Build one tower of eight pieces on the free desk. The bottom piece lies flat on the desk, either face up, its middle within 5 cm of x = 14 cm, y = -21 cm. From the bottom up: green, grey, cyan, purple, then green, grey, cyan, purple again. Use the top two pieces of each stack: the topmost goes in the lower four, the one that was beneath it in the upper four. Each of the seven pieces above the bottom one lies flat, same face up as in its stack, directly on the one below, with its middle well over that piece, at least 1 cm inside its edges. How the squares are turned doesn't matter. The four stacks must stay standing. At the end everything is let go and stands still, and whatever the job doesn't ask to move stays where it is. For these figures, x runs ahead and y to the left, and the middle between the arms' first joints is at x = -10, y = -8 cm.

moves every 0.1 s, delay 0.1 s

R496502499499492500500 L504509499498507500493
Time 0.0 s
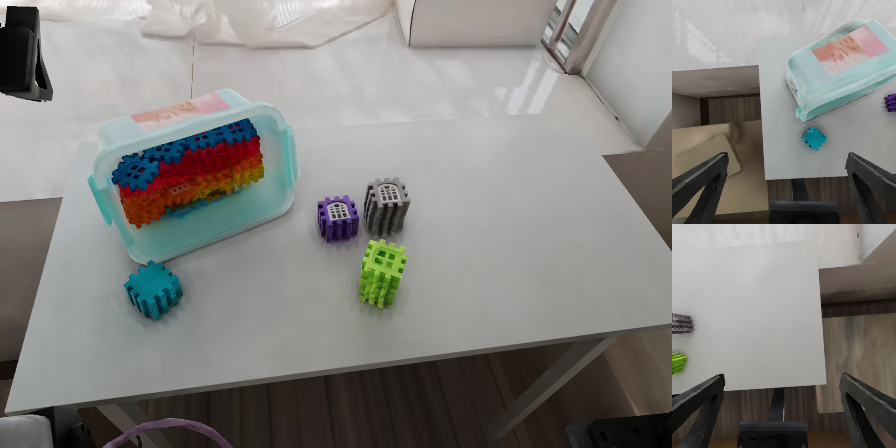C551 R605569357493589545599502512089 L428568337490589544599504513090

R491504498497485500500 L507518497495515500493
R483508496495474499500 L515538494492525500490
R477511493493466499500 L522550492490533499493
R468512490493461498500 L529564490490537500490
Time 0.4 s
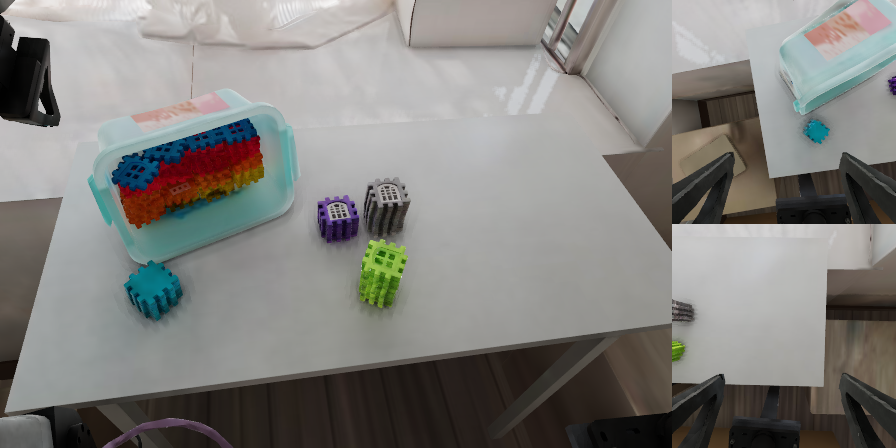C551 R604571357488590541597501525089 L430576335495592538600505499079

R461512488494458498500 L532567491492539501493
R453514486495456498500 L535569492494541502500
R452518484494457498500 L533567494496541502500
R451522483493458497500 L529561497499534502500
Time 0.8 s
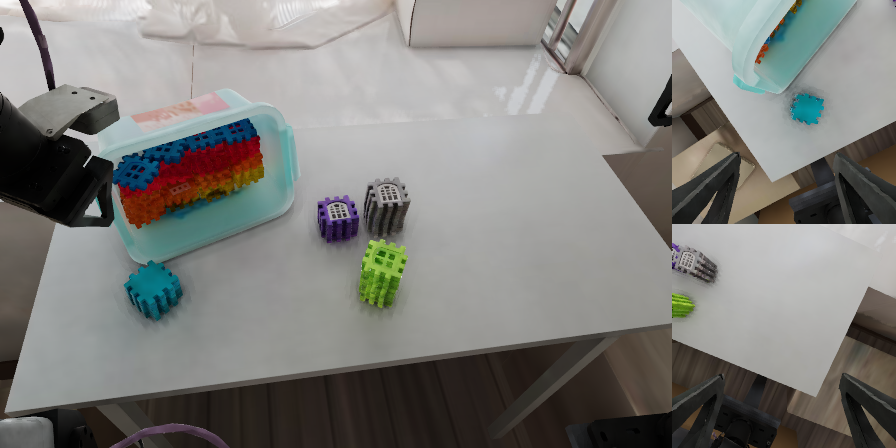C551 R593575355478593529579500561089 L440601330506597521593502463071

R451524482493458496500 L525558500500527502500
R452524482493459496500 L519549503502517501500
R453524483494460495500 L513542504503509500500
R454523484496460495500 L507530506504504500500
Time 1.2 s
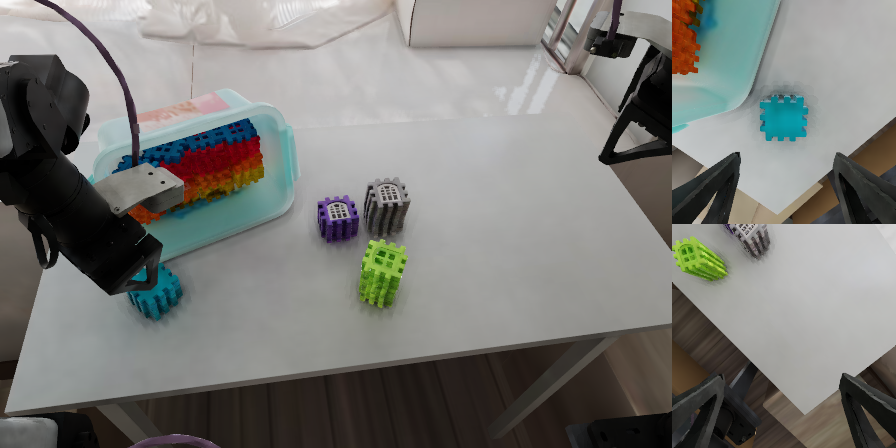C551 R577582350473596513547501588089 L448621328510598515580501440071

R455524484497460494500 L504522506503502499500
R457523485498460493500 L503511506
R459524486498461493500 L502505503
R460524487499461492500 L503502500
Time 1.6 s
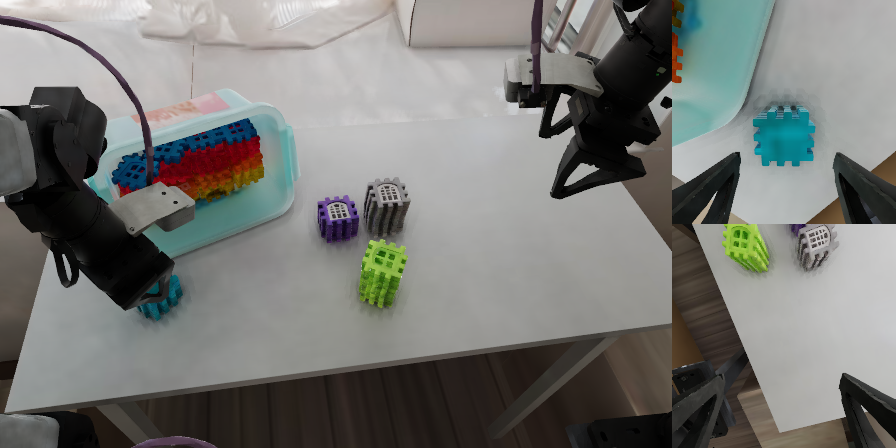C551 R562589346476597500507502600089 L448627329510598518579504439071

R459522489501461493500 L503502497
R458519489503460493500 L503502495
R457516491504460494500 L503502495
R458516492504460494500 L503503494
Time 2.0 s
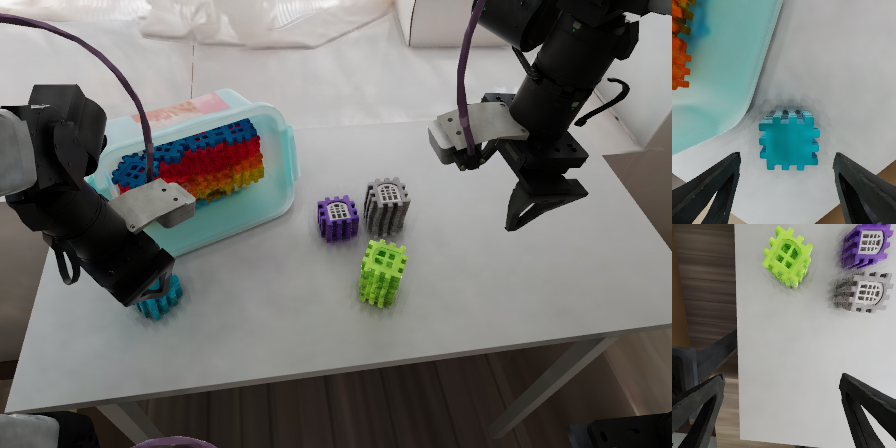C551 R547598341485599491467503594089 L448627331510598520579505439071

R459517492504460494500 L503503494
R463517492505460494500 L503503494497501499500
R466517492505460494500 L503503494497501499500
R472517493506460495500 L503503494497501499500
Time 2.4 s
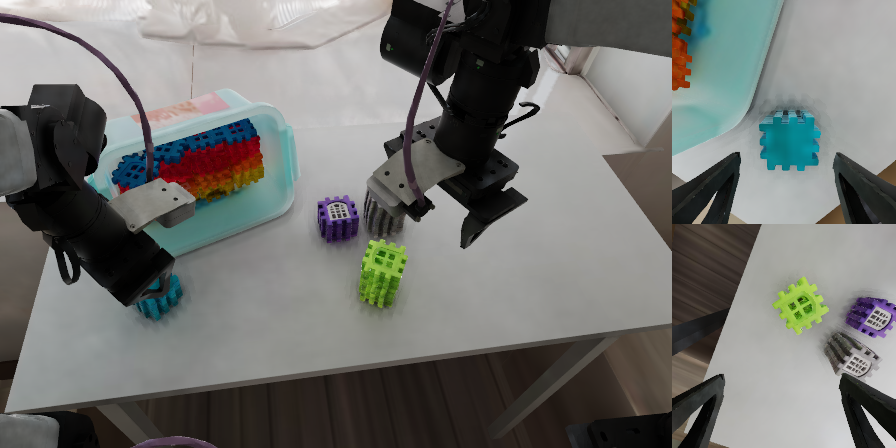C551 R533605338494599491433502574089 L448627331509598520579505439071

R475518495506459495500 L503503494497501499500
R483519496505465496500 L503503494497501499500
R487519498504471496500 L503502494
R493518499503481497500 L502502495
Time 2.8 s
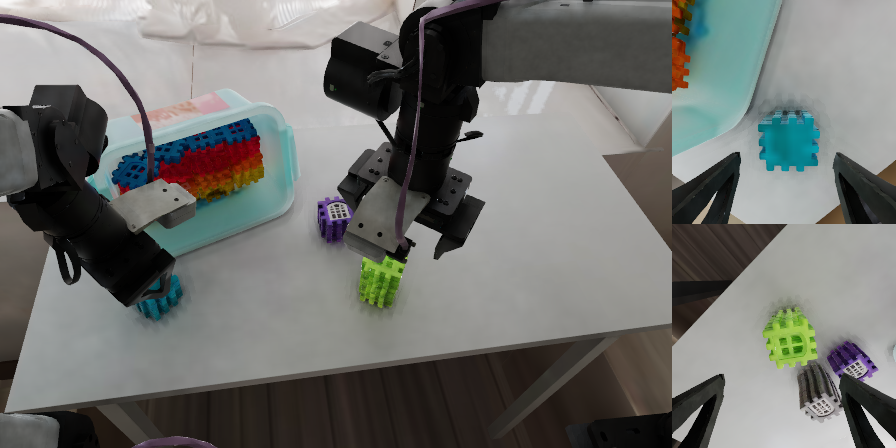C551 R525611336499600496411501545089 L448627331510598520579505438071

R498519498501488497500 L502501496
R503518496499493496500 L502501496
R504516495498496496500 L502501496
R504512495498497496500 L501501497
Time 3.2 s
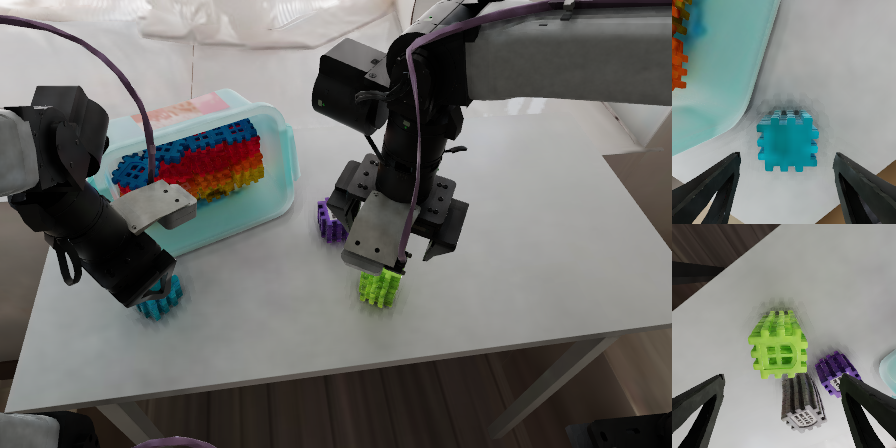C551 R523615337498600499406498535089 L449628330510598519578504438071

R505509494498497496500 L501500497
R506507494498498495500 L501500497
R506506493498498495500 L501500498
R507506493497498495500 L501500498
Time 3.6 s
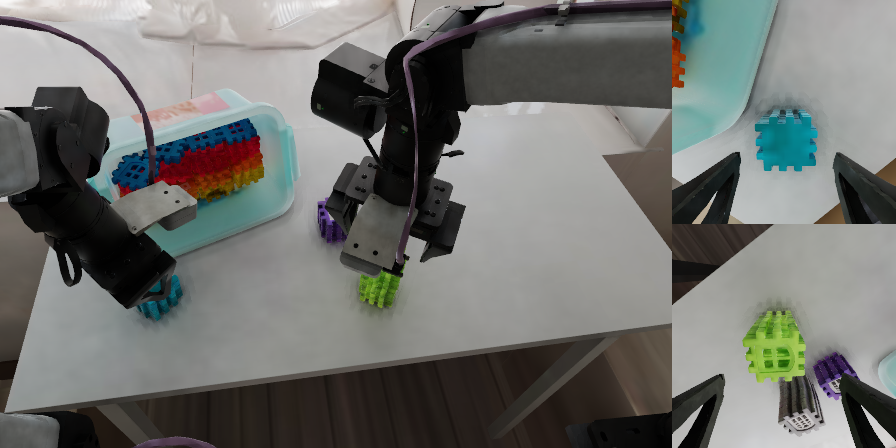C551 R522616338497600500406498534089 L449628330510598519578504438071

R507506493497498495500 L501500498
R506506493497498495500 L501500498
R506506493497498495500 L501500498
R507506493497498495500 L501500498
R506506493497498495500 L501500498
R506505493497498495500
R506505493497498495500
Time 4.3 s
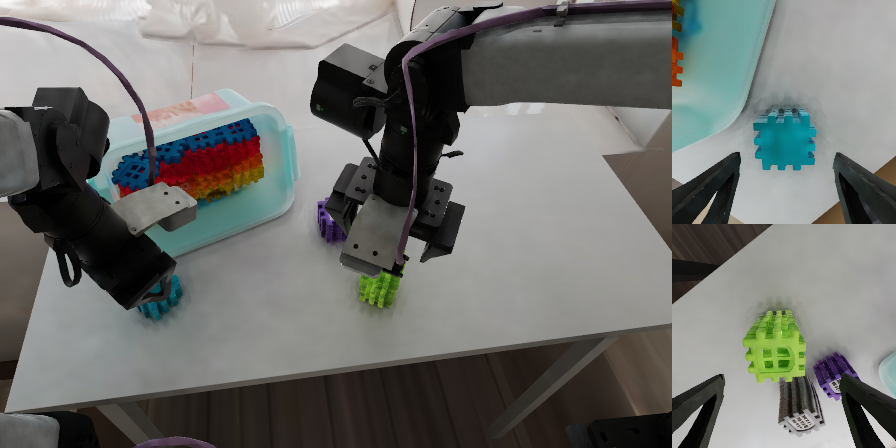C551 R522616338498600500406498534089 L449628330510598518578504438071

R506505493497498495500
R506505493497498496500
R506504493497498496500
R506504493497498496500
R506504493498499496500
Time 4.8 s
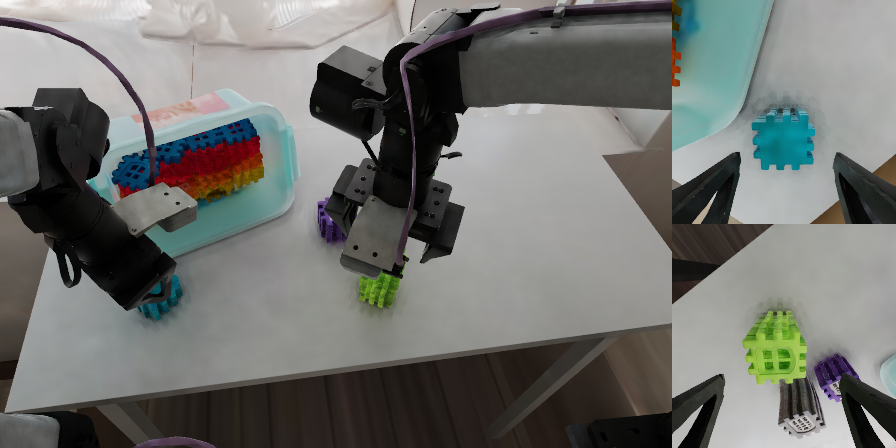C551 R522617337498600500406499534089 L449628329510598518578503438071

R506503493498499496500
R506504493497499496500
R507503494497499496500
R507503494497499496500
R507503494498499496500
R507503494498499496500
R507503494497499496500
R506503494497499496500
R504505493497499496500 L498503501
R502507492497499496500 L497507500
R501509492498499496486 L497509501
R501510493498499497486 L497510502
R502509494498499497482 L497508504501500500495
R503509495498500497489 L498506505502500500495
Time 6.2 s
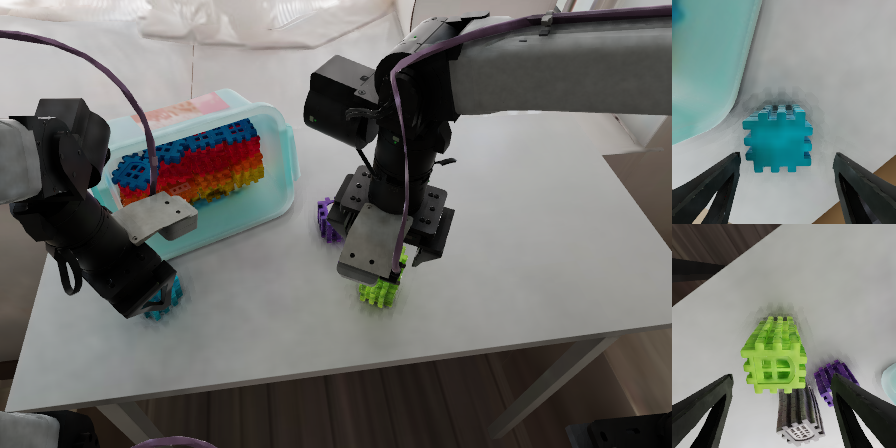C551 R521618336499600499405500532074 L449630328511598516578502437070

R504508495498500497495 L498504504
R505506495498500497500 L499503504
R505505495498500497500 L499502504
R505505495498500497500 L499501504
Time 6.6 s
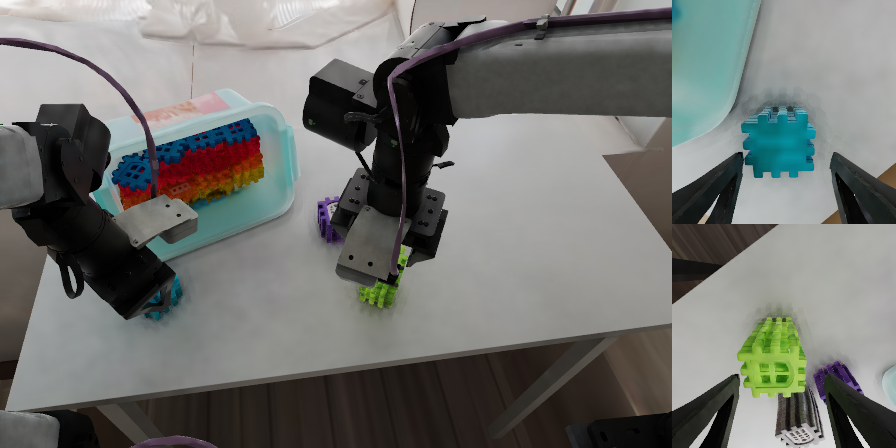C551 R521619337499600499405500532066 L449631328511598517578502437066

R505505495498500497500 L499501503
R505505495498500497500 L499501503
R505504495498500497500 L499501503
R505504495498500497500 L499501503
R505504495498500497500 L499501503
R504504495498500497500 L499501503
R505504495498500497500 L499501502
R504503495498500497500 L499500502
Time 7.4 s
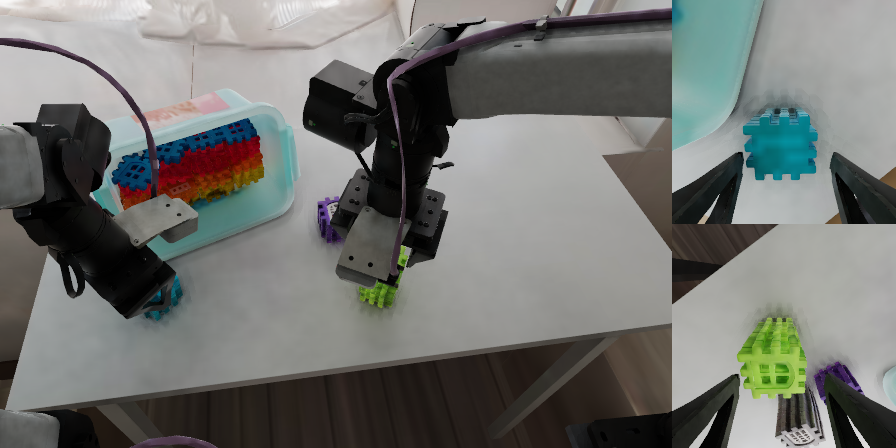C551 R521620337499600499405500532066 L449632329511598517578503437066

R504503495498500497500
R504503495498500497500
R504503495
R504502495
R504502496
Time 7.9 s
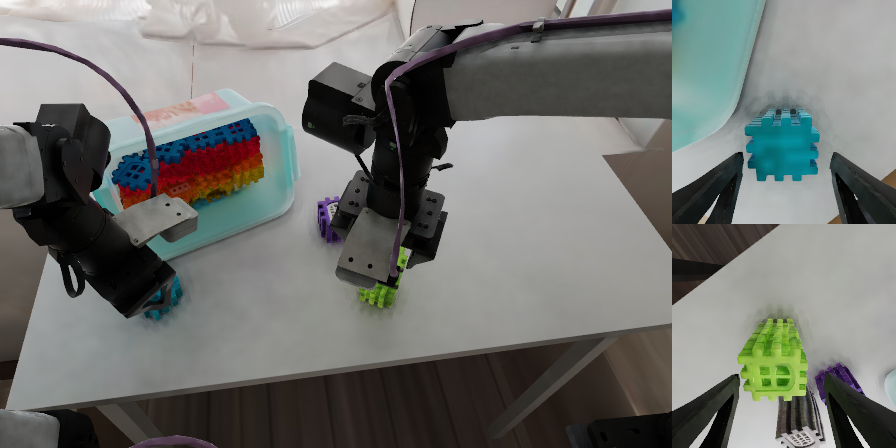C551 R521620336500600499405500532066 L449632329511598518578503437066

R504501496
R504501497
R504501497
R504501497
R504501497
R504501497
R504501497
R502501498
hold
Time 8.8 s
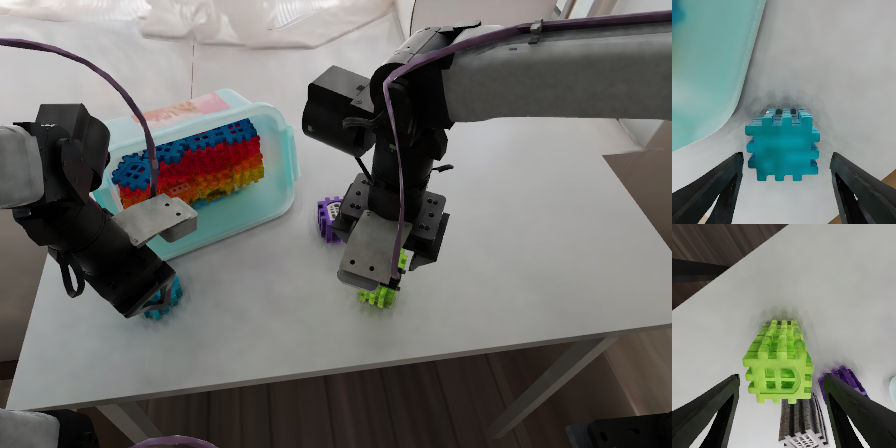C551 R522620336502600498405502532066 L448632329511598518578503437066

hold
hold
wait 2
R500499499500500500471
R500499500500500501471
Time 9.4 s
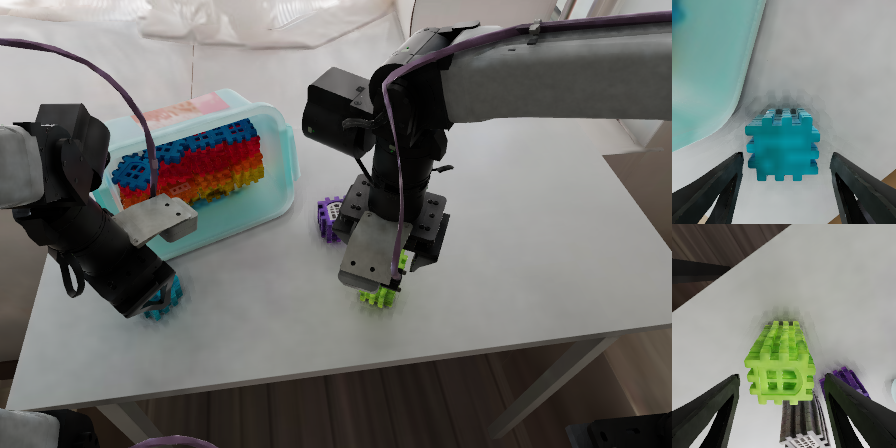C551 R522621335502600498405503532059 L448632329511598518578503437066

R500500500500500501484
R500500500500500501494
R500500500500500501494
R500499500500500501494
R500499500500500501504
hold
R500491500
R500483500
R510472500
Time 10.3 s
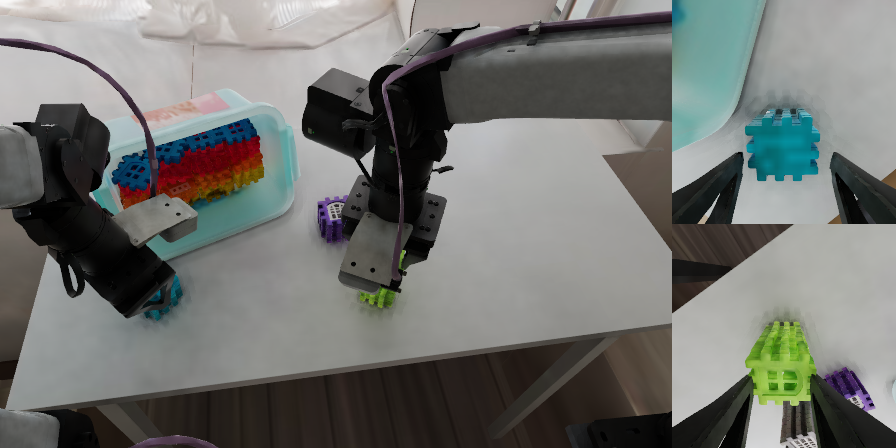C551 R523621335503600497405504532043 L448632329511598518578503437066

R520462501
R541466501501507502500
R558471501502513503500
R568492499502521502500
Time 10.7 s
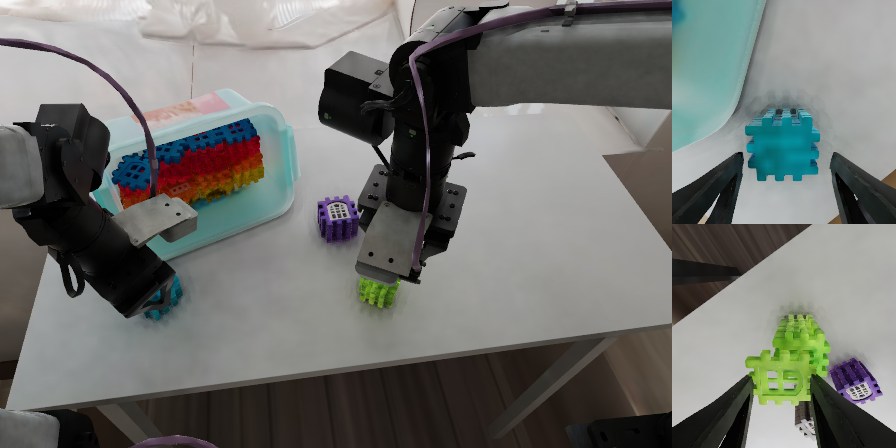C551 R530615335504600496406505535043 L448632329511598518578503437066

R563510500502526502500
R545524502503529503500
R531529507504531504500
R515527510506527505500
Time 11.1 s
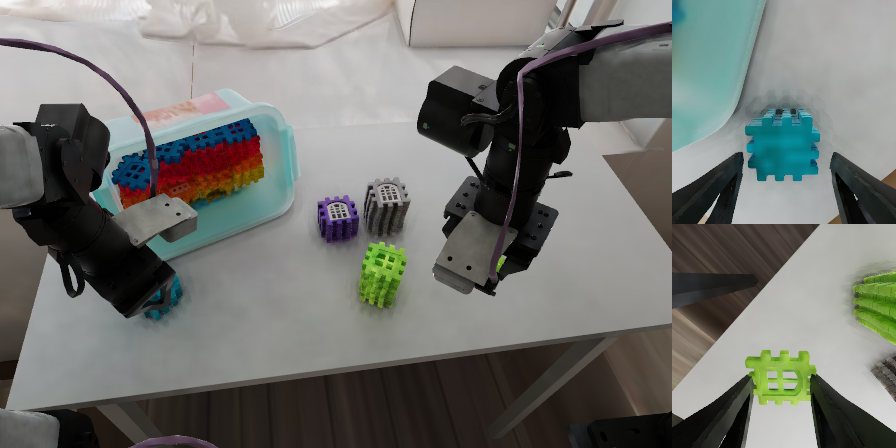C551 R553620332507600493419510557043 L448632329511598518578503437066

R505523512507523506500
R496515513507515507500
R493509513507509506500
R492503512506505506500
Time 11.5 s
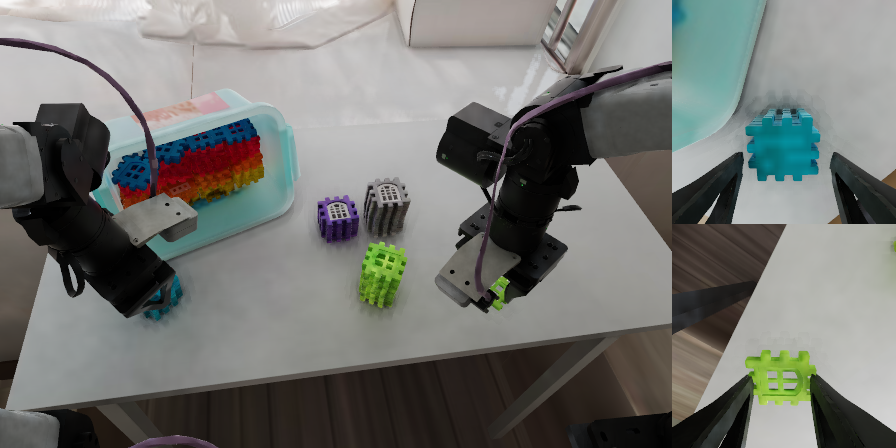C551 R557629332505600493432508572043 L448632329511598518578503437066

R494500509504503504500
R496498507503502503500
R497497506503502503500
R498497506502502502500
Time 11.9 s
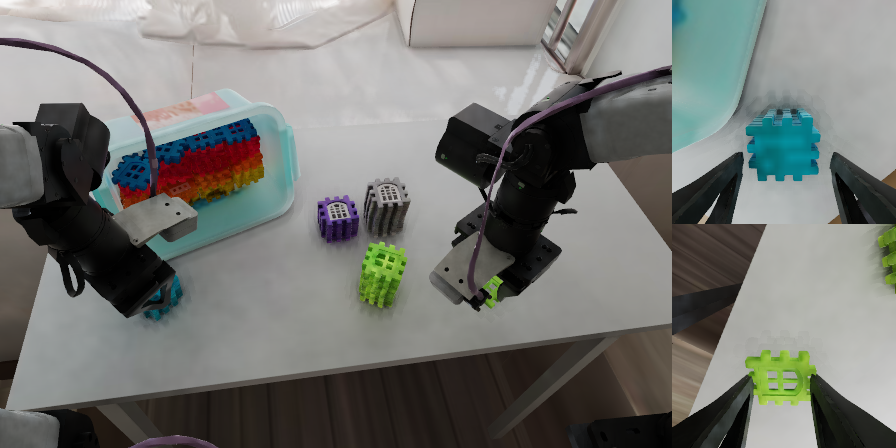C551 R556630333503600496433505574043 L448632329511598518578503437066

R498497505502502502500
R499497505502501502500
R499497505502501502500
R498497505502501502500
R499497505502501502500
R499497505502501502500
R499497505502501502500
R499497505502501502500
R499497505502501502500
R499497504
R498497503
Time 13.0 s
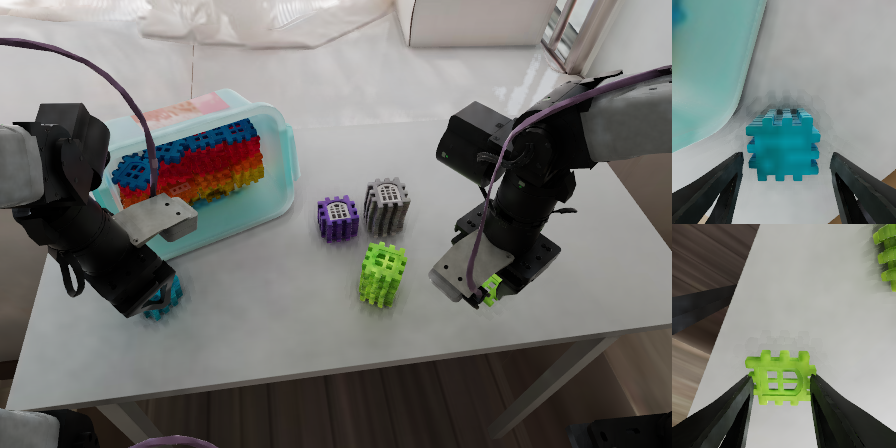C551 R556630334502600496434504575043 L448632329511598518578503437066

R498497502
R499497501
R499497501
R499497501
R499497501
R499497501
R499497501
R499497501
hold
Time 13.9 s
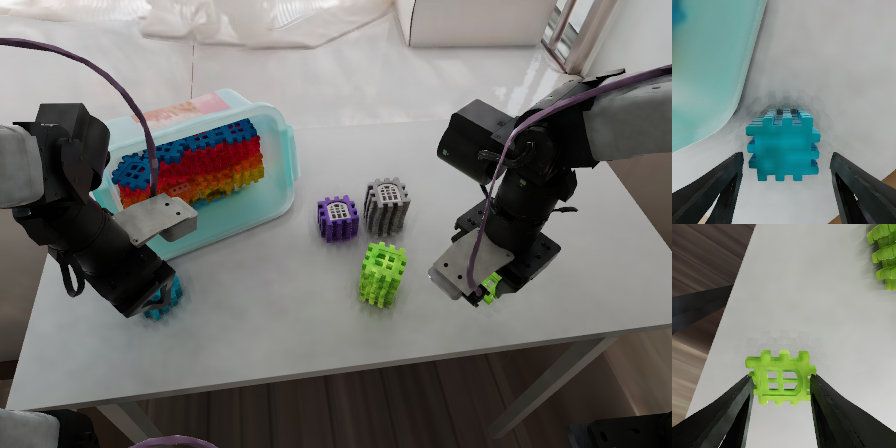C551 R556629334501600497434503575043 L448632329511598518578503437066

hold
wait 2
R500507501
R501515502
R502521501
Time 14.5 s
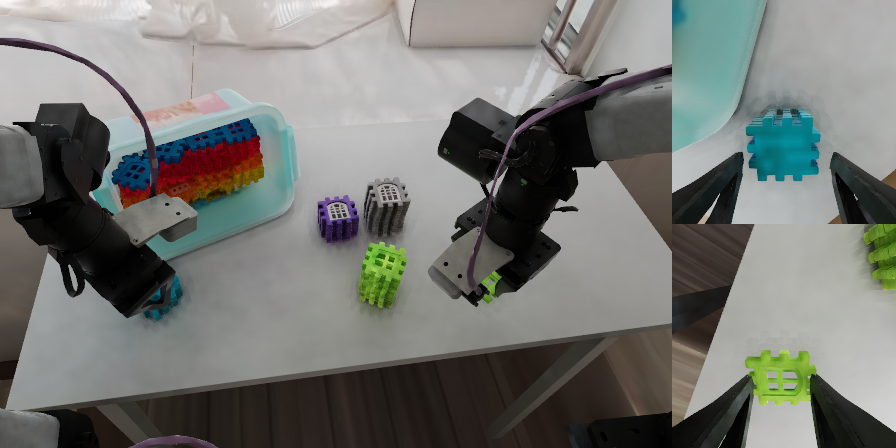C551 R556630335500600498434502575043 L448632329511598518578503437066

R502525501
R500524501
R499523501
R499519501
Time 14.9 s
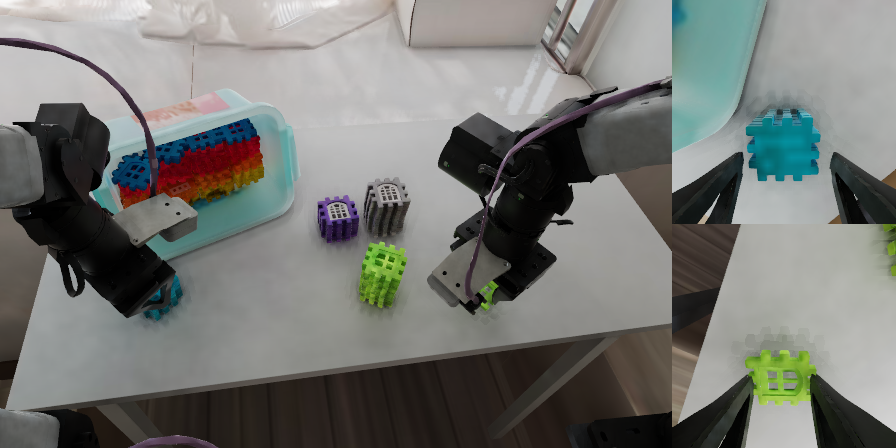C551 R556635335500600498435501576043 L448632329511598518578503437066

R500516500
R501513500
R501512499
R502511498
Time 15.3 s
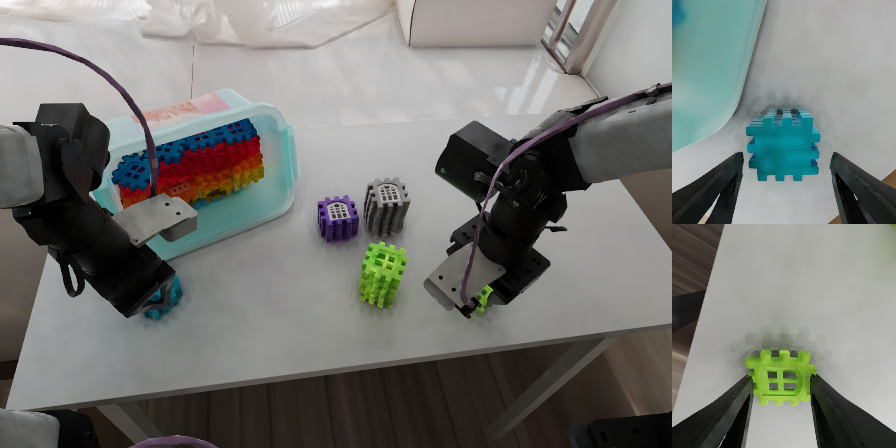C551 R556637335499600499435500576043 L448632329511598518578503437066

R502510497498499498500
R503509497498499498517
R503508497498499498517
R503508497497499498511
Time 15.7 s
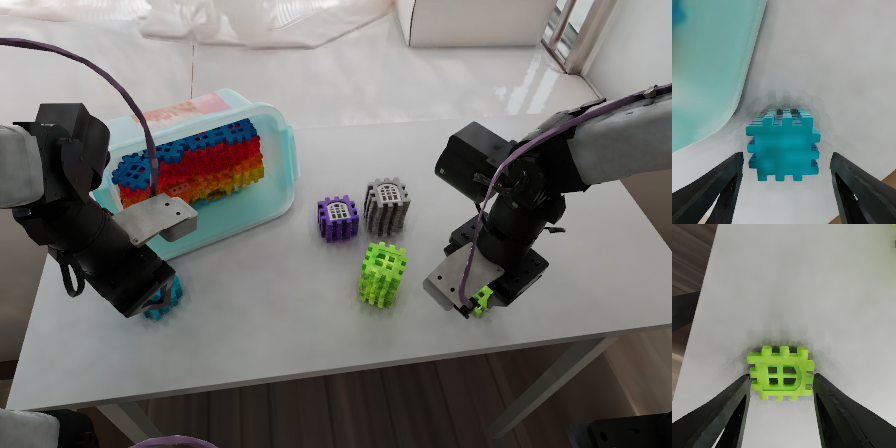C551 R555638336498600500435499576053 L448632329511598518578503437066

R503508497497499498500
R503508496497499498500
R502508496497499498500
R502500496497499498500
R502493496497499498500
R497478501497499498500
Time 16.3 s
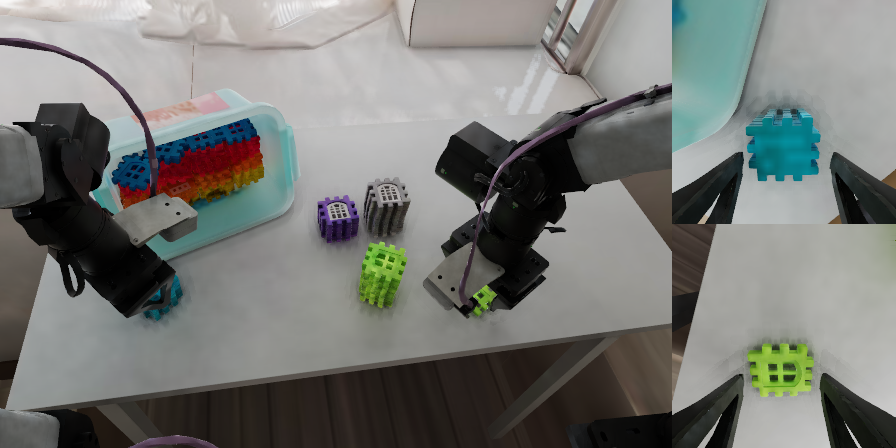C551 R556638336499600499435500576059 L448632329511598518578503437066

R491464508
R478452521499505500510
R472450527499511499510
R468455530497521497516
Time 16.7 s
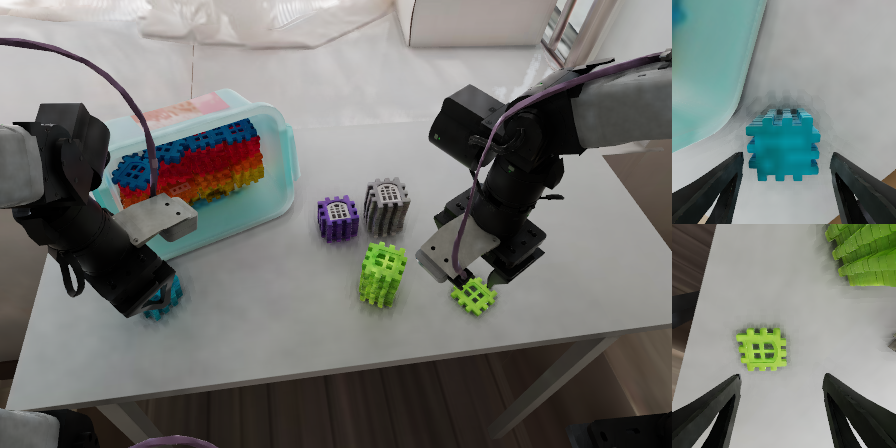C551 R550626341497600501436497577066 L448632329511598518578503437066

R468466530494527495511
R469480530492532494515
R468487531492534494510
R471499528492529495505
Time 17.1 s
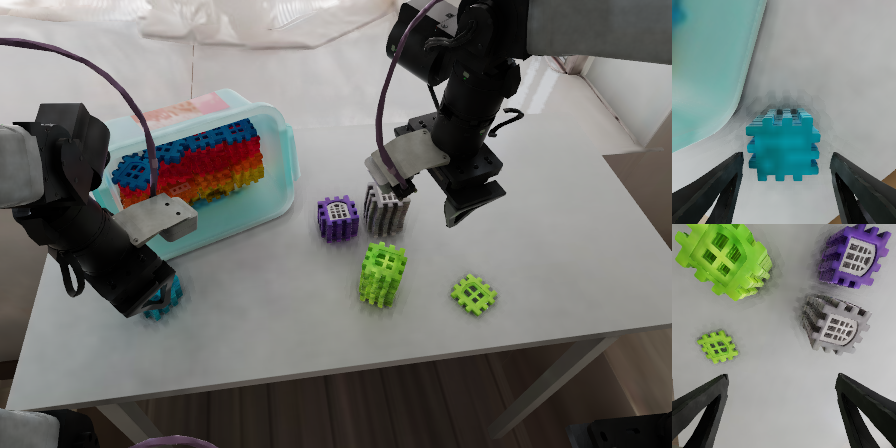C551 R536612356495600503457495590086 L448632329511598518578503437066

R474507524493524495500
R484520513493516495500
R490528507494510495500
R497529500495505495500
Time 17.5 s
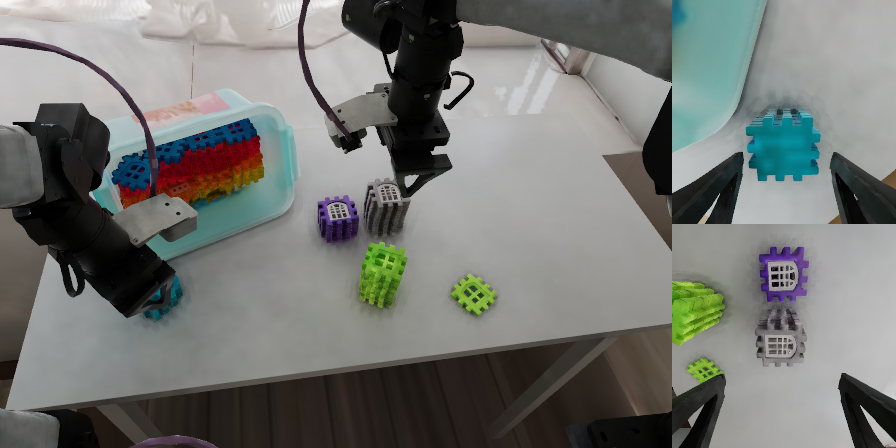C551 R526612365497600501478498597088 L448632329511598518578503437066

R497525499497503497500
R497518500
R497515500
R497512499
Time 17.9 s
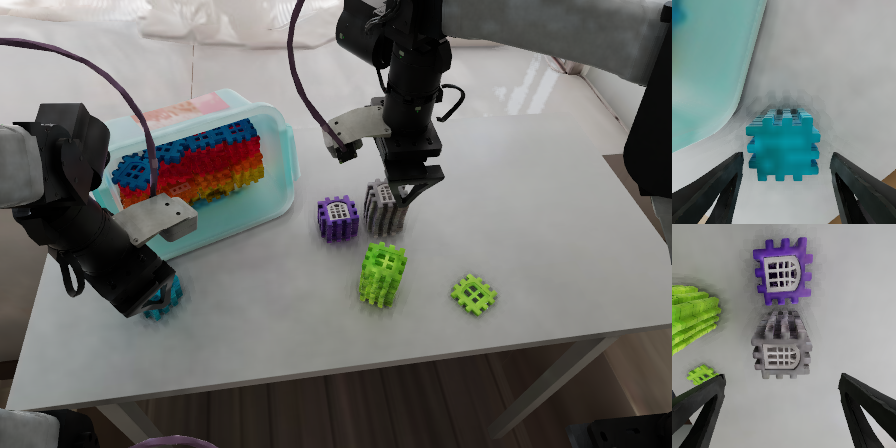C551 R526617365499600499481501598088 L448632329511598518578503437066

R497512499
R498512499
R498512499
R498512498
R498511498
R498512498
R498512498
R498512498498500498500
R498512498498500498500
R498511498
R498511498
R498511498
R498511498
R498511498
R498511498
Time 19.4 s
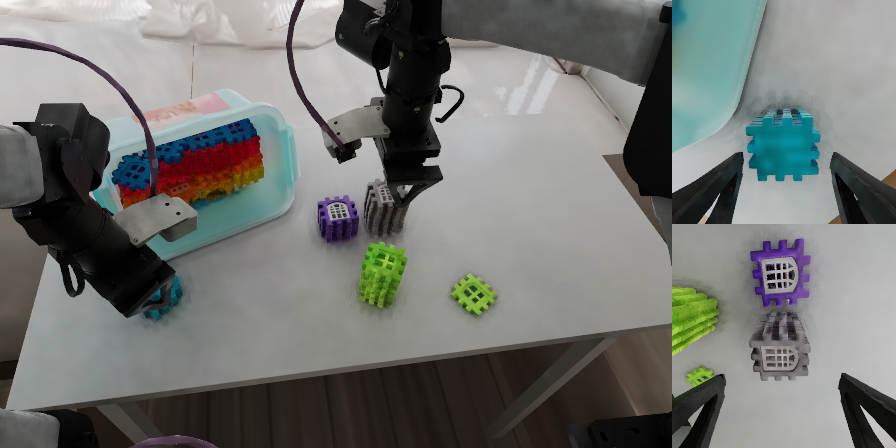C551 R526617366499600499481500598088 L448632329511598518578503437066

R498509498
R498504499
hold
hold
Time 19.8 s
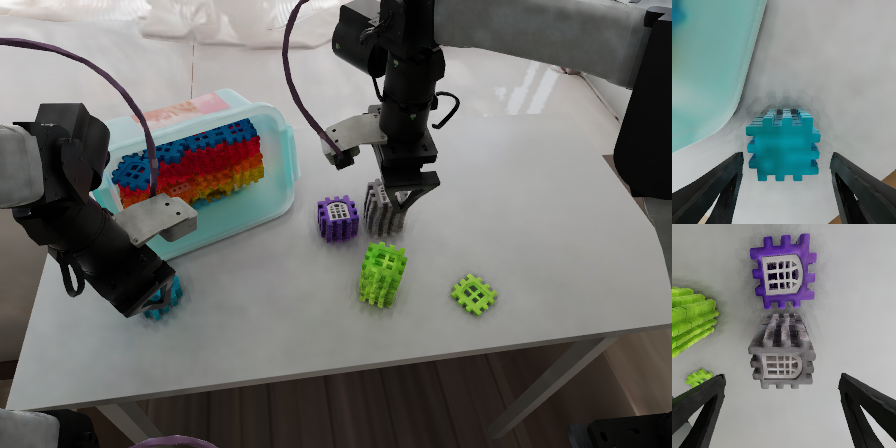C551 R526619365500600498482502598088 L448632329511598518578503437066

hold
R498504500500499500493
R498507501500500500493
R498509501500500500488
R499511501500500500491
R500511500500500500487
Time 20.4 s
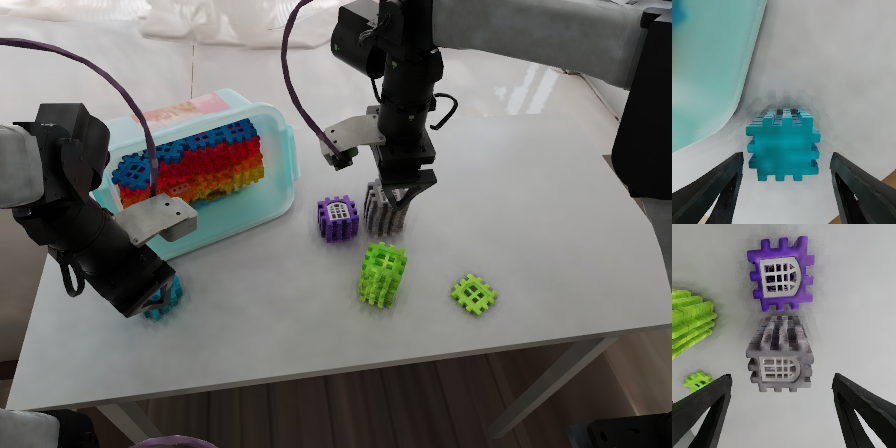C551 R526620366500600498482502598076 L448632329511598518578503437066

R500510499499500500492
R500507499
R500505500
R500504499
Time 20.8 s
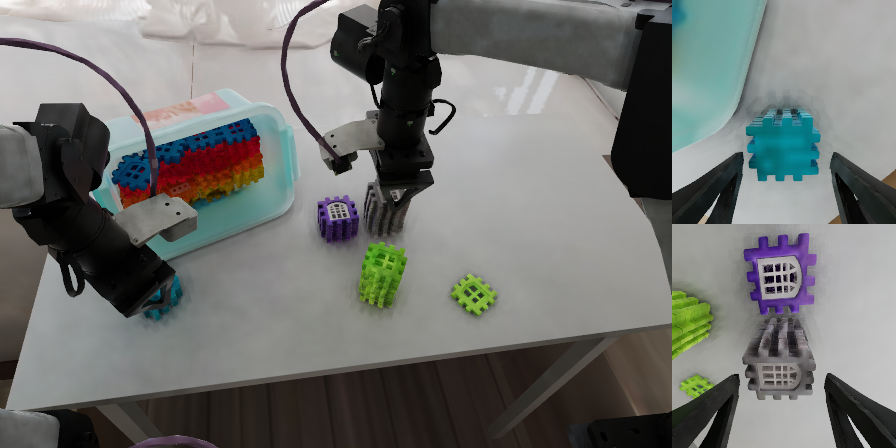C551 R526622366500600498482502598066 L448632329511598518578503437066

R501504499
R501504499
R501504499
R501504499
R501504499
R501504498
R501504499
R501504499
R500503499
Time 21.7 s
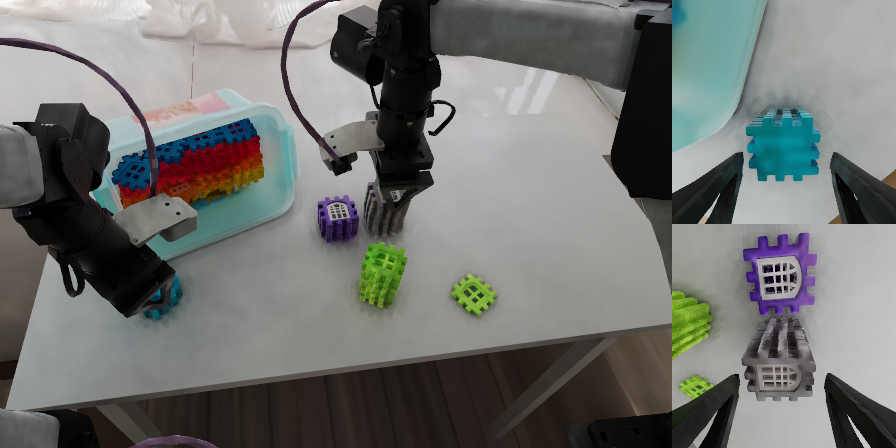C551 R526622366500600498482502598066 L448632329511598518578503437066

R500503499
R500503499
R500503499
R500503499
R500502499
R500502499
R500502499
R500502499
R500502499
R501502499
R501502499
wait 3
R500500500500500500470
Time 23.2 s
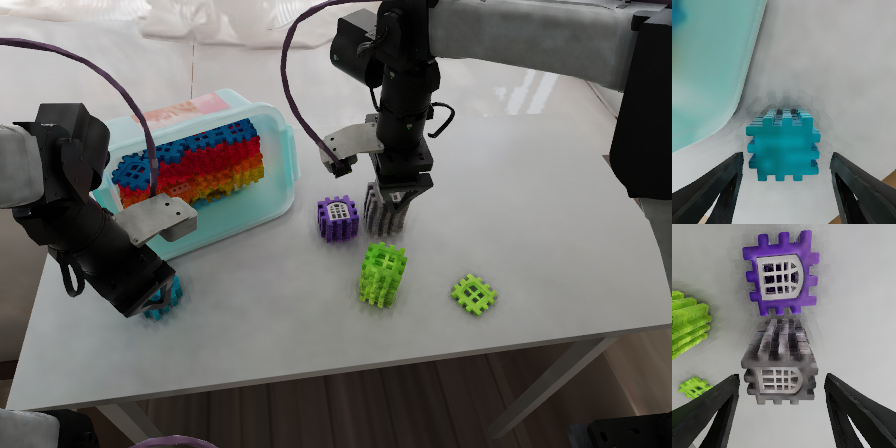C551 R526623365500600498482502598066 L448632329511598518578503437066

R500499500500500500470
R500499500500500500485
R500499500500500500491
R500499500500500500491
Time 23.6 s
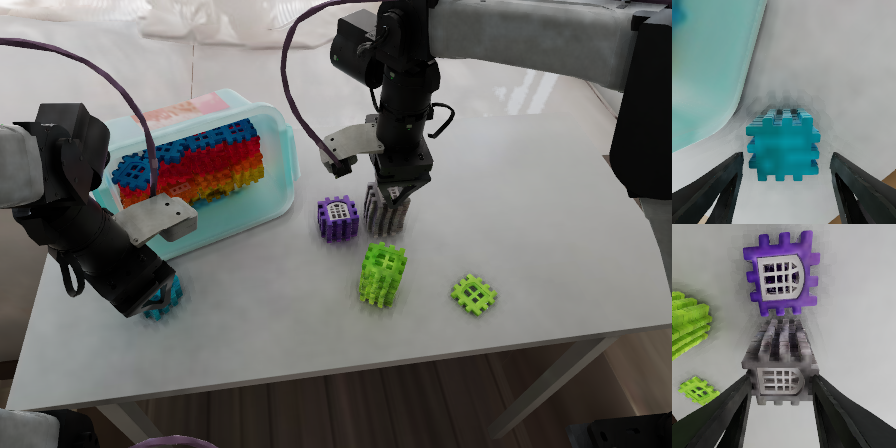C551 R526623365500600498482502598046 L448632329511598518578503437066

R500499500500500500491
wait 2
R500491500
R500482500
R509474490
R519470480
R536477462500492500490
R545478452502484502490
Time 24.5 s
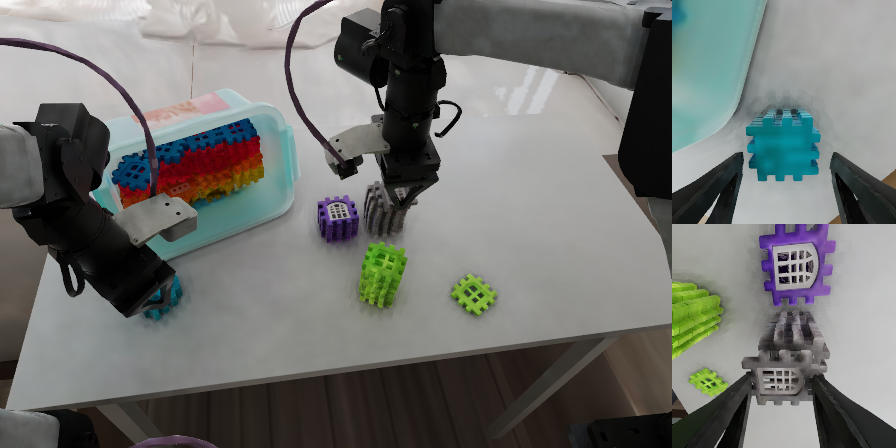C551 R530621361503600495481506598046 L448632329511598518578503437066

R546486452504473505490
R540495457506465507490
R532506466506460507490
R526511472505458507490
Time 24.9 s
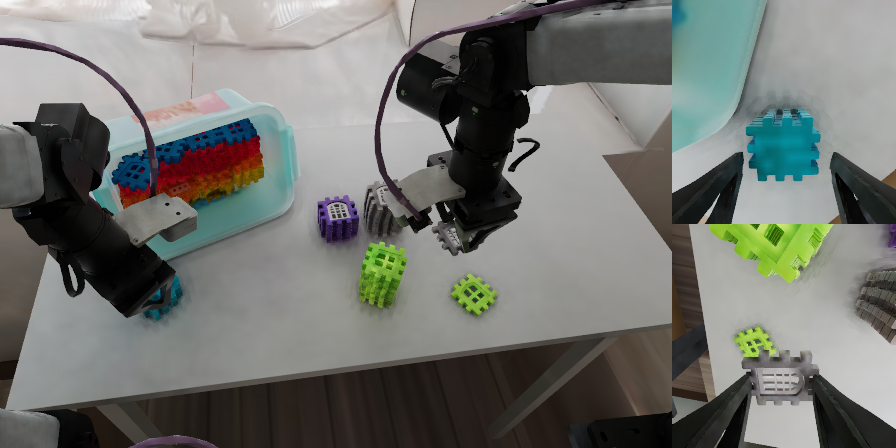C551 R548620343505600492460509591046 L448632329511598518578503437066

R517513482505463506490
R511514488505468506490
R503511497505479506490
R498508502505487505490
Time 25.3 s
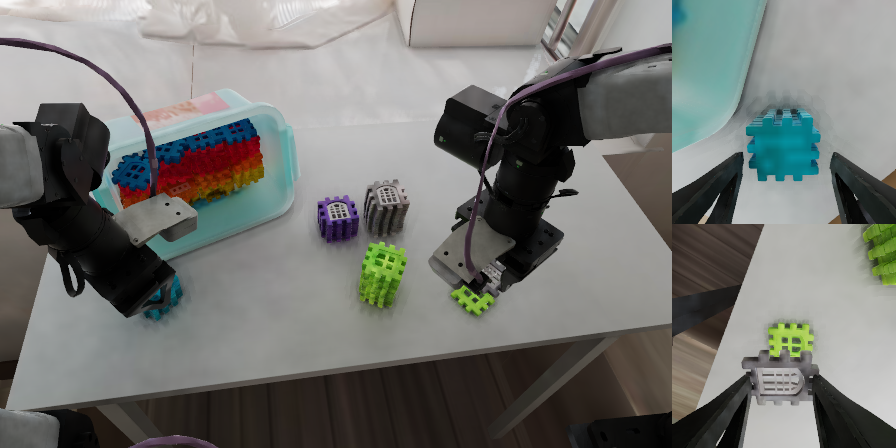C551 R557627334505600493433509574046 L448632329511598518578503437066

R494501505505492505490
R495497505505495504490
R497496503504497503490
R498495501503497502490
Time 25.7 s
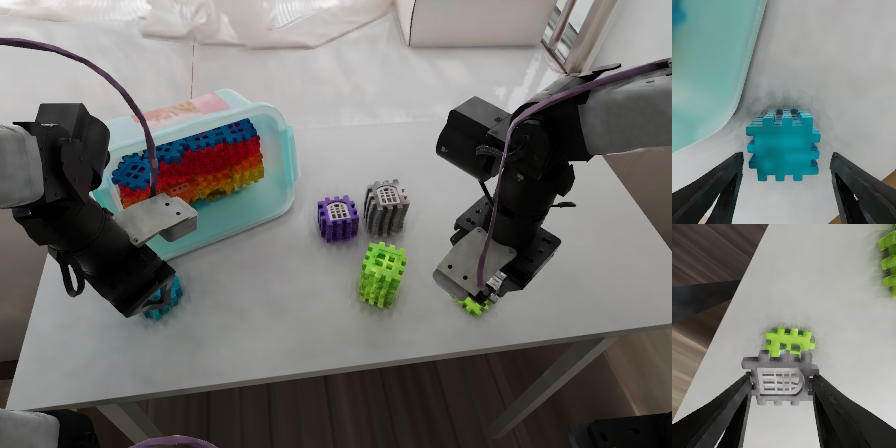C551 R556629335503600495428505569046 L448632329511598518578503437066

R499494501503498502490
R499494501502498502490
R499494500502498502490
R499494500502498502490
R499494500502498502490
R499494500502498502490
R500494500502498502490
R500494500502498502490
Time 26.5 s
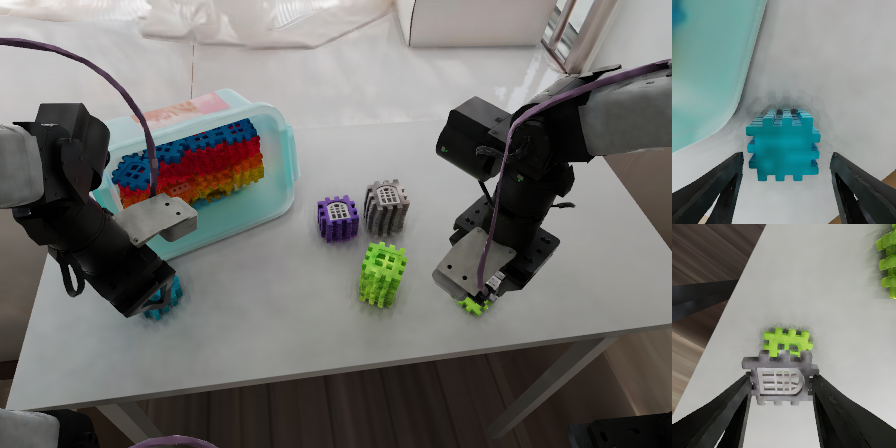C551 R556629335502600496427504569046 L448632329511598518578503437066

R500496500
R500497500
hold
R500498500
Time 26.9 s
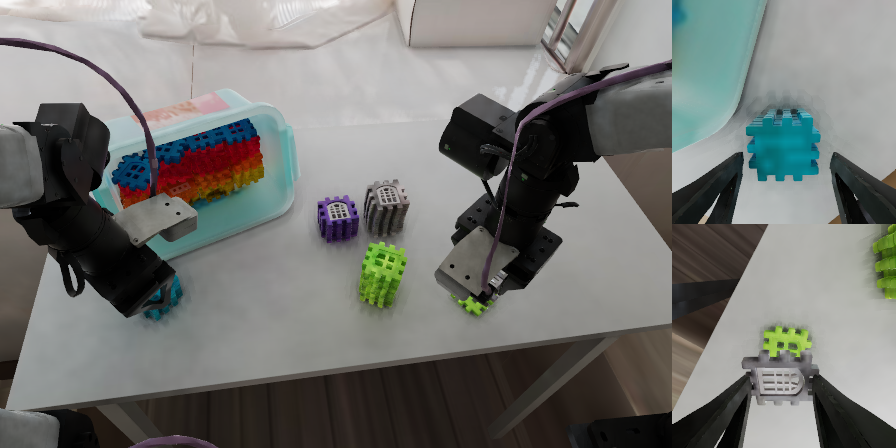C551 R556628335501600497426503568046 L448632329511598518578503437066

R499498500
R500498500
R500498500
R500498500
R500498500
R500498500
R500498500
R499498500
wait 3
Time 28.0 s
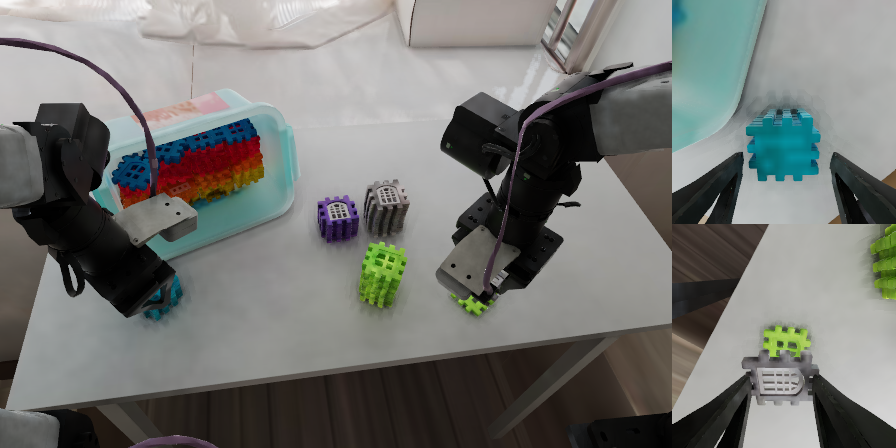C551 R556628335501600497426502568046 L448632329511598518578503437066

R499507501
R498515502
R498521502
R498525503
R498525502 L500500500500500500471
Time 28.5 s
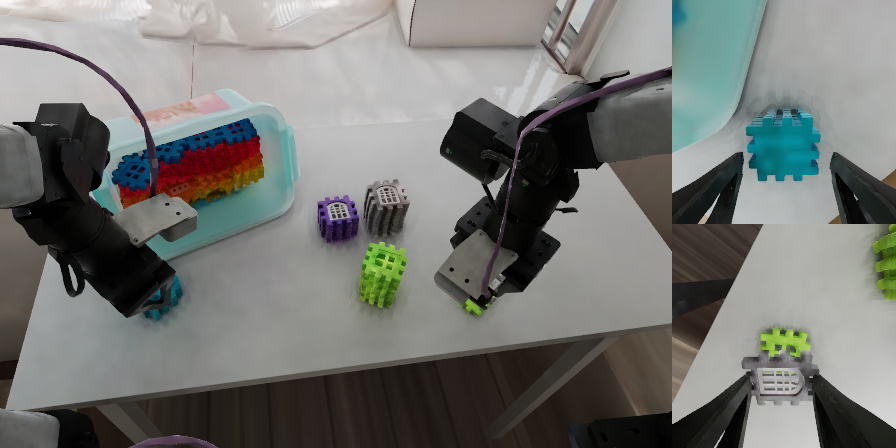C551 R556631335500600498426501568046 L448632329511598518578503437066

R498522502 L499500500500500500471
R498517502 L499500500500500500485
R499514502 L499500500500500500492
R500513501 L500491500500500500492
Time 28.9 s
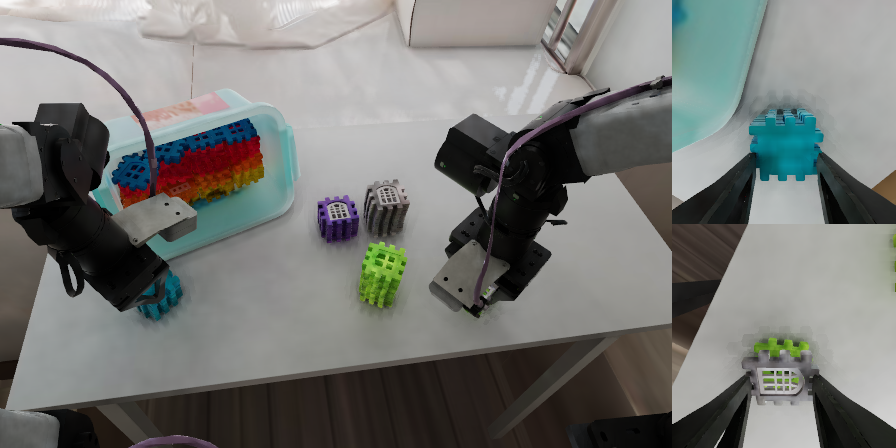C551 R555635336499600499426501567046 L448632329511598518578503437046

R501512500 L500482500500500500492
R501510499 L513471501
R501509499 L527464500
R502508498498500498514 L550467497499498500490
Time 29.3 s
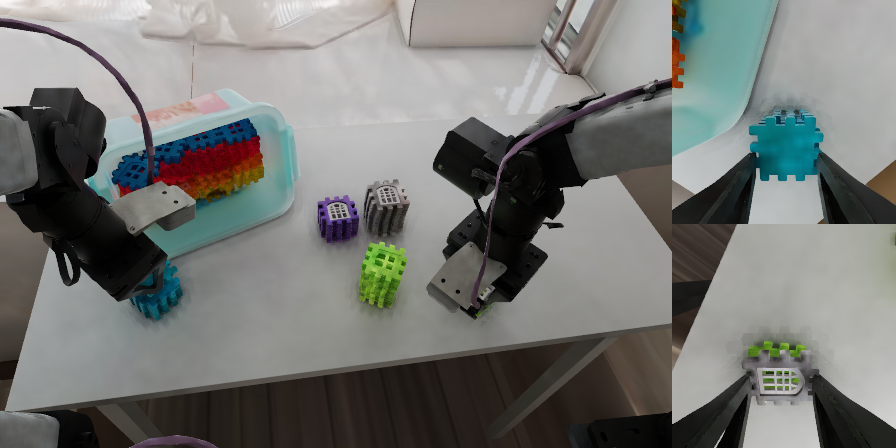C551 R555637336499600499426500567046 L450627331511598519577504437046

R502508498498500497514 L563474494498495501490
R502498498498500497523 L568481493497489501490
R503488498498500497513 L566483495497484502490
R504476515498500498519 L564484500498480502490
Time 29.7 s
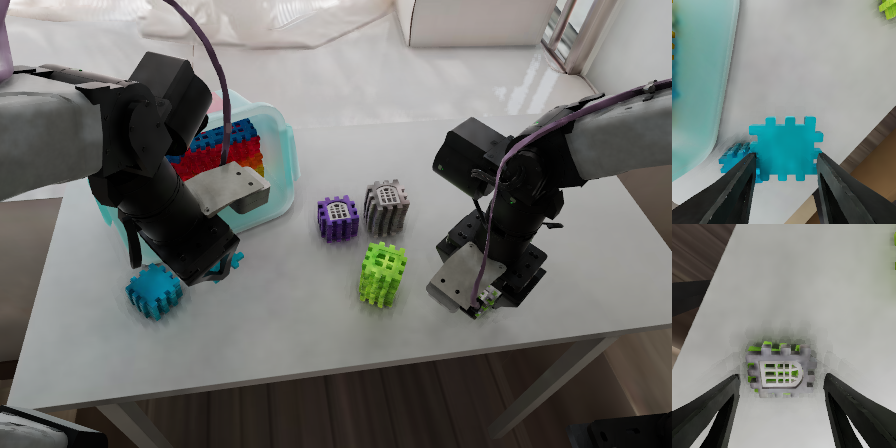C551 R555637336499600499426500567068 L473618330513597518574503433046

R504465534499500499513 L565485503499479502490
R506465559499506501512 L565488503500479502490
R512474570495511501505 L566491503500480503490
R515487565490516501500 L566497503500480503490
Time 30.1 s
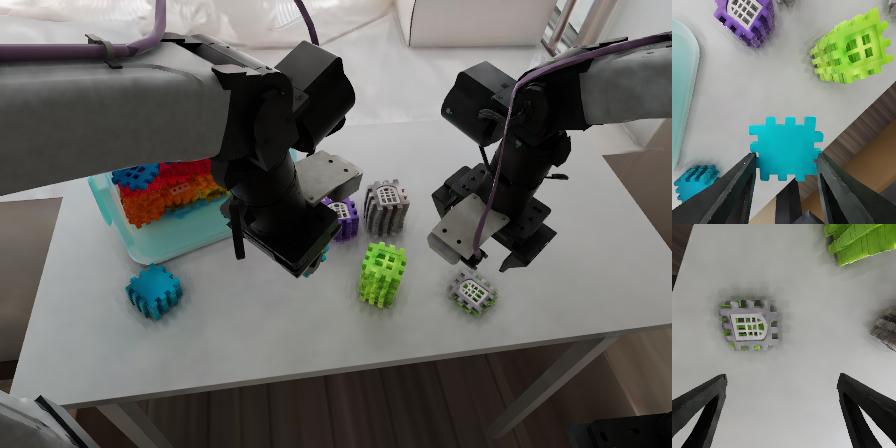C551 R554625350496600502429496570087 L498613330512598517580500440045

R515493557488519503500 L567501504501481503490
R511493544489517504500 L566505503501482503490
R508493536490514504500 L567506503502482503490
R506497524491510502500 L565506503502484503490
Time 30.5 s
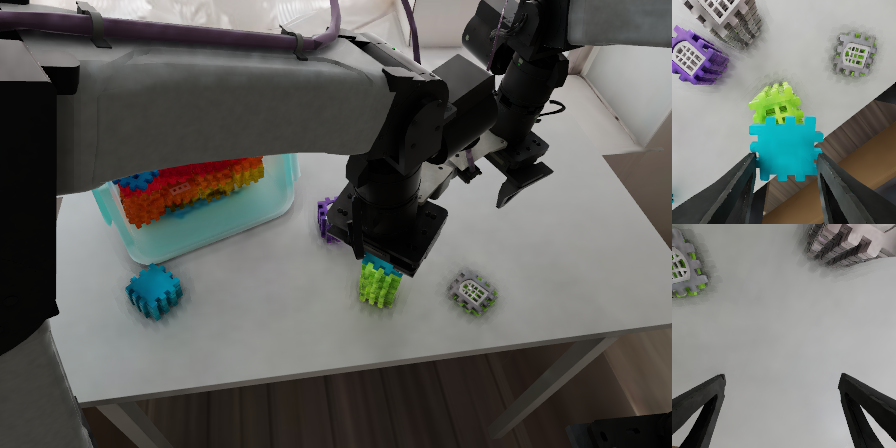C551 R557621372491600498443496582088 L523613331510598517586500450045

R505501516492506500500 L564507503502487503490
R504505505492504499500 L552516502502490504490
R503506500493502499500 L540526502502492505490
R503507497494502499500 L519535500502494506490
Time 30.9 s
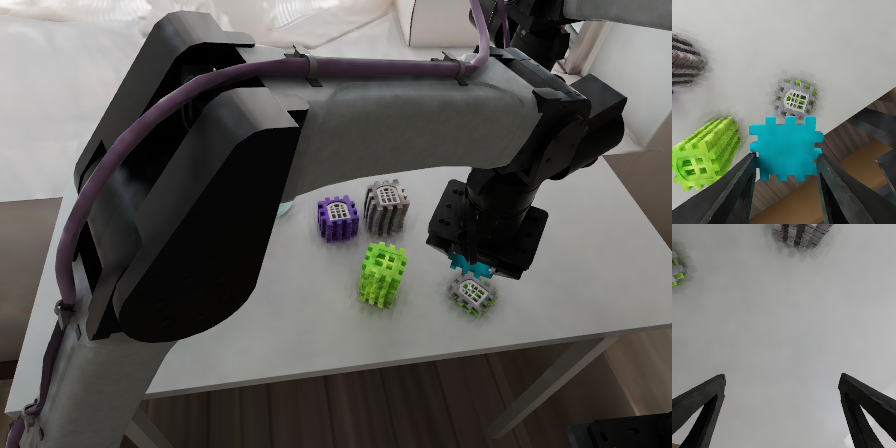C551 R558619378489599495447498585088 L547616332511598518590498457045

R502507498496502499500 L507537501502495505490
R502507500496502499500 L500530502503496504490
R502507501497502499500 L498524504503497503490
R502507501497502499500 L498518503503498503490
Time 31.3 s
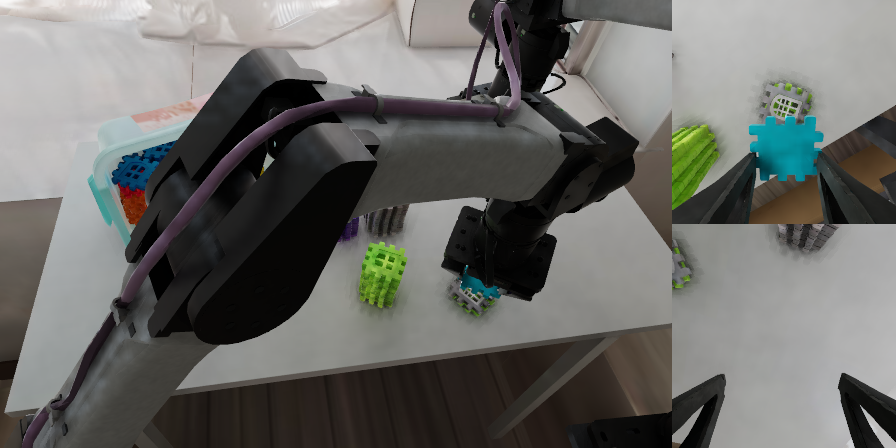C551 R558618378489599494447499585088 L551625332507598517592500460045

R501507501497502499500 L497514502503498503490
R501507501497502499500 L496512502503498503490
R502507501497502499500 L496511502503498503490
R502507501497502499500 L495510501503498504490
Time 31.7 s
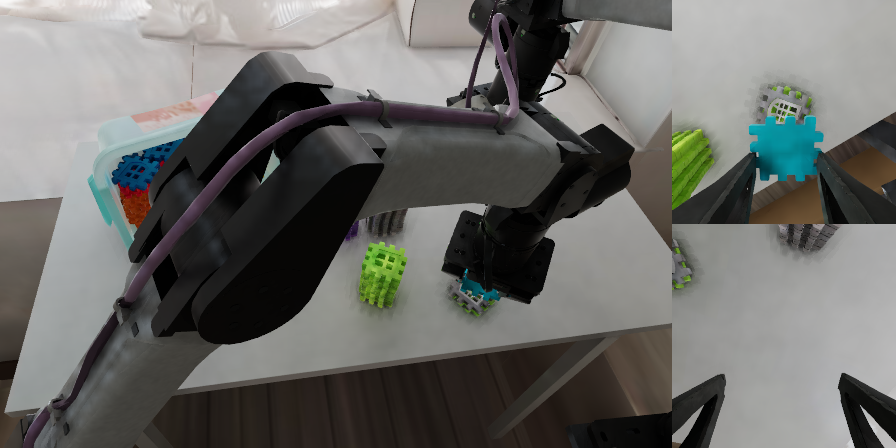C551 R558618378489599494447500585088 L551626332508598518592500460045

R502507501497502499500 L495509501503499504490
R502507501497502499500 L495509501503499504490
R502507501497502499500 L495509501502499504490
R501506501497502499500 L495509501502499504490
R501504501 L495509501502499504490
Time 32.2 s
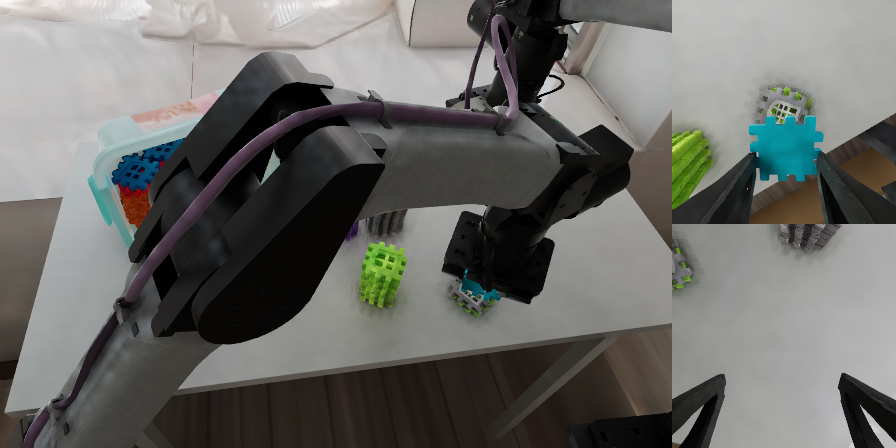C551 R558620377489599492448501585088 L551627332508598518592500461045

L495509501502499504490
L495509500502499504490
L495508500502499504490
L496507499502499503490
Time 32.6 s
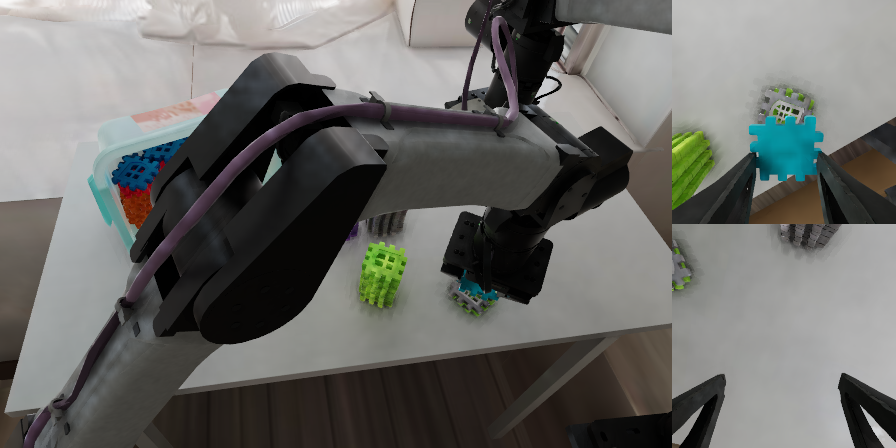C551 R558620378490599491448502586088 L551627332507598519592501461045

L497505499
L498504499
L498503499
L499502499
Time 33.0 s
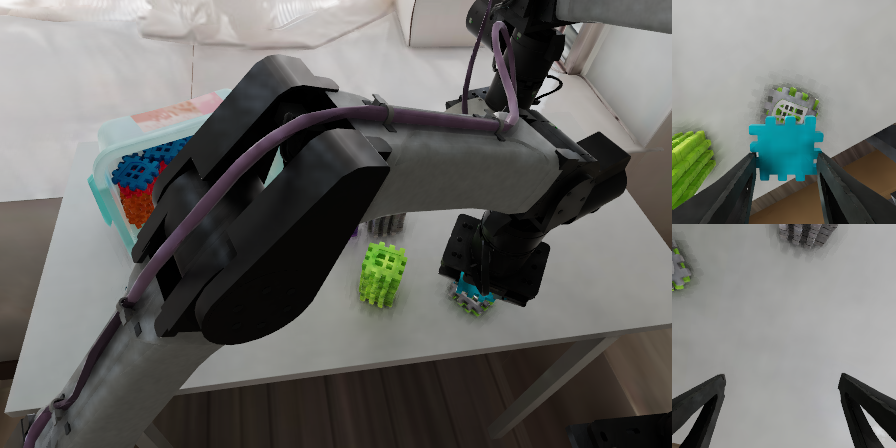C551 R558620378490599491449503586088 L550628332505598519592503461045

L499503499
L499503499
L499503499
L499503499
L499503499
L499503499
L498502499
L498502500
hold
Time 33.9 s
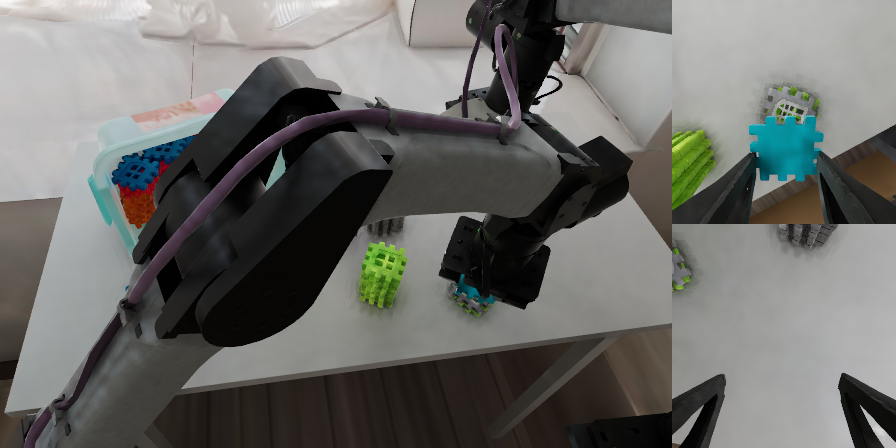C551 R558620378490599491449503586088 L550629332505598520592504461045

hold
hold
L503507505
L507513510
L509518512
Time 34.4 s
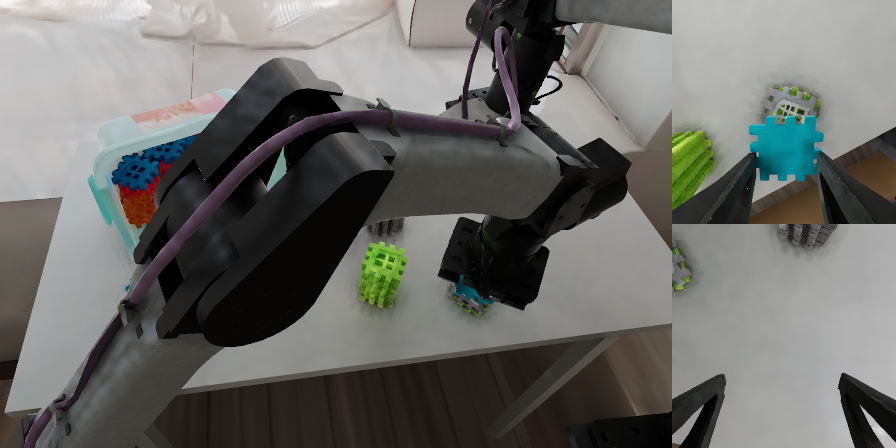C551 R558620378490599491449503586088 L550630332504598520592504462045

L511517513
L509509511
L508503510501500496490
L506499509501500496490
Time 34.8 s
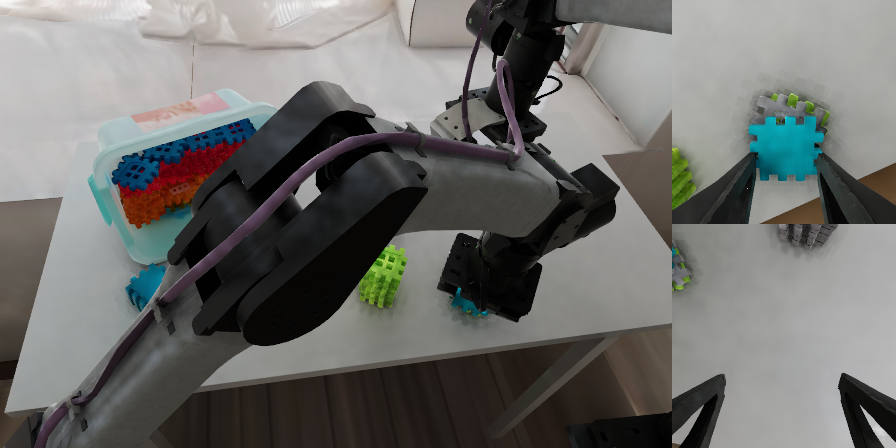C551 R558620378490599491449503586088 L552638333502598519592506462045

L504501508
L502503506
L501503504
L500502503
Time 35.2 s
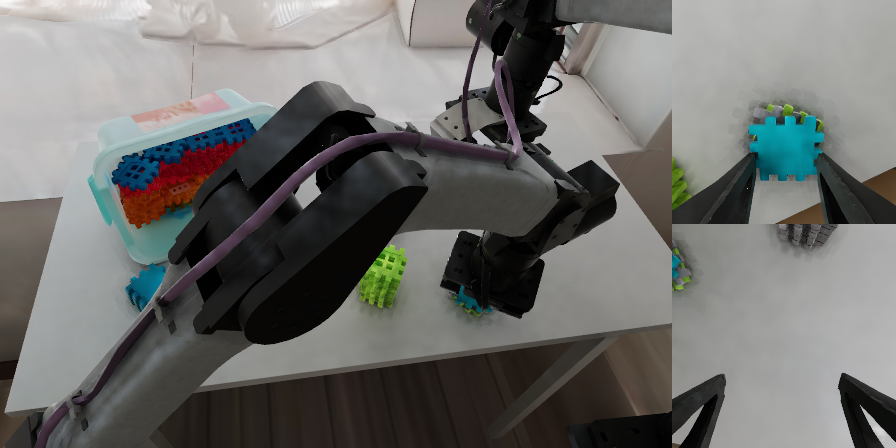C551 R558620378490599491449503586088 L553638334504598520592504462045

L499502503
L499502503500501500515
L498501503499501500515
L498501502499501500512
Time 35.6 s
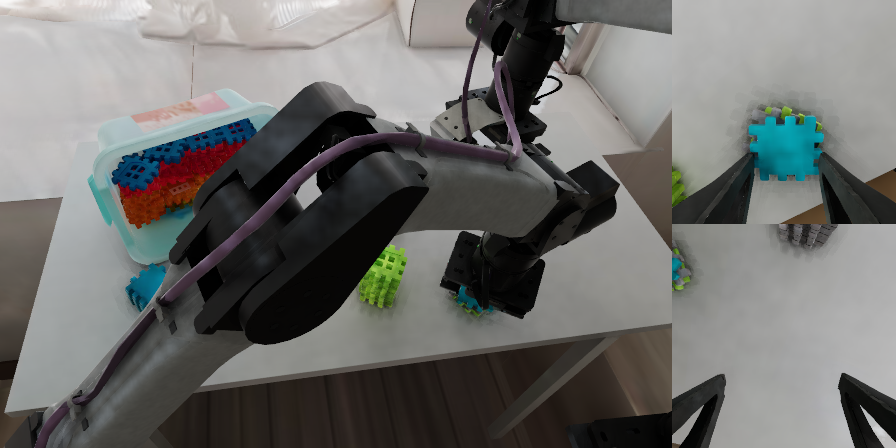C551 R558620378490599491449503586088 L553638335505598521592504462053

L498501502
L498501502
L498501502
L498492502
L498482503
L499462503
L500441504
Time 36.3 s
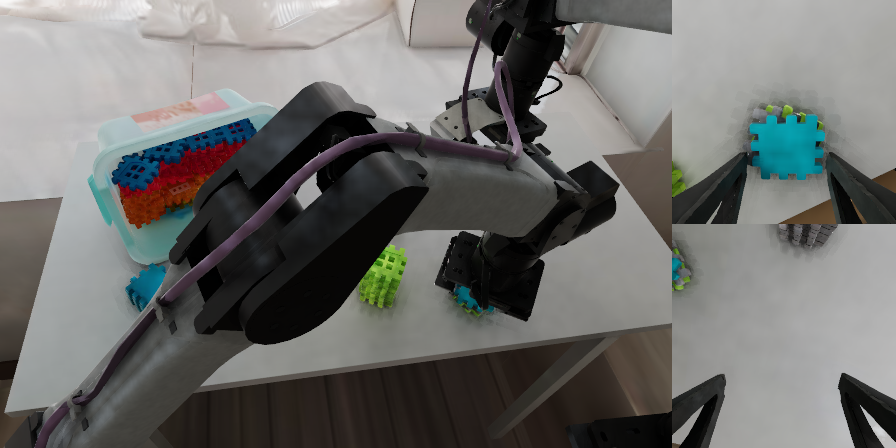C551 R558620378490599491449503586088 L553637334504598520592504462060

L485428503
L465425500
L437442498499501501507
L421457498500501500507
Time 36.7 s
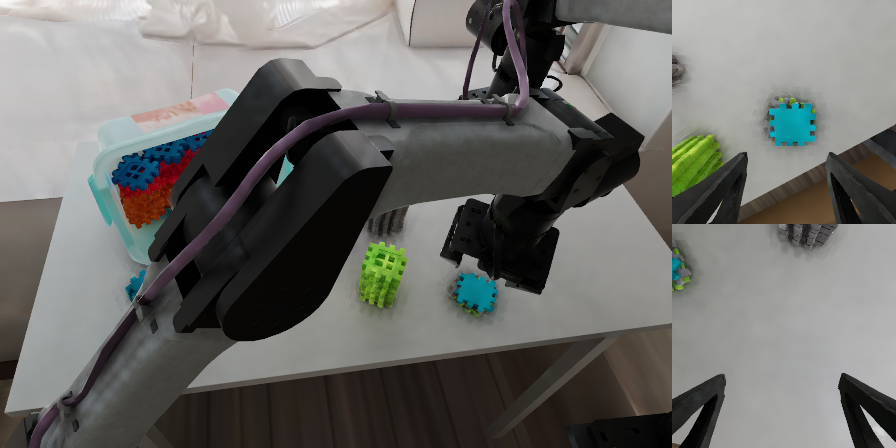C551 R558620378490599491449503586088 L549622335504598521593504462061

R491498498500502500500 L414476497500503499507
R483497495500505500500 L421484499500505497500
R466493490500509500500 L428486501501508494500
R450492484499512500500 L433486501502510493500
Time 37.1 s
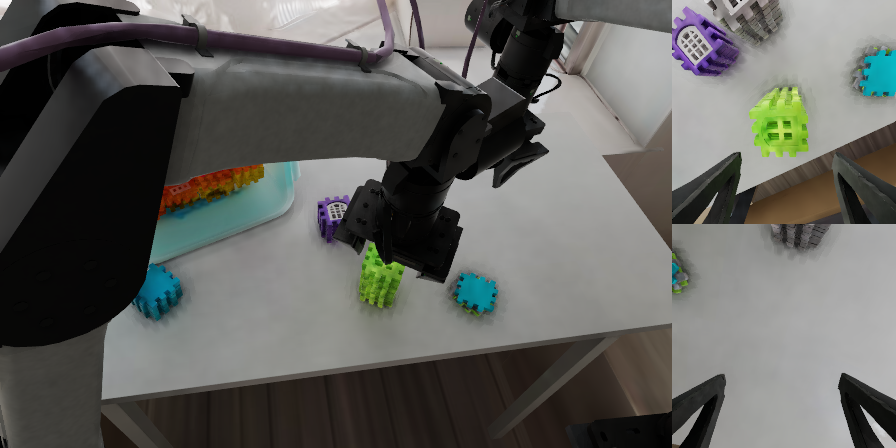C551 R556619378489599492452502588088 L518617333498598517593509464069

R434491479499514500500 L432488501503512492500
R427492476499516500500 L432491500503513493500
R427498475498518499500 L432496500503513494500
R428503475498519499500 L433499499503514494500
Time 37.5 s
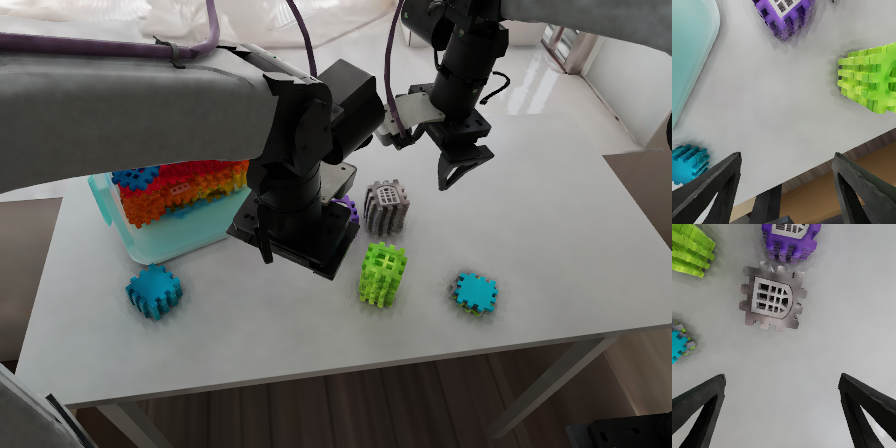C551 R535616372487599495459500591088 L491617332500598518592507461069

R437510478498518498500 L433501499502515494500
R445514480498516498500 L433502499503517495500
R462521486498512497500 L440502499503518495500
R475526491499509497500 L446504498504519495500
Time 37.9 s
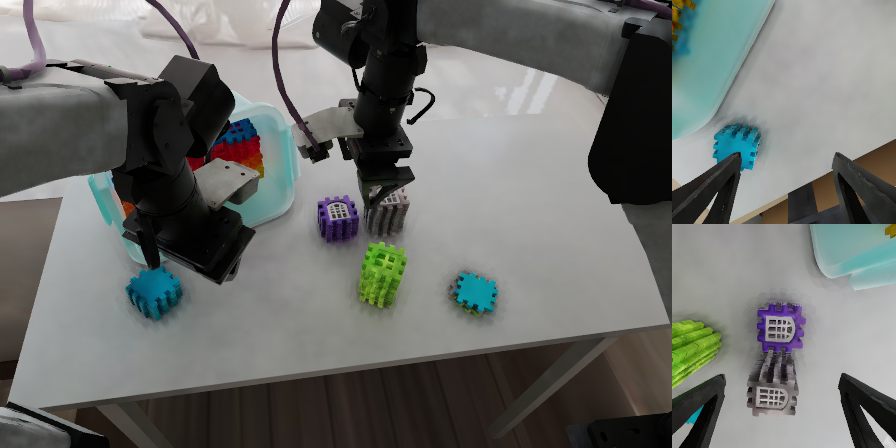C551 R512619364486599495471501596088 L465620330501599516591506458069

R490525496500506497500 L460508500504519495500
R495521501502504499500 L471513501505519495500
R498514502503502499500 L487514503505519495500
R498510502 L496515505505517495500
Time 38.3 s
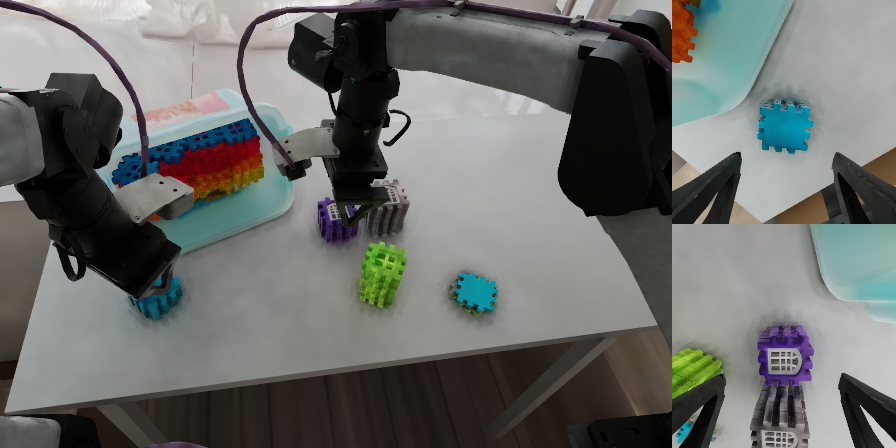C551 R509625362488599493476504597088 L448625328504599515586504450069

R498504502 L502513506505514495500
R498504501 L504510507505511495500
R499504501 L506507507505508495500
R499504500 L506505507505505495500
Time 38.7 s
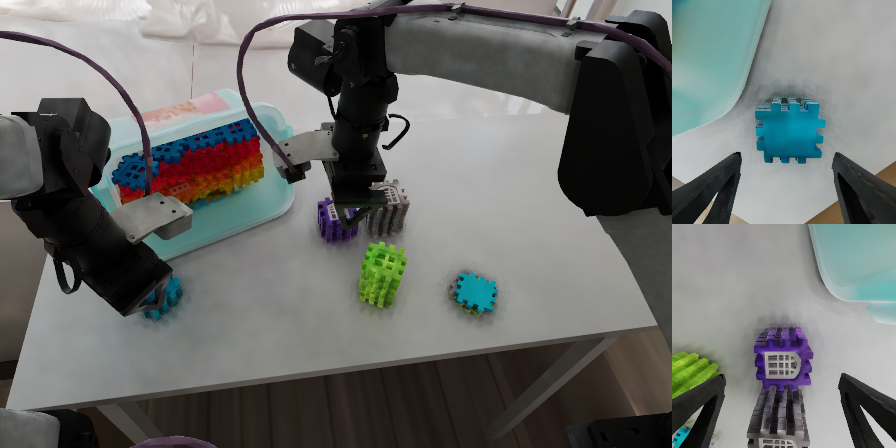C551 R508626363488599494477503597088 L446631328506599514580503440069

R499504500 L506503506504504495500
R499504500 L506501506504503496500
R499504500 L506499505504502496500
R499504500 L506497504503502496500
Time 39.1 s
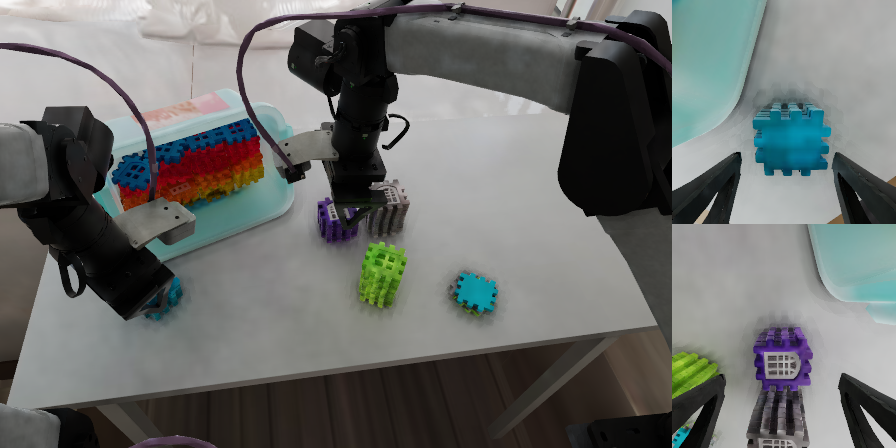C551 R508626363488599494477503597088 L447634329507599515579504439069

R499504500 L505496504503502495500
R500504499 L505496503503502495500
R500503499 L506496504503502495500
L506496503503502496500
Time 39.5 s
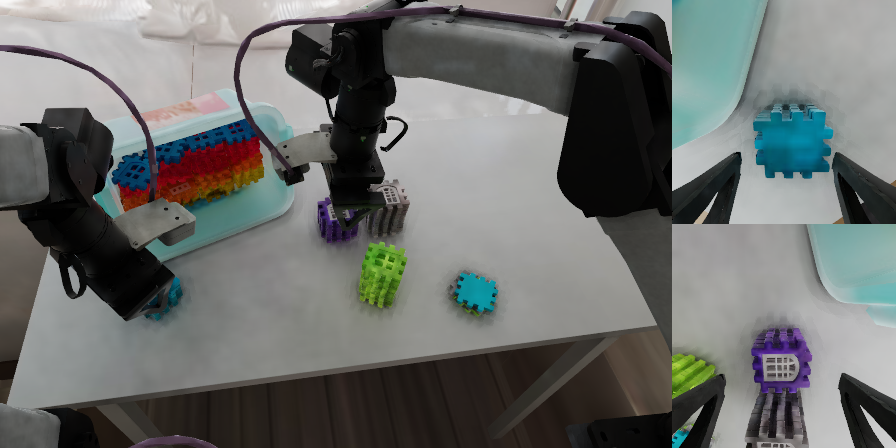C551 R508627363489599495477502597088 L446634329507599516579504438069

L506496503502502496500
L506496502502502495500
L506495502502501495500
L506495502502502496500
L506495503502502496500
L506495503502502496500
L506495503503501496500
L506495503503501496500
L505495503503501496500
L505495503502501496500
L505495502502502496500
L506495503502502496500
L506495503503502496500
L506495503503501496500
L505495503503501496500
L505495503502501496500
L505495503502501496500
L506495503502502496500
L506495503502502496500
R499503500500500501493 L506495502503501496500
R498506500500500501493 L507495502503499496500
R498508500499500500488 L507495502503499496500
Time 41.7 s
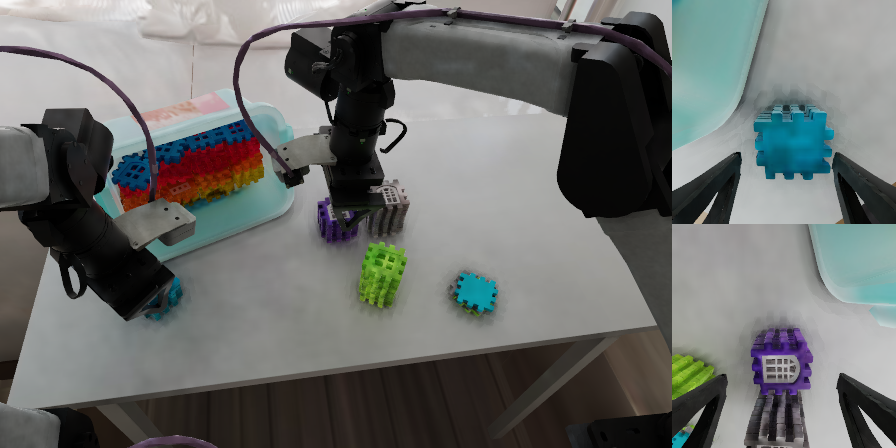C551 R508628363489599495477502597084 L446634329507599516579504438069

R498507501500500501491 L506495502503500496500
R498506501500500501487 L506494503503500496500
R498507500500500500492 L506494503503500496500
R499505500 L506493503503501496500
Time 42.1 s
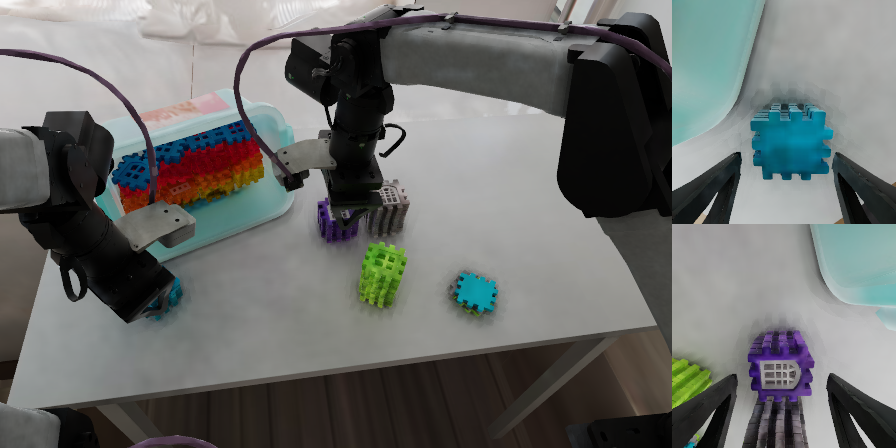C551 R508629363489599496477502597068 L447635328507599515579504439069

R499504500 L506493503503501496500
R500504500 L506493503503501496500
R500504500 L506493504503501496500
R500504500 L506493504503501496500
R500504500 L506493504503501496500
R500504500 L506493504504501496500
R500504500 L506493504504501496500
R500504500 L506494504504501496500
R500504500 L505494504503501496500
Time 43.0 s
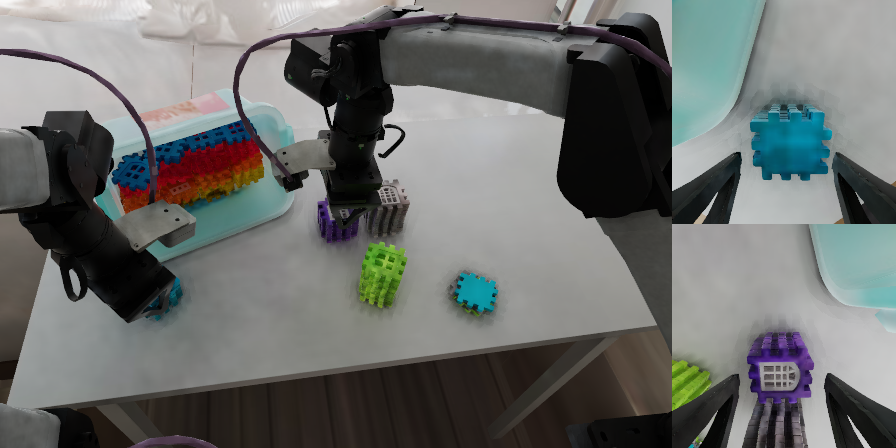C551 R508629363488599496477501597066 L447634328507599515579504439069

R500504500 L505494503503501497500
R500503499 L505494503503501497500
L505494503503501497500
L504494503503501497500
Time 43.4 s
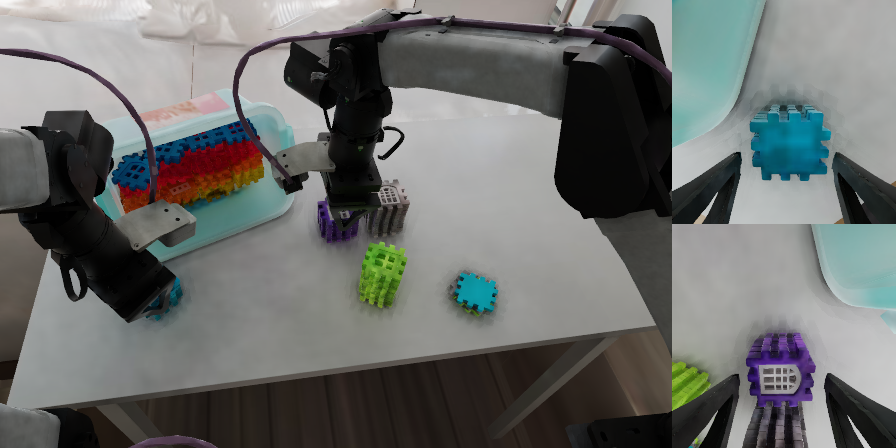C551 R508630363489599496477502597066 L447634328508598516579504439069

L504494503503500497500
L504494503503501497500
L504494503503501497500
L505494503503501497500
L505494503503501497500
L504494503503501497500
L504494503503500497500
L505494503503501497500
L504494503503501497500
L504494503503501497500
L504494503503501497500
R500501500500500500490 L505494503503501497500
R500501500500500500490 L505494503503501497500
R500501500500500500475 L504495503502501497500
R500500501500500501480 L504496503502501498500
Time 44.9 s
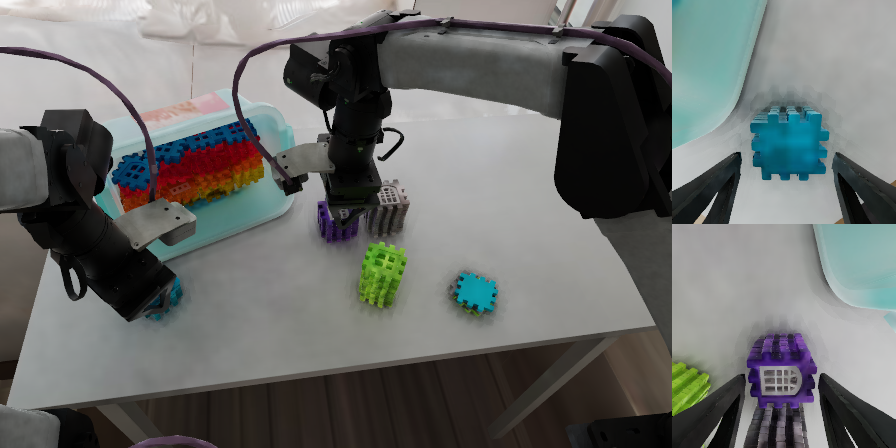C551 R508631363489599495477502597052 L447634329508598516579504439069

R500500501500500501489 L504496503
R500500501500500501493 L503496503
R500500501500500501493 L503496502
R500500501500500501493 L503496502
L503496502
L503496502
R500491500 L503496502
R500483500 L503497502
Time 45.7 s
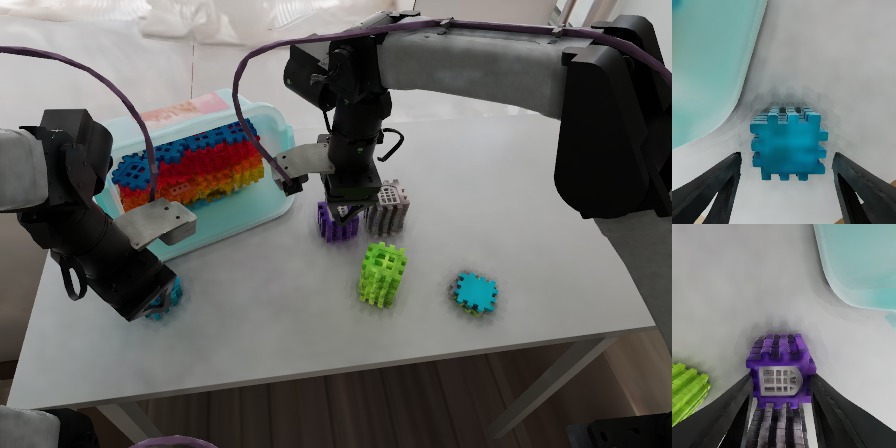C551 R508631363489599495477502597044 L448634329509598517579503439069

R502465499 L503498502
R504447499 L502499501
R520438490
R538438479
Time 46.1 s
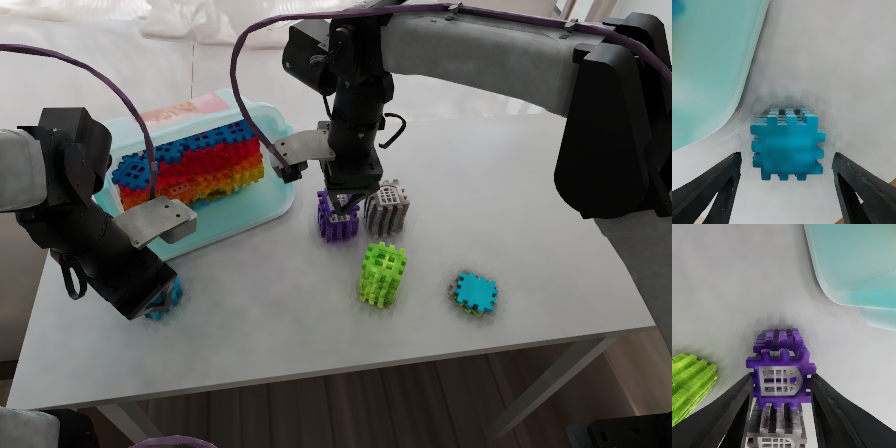C551 R508624363488599496477501597044 L448633329510598518579503439069

R559446468498495499490
R565448466500490501490
R567465468501484503490
R566483468502479504490
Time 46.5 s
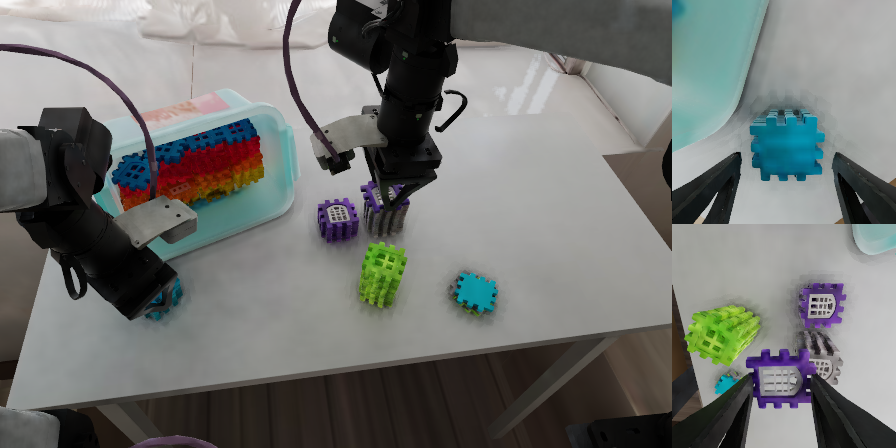C551 R525611353492599493473505596044 L448633329510598518579503439069

R559503470502476504490
R552515474502473506490
R541520481503472507490
R533521486503472508490
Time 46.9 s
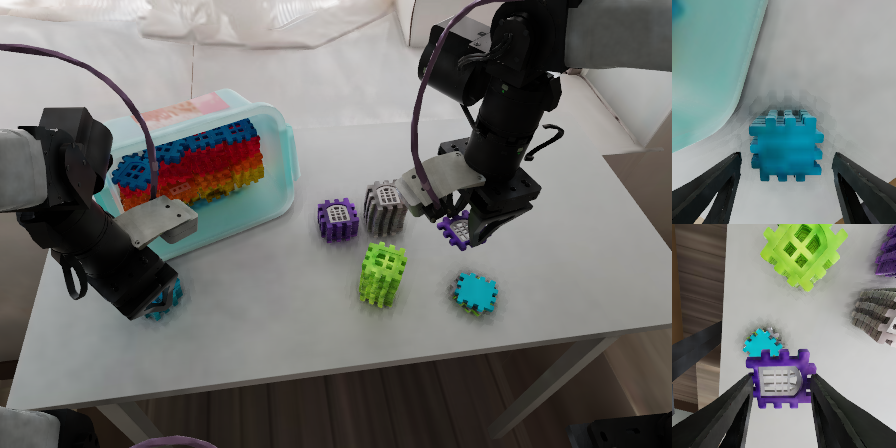C551 R548614341496599488455509589044 L448633329510598518579503439069

R518520493504475508490
R509519498504479508490
R500514503504486507490
R496509505504491507490
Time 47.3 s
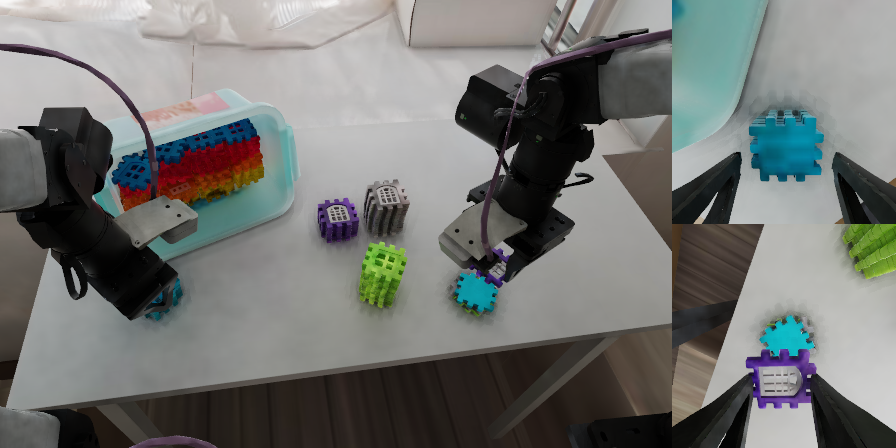C551 R557624336496599486437508577044 L448633329510598518579503439069

R494501506504495506490
R495497504503497505490
R497494503501498504490
R498494502501499503490
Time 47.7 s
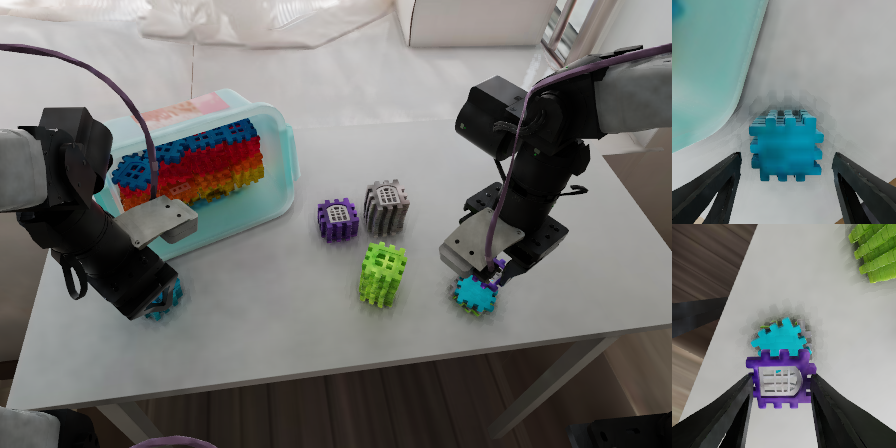C551 R557627337494599489434504575044 L448633329510598518579503439069

R499494500500499503490
R499494500500499503490
R499494500
R499493499
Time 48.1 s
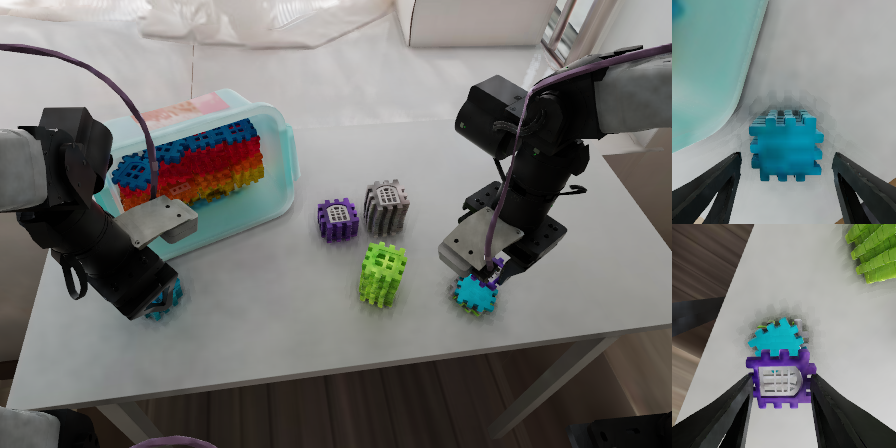C551 R556627337494599490433503574044 L448633329510598518579503439069

R499493499
R499493499
R499493499
R499493499
R500494500
R500494500
R500495500
R500496499
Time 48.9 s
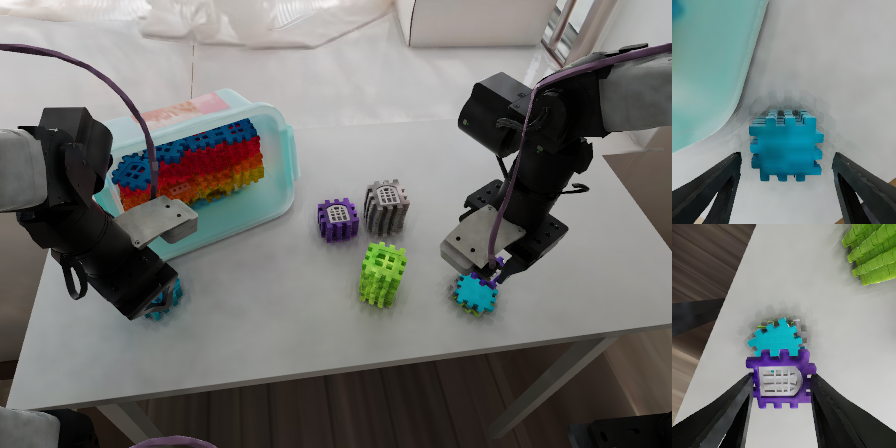C551 R556626338492599489433502574044 L448633329510598518579503439069

R500496499
R500496500
R500497500
R500497500
R500497500
R500497500
R500497500
R500497500
R500497500
R500498501
R499498501
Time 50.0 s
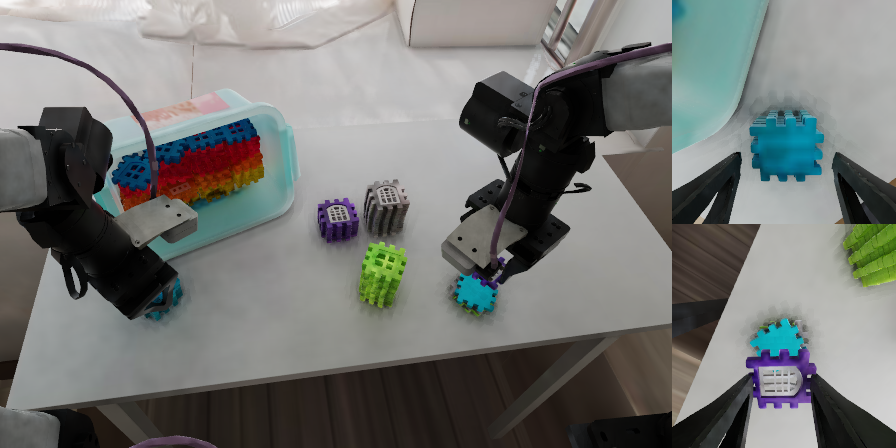C551 R556626337492599489433502574044 L448633329510598518579503439069

hold
R499499501
R498506499
R496514497
R496521496
R496526495
R495524497
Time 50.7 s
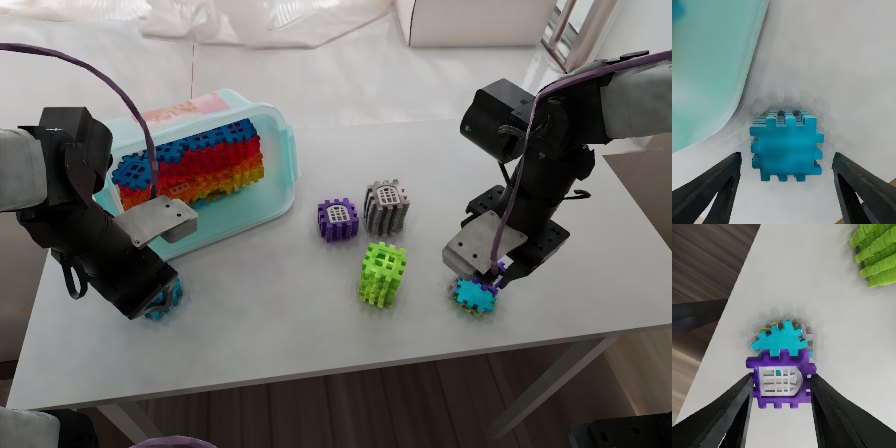C551 R557628336492599489432502574044 L448633329510598518579503439069

R494522499
R495520501
R497518500
R498516498
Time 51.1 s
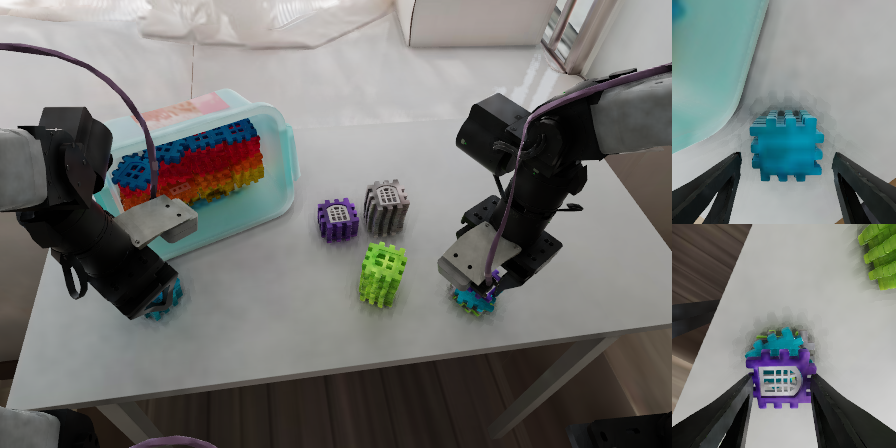C551 R556632336490599490432501574044 L448633329510598518579503439069

R498514497
R499513497
R499512497
R499511496498501498516
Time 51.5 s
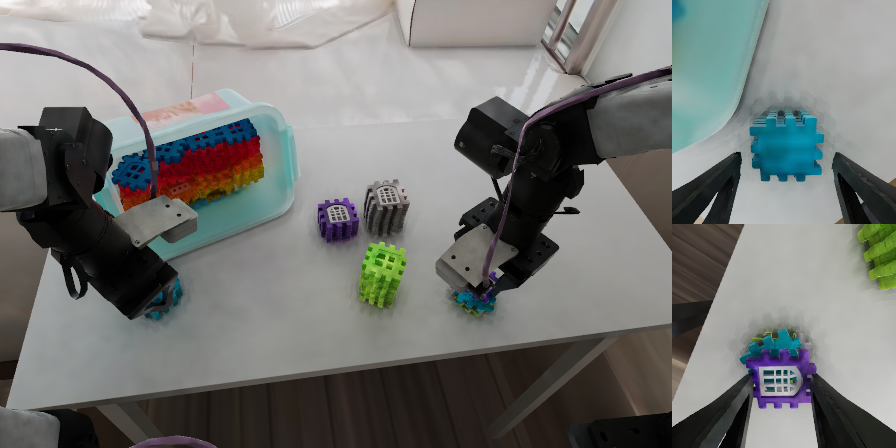C551 R556633337490599491432500574044 L448633329510598518579503439069

R500511496498501498516
R500511496498501498512
R500511496498501498500
R500511496498501498500
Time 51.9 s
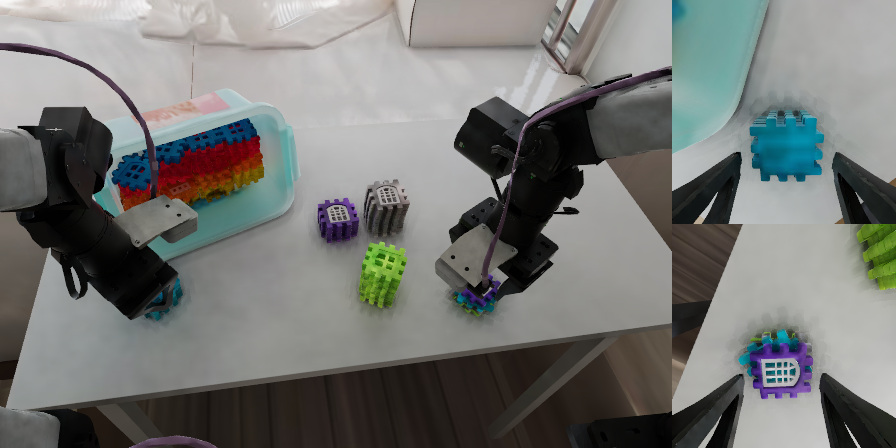C551 R555633337490599491432499574059 L448633329510598518579503439069

R500511496498501498500
R500500496
R500487498
R494467500
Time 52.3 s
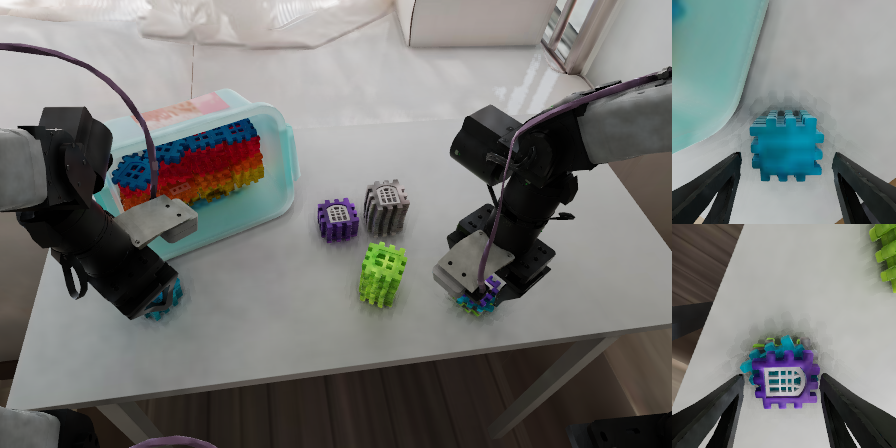C551 R556635336491599489433502574059 L448633329510598518579503439069

R487450501
R468437503502495500510
R457433499502491499510
R449445495502486496516
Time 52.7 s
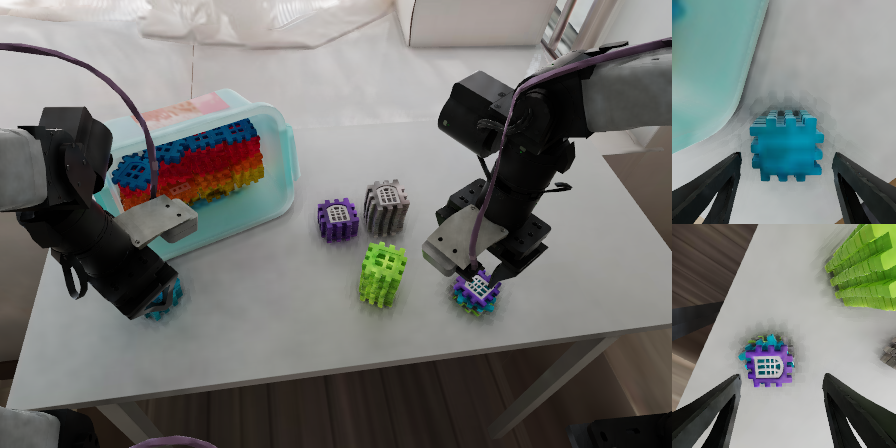C551 R548622337490599491430499572066 L448633329510598518579503439069

R449463492501483492511
R457490492501482489515
R463505495502481490510
R479516499504480491506
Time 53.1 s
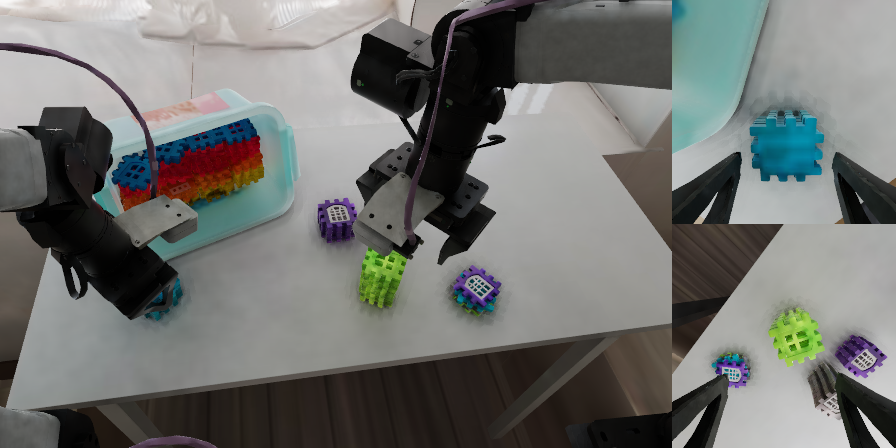C551 R527612335493599492418499557086 L448633329510598518579503439069

R490521503506478493500
R498518506507480495494
R499515508507482498494
R501513507505488498490
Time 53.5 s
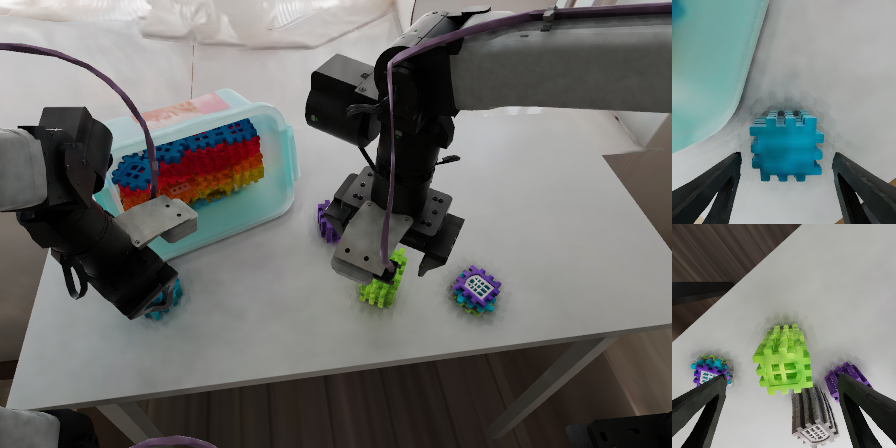C551 R522618334500600494409503541085 L448633329510598518579503439069

R501511506504492498493
R500508505503495499492
R501507504503496499495
R501505503502497498500
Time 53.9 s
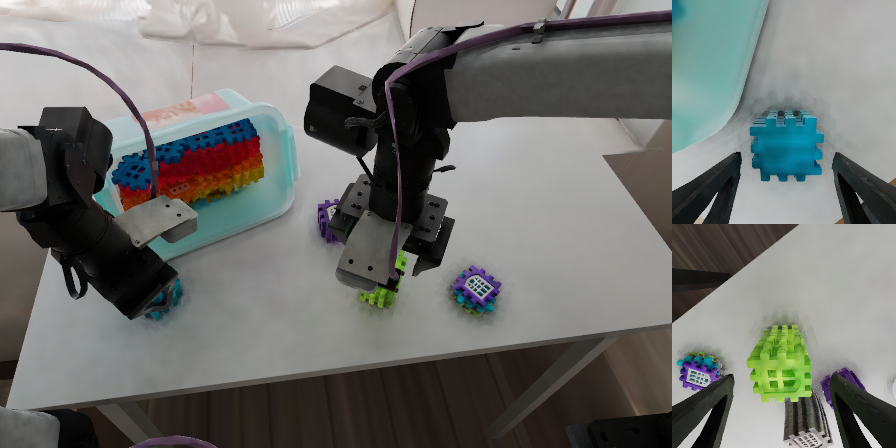C551 R522620334500600496406502535075 L448633329510598518579503439069

R501503503502497498500
R501502504502497498500
R501502504502498499500
R501501504503498499500
R501501504502498499500
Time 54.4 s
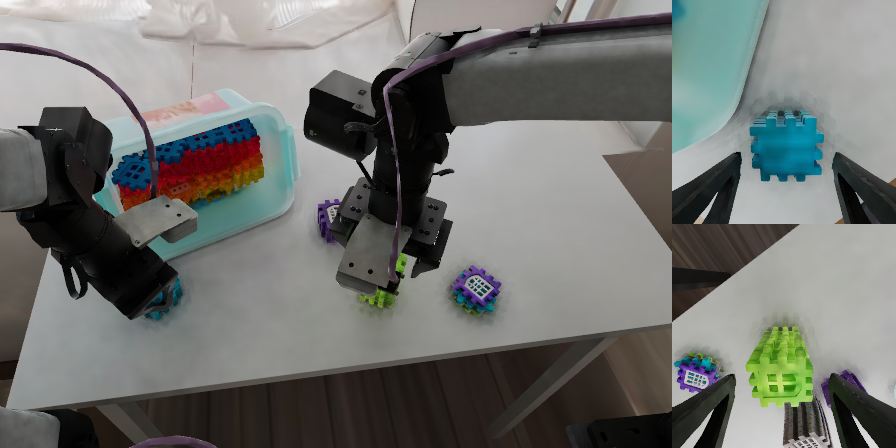C551 R522621334500600496406502534072 L448633329510598518579503439069

R502501503502498498500
R503501503502498498500
R503501503502498498500
R503501503502498498500
R503501503502498498500
R503501503502498498500
R502501503
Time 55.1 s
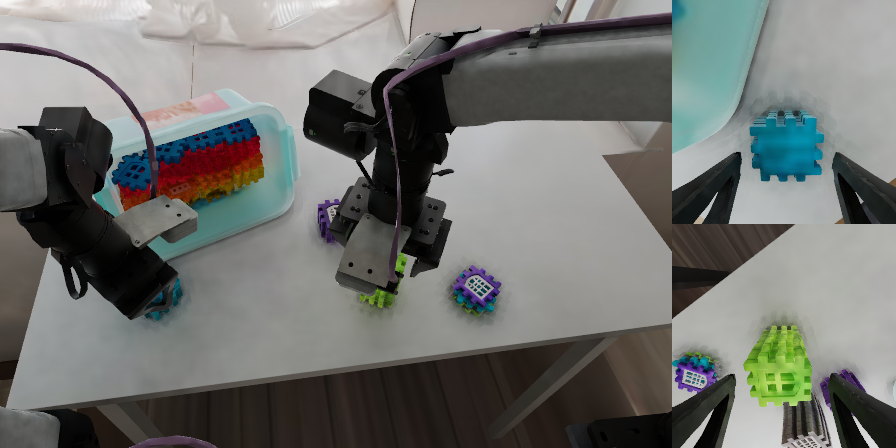C551 R522621335500600496406502534072 L448633329510598518579503439069

R502501502
hold
hold
hold
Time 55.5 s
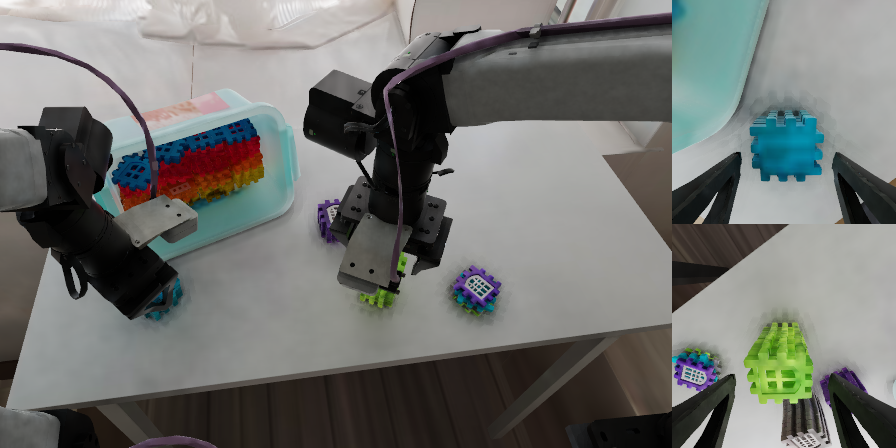C551 R522621335501600498406502533072 L448633329510598518579503439069

R500501500500498499493
R500502500500497499493
hold
hold
hold
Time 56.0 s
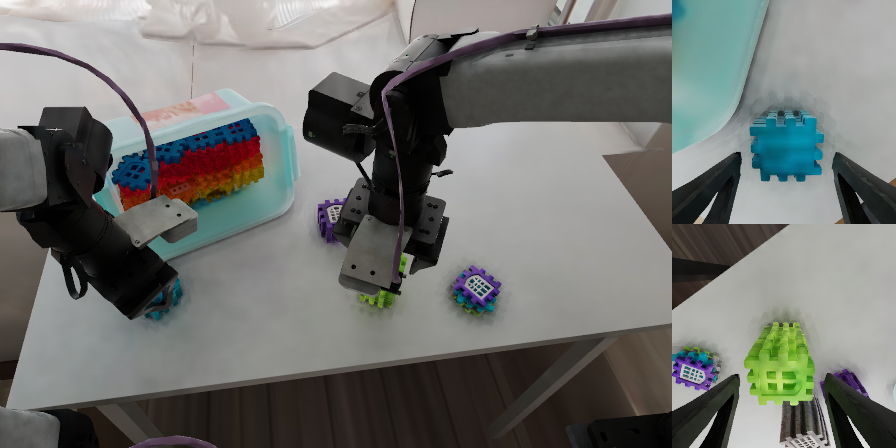C551 R522622335502600498405503531066 L448633329510598518579503439069

hold
R500500499500500500471
R500499500500500500471
R500499500500500500485
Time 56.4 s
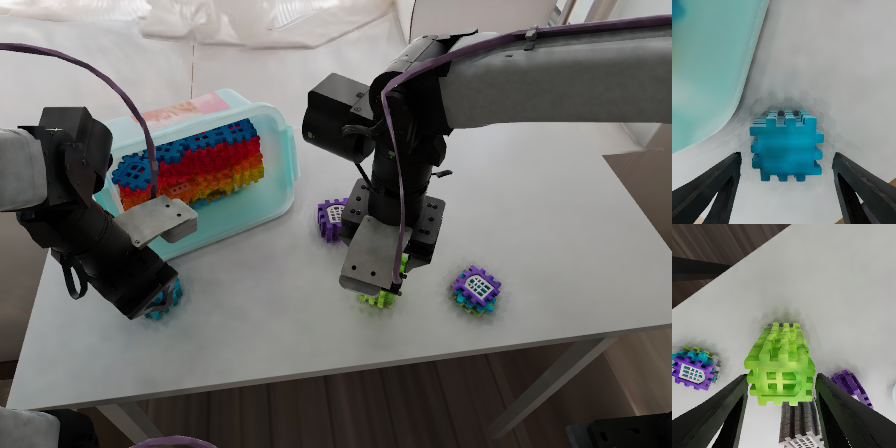C551 R522622335502600498405503530047 L448633329510598518579503439069

R500499500500500500494
R500499500500500500494
R500499500500500500494
R500499500500500500504
hold
R500492500
R500485500
R508475500
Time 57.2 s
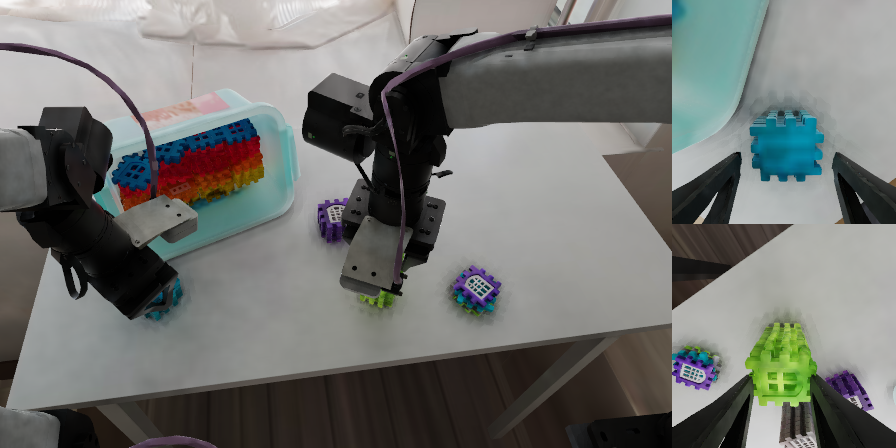C551 R523622335503600498405503530043 L448633329510598518579503439069

R515468501
R537473500500507501500
R553475500501513503500
R564487501502523503500
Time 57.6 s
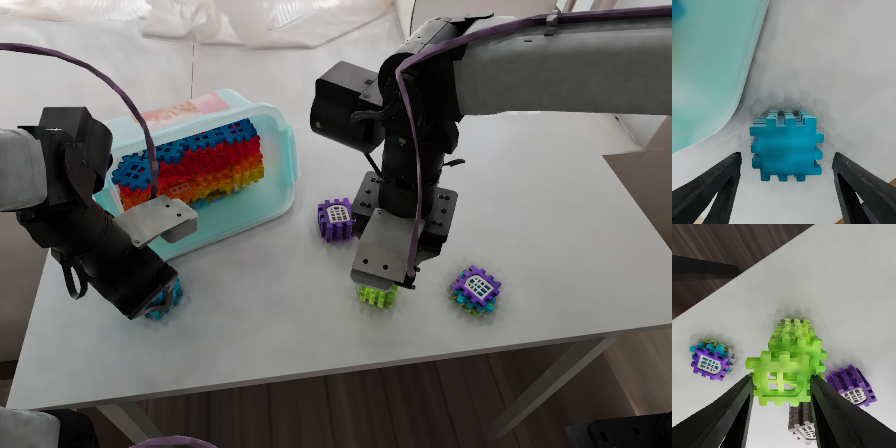C551 R528617334505600496405505531043 L448633329510598518579503439069

R560498502502529503500
R546509503503532503500
R536513505503534504500
R524514506504530504500
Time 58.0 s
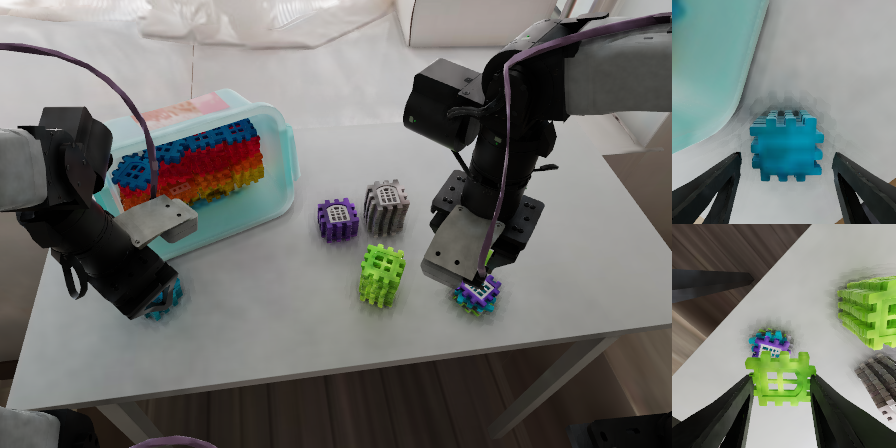C551 R549618333506600494417508554043 L448633329510598518579503439069

R515514507505525505500
R505511507505517505500
R500508507505511505500
R497501507505507505500
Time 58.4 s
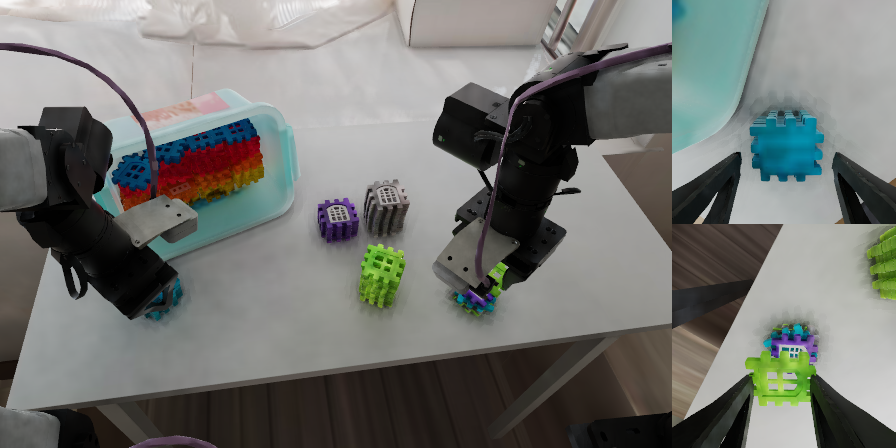C551 R556624333505600494430508571043 L448633329510598518579503439069

R497498507504505505500
R498496506503504504500
R499496504503504503500
R500496503503504503500
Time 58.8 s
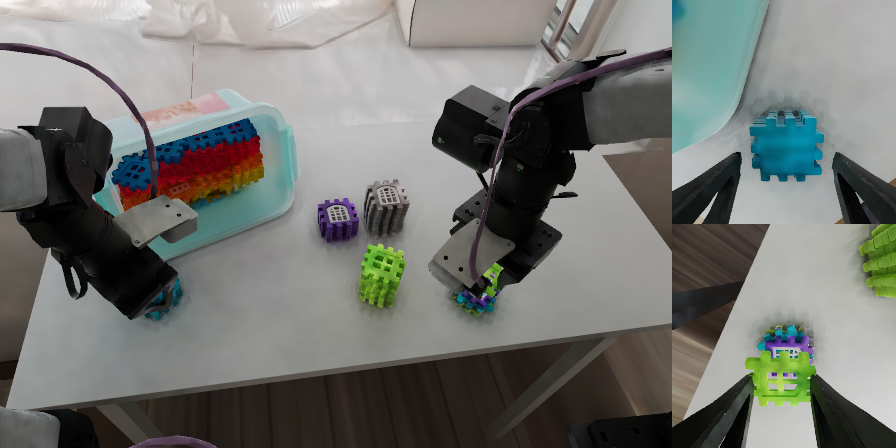C551 R555625334504600495431506572043 L448633329510598518579503439069

R500496503502504503500
R500496503502504503500
R500495503502503503500
R500495503502503503500
R500495503502503503500
R500495503502503503500
R500495503502503503500
R500496503502503503500
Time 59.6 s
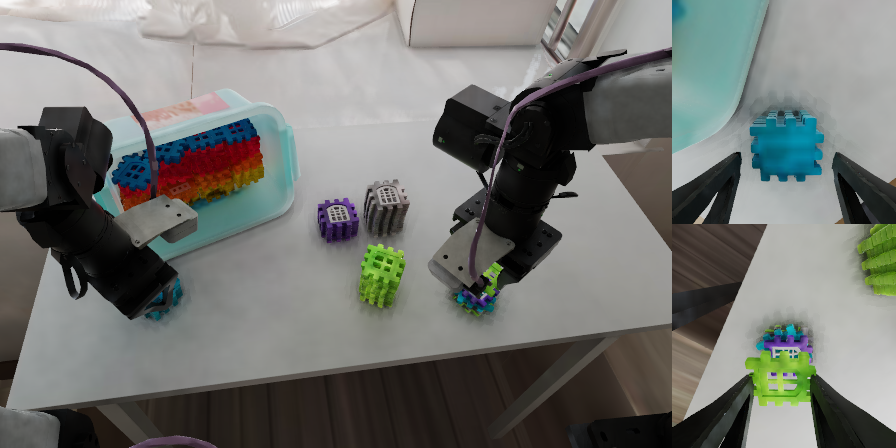C551 R555625335503600496432505573043 L448633329510598518579503439069

R499497501502502502500
hold
hold
hold
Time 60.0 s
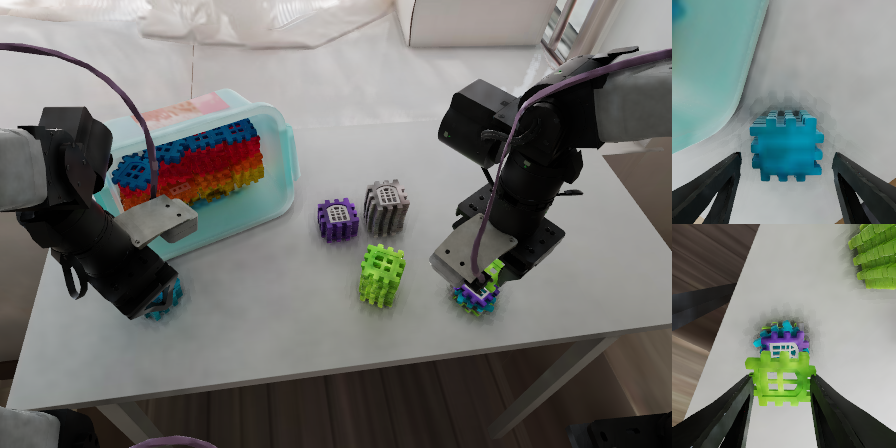C551 R555624335501600498433503574043 L448633329510598518579503439069

R500507501
R501514503
R501520504
R500523505
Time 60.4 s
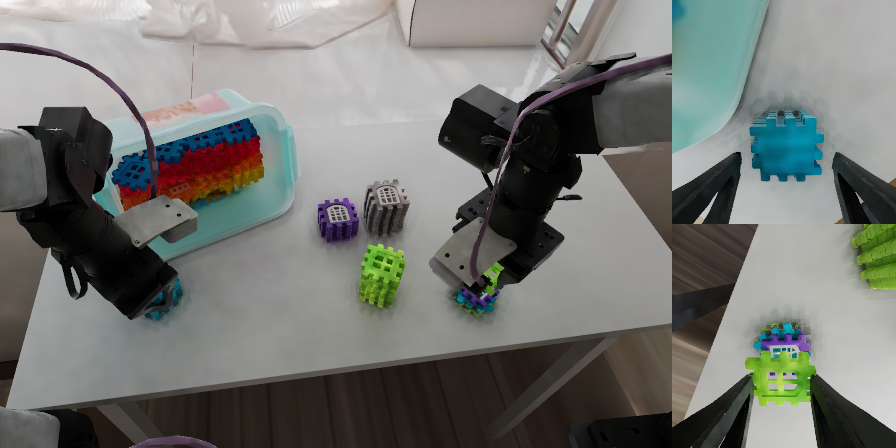C551 R555626335501600498433502575043 L448633329510598518579503439069

R499522505
R498521503
R498517503
R499514502
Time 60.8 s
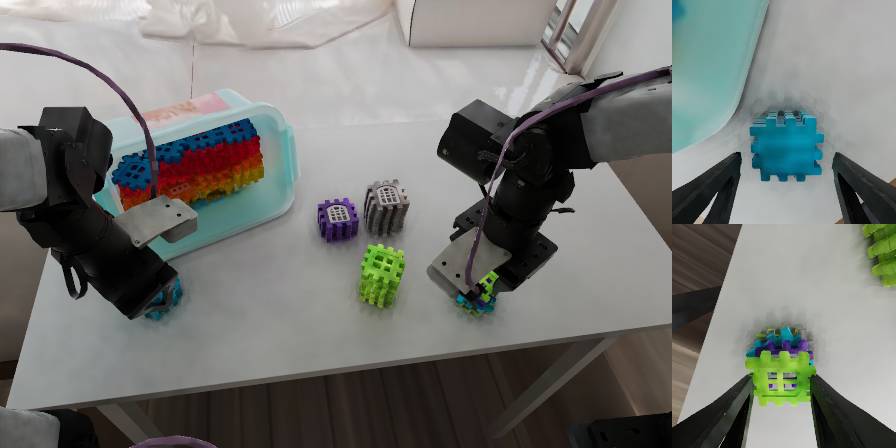C551 R555631336500600499434501575043 L448633329510598518579503439069

R499512501
R500511500
R501510500
R501509499
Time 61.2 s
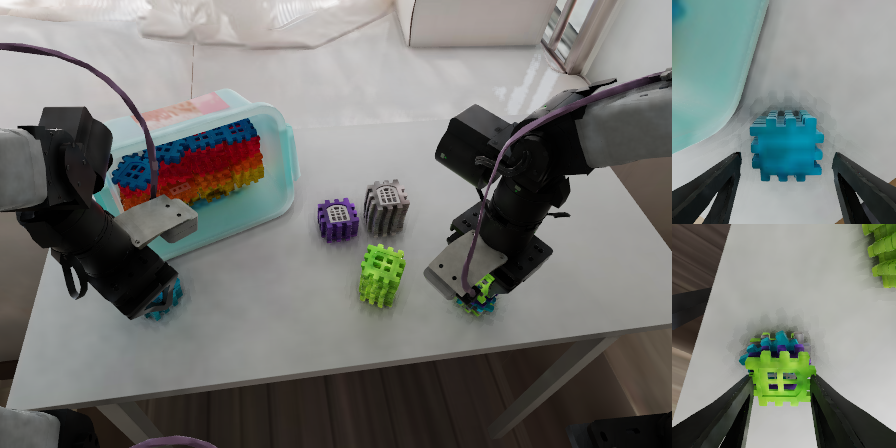C551 R555633336499600500434500575043 L448633329510598518579503439069

R501508499498499498517
R502507499498499498517
R502507499497499498511
R502507499498499498500
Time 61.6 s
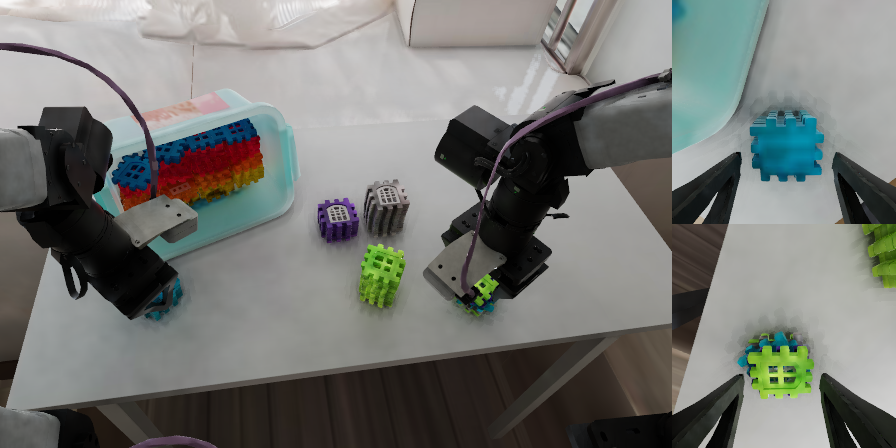C551 R555633337499600500434500575059 L448633329510598518579503439069

R502507499498499498500
R501507498498499498500
R501497498498499498500
R501487499498499498500
R493472508
R482457519
R466451534499505500510
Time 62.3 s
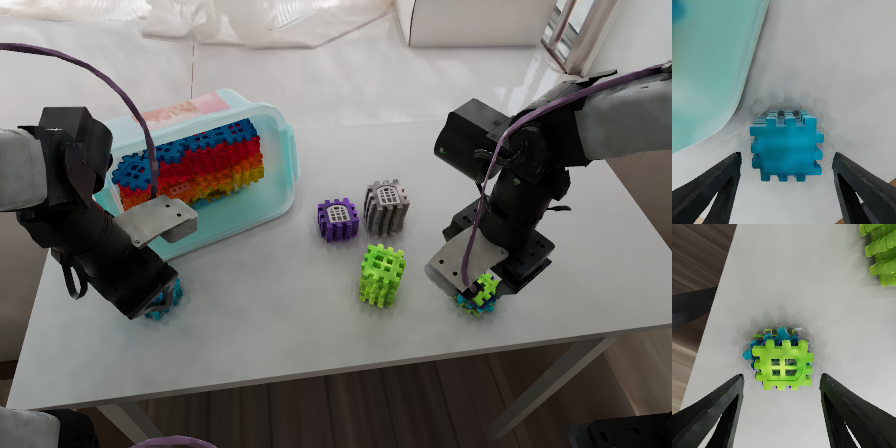C551 R554628338500600499434500575059 L448633329510598518579503439069

R461457539497512498510
R459471541494521496515
R459478540492528495511
R463493535492532495516
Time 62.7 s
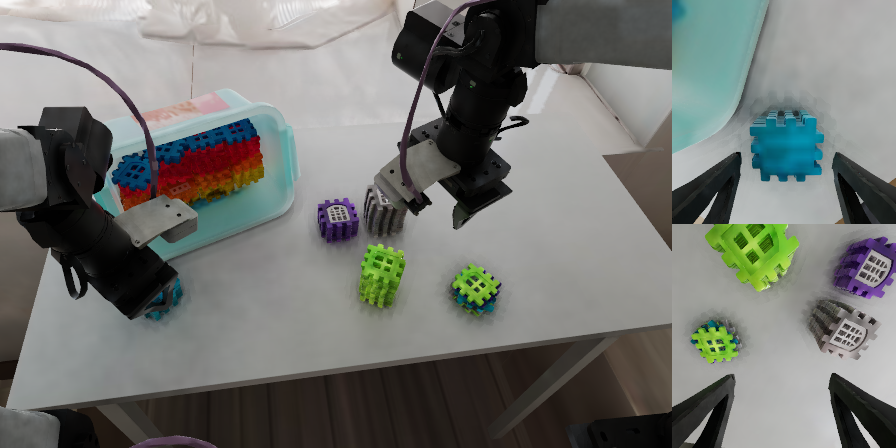C551 R537613355495600503444495582076 L448633329510598518579503439069

R467507530493534495510
R483526514492530495505
R493537505493525495500
R500536498494516496494
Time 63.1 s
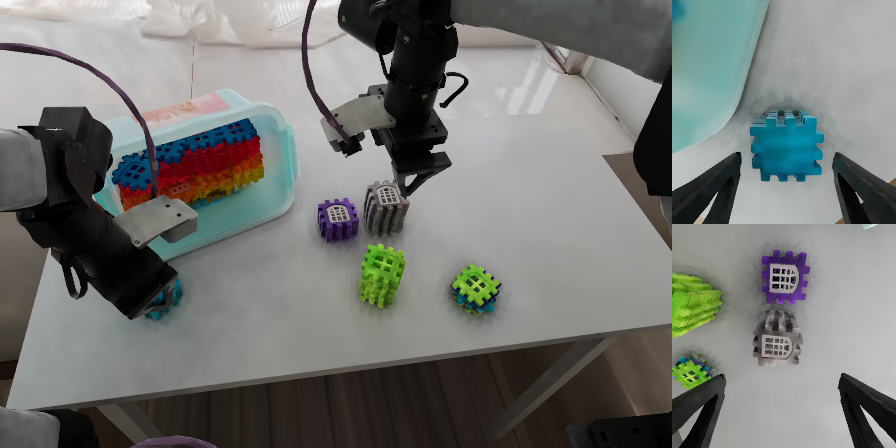C551 R525612366496600502468496595088 L448633329510598518579503439069

R499531498496509497494
R497526500498504499490
R497524501498502499494
R497521501498501499492
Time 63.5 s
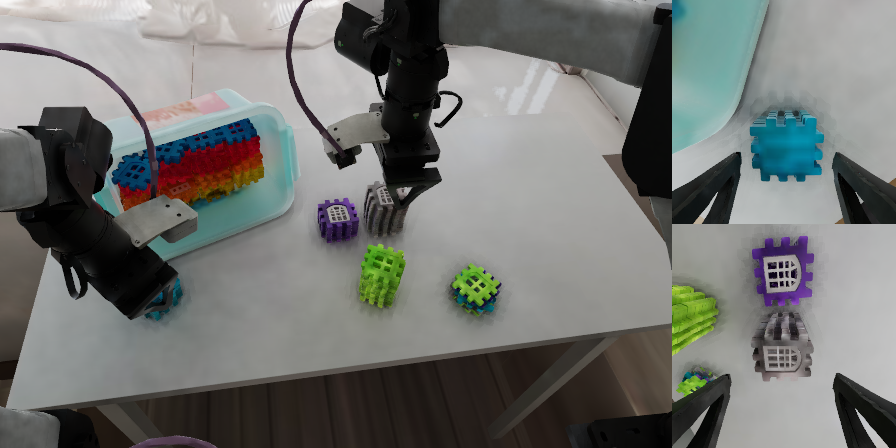C551 R526619365499600499481501598078 L448633329510598518579503439069

R496518501499501499495
R497517500
R498516499
R498514500
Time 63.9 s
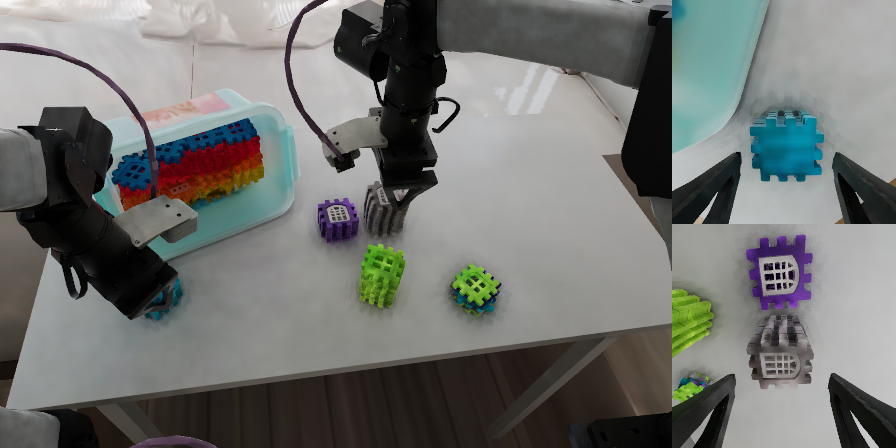C551 R526621366499600500482500598072 L448633329510598518579503439069

R498513499
R498513499
R498513499
R498513499
R498513499
R498513499
R498511499
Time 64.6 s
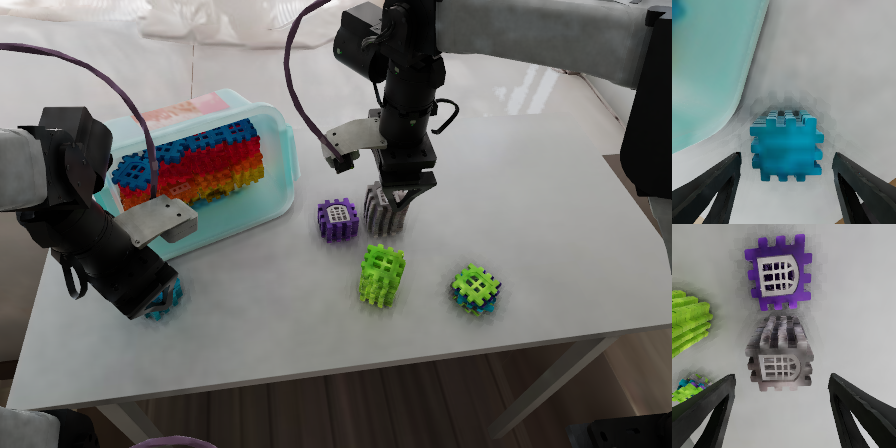C551 R526622366499600499482501598072 L448633329510598518579503439069

R498507499
R498502500
R498499500
hold
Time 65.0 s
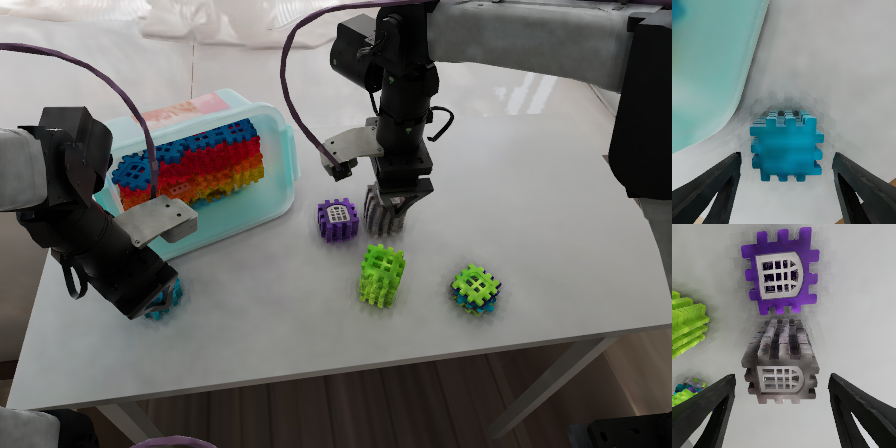C551 R526624365501600498482502598072 L448633329510598518579503439069

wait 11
R500499500500500501464
R500499500500499501464
R500499500500499501481
R500499500500500500491
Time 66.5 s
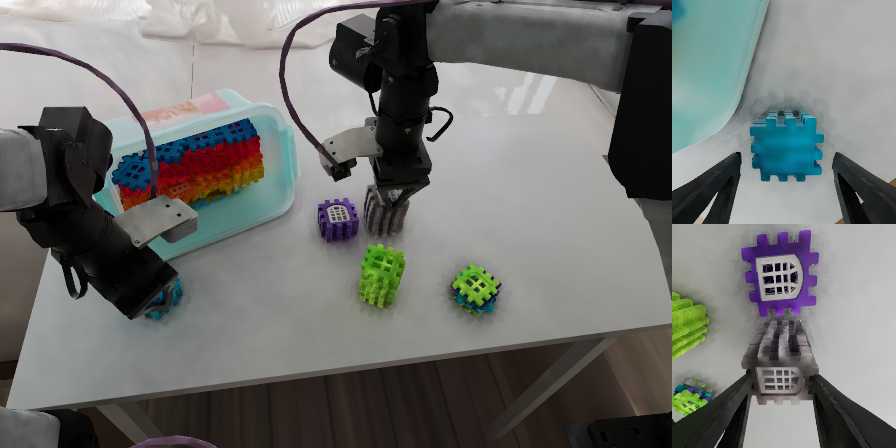C551 R526624365500600498482502598046 L448633329510598518579503439070

R500499500500500500491
R501499500500500500491
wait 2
R500491500
R500483500
R509475491
R519473480
R537480462498494499490
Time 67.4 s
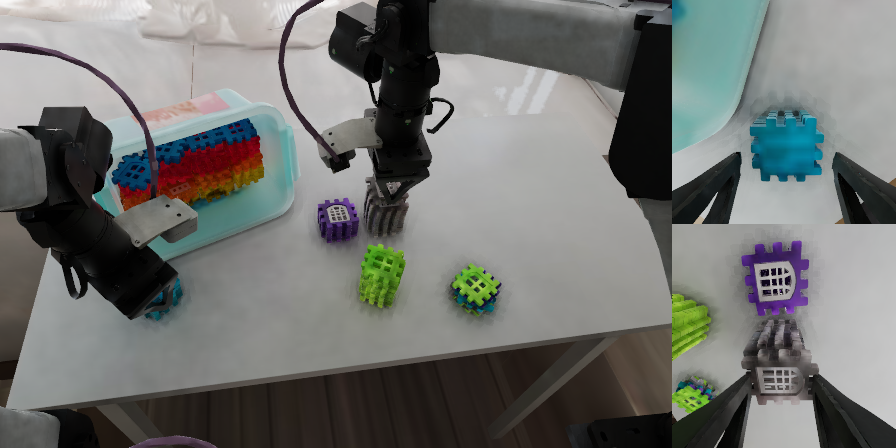C551 R526622365500600498482502598046 L448633329510598518579503439070

R547481452500488500490
R548486450502480503490
R543491456503475505490
R536497464503471505490
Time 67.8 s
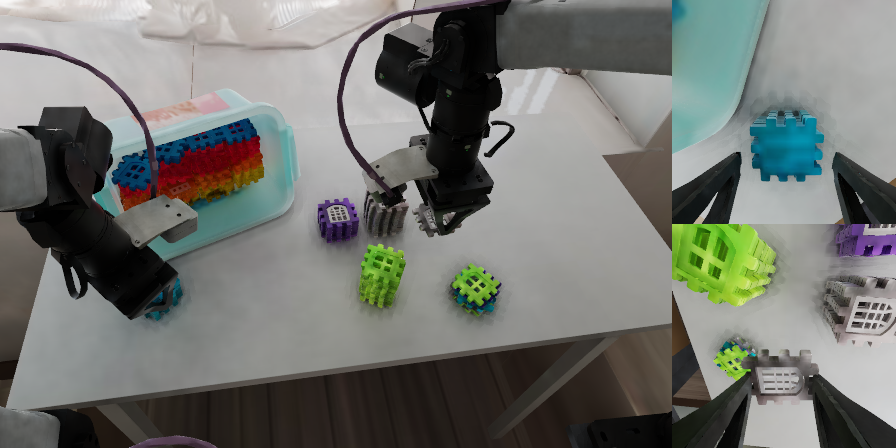C551 R542618349504600494472506596046 L448633329510598518579503439070

R531501469503469504490
R524506476503473504490
R519509481503477504490
R510510490502484503490
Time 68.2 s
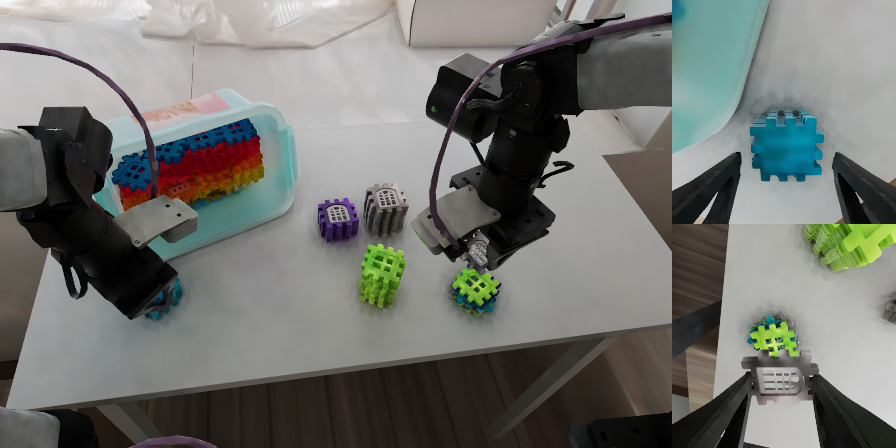C551 R553620338503600495448506585046 L448633329510598518579503439070

R504510496502490503490
R500505501502494503490
R501502500502497502490
R501499500501498502490
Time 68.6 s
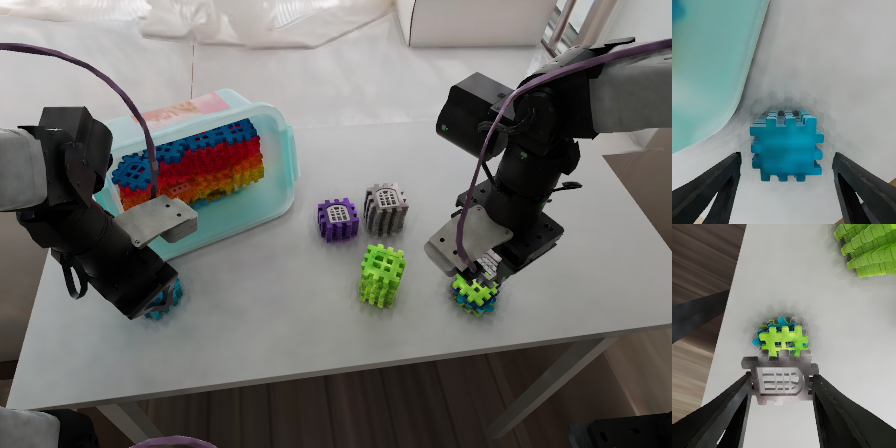C551 R555623336502600497440504580046 L448633329510598518579503439070

R502499498
R503499497
R503499497
R504499497
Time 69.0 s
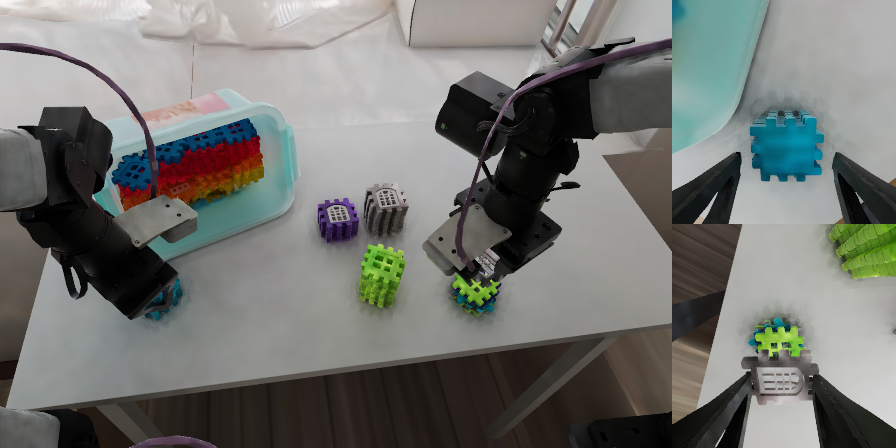C551 R554623337501600498440503580046 L448633329510598518579503439070

R504499497
R504499497
R504499497
R504499497
R503498497
R501497498
R500498499
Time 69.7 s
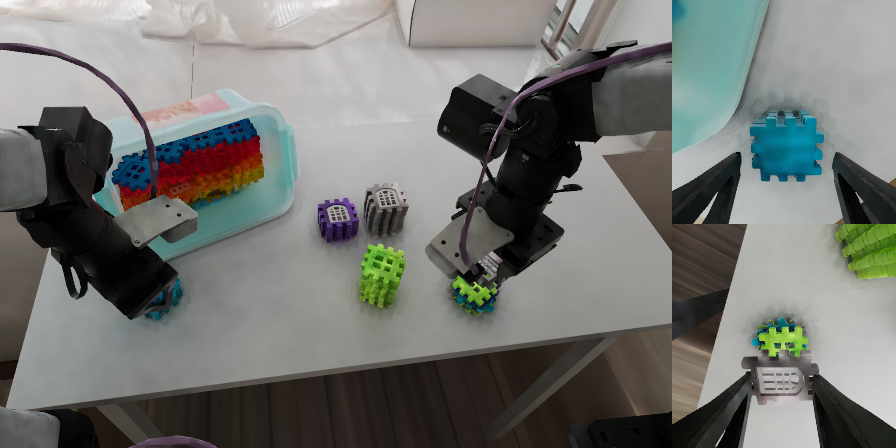C551 R555623336501600497439503579046 L448633329510598518579503439070

hold
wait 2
R501507499
R501514500
R500520501
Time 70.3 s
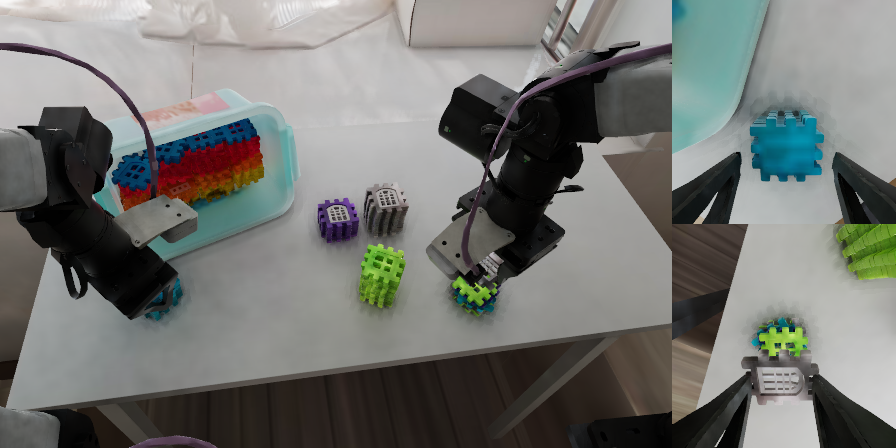C551 R555624336501600497439503579046 L448633329510598518579503439070

R499522504
R498521504 L500500500500500500467
R498521503 L500500500500500500467
R498517503 L500500500500500500483
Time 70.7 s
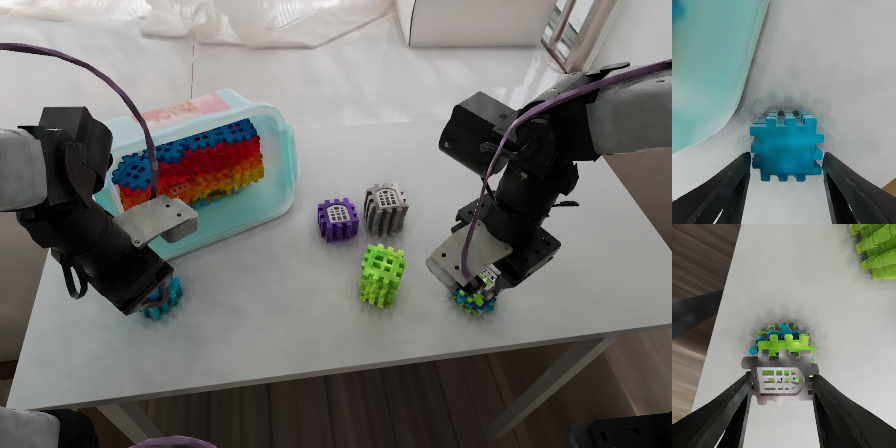C551 R556629336500600498438502579046 L448633329510598518579503439050

R498514503 L500500500500500500492
R499512502 L500493500500500500492
R500511501 L500487500500500500492
R501510500 L504477502
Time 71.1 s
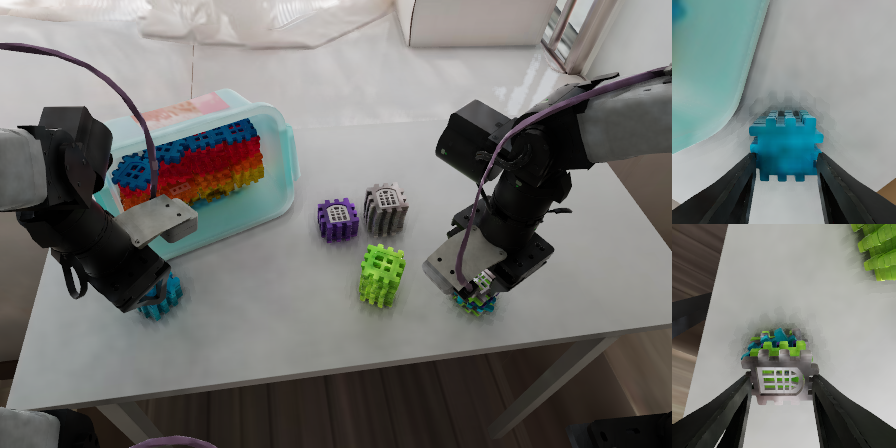C551 R555631336499600499438501579046 L448632329510598518579503439045

R501508500 L509471501
R501507499498500499514 L524473499
R501507499498500498514 L535478496497498500490
R501498499498500498523 L548483494496497500490
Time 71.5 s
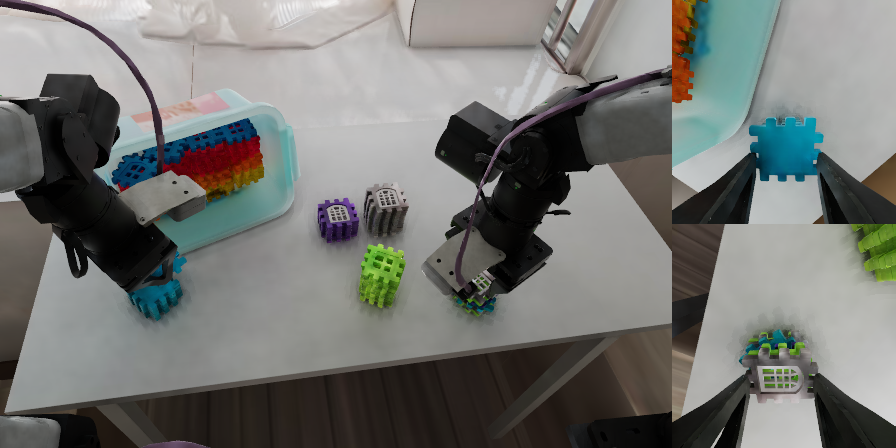C551 R555632337499600499438500579054 L454624332511597521577505436045

R502488499498501498513 L552485496497495500490
R503478516498501498519 L559485499498493501490
R503469534499501499513 L564485501498491501490
R505471558499504502512 L568486503498490502490
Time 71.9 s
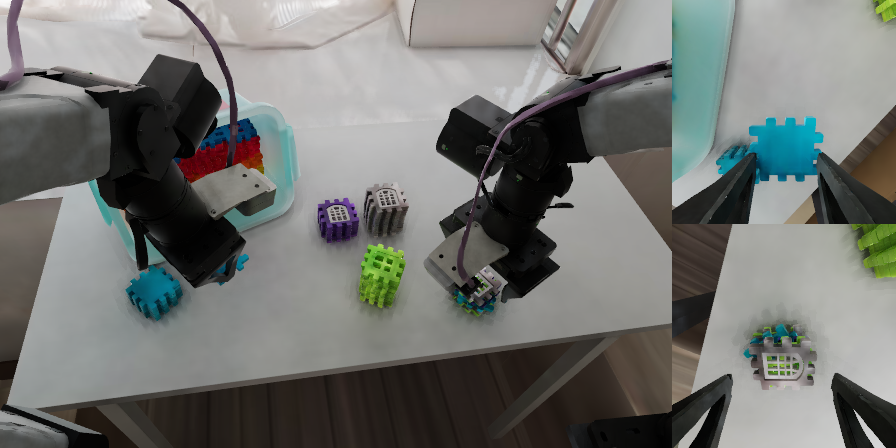C551 R555628339500600499439501579080 L475618330514597519573503432045

R510484567495506502505 L568488504498489502490
R512495563491510503500 L568492505499489503490
R510498558490512505500 L568497506499489503490
R506497545491510505500 L569504506499489503490
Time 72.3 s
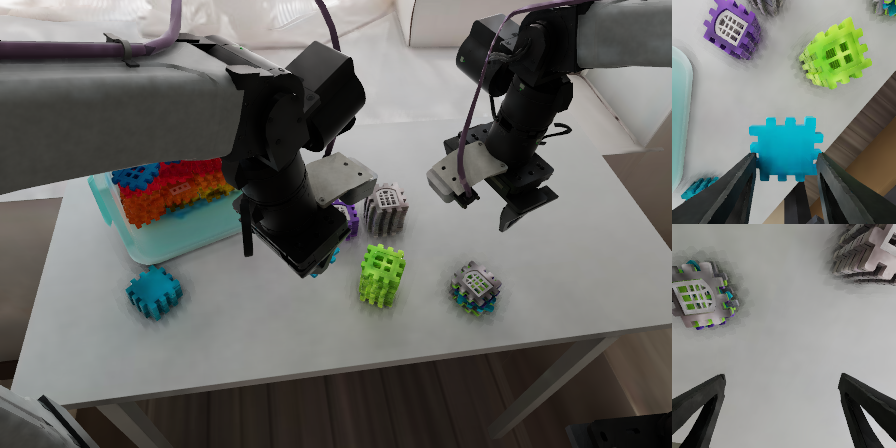C551 R557621363494600499449498586088 L501613331515597517573501432045

R503497537492508505500 L569508506499490503490
R502500524493504503500 L569510506500491503490
R501502516494502501500 L569510507501492503490
R500504505494500500500 L562511506501493503490
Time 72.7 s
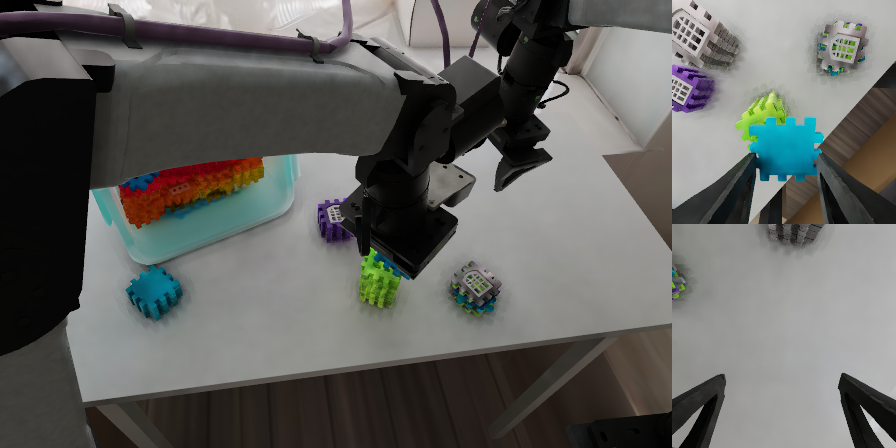C551 R559619377489599497457498590088 L527614332514598516575500434045

R500505500495500500500 L554513506501493504490
R500505498495500500500 L538519505500494505490
R499506498496500500500 L527524505500494505490
R499506499497500500500 L510527504500495505490
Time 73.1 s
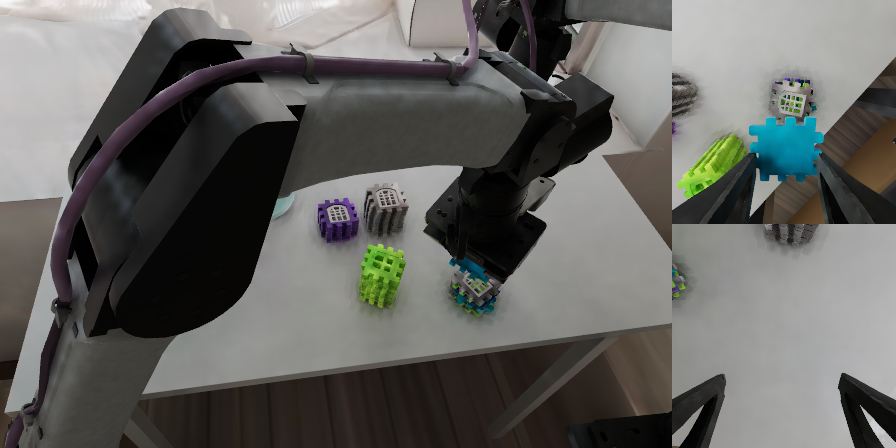C551 R559619378489599495457500590088 L548617333515597517576500435045

R499506500 L501526504501496505490
R499506500 L497518505501496504490
R499506500 L497515505502497504490
R499506500 L496515504502498504490
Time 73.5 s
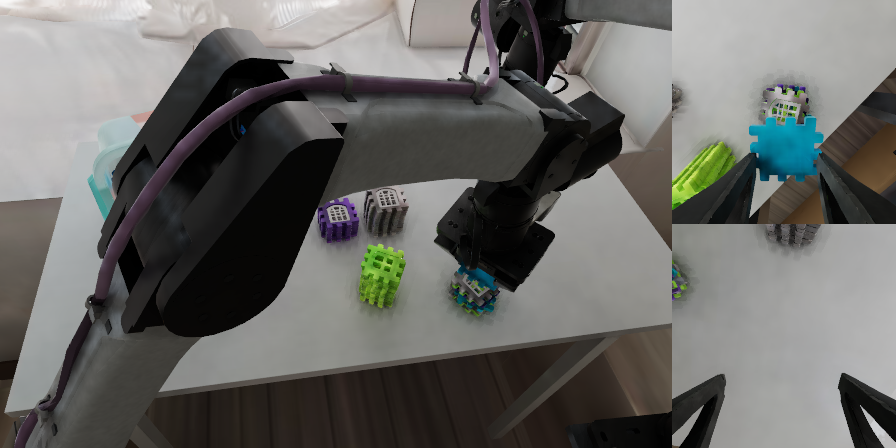C551 R559619378488599495457500590088 L550620333513598516578500437045

R499506500 L496515504501498504490
R499506500 L496515503501498504490
R499506501 L495515503501498504490
R499504501 L495515503501498504490
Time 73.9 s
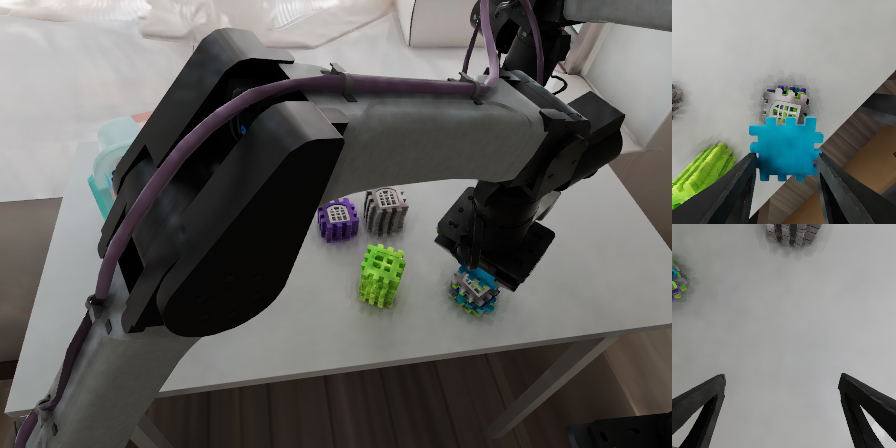C551 R558620378489599493457501590088 L550620334514598517578500437045

L495515503501498504490
L495515503501498504490
L495515503501498504490
L495513502501498504490
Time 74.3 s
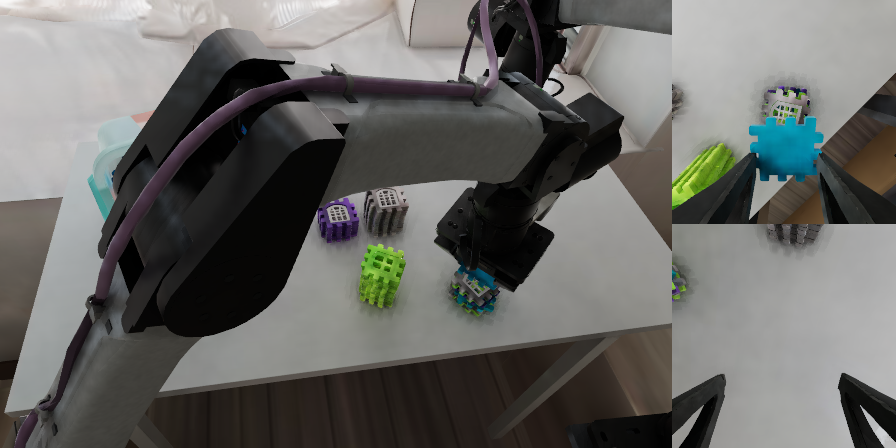C551 R558620378489599492457502590088 L550621334513598517578500437045

L496511502501499504490
L497510502501499503490
L497510502500499503490
L497510502500499503490
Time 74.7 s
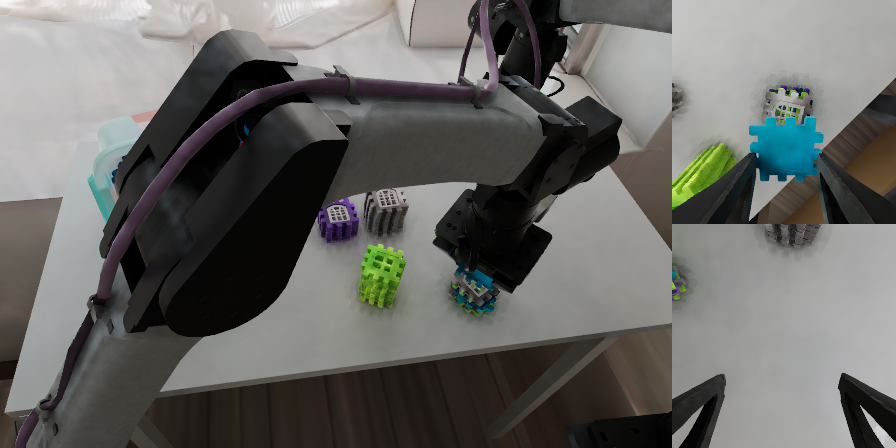C551 R558620378489599493457502590088 L550622334512598517578501438045

L497510501500499503490
L497509502500499503490
L497509502500499503490
L497509501500499503490
L497509502500499503490
L497508502
L497508501
L497508502
L497508502
L497508502
L502514505
L507521507
L509524509
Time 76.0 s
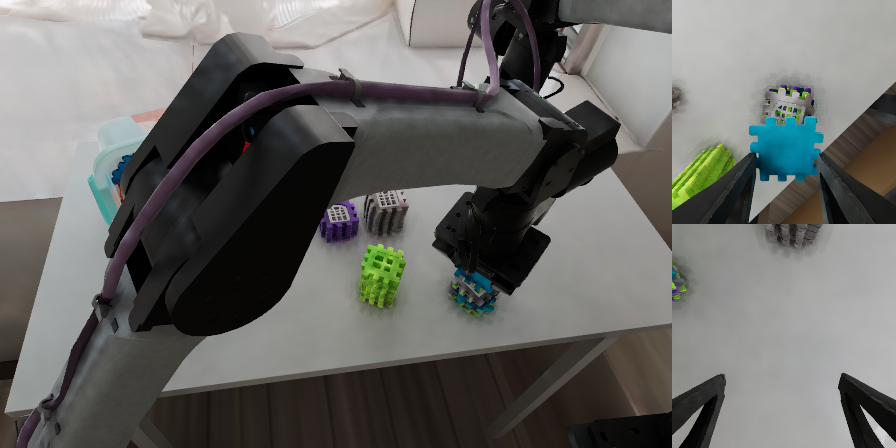C551 R558620378489599492457502590088 L550624334511598517578502438045

L510522510
L508514508
L507509508503499498490
L505506507503499498490
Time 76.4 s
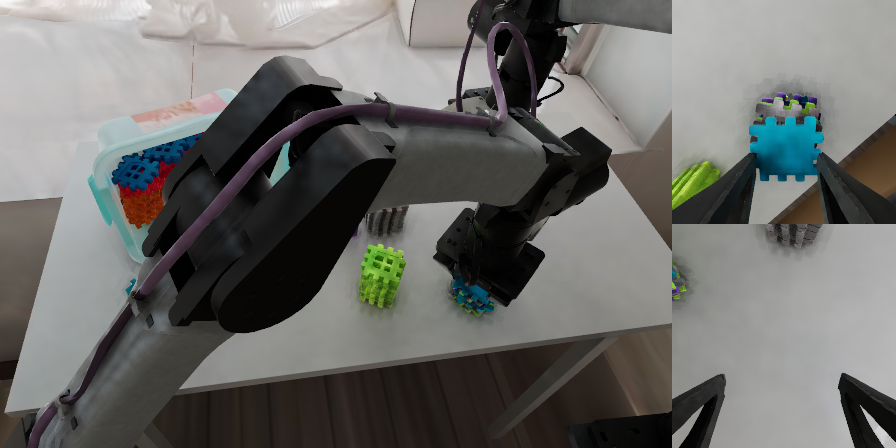C551 R558620378489599492457502590088 L552631335509598515578503438045

L503507505
L500509504
L498510502
L498509502
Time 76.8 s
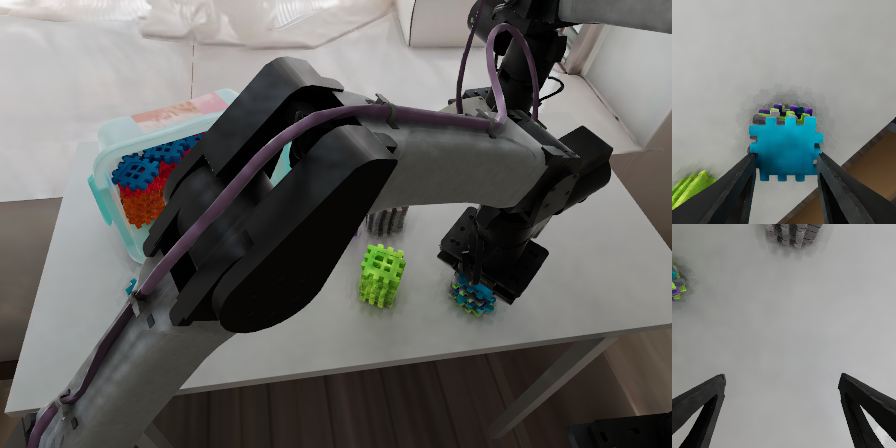C551 R558620378489599492457502590088 L553631336511598517578502438045

L497509502
L497508501501499502515
L496508501500499502515
L496508501500499502511
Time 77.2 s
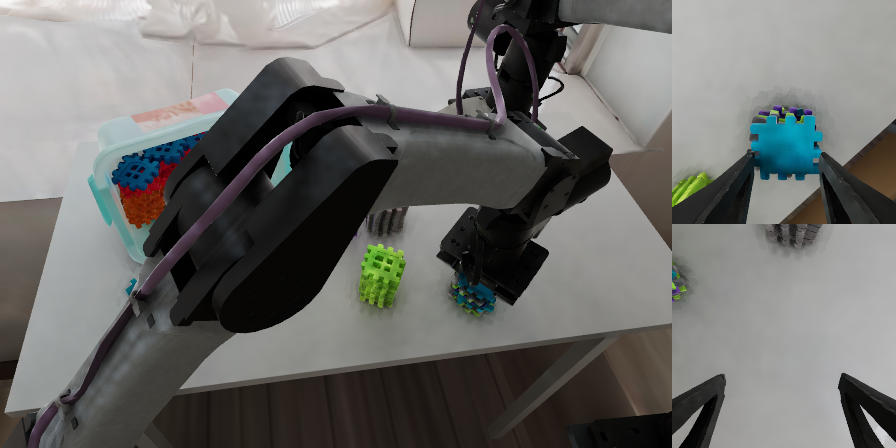C551 R558620378489599492457502590088 L553632336512598517578502438054

L496508501
L496508501
L497508501
L496498501500499502510
L496488501500499502510
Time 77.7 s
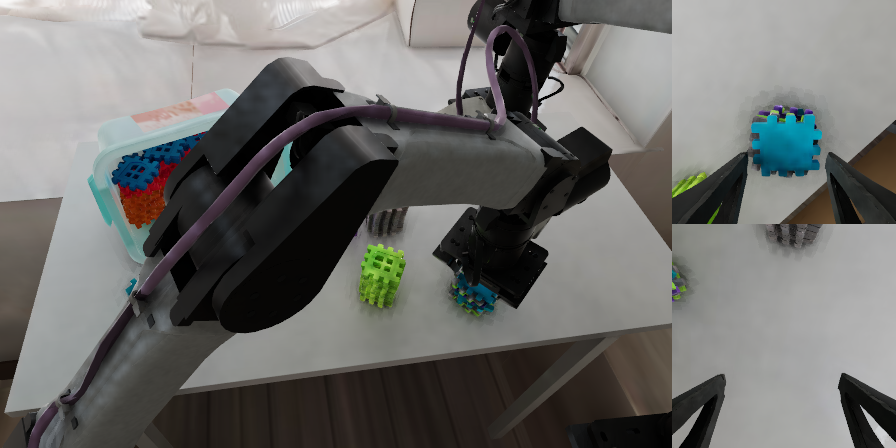C551 R558620378489599492457502590088 L553632336512598517578502438061

L483472497500499502515
L472456494501499501510
R491499497500501500500 L452445488500500502514
R482497495500502500500 L437437483499500502510
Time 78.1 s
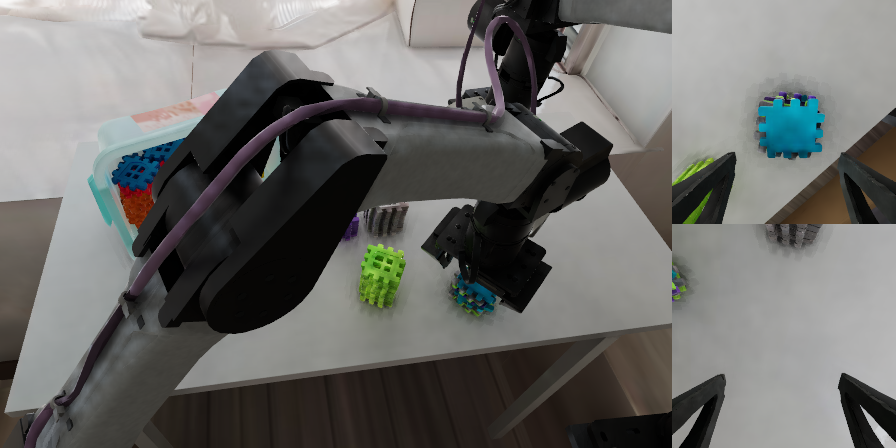C551 R558620378489599492457502590088 L549627334509598516578503438080

R464494490500504500500 L427440483497500503507
R448492484499506500500 L422449480494500505500
R432493478499507499500 L418469476492501508500
R426494475498509499500 L415484471490502509500
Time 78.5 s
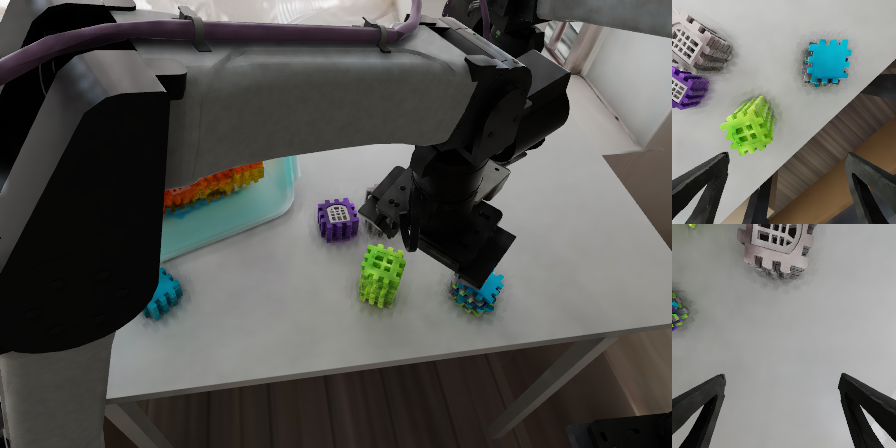C551 R547618376488599494459500591088 L529609330507599516580504440089

R426500474498510499500 L418497469489503509500
R428505474498511498500 L424502471489503508500
R438513477498512498500 L439503476492503505500
R445518480498513497500 L448504479493503504500
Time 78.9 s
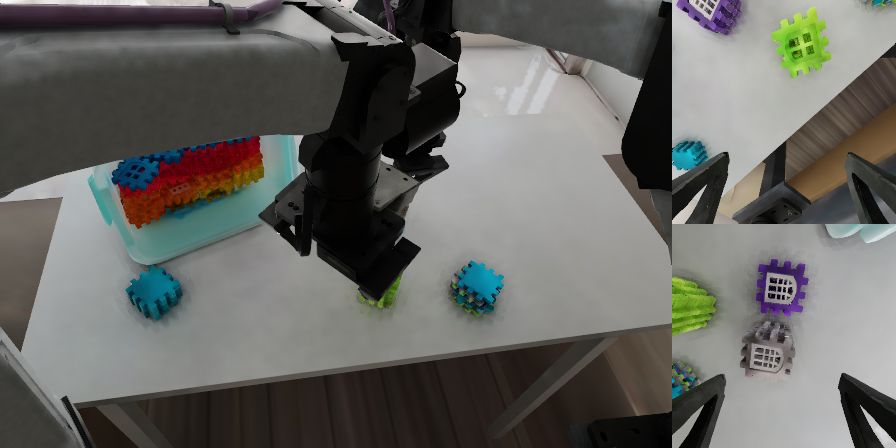C551 R521618368486599494462500593088 L503608321498600506580505440089

R464525486498513497500 L463502484495504501500
R478529492499512497500 L472500487497503500500
R491527497501510498494 L483499491498503499500
R495523500502508499494 L491498493499503499500
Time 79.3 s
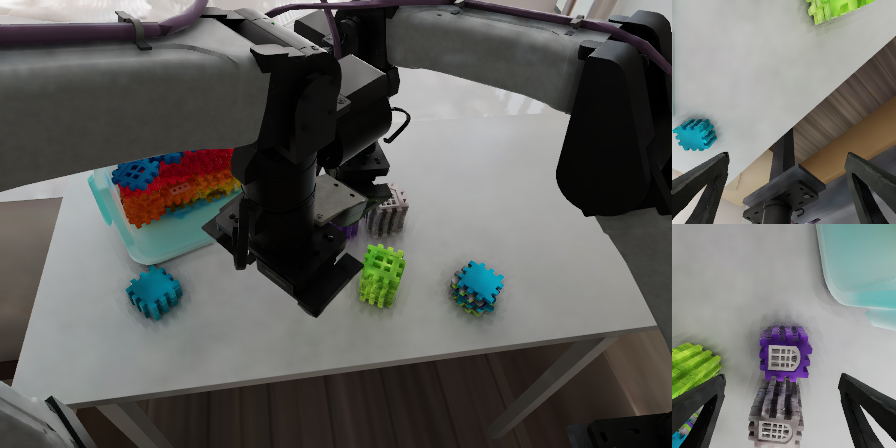C551 R508625362488599492471504596087 L492609317495600502579505440089

R499519502502505499490 L495498495
R497514503503503499493 L496498495
R497511503503501500492 L496498495
R499511502503501499495 L496498495
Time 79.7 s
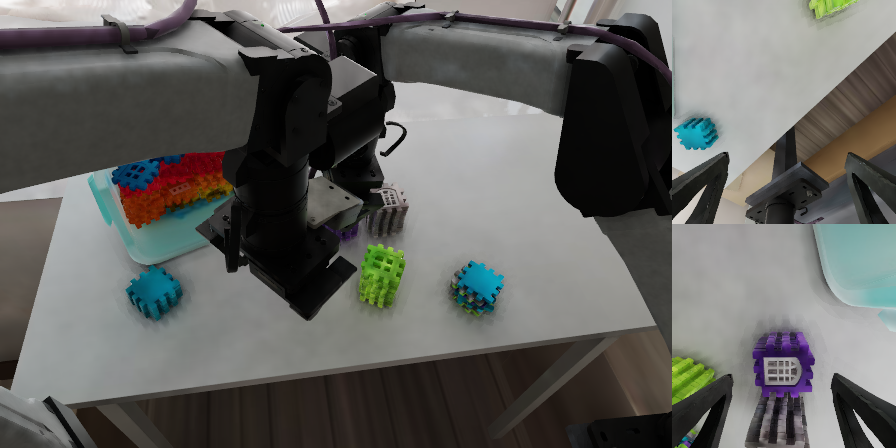C551 R508629362487599493476504597075 L491609317495600502579505438089

R501511500 L496498495
R500508500 L496498495
R500505500 L497497495
R500505500 L497497496
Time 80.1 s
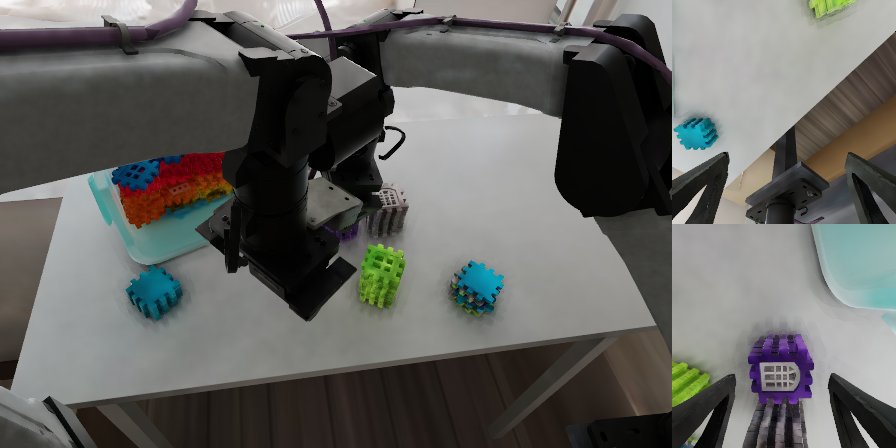C551 R508630363487599494477503597072 L491609317495600502578505438089

R500505500 L497497496
R501505500 L497498496
R501505499 L497499496
R501505499 L497499496
R501505499 L497499496
R501504499 L497498497
R501504500 L497498497
R501504499 L497499497
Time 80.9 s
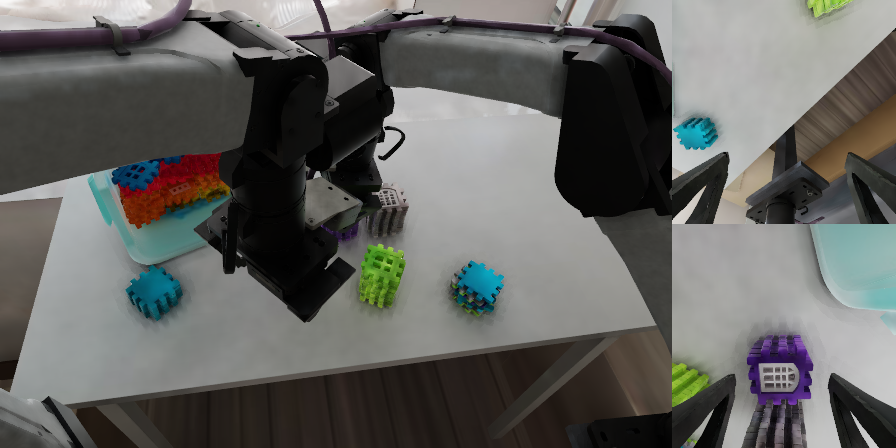C551 R508631363487599494477503597072 L491609316496600503578505438089

R501504499 L498499497
R501504499 L498499497
R501504499 L498499498
R501504499 L498499498
R500503499 L498499497
L498499497
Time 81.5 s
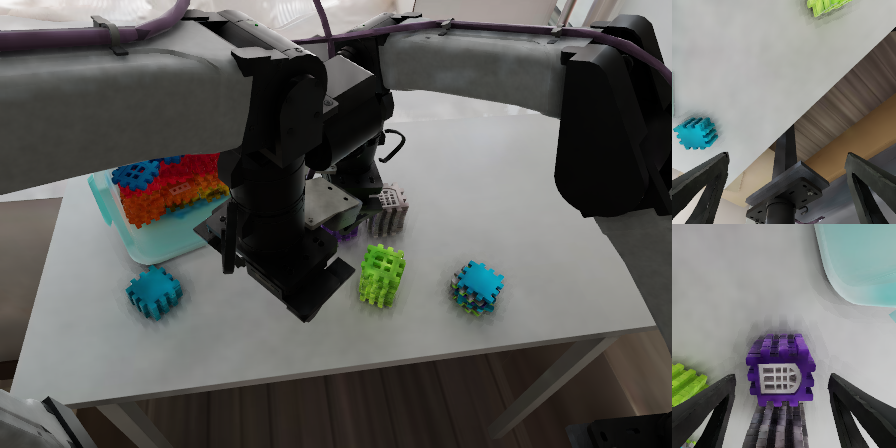C551 R508632363488599494477503597072 L490609316496600502578505438089

R498499500 L498499498
R499498500 L498499498
L498499497
L498499497
L498499498
L498499498
L498499497
R499498500500499500464 L498499497
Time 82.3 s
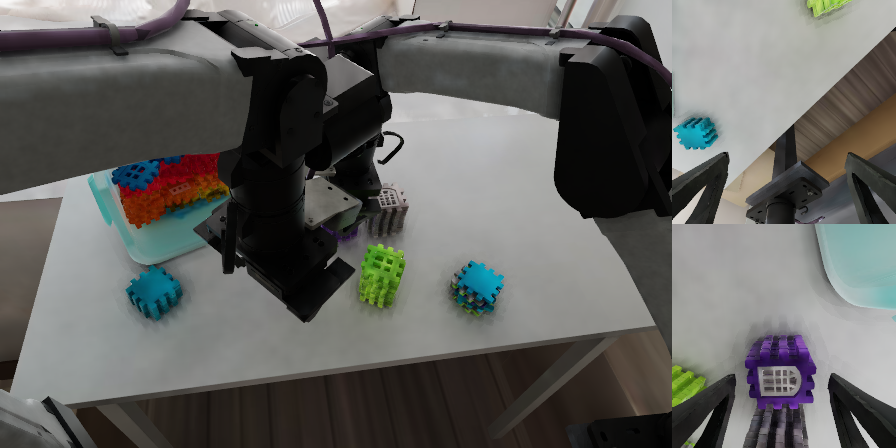C551 R508632363489599495477502597072 L490609316496600502578505438089

R499498500500499500464 L498499498
R499498500500500500482 L498499498
R499498501500500500493 L498499498
R499498501500500500493 L498499498
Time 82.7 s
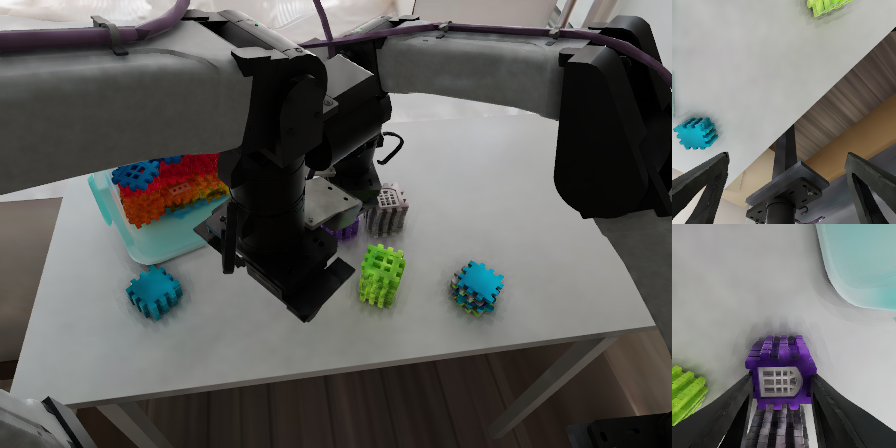C551 R508632362489599495477502597044 L490609316496600502578504438089

R500498501500500500493 L498499498
R500498501 L498499498
R500498501 L498499498
R499490501 L499500499
R499481501 L499500499
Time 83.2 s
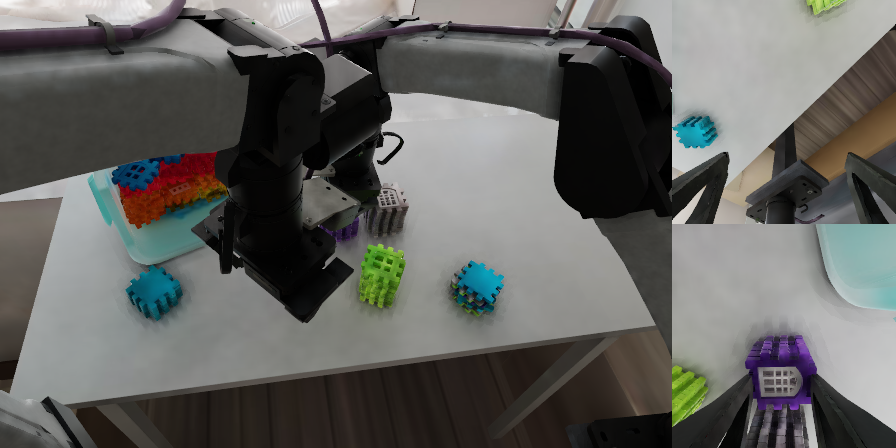C551 R508632362489599495477502597044 L490609316496600502578504438089

R501464500
R503453498
R521448488
R538446478
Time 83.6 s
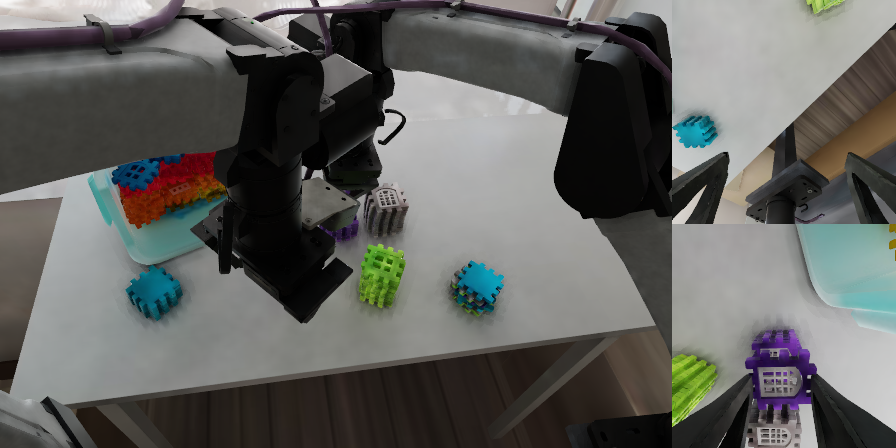C551 R507623363487599497477500597044 L490608316496600502578504438089

R556451468
R563450467
R566464468502499502490
R565479471502498503490
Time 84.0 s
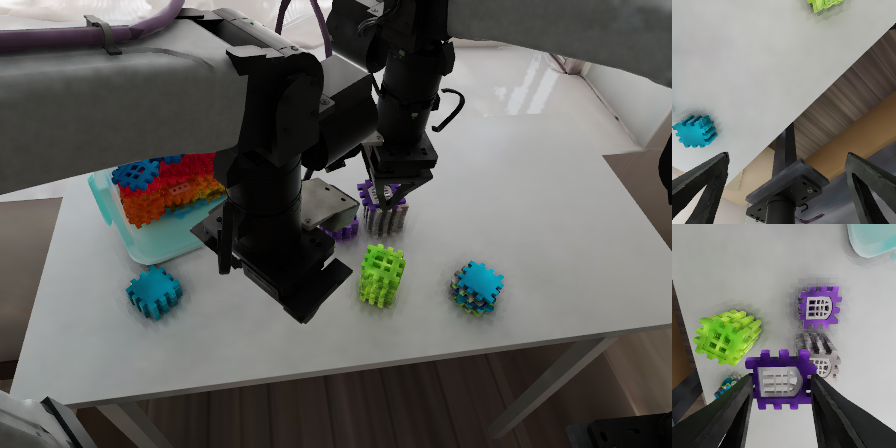C551 R524610352491599493478505597044 L490609316496600502578504438089

R560501473502498503490
R554514476503497504490
R544520480503497504490
R536520485504497505490
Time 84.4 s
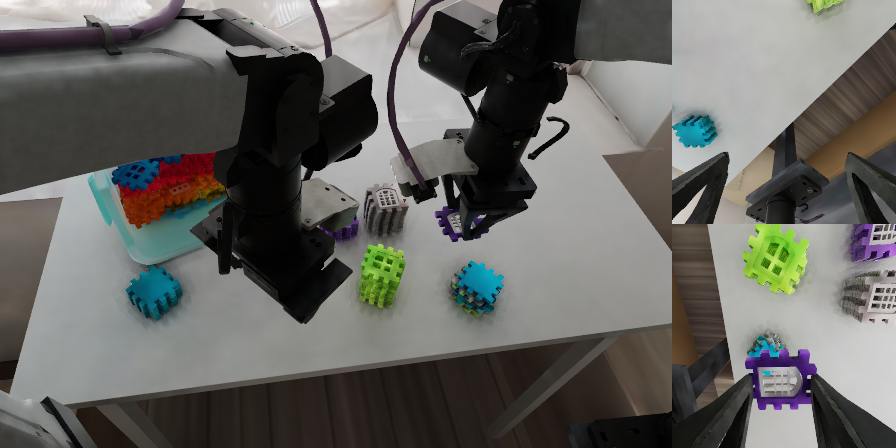C551 R546611341493599492479507597044 L490609316496600502578504438089

R524517492505497506490
R518518496504497506490
R507514501504497505490
R500511504504498505490
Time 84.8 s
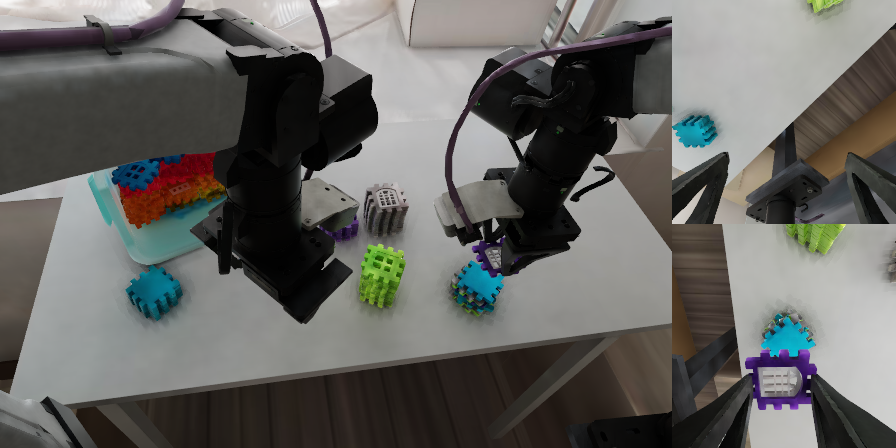C551 R557618335492599492478506597044 L490609316496600502578504438089

R496505505503498505490
R497500504503499504490
R497497503502498503490
R498497502501499503490
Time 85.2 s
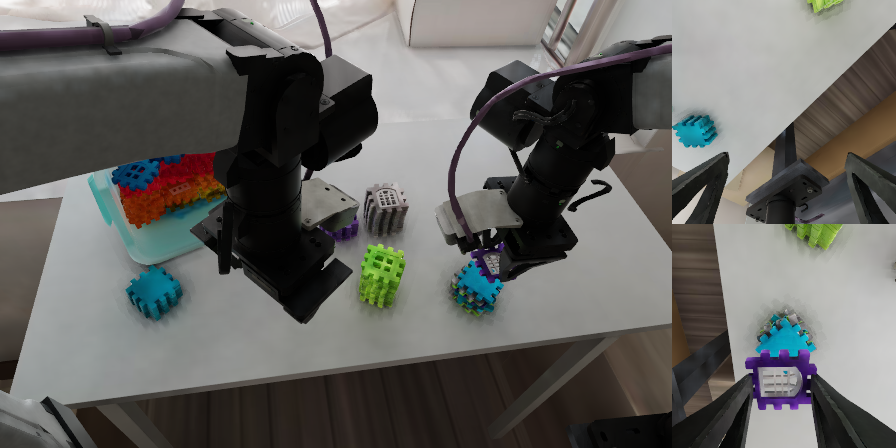C551 R557621336490599494477503597044 L490609316496600502578504438089

R499497501
R499496501
R499497500
R499497500
R500497500
R500497500
R500497500
R499497500
R500497500
R500497500
R500497500
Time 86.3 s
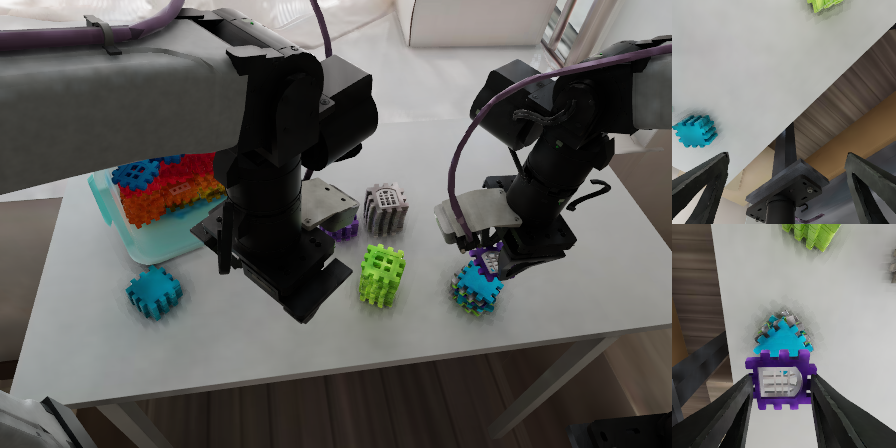C551 R557621336490599495477503597044 L490609316496600502578504438089

R499497499
R499497499
R499497499
R499498499
R499498499
R499498499
R499498499
hold
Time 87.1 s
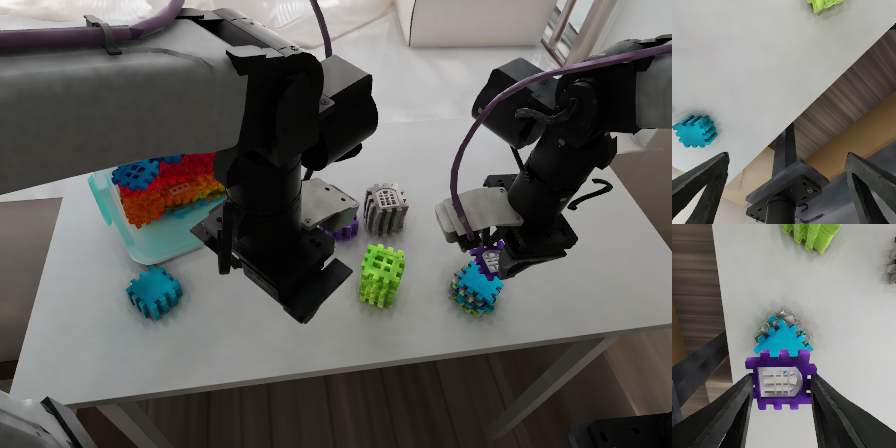C551 R557621336489599495477502597044 L490609316496600502578504438089

hold
hold
hold
hold
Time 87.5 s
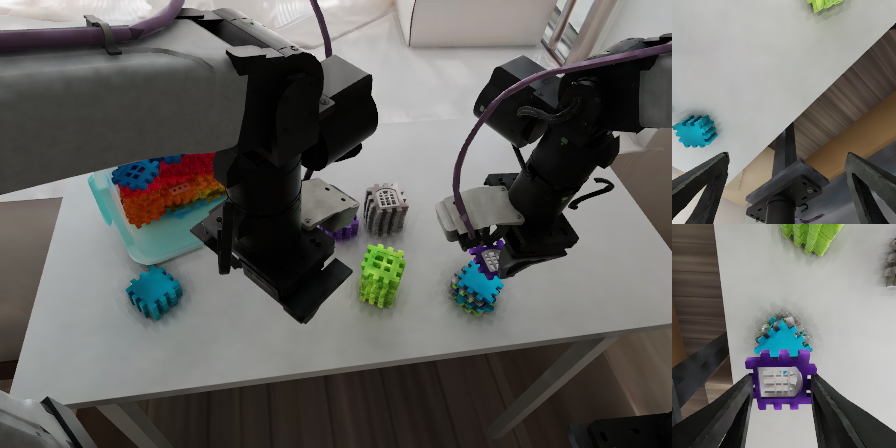C551 R557620336488599495476502597044 L490609316496600502578504438089

R499508500
R497515500
R496521500
R494524501
R494523503
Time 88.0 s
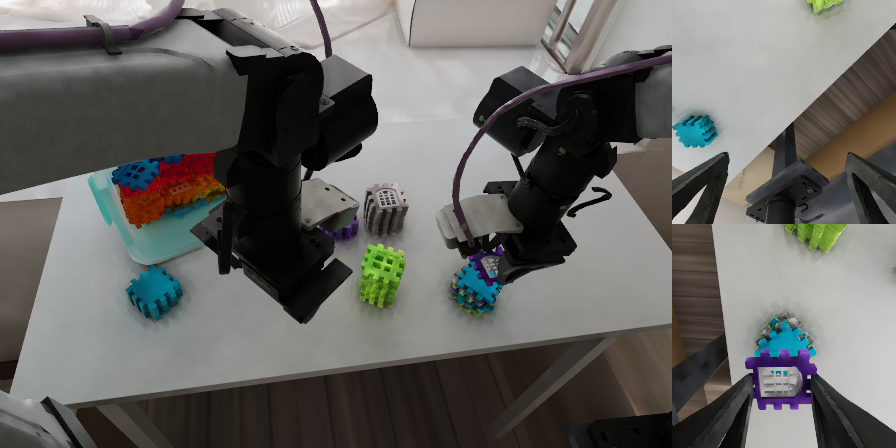C551 R557624336488599495476502597044 L490609316496600502578504438089

R495522503
R495517502
R495514502
R496511501
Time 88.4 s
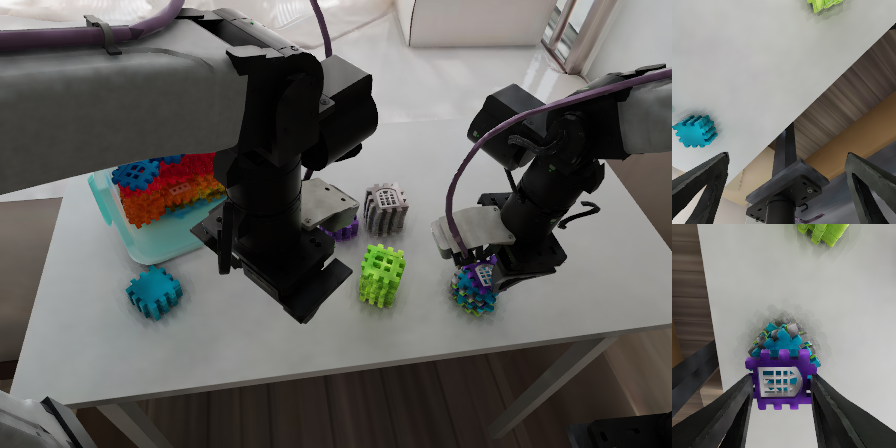C551 R557628336487599496476501597044 L490609316496600502578504438089

R497510500
R497509499
R498508499
R498508499499500498516
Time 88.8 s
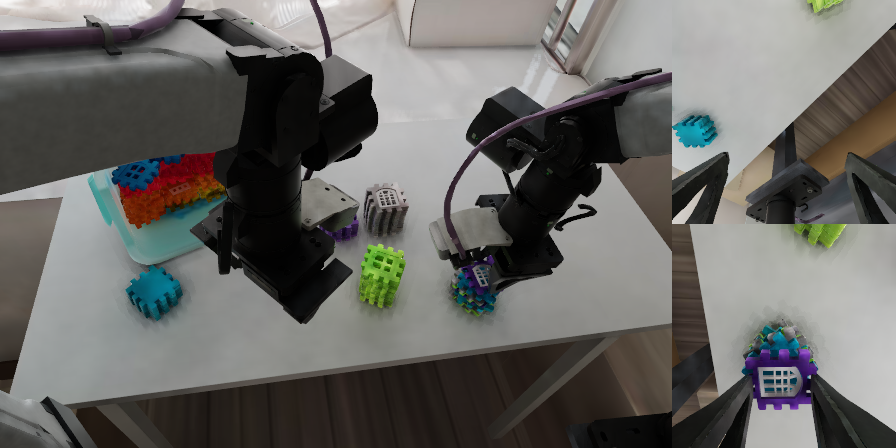C551 R556629337487599497476500597044 L490609316496600502578504438089

R498507498498500498516
R498507498498500498512
R499507498
R499507498
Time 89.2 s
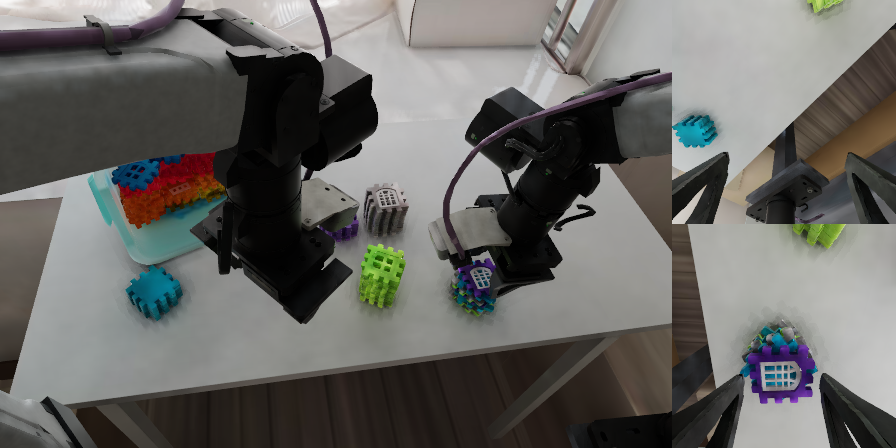C551 R556630337487599497476500597059 L490609316496600502578504438089

R499506498
R499497498498500498513
R499487498498500498513
R513474496499500498519
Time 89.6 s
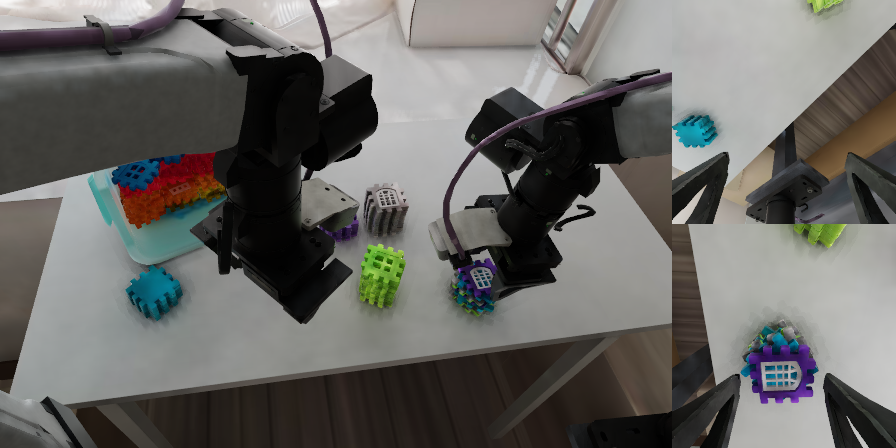C551 R556629336487599496476501597068 L490609316496600502578504438089

R526462496500500499513
R548459493501500498512
R565462491500500495506
R569470487499498491500
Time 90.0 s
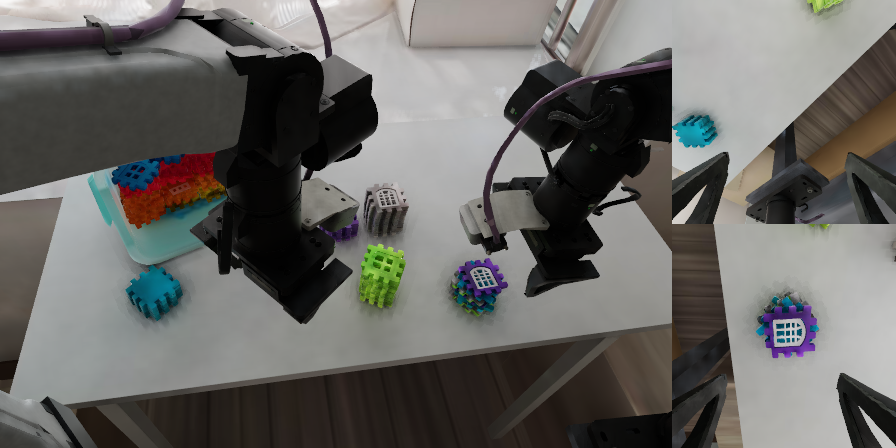C551 R563621336486599497478500598086 L490609316496600502578504438089

R568477484498495487500
R559483483497494487500
R552486485497494488500
R539488489497494491500
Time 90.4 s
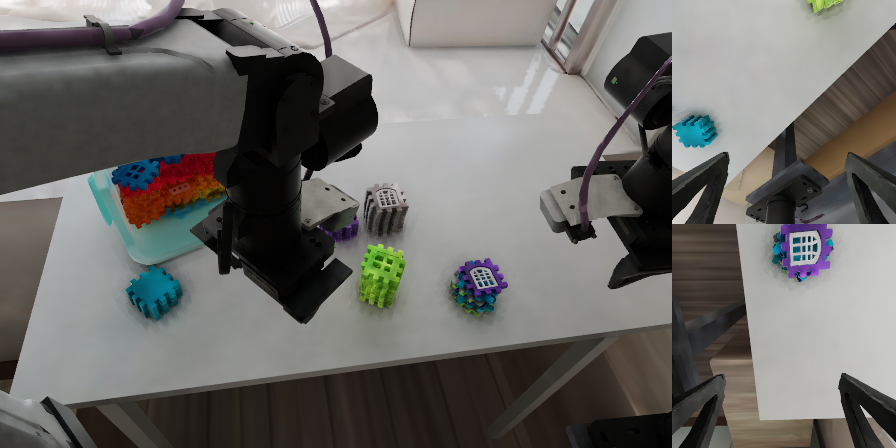C551 R585611334492600500481498598088 L490609316496600502578504438089

R530490492497495493500
R518493495498495495500
R510494499499496496500
R506494501500497497500
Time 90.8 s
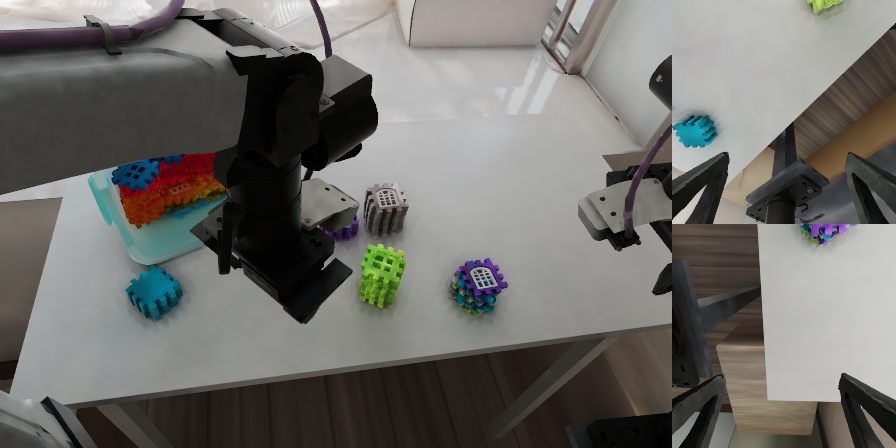C551 R593609332496600497478502598088 L490609316496600502578504438089

R504495502500498497500
R504495502501499497500
R504495502501499497500
R504495502501499497500
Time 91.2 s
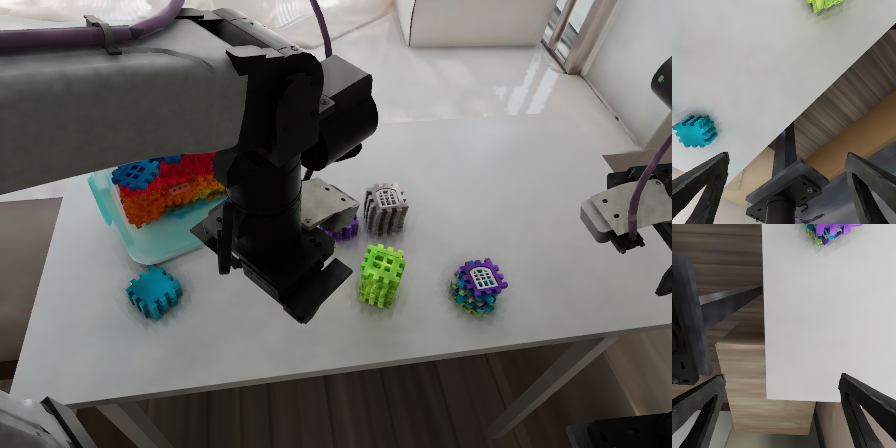C551 R593609331496600497477502597088 L490609316496600502578504438089

R504495502500500497500
R504495502500500497500
R504495502500500497500
R504495503500500497500
R504496503500500497500
R504495503500500497500
R504495503500500497500
R504496503500500497500
R504496503500500497500
R504496503500500497500
R504496503500500497500
R504496503500500497500
R503497502
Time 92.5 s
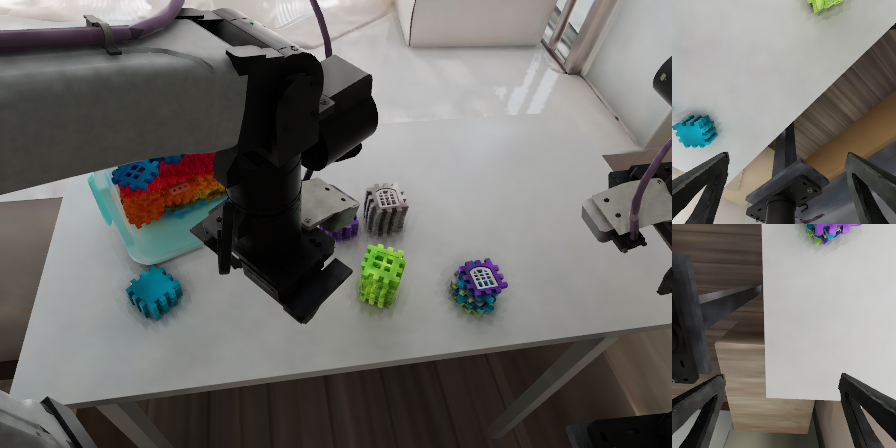C551 R594609332497600498476501597088 L490609316496600502578504438089

R502498501
hold
hold
hold
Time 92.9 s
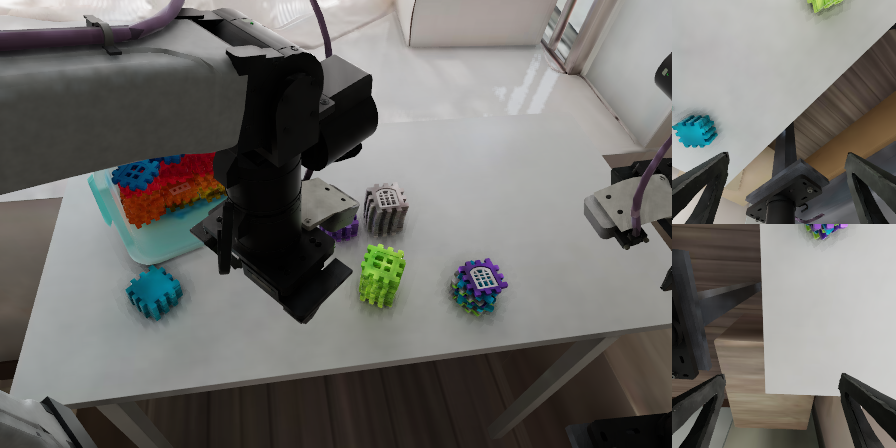C551 R594608332498600498476501597088 L490609316496600502578504438089

hold
hold
hold
hold
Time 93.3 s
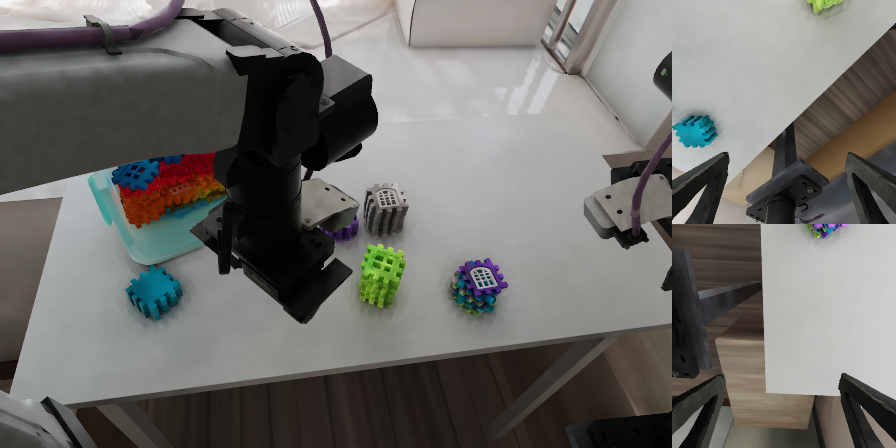C551 R594608332499600498476502597088 L490609316496600502578504438089

hold
hold
hold
hold
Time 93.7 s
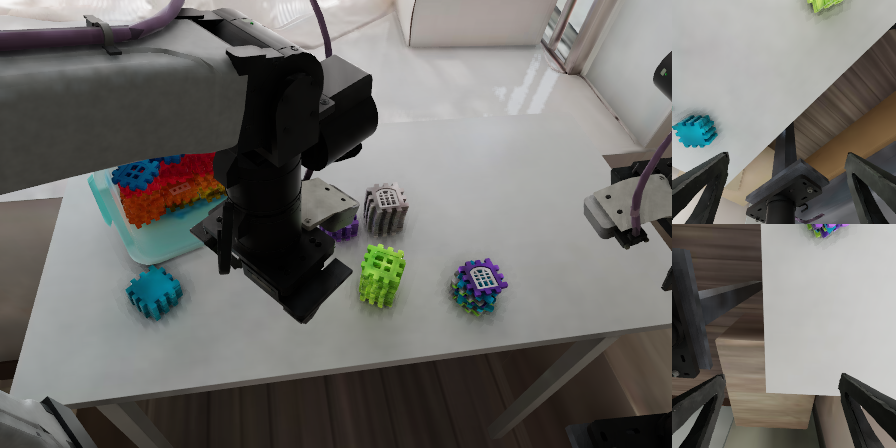C551 R594608332499600498476502597088 L490609316496600502578504438089

hold
hold
hold
hold
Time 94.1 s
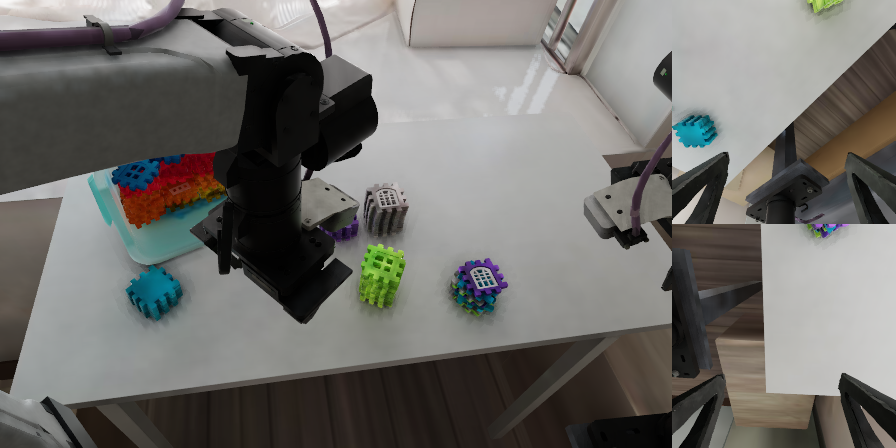C551 R594608332499600498476502597088 L490609316496600502578504438089

hold
hold
hold
hold
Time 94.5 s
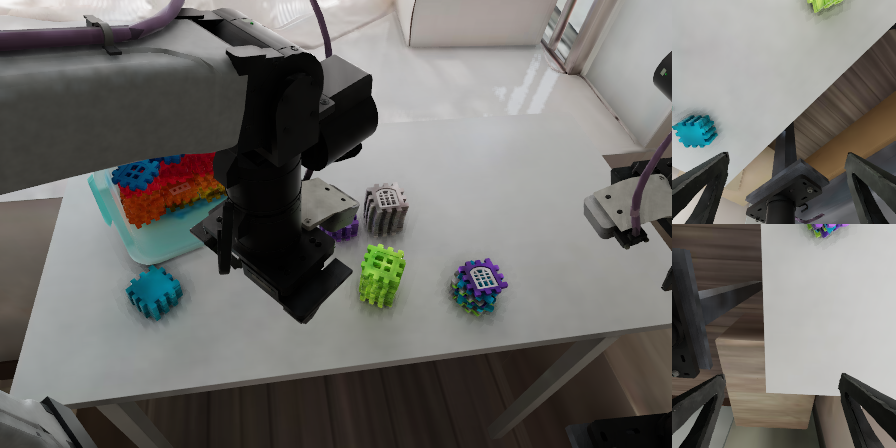C551 R594608332499600498476502597088 L490609316496600502578504438089

done
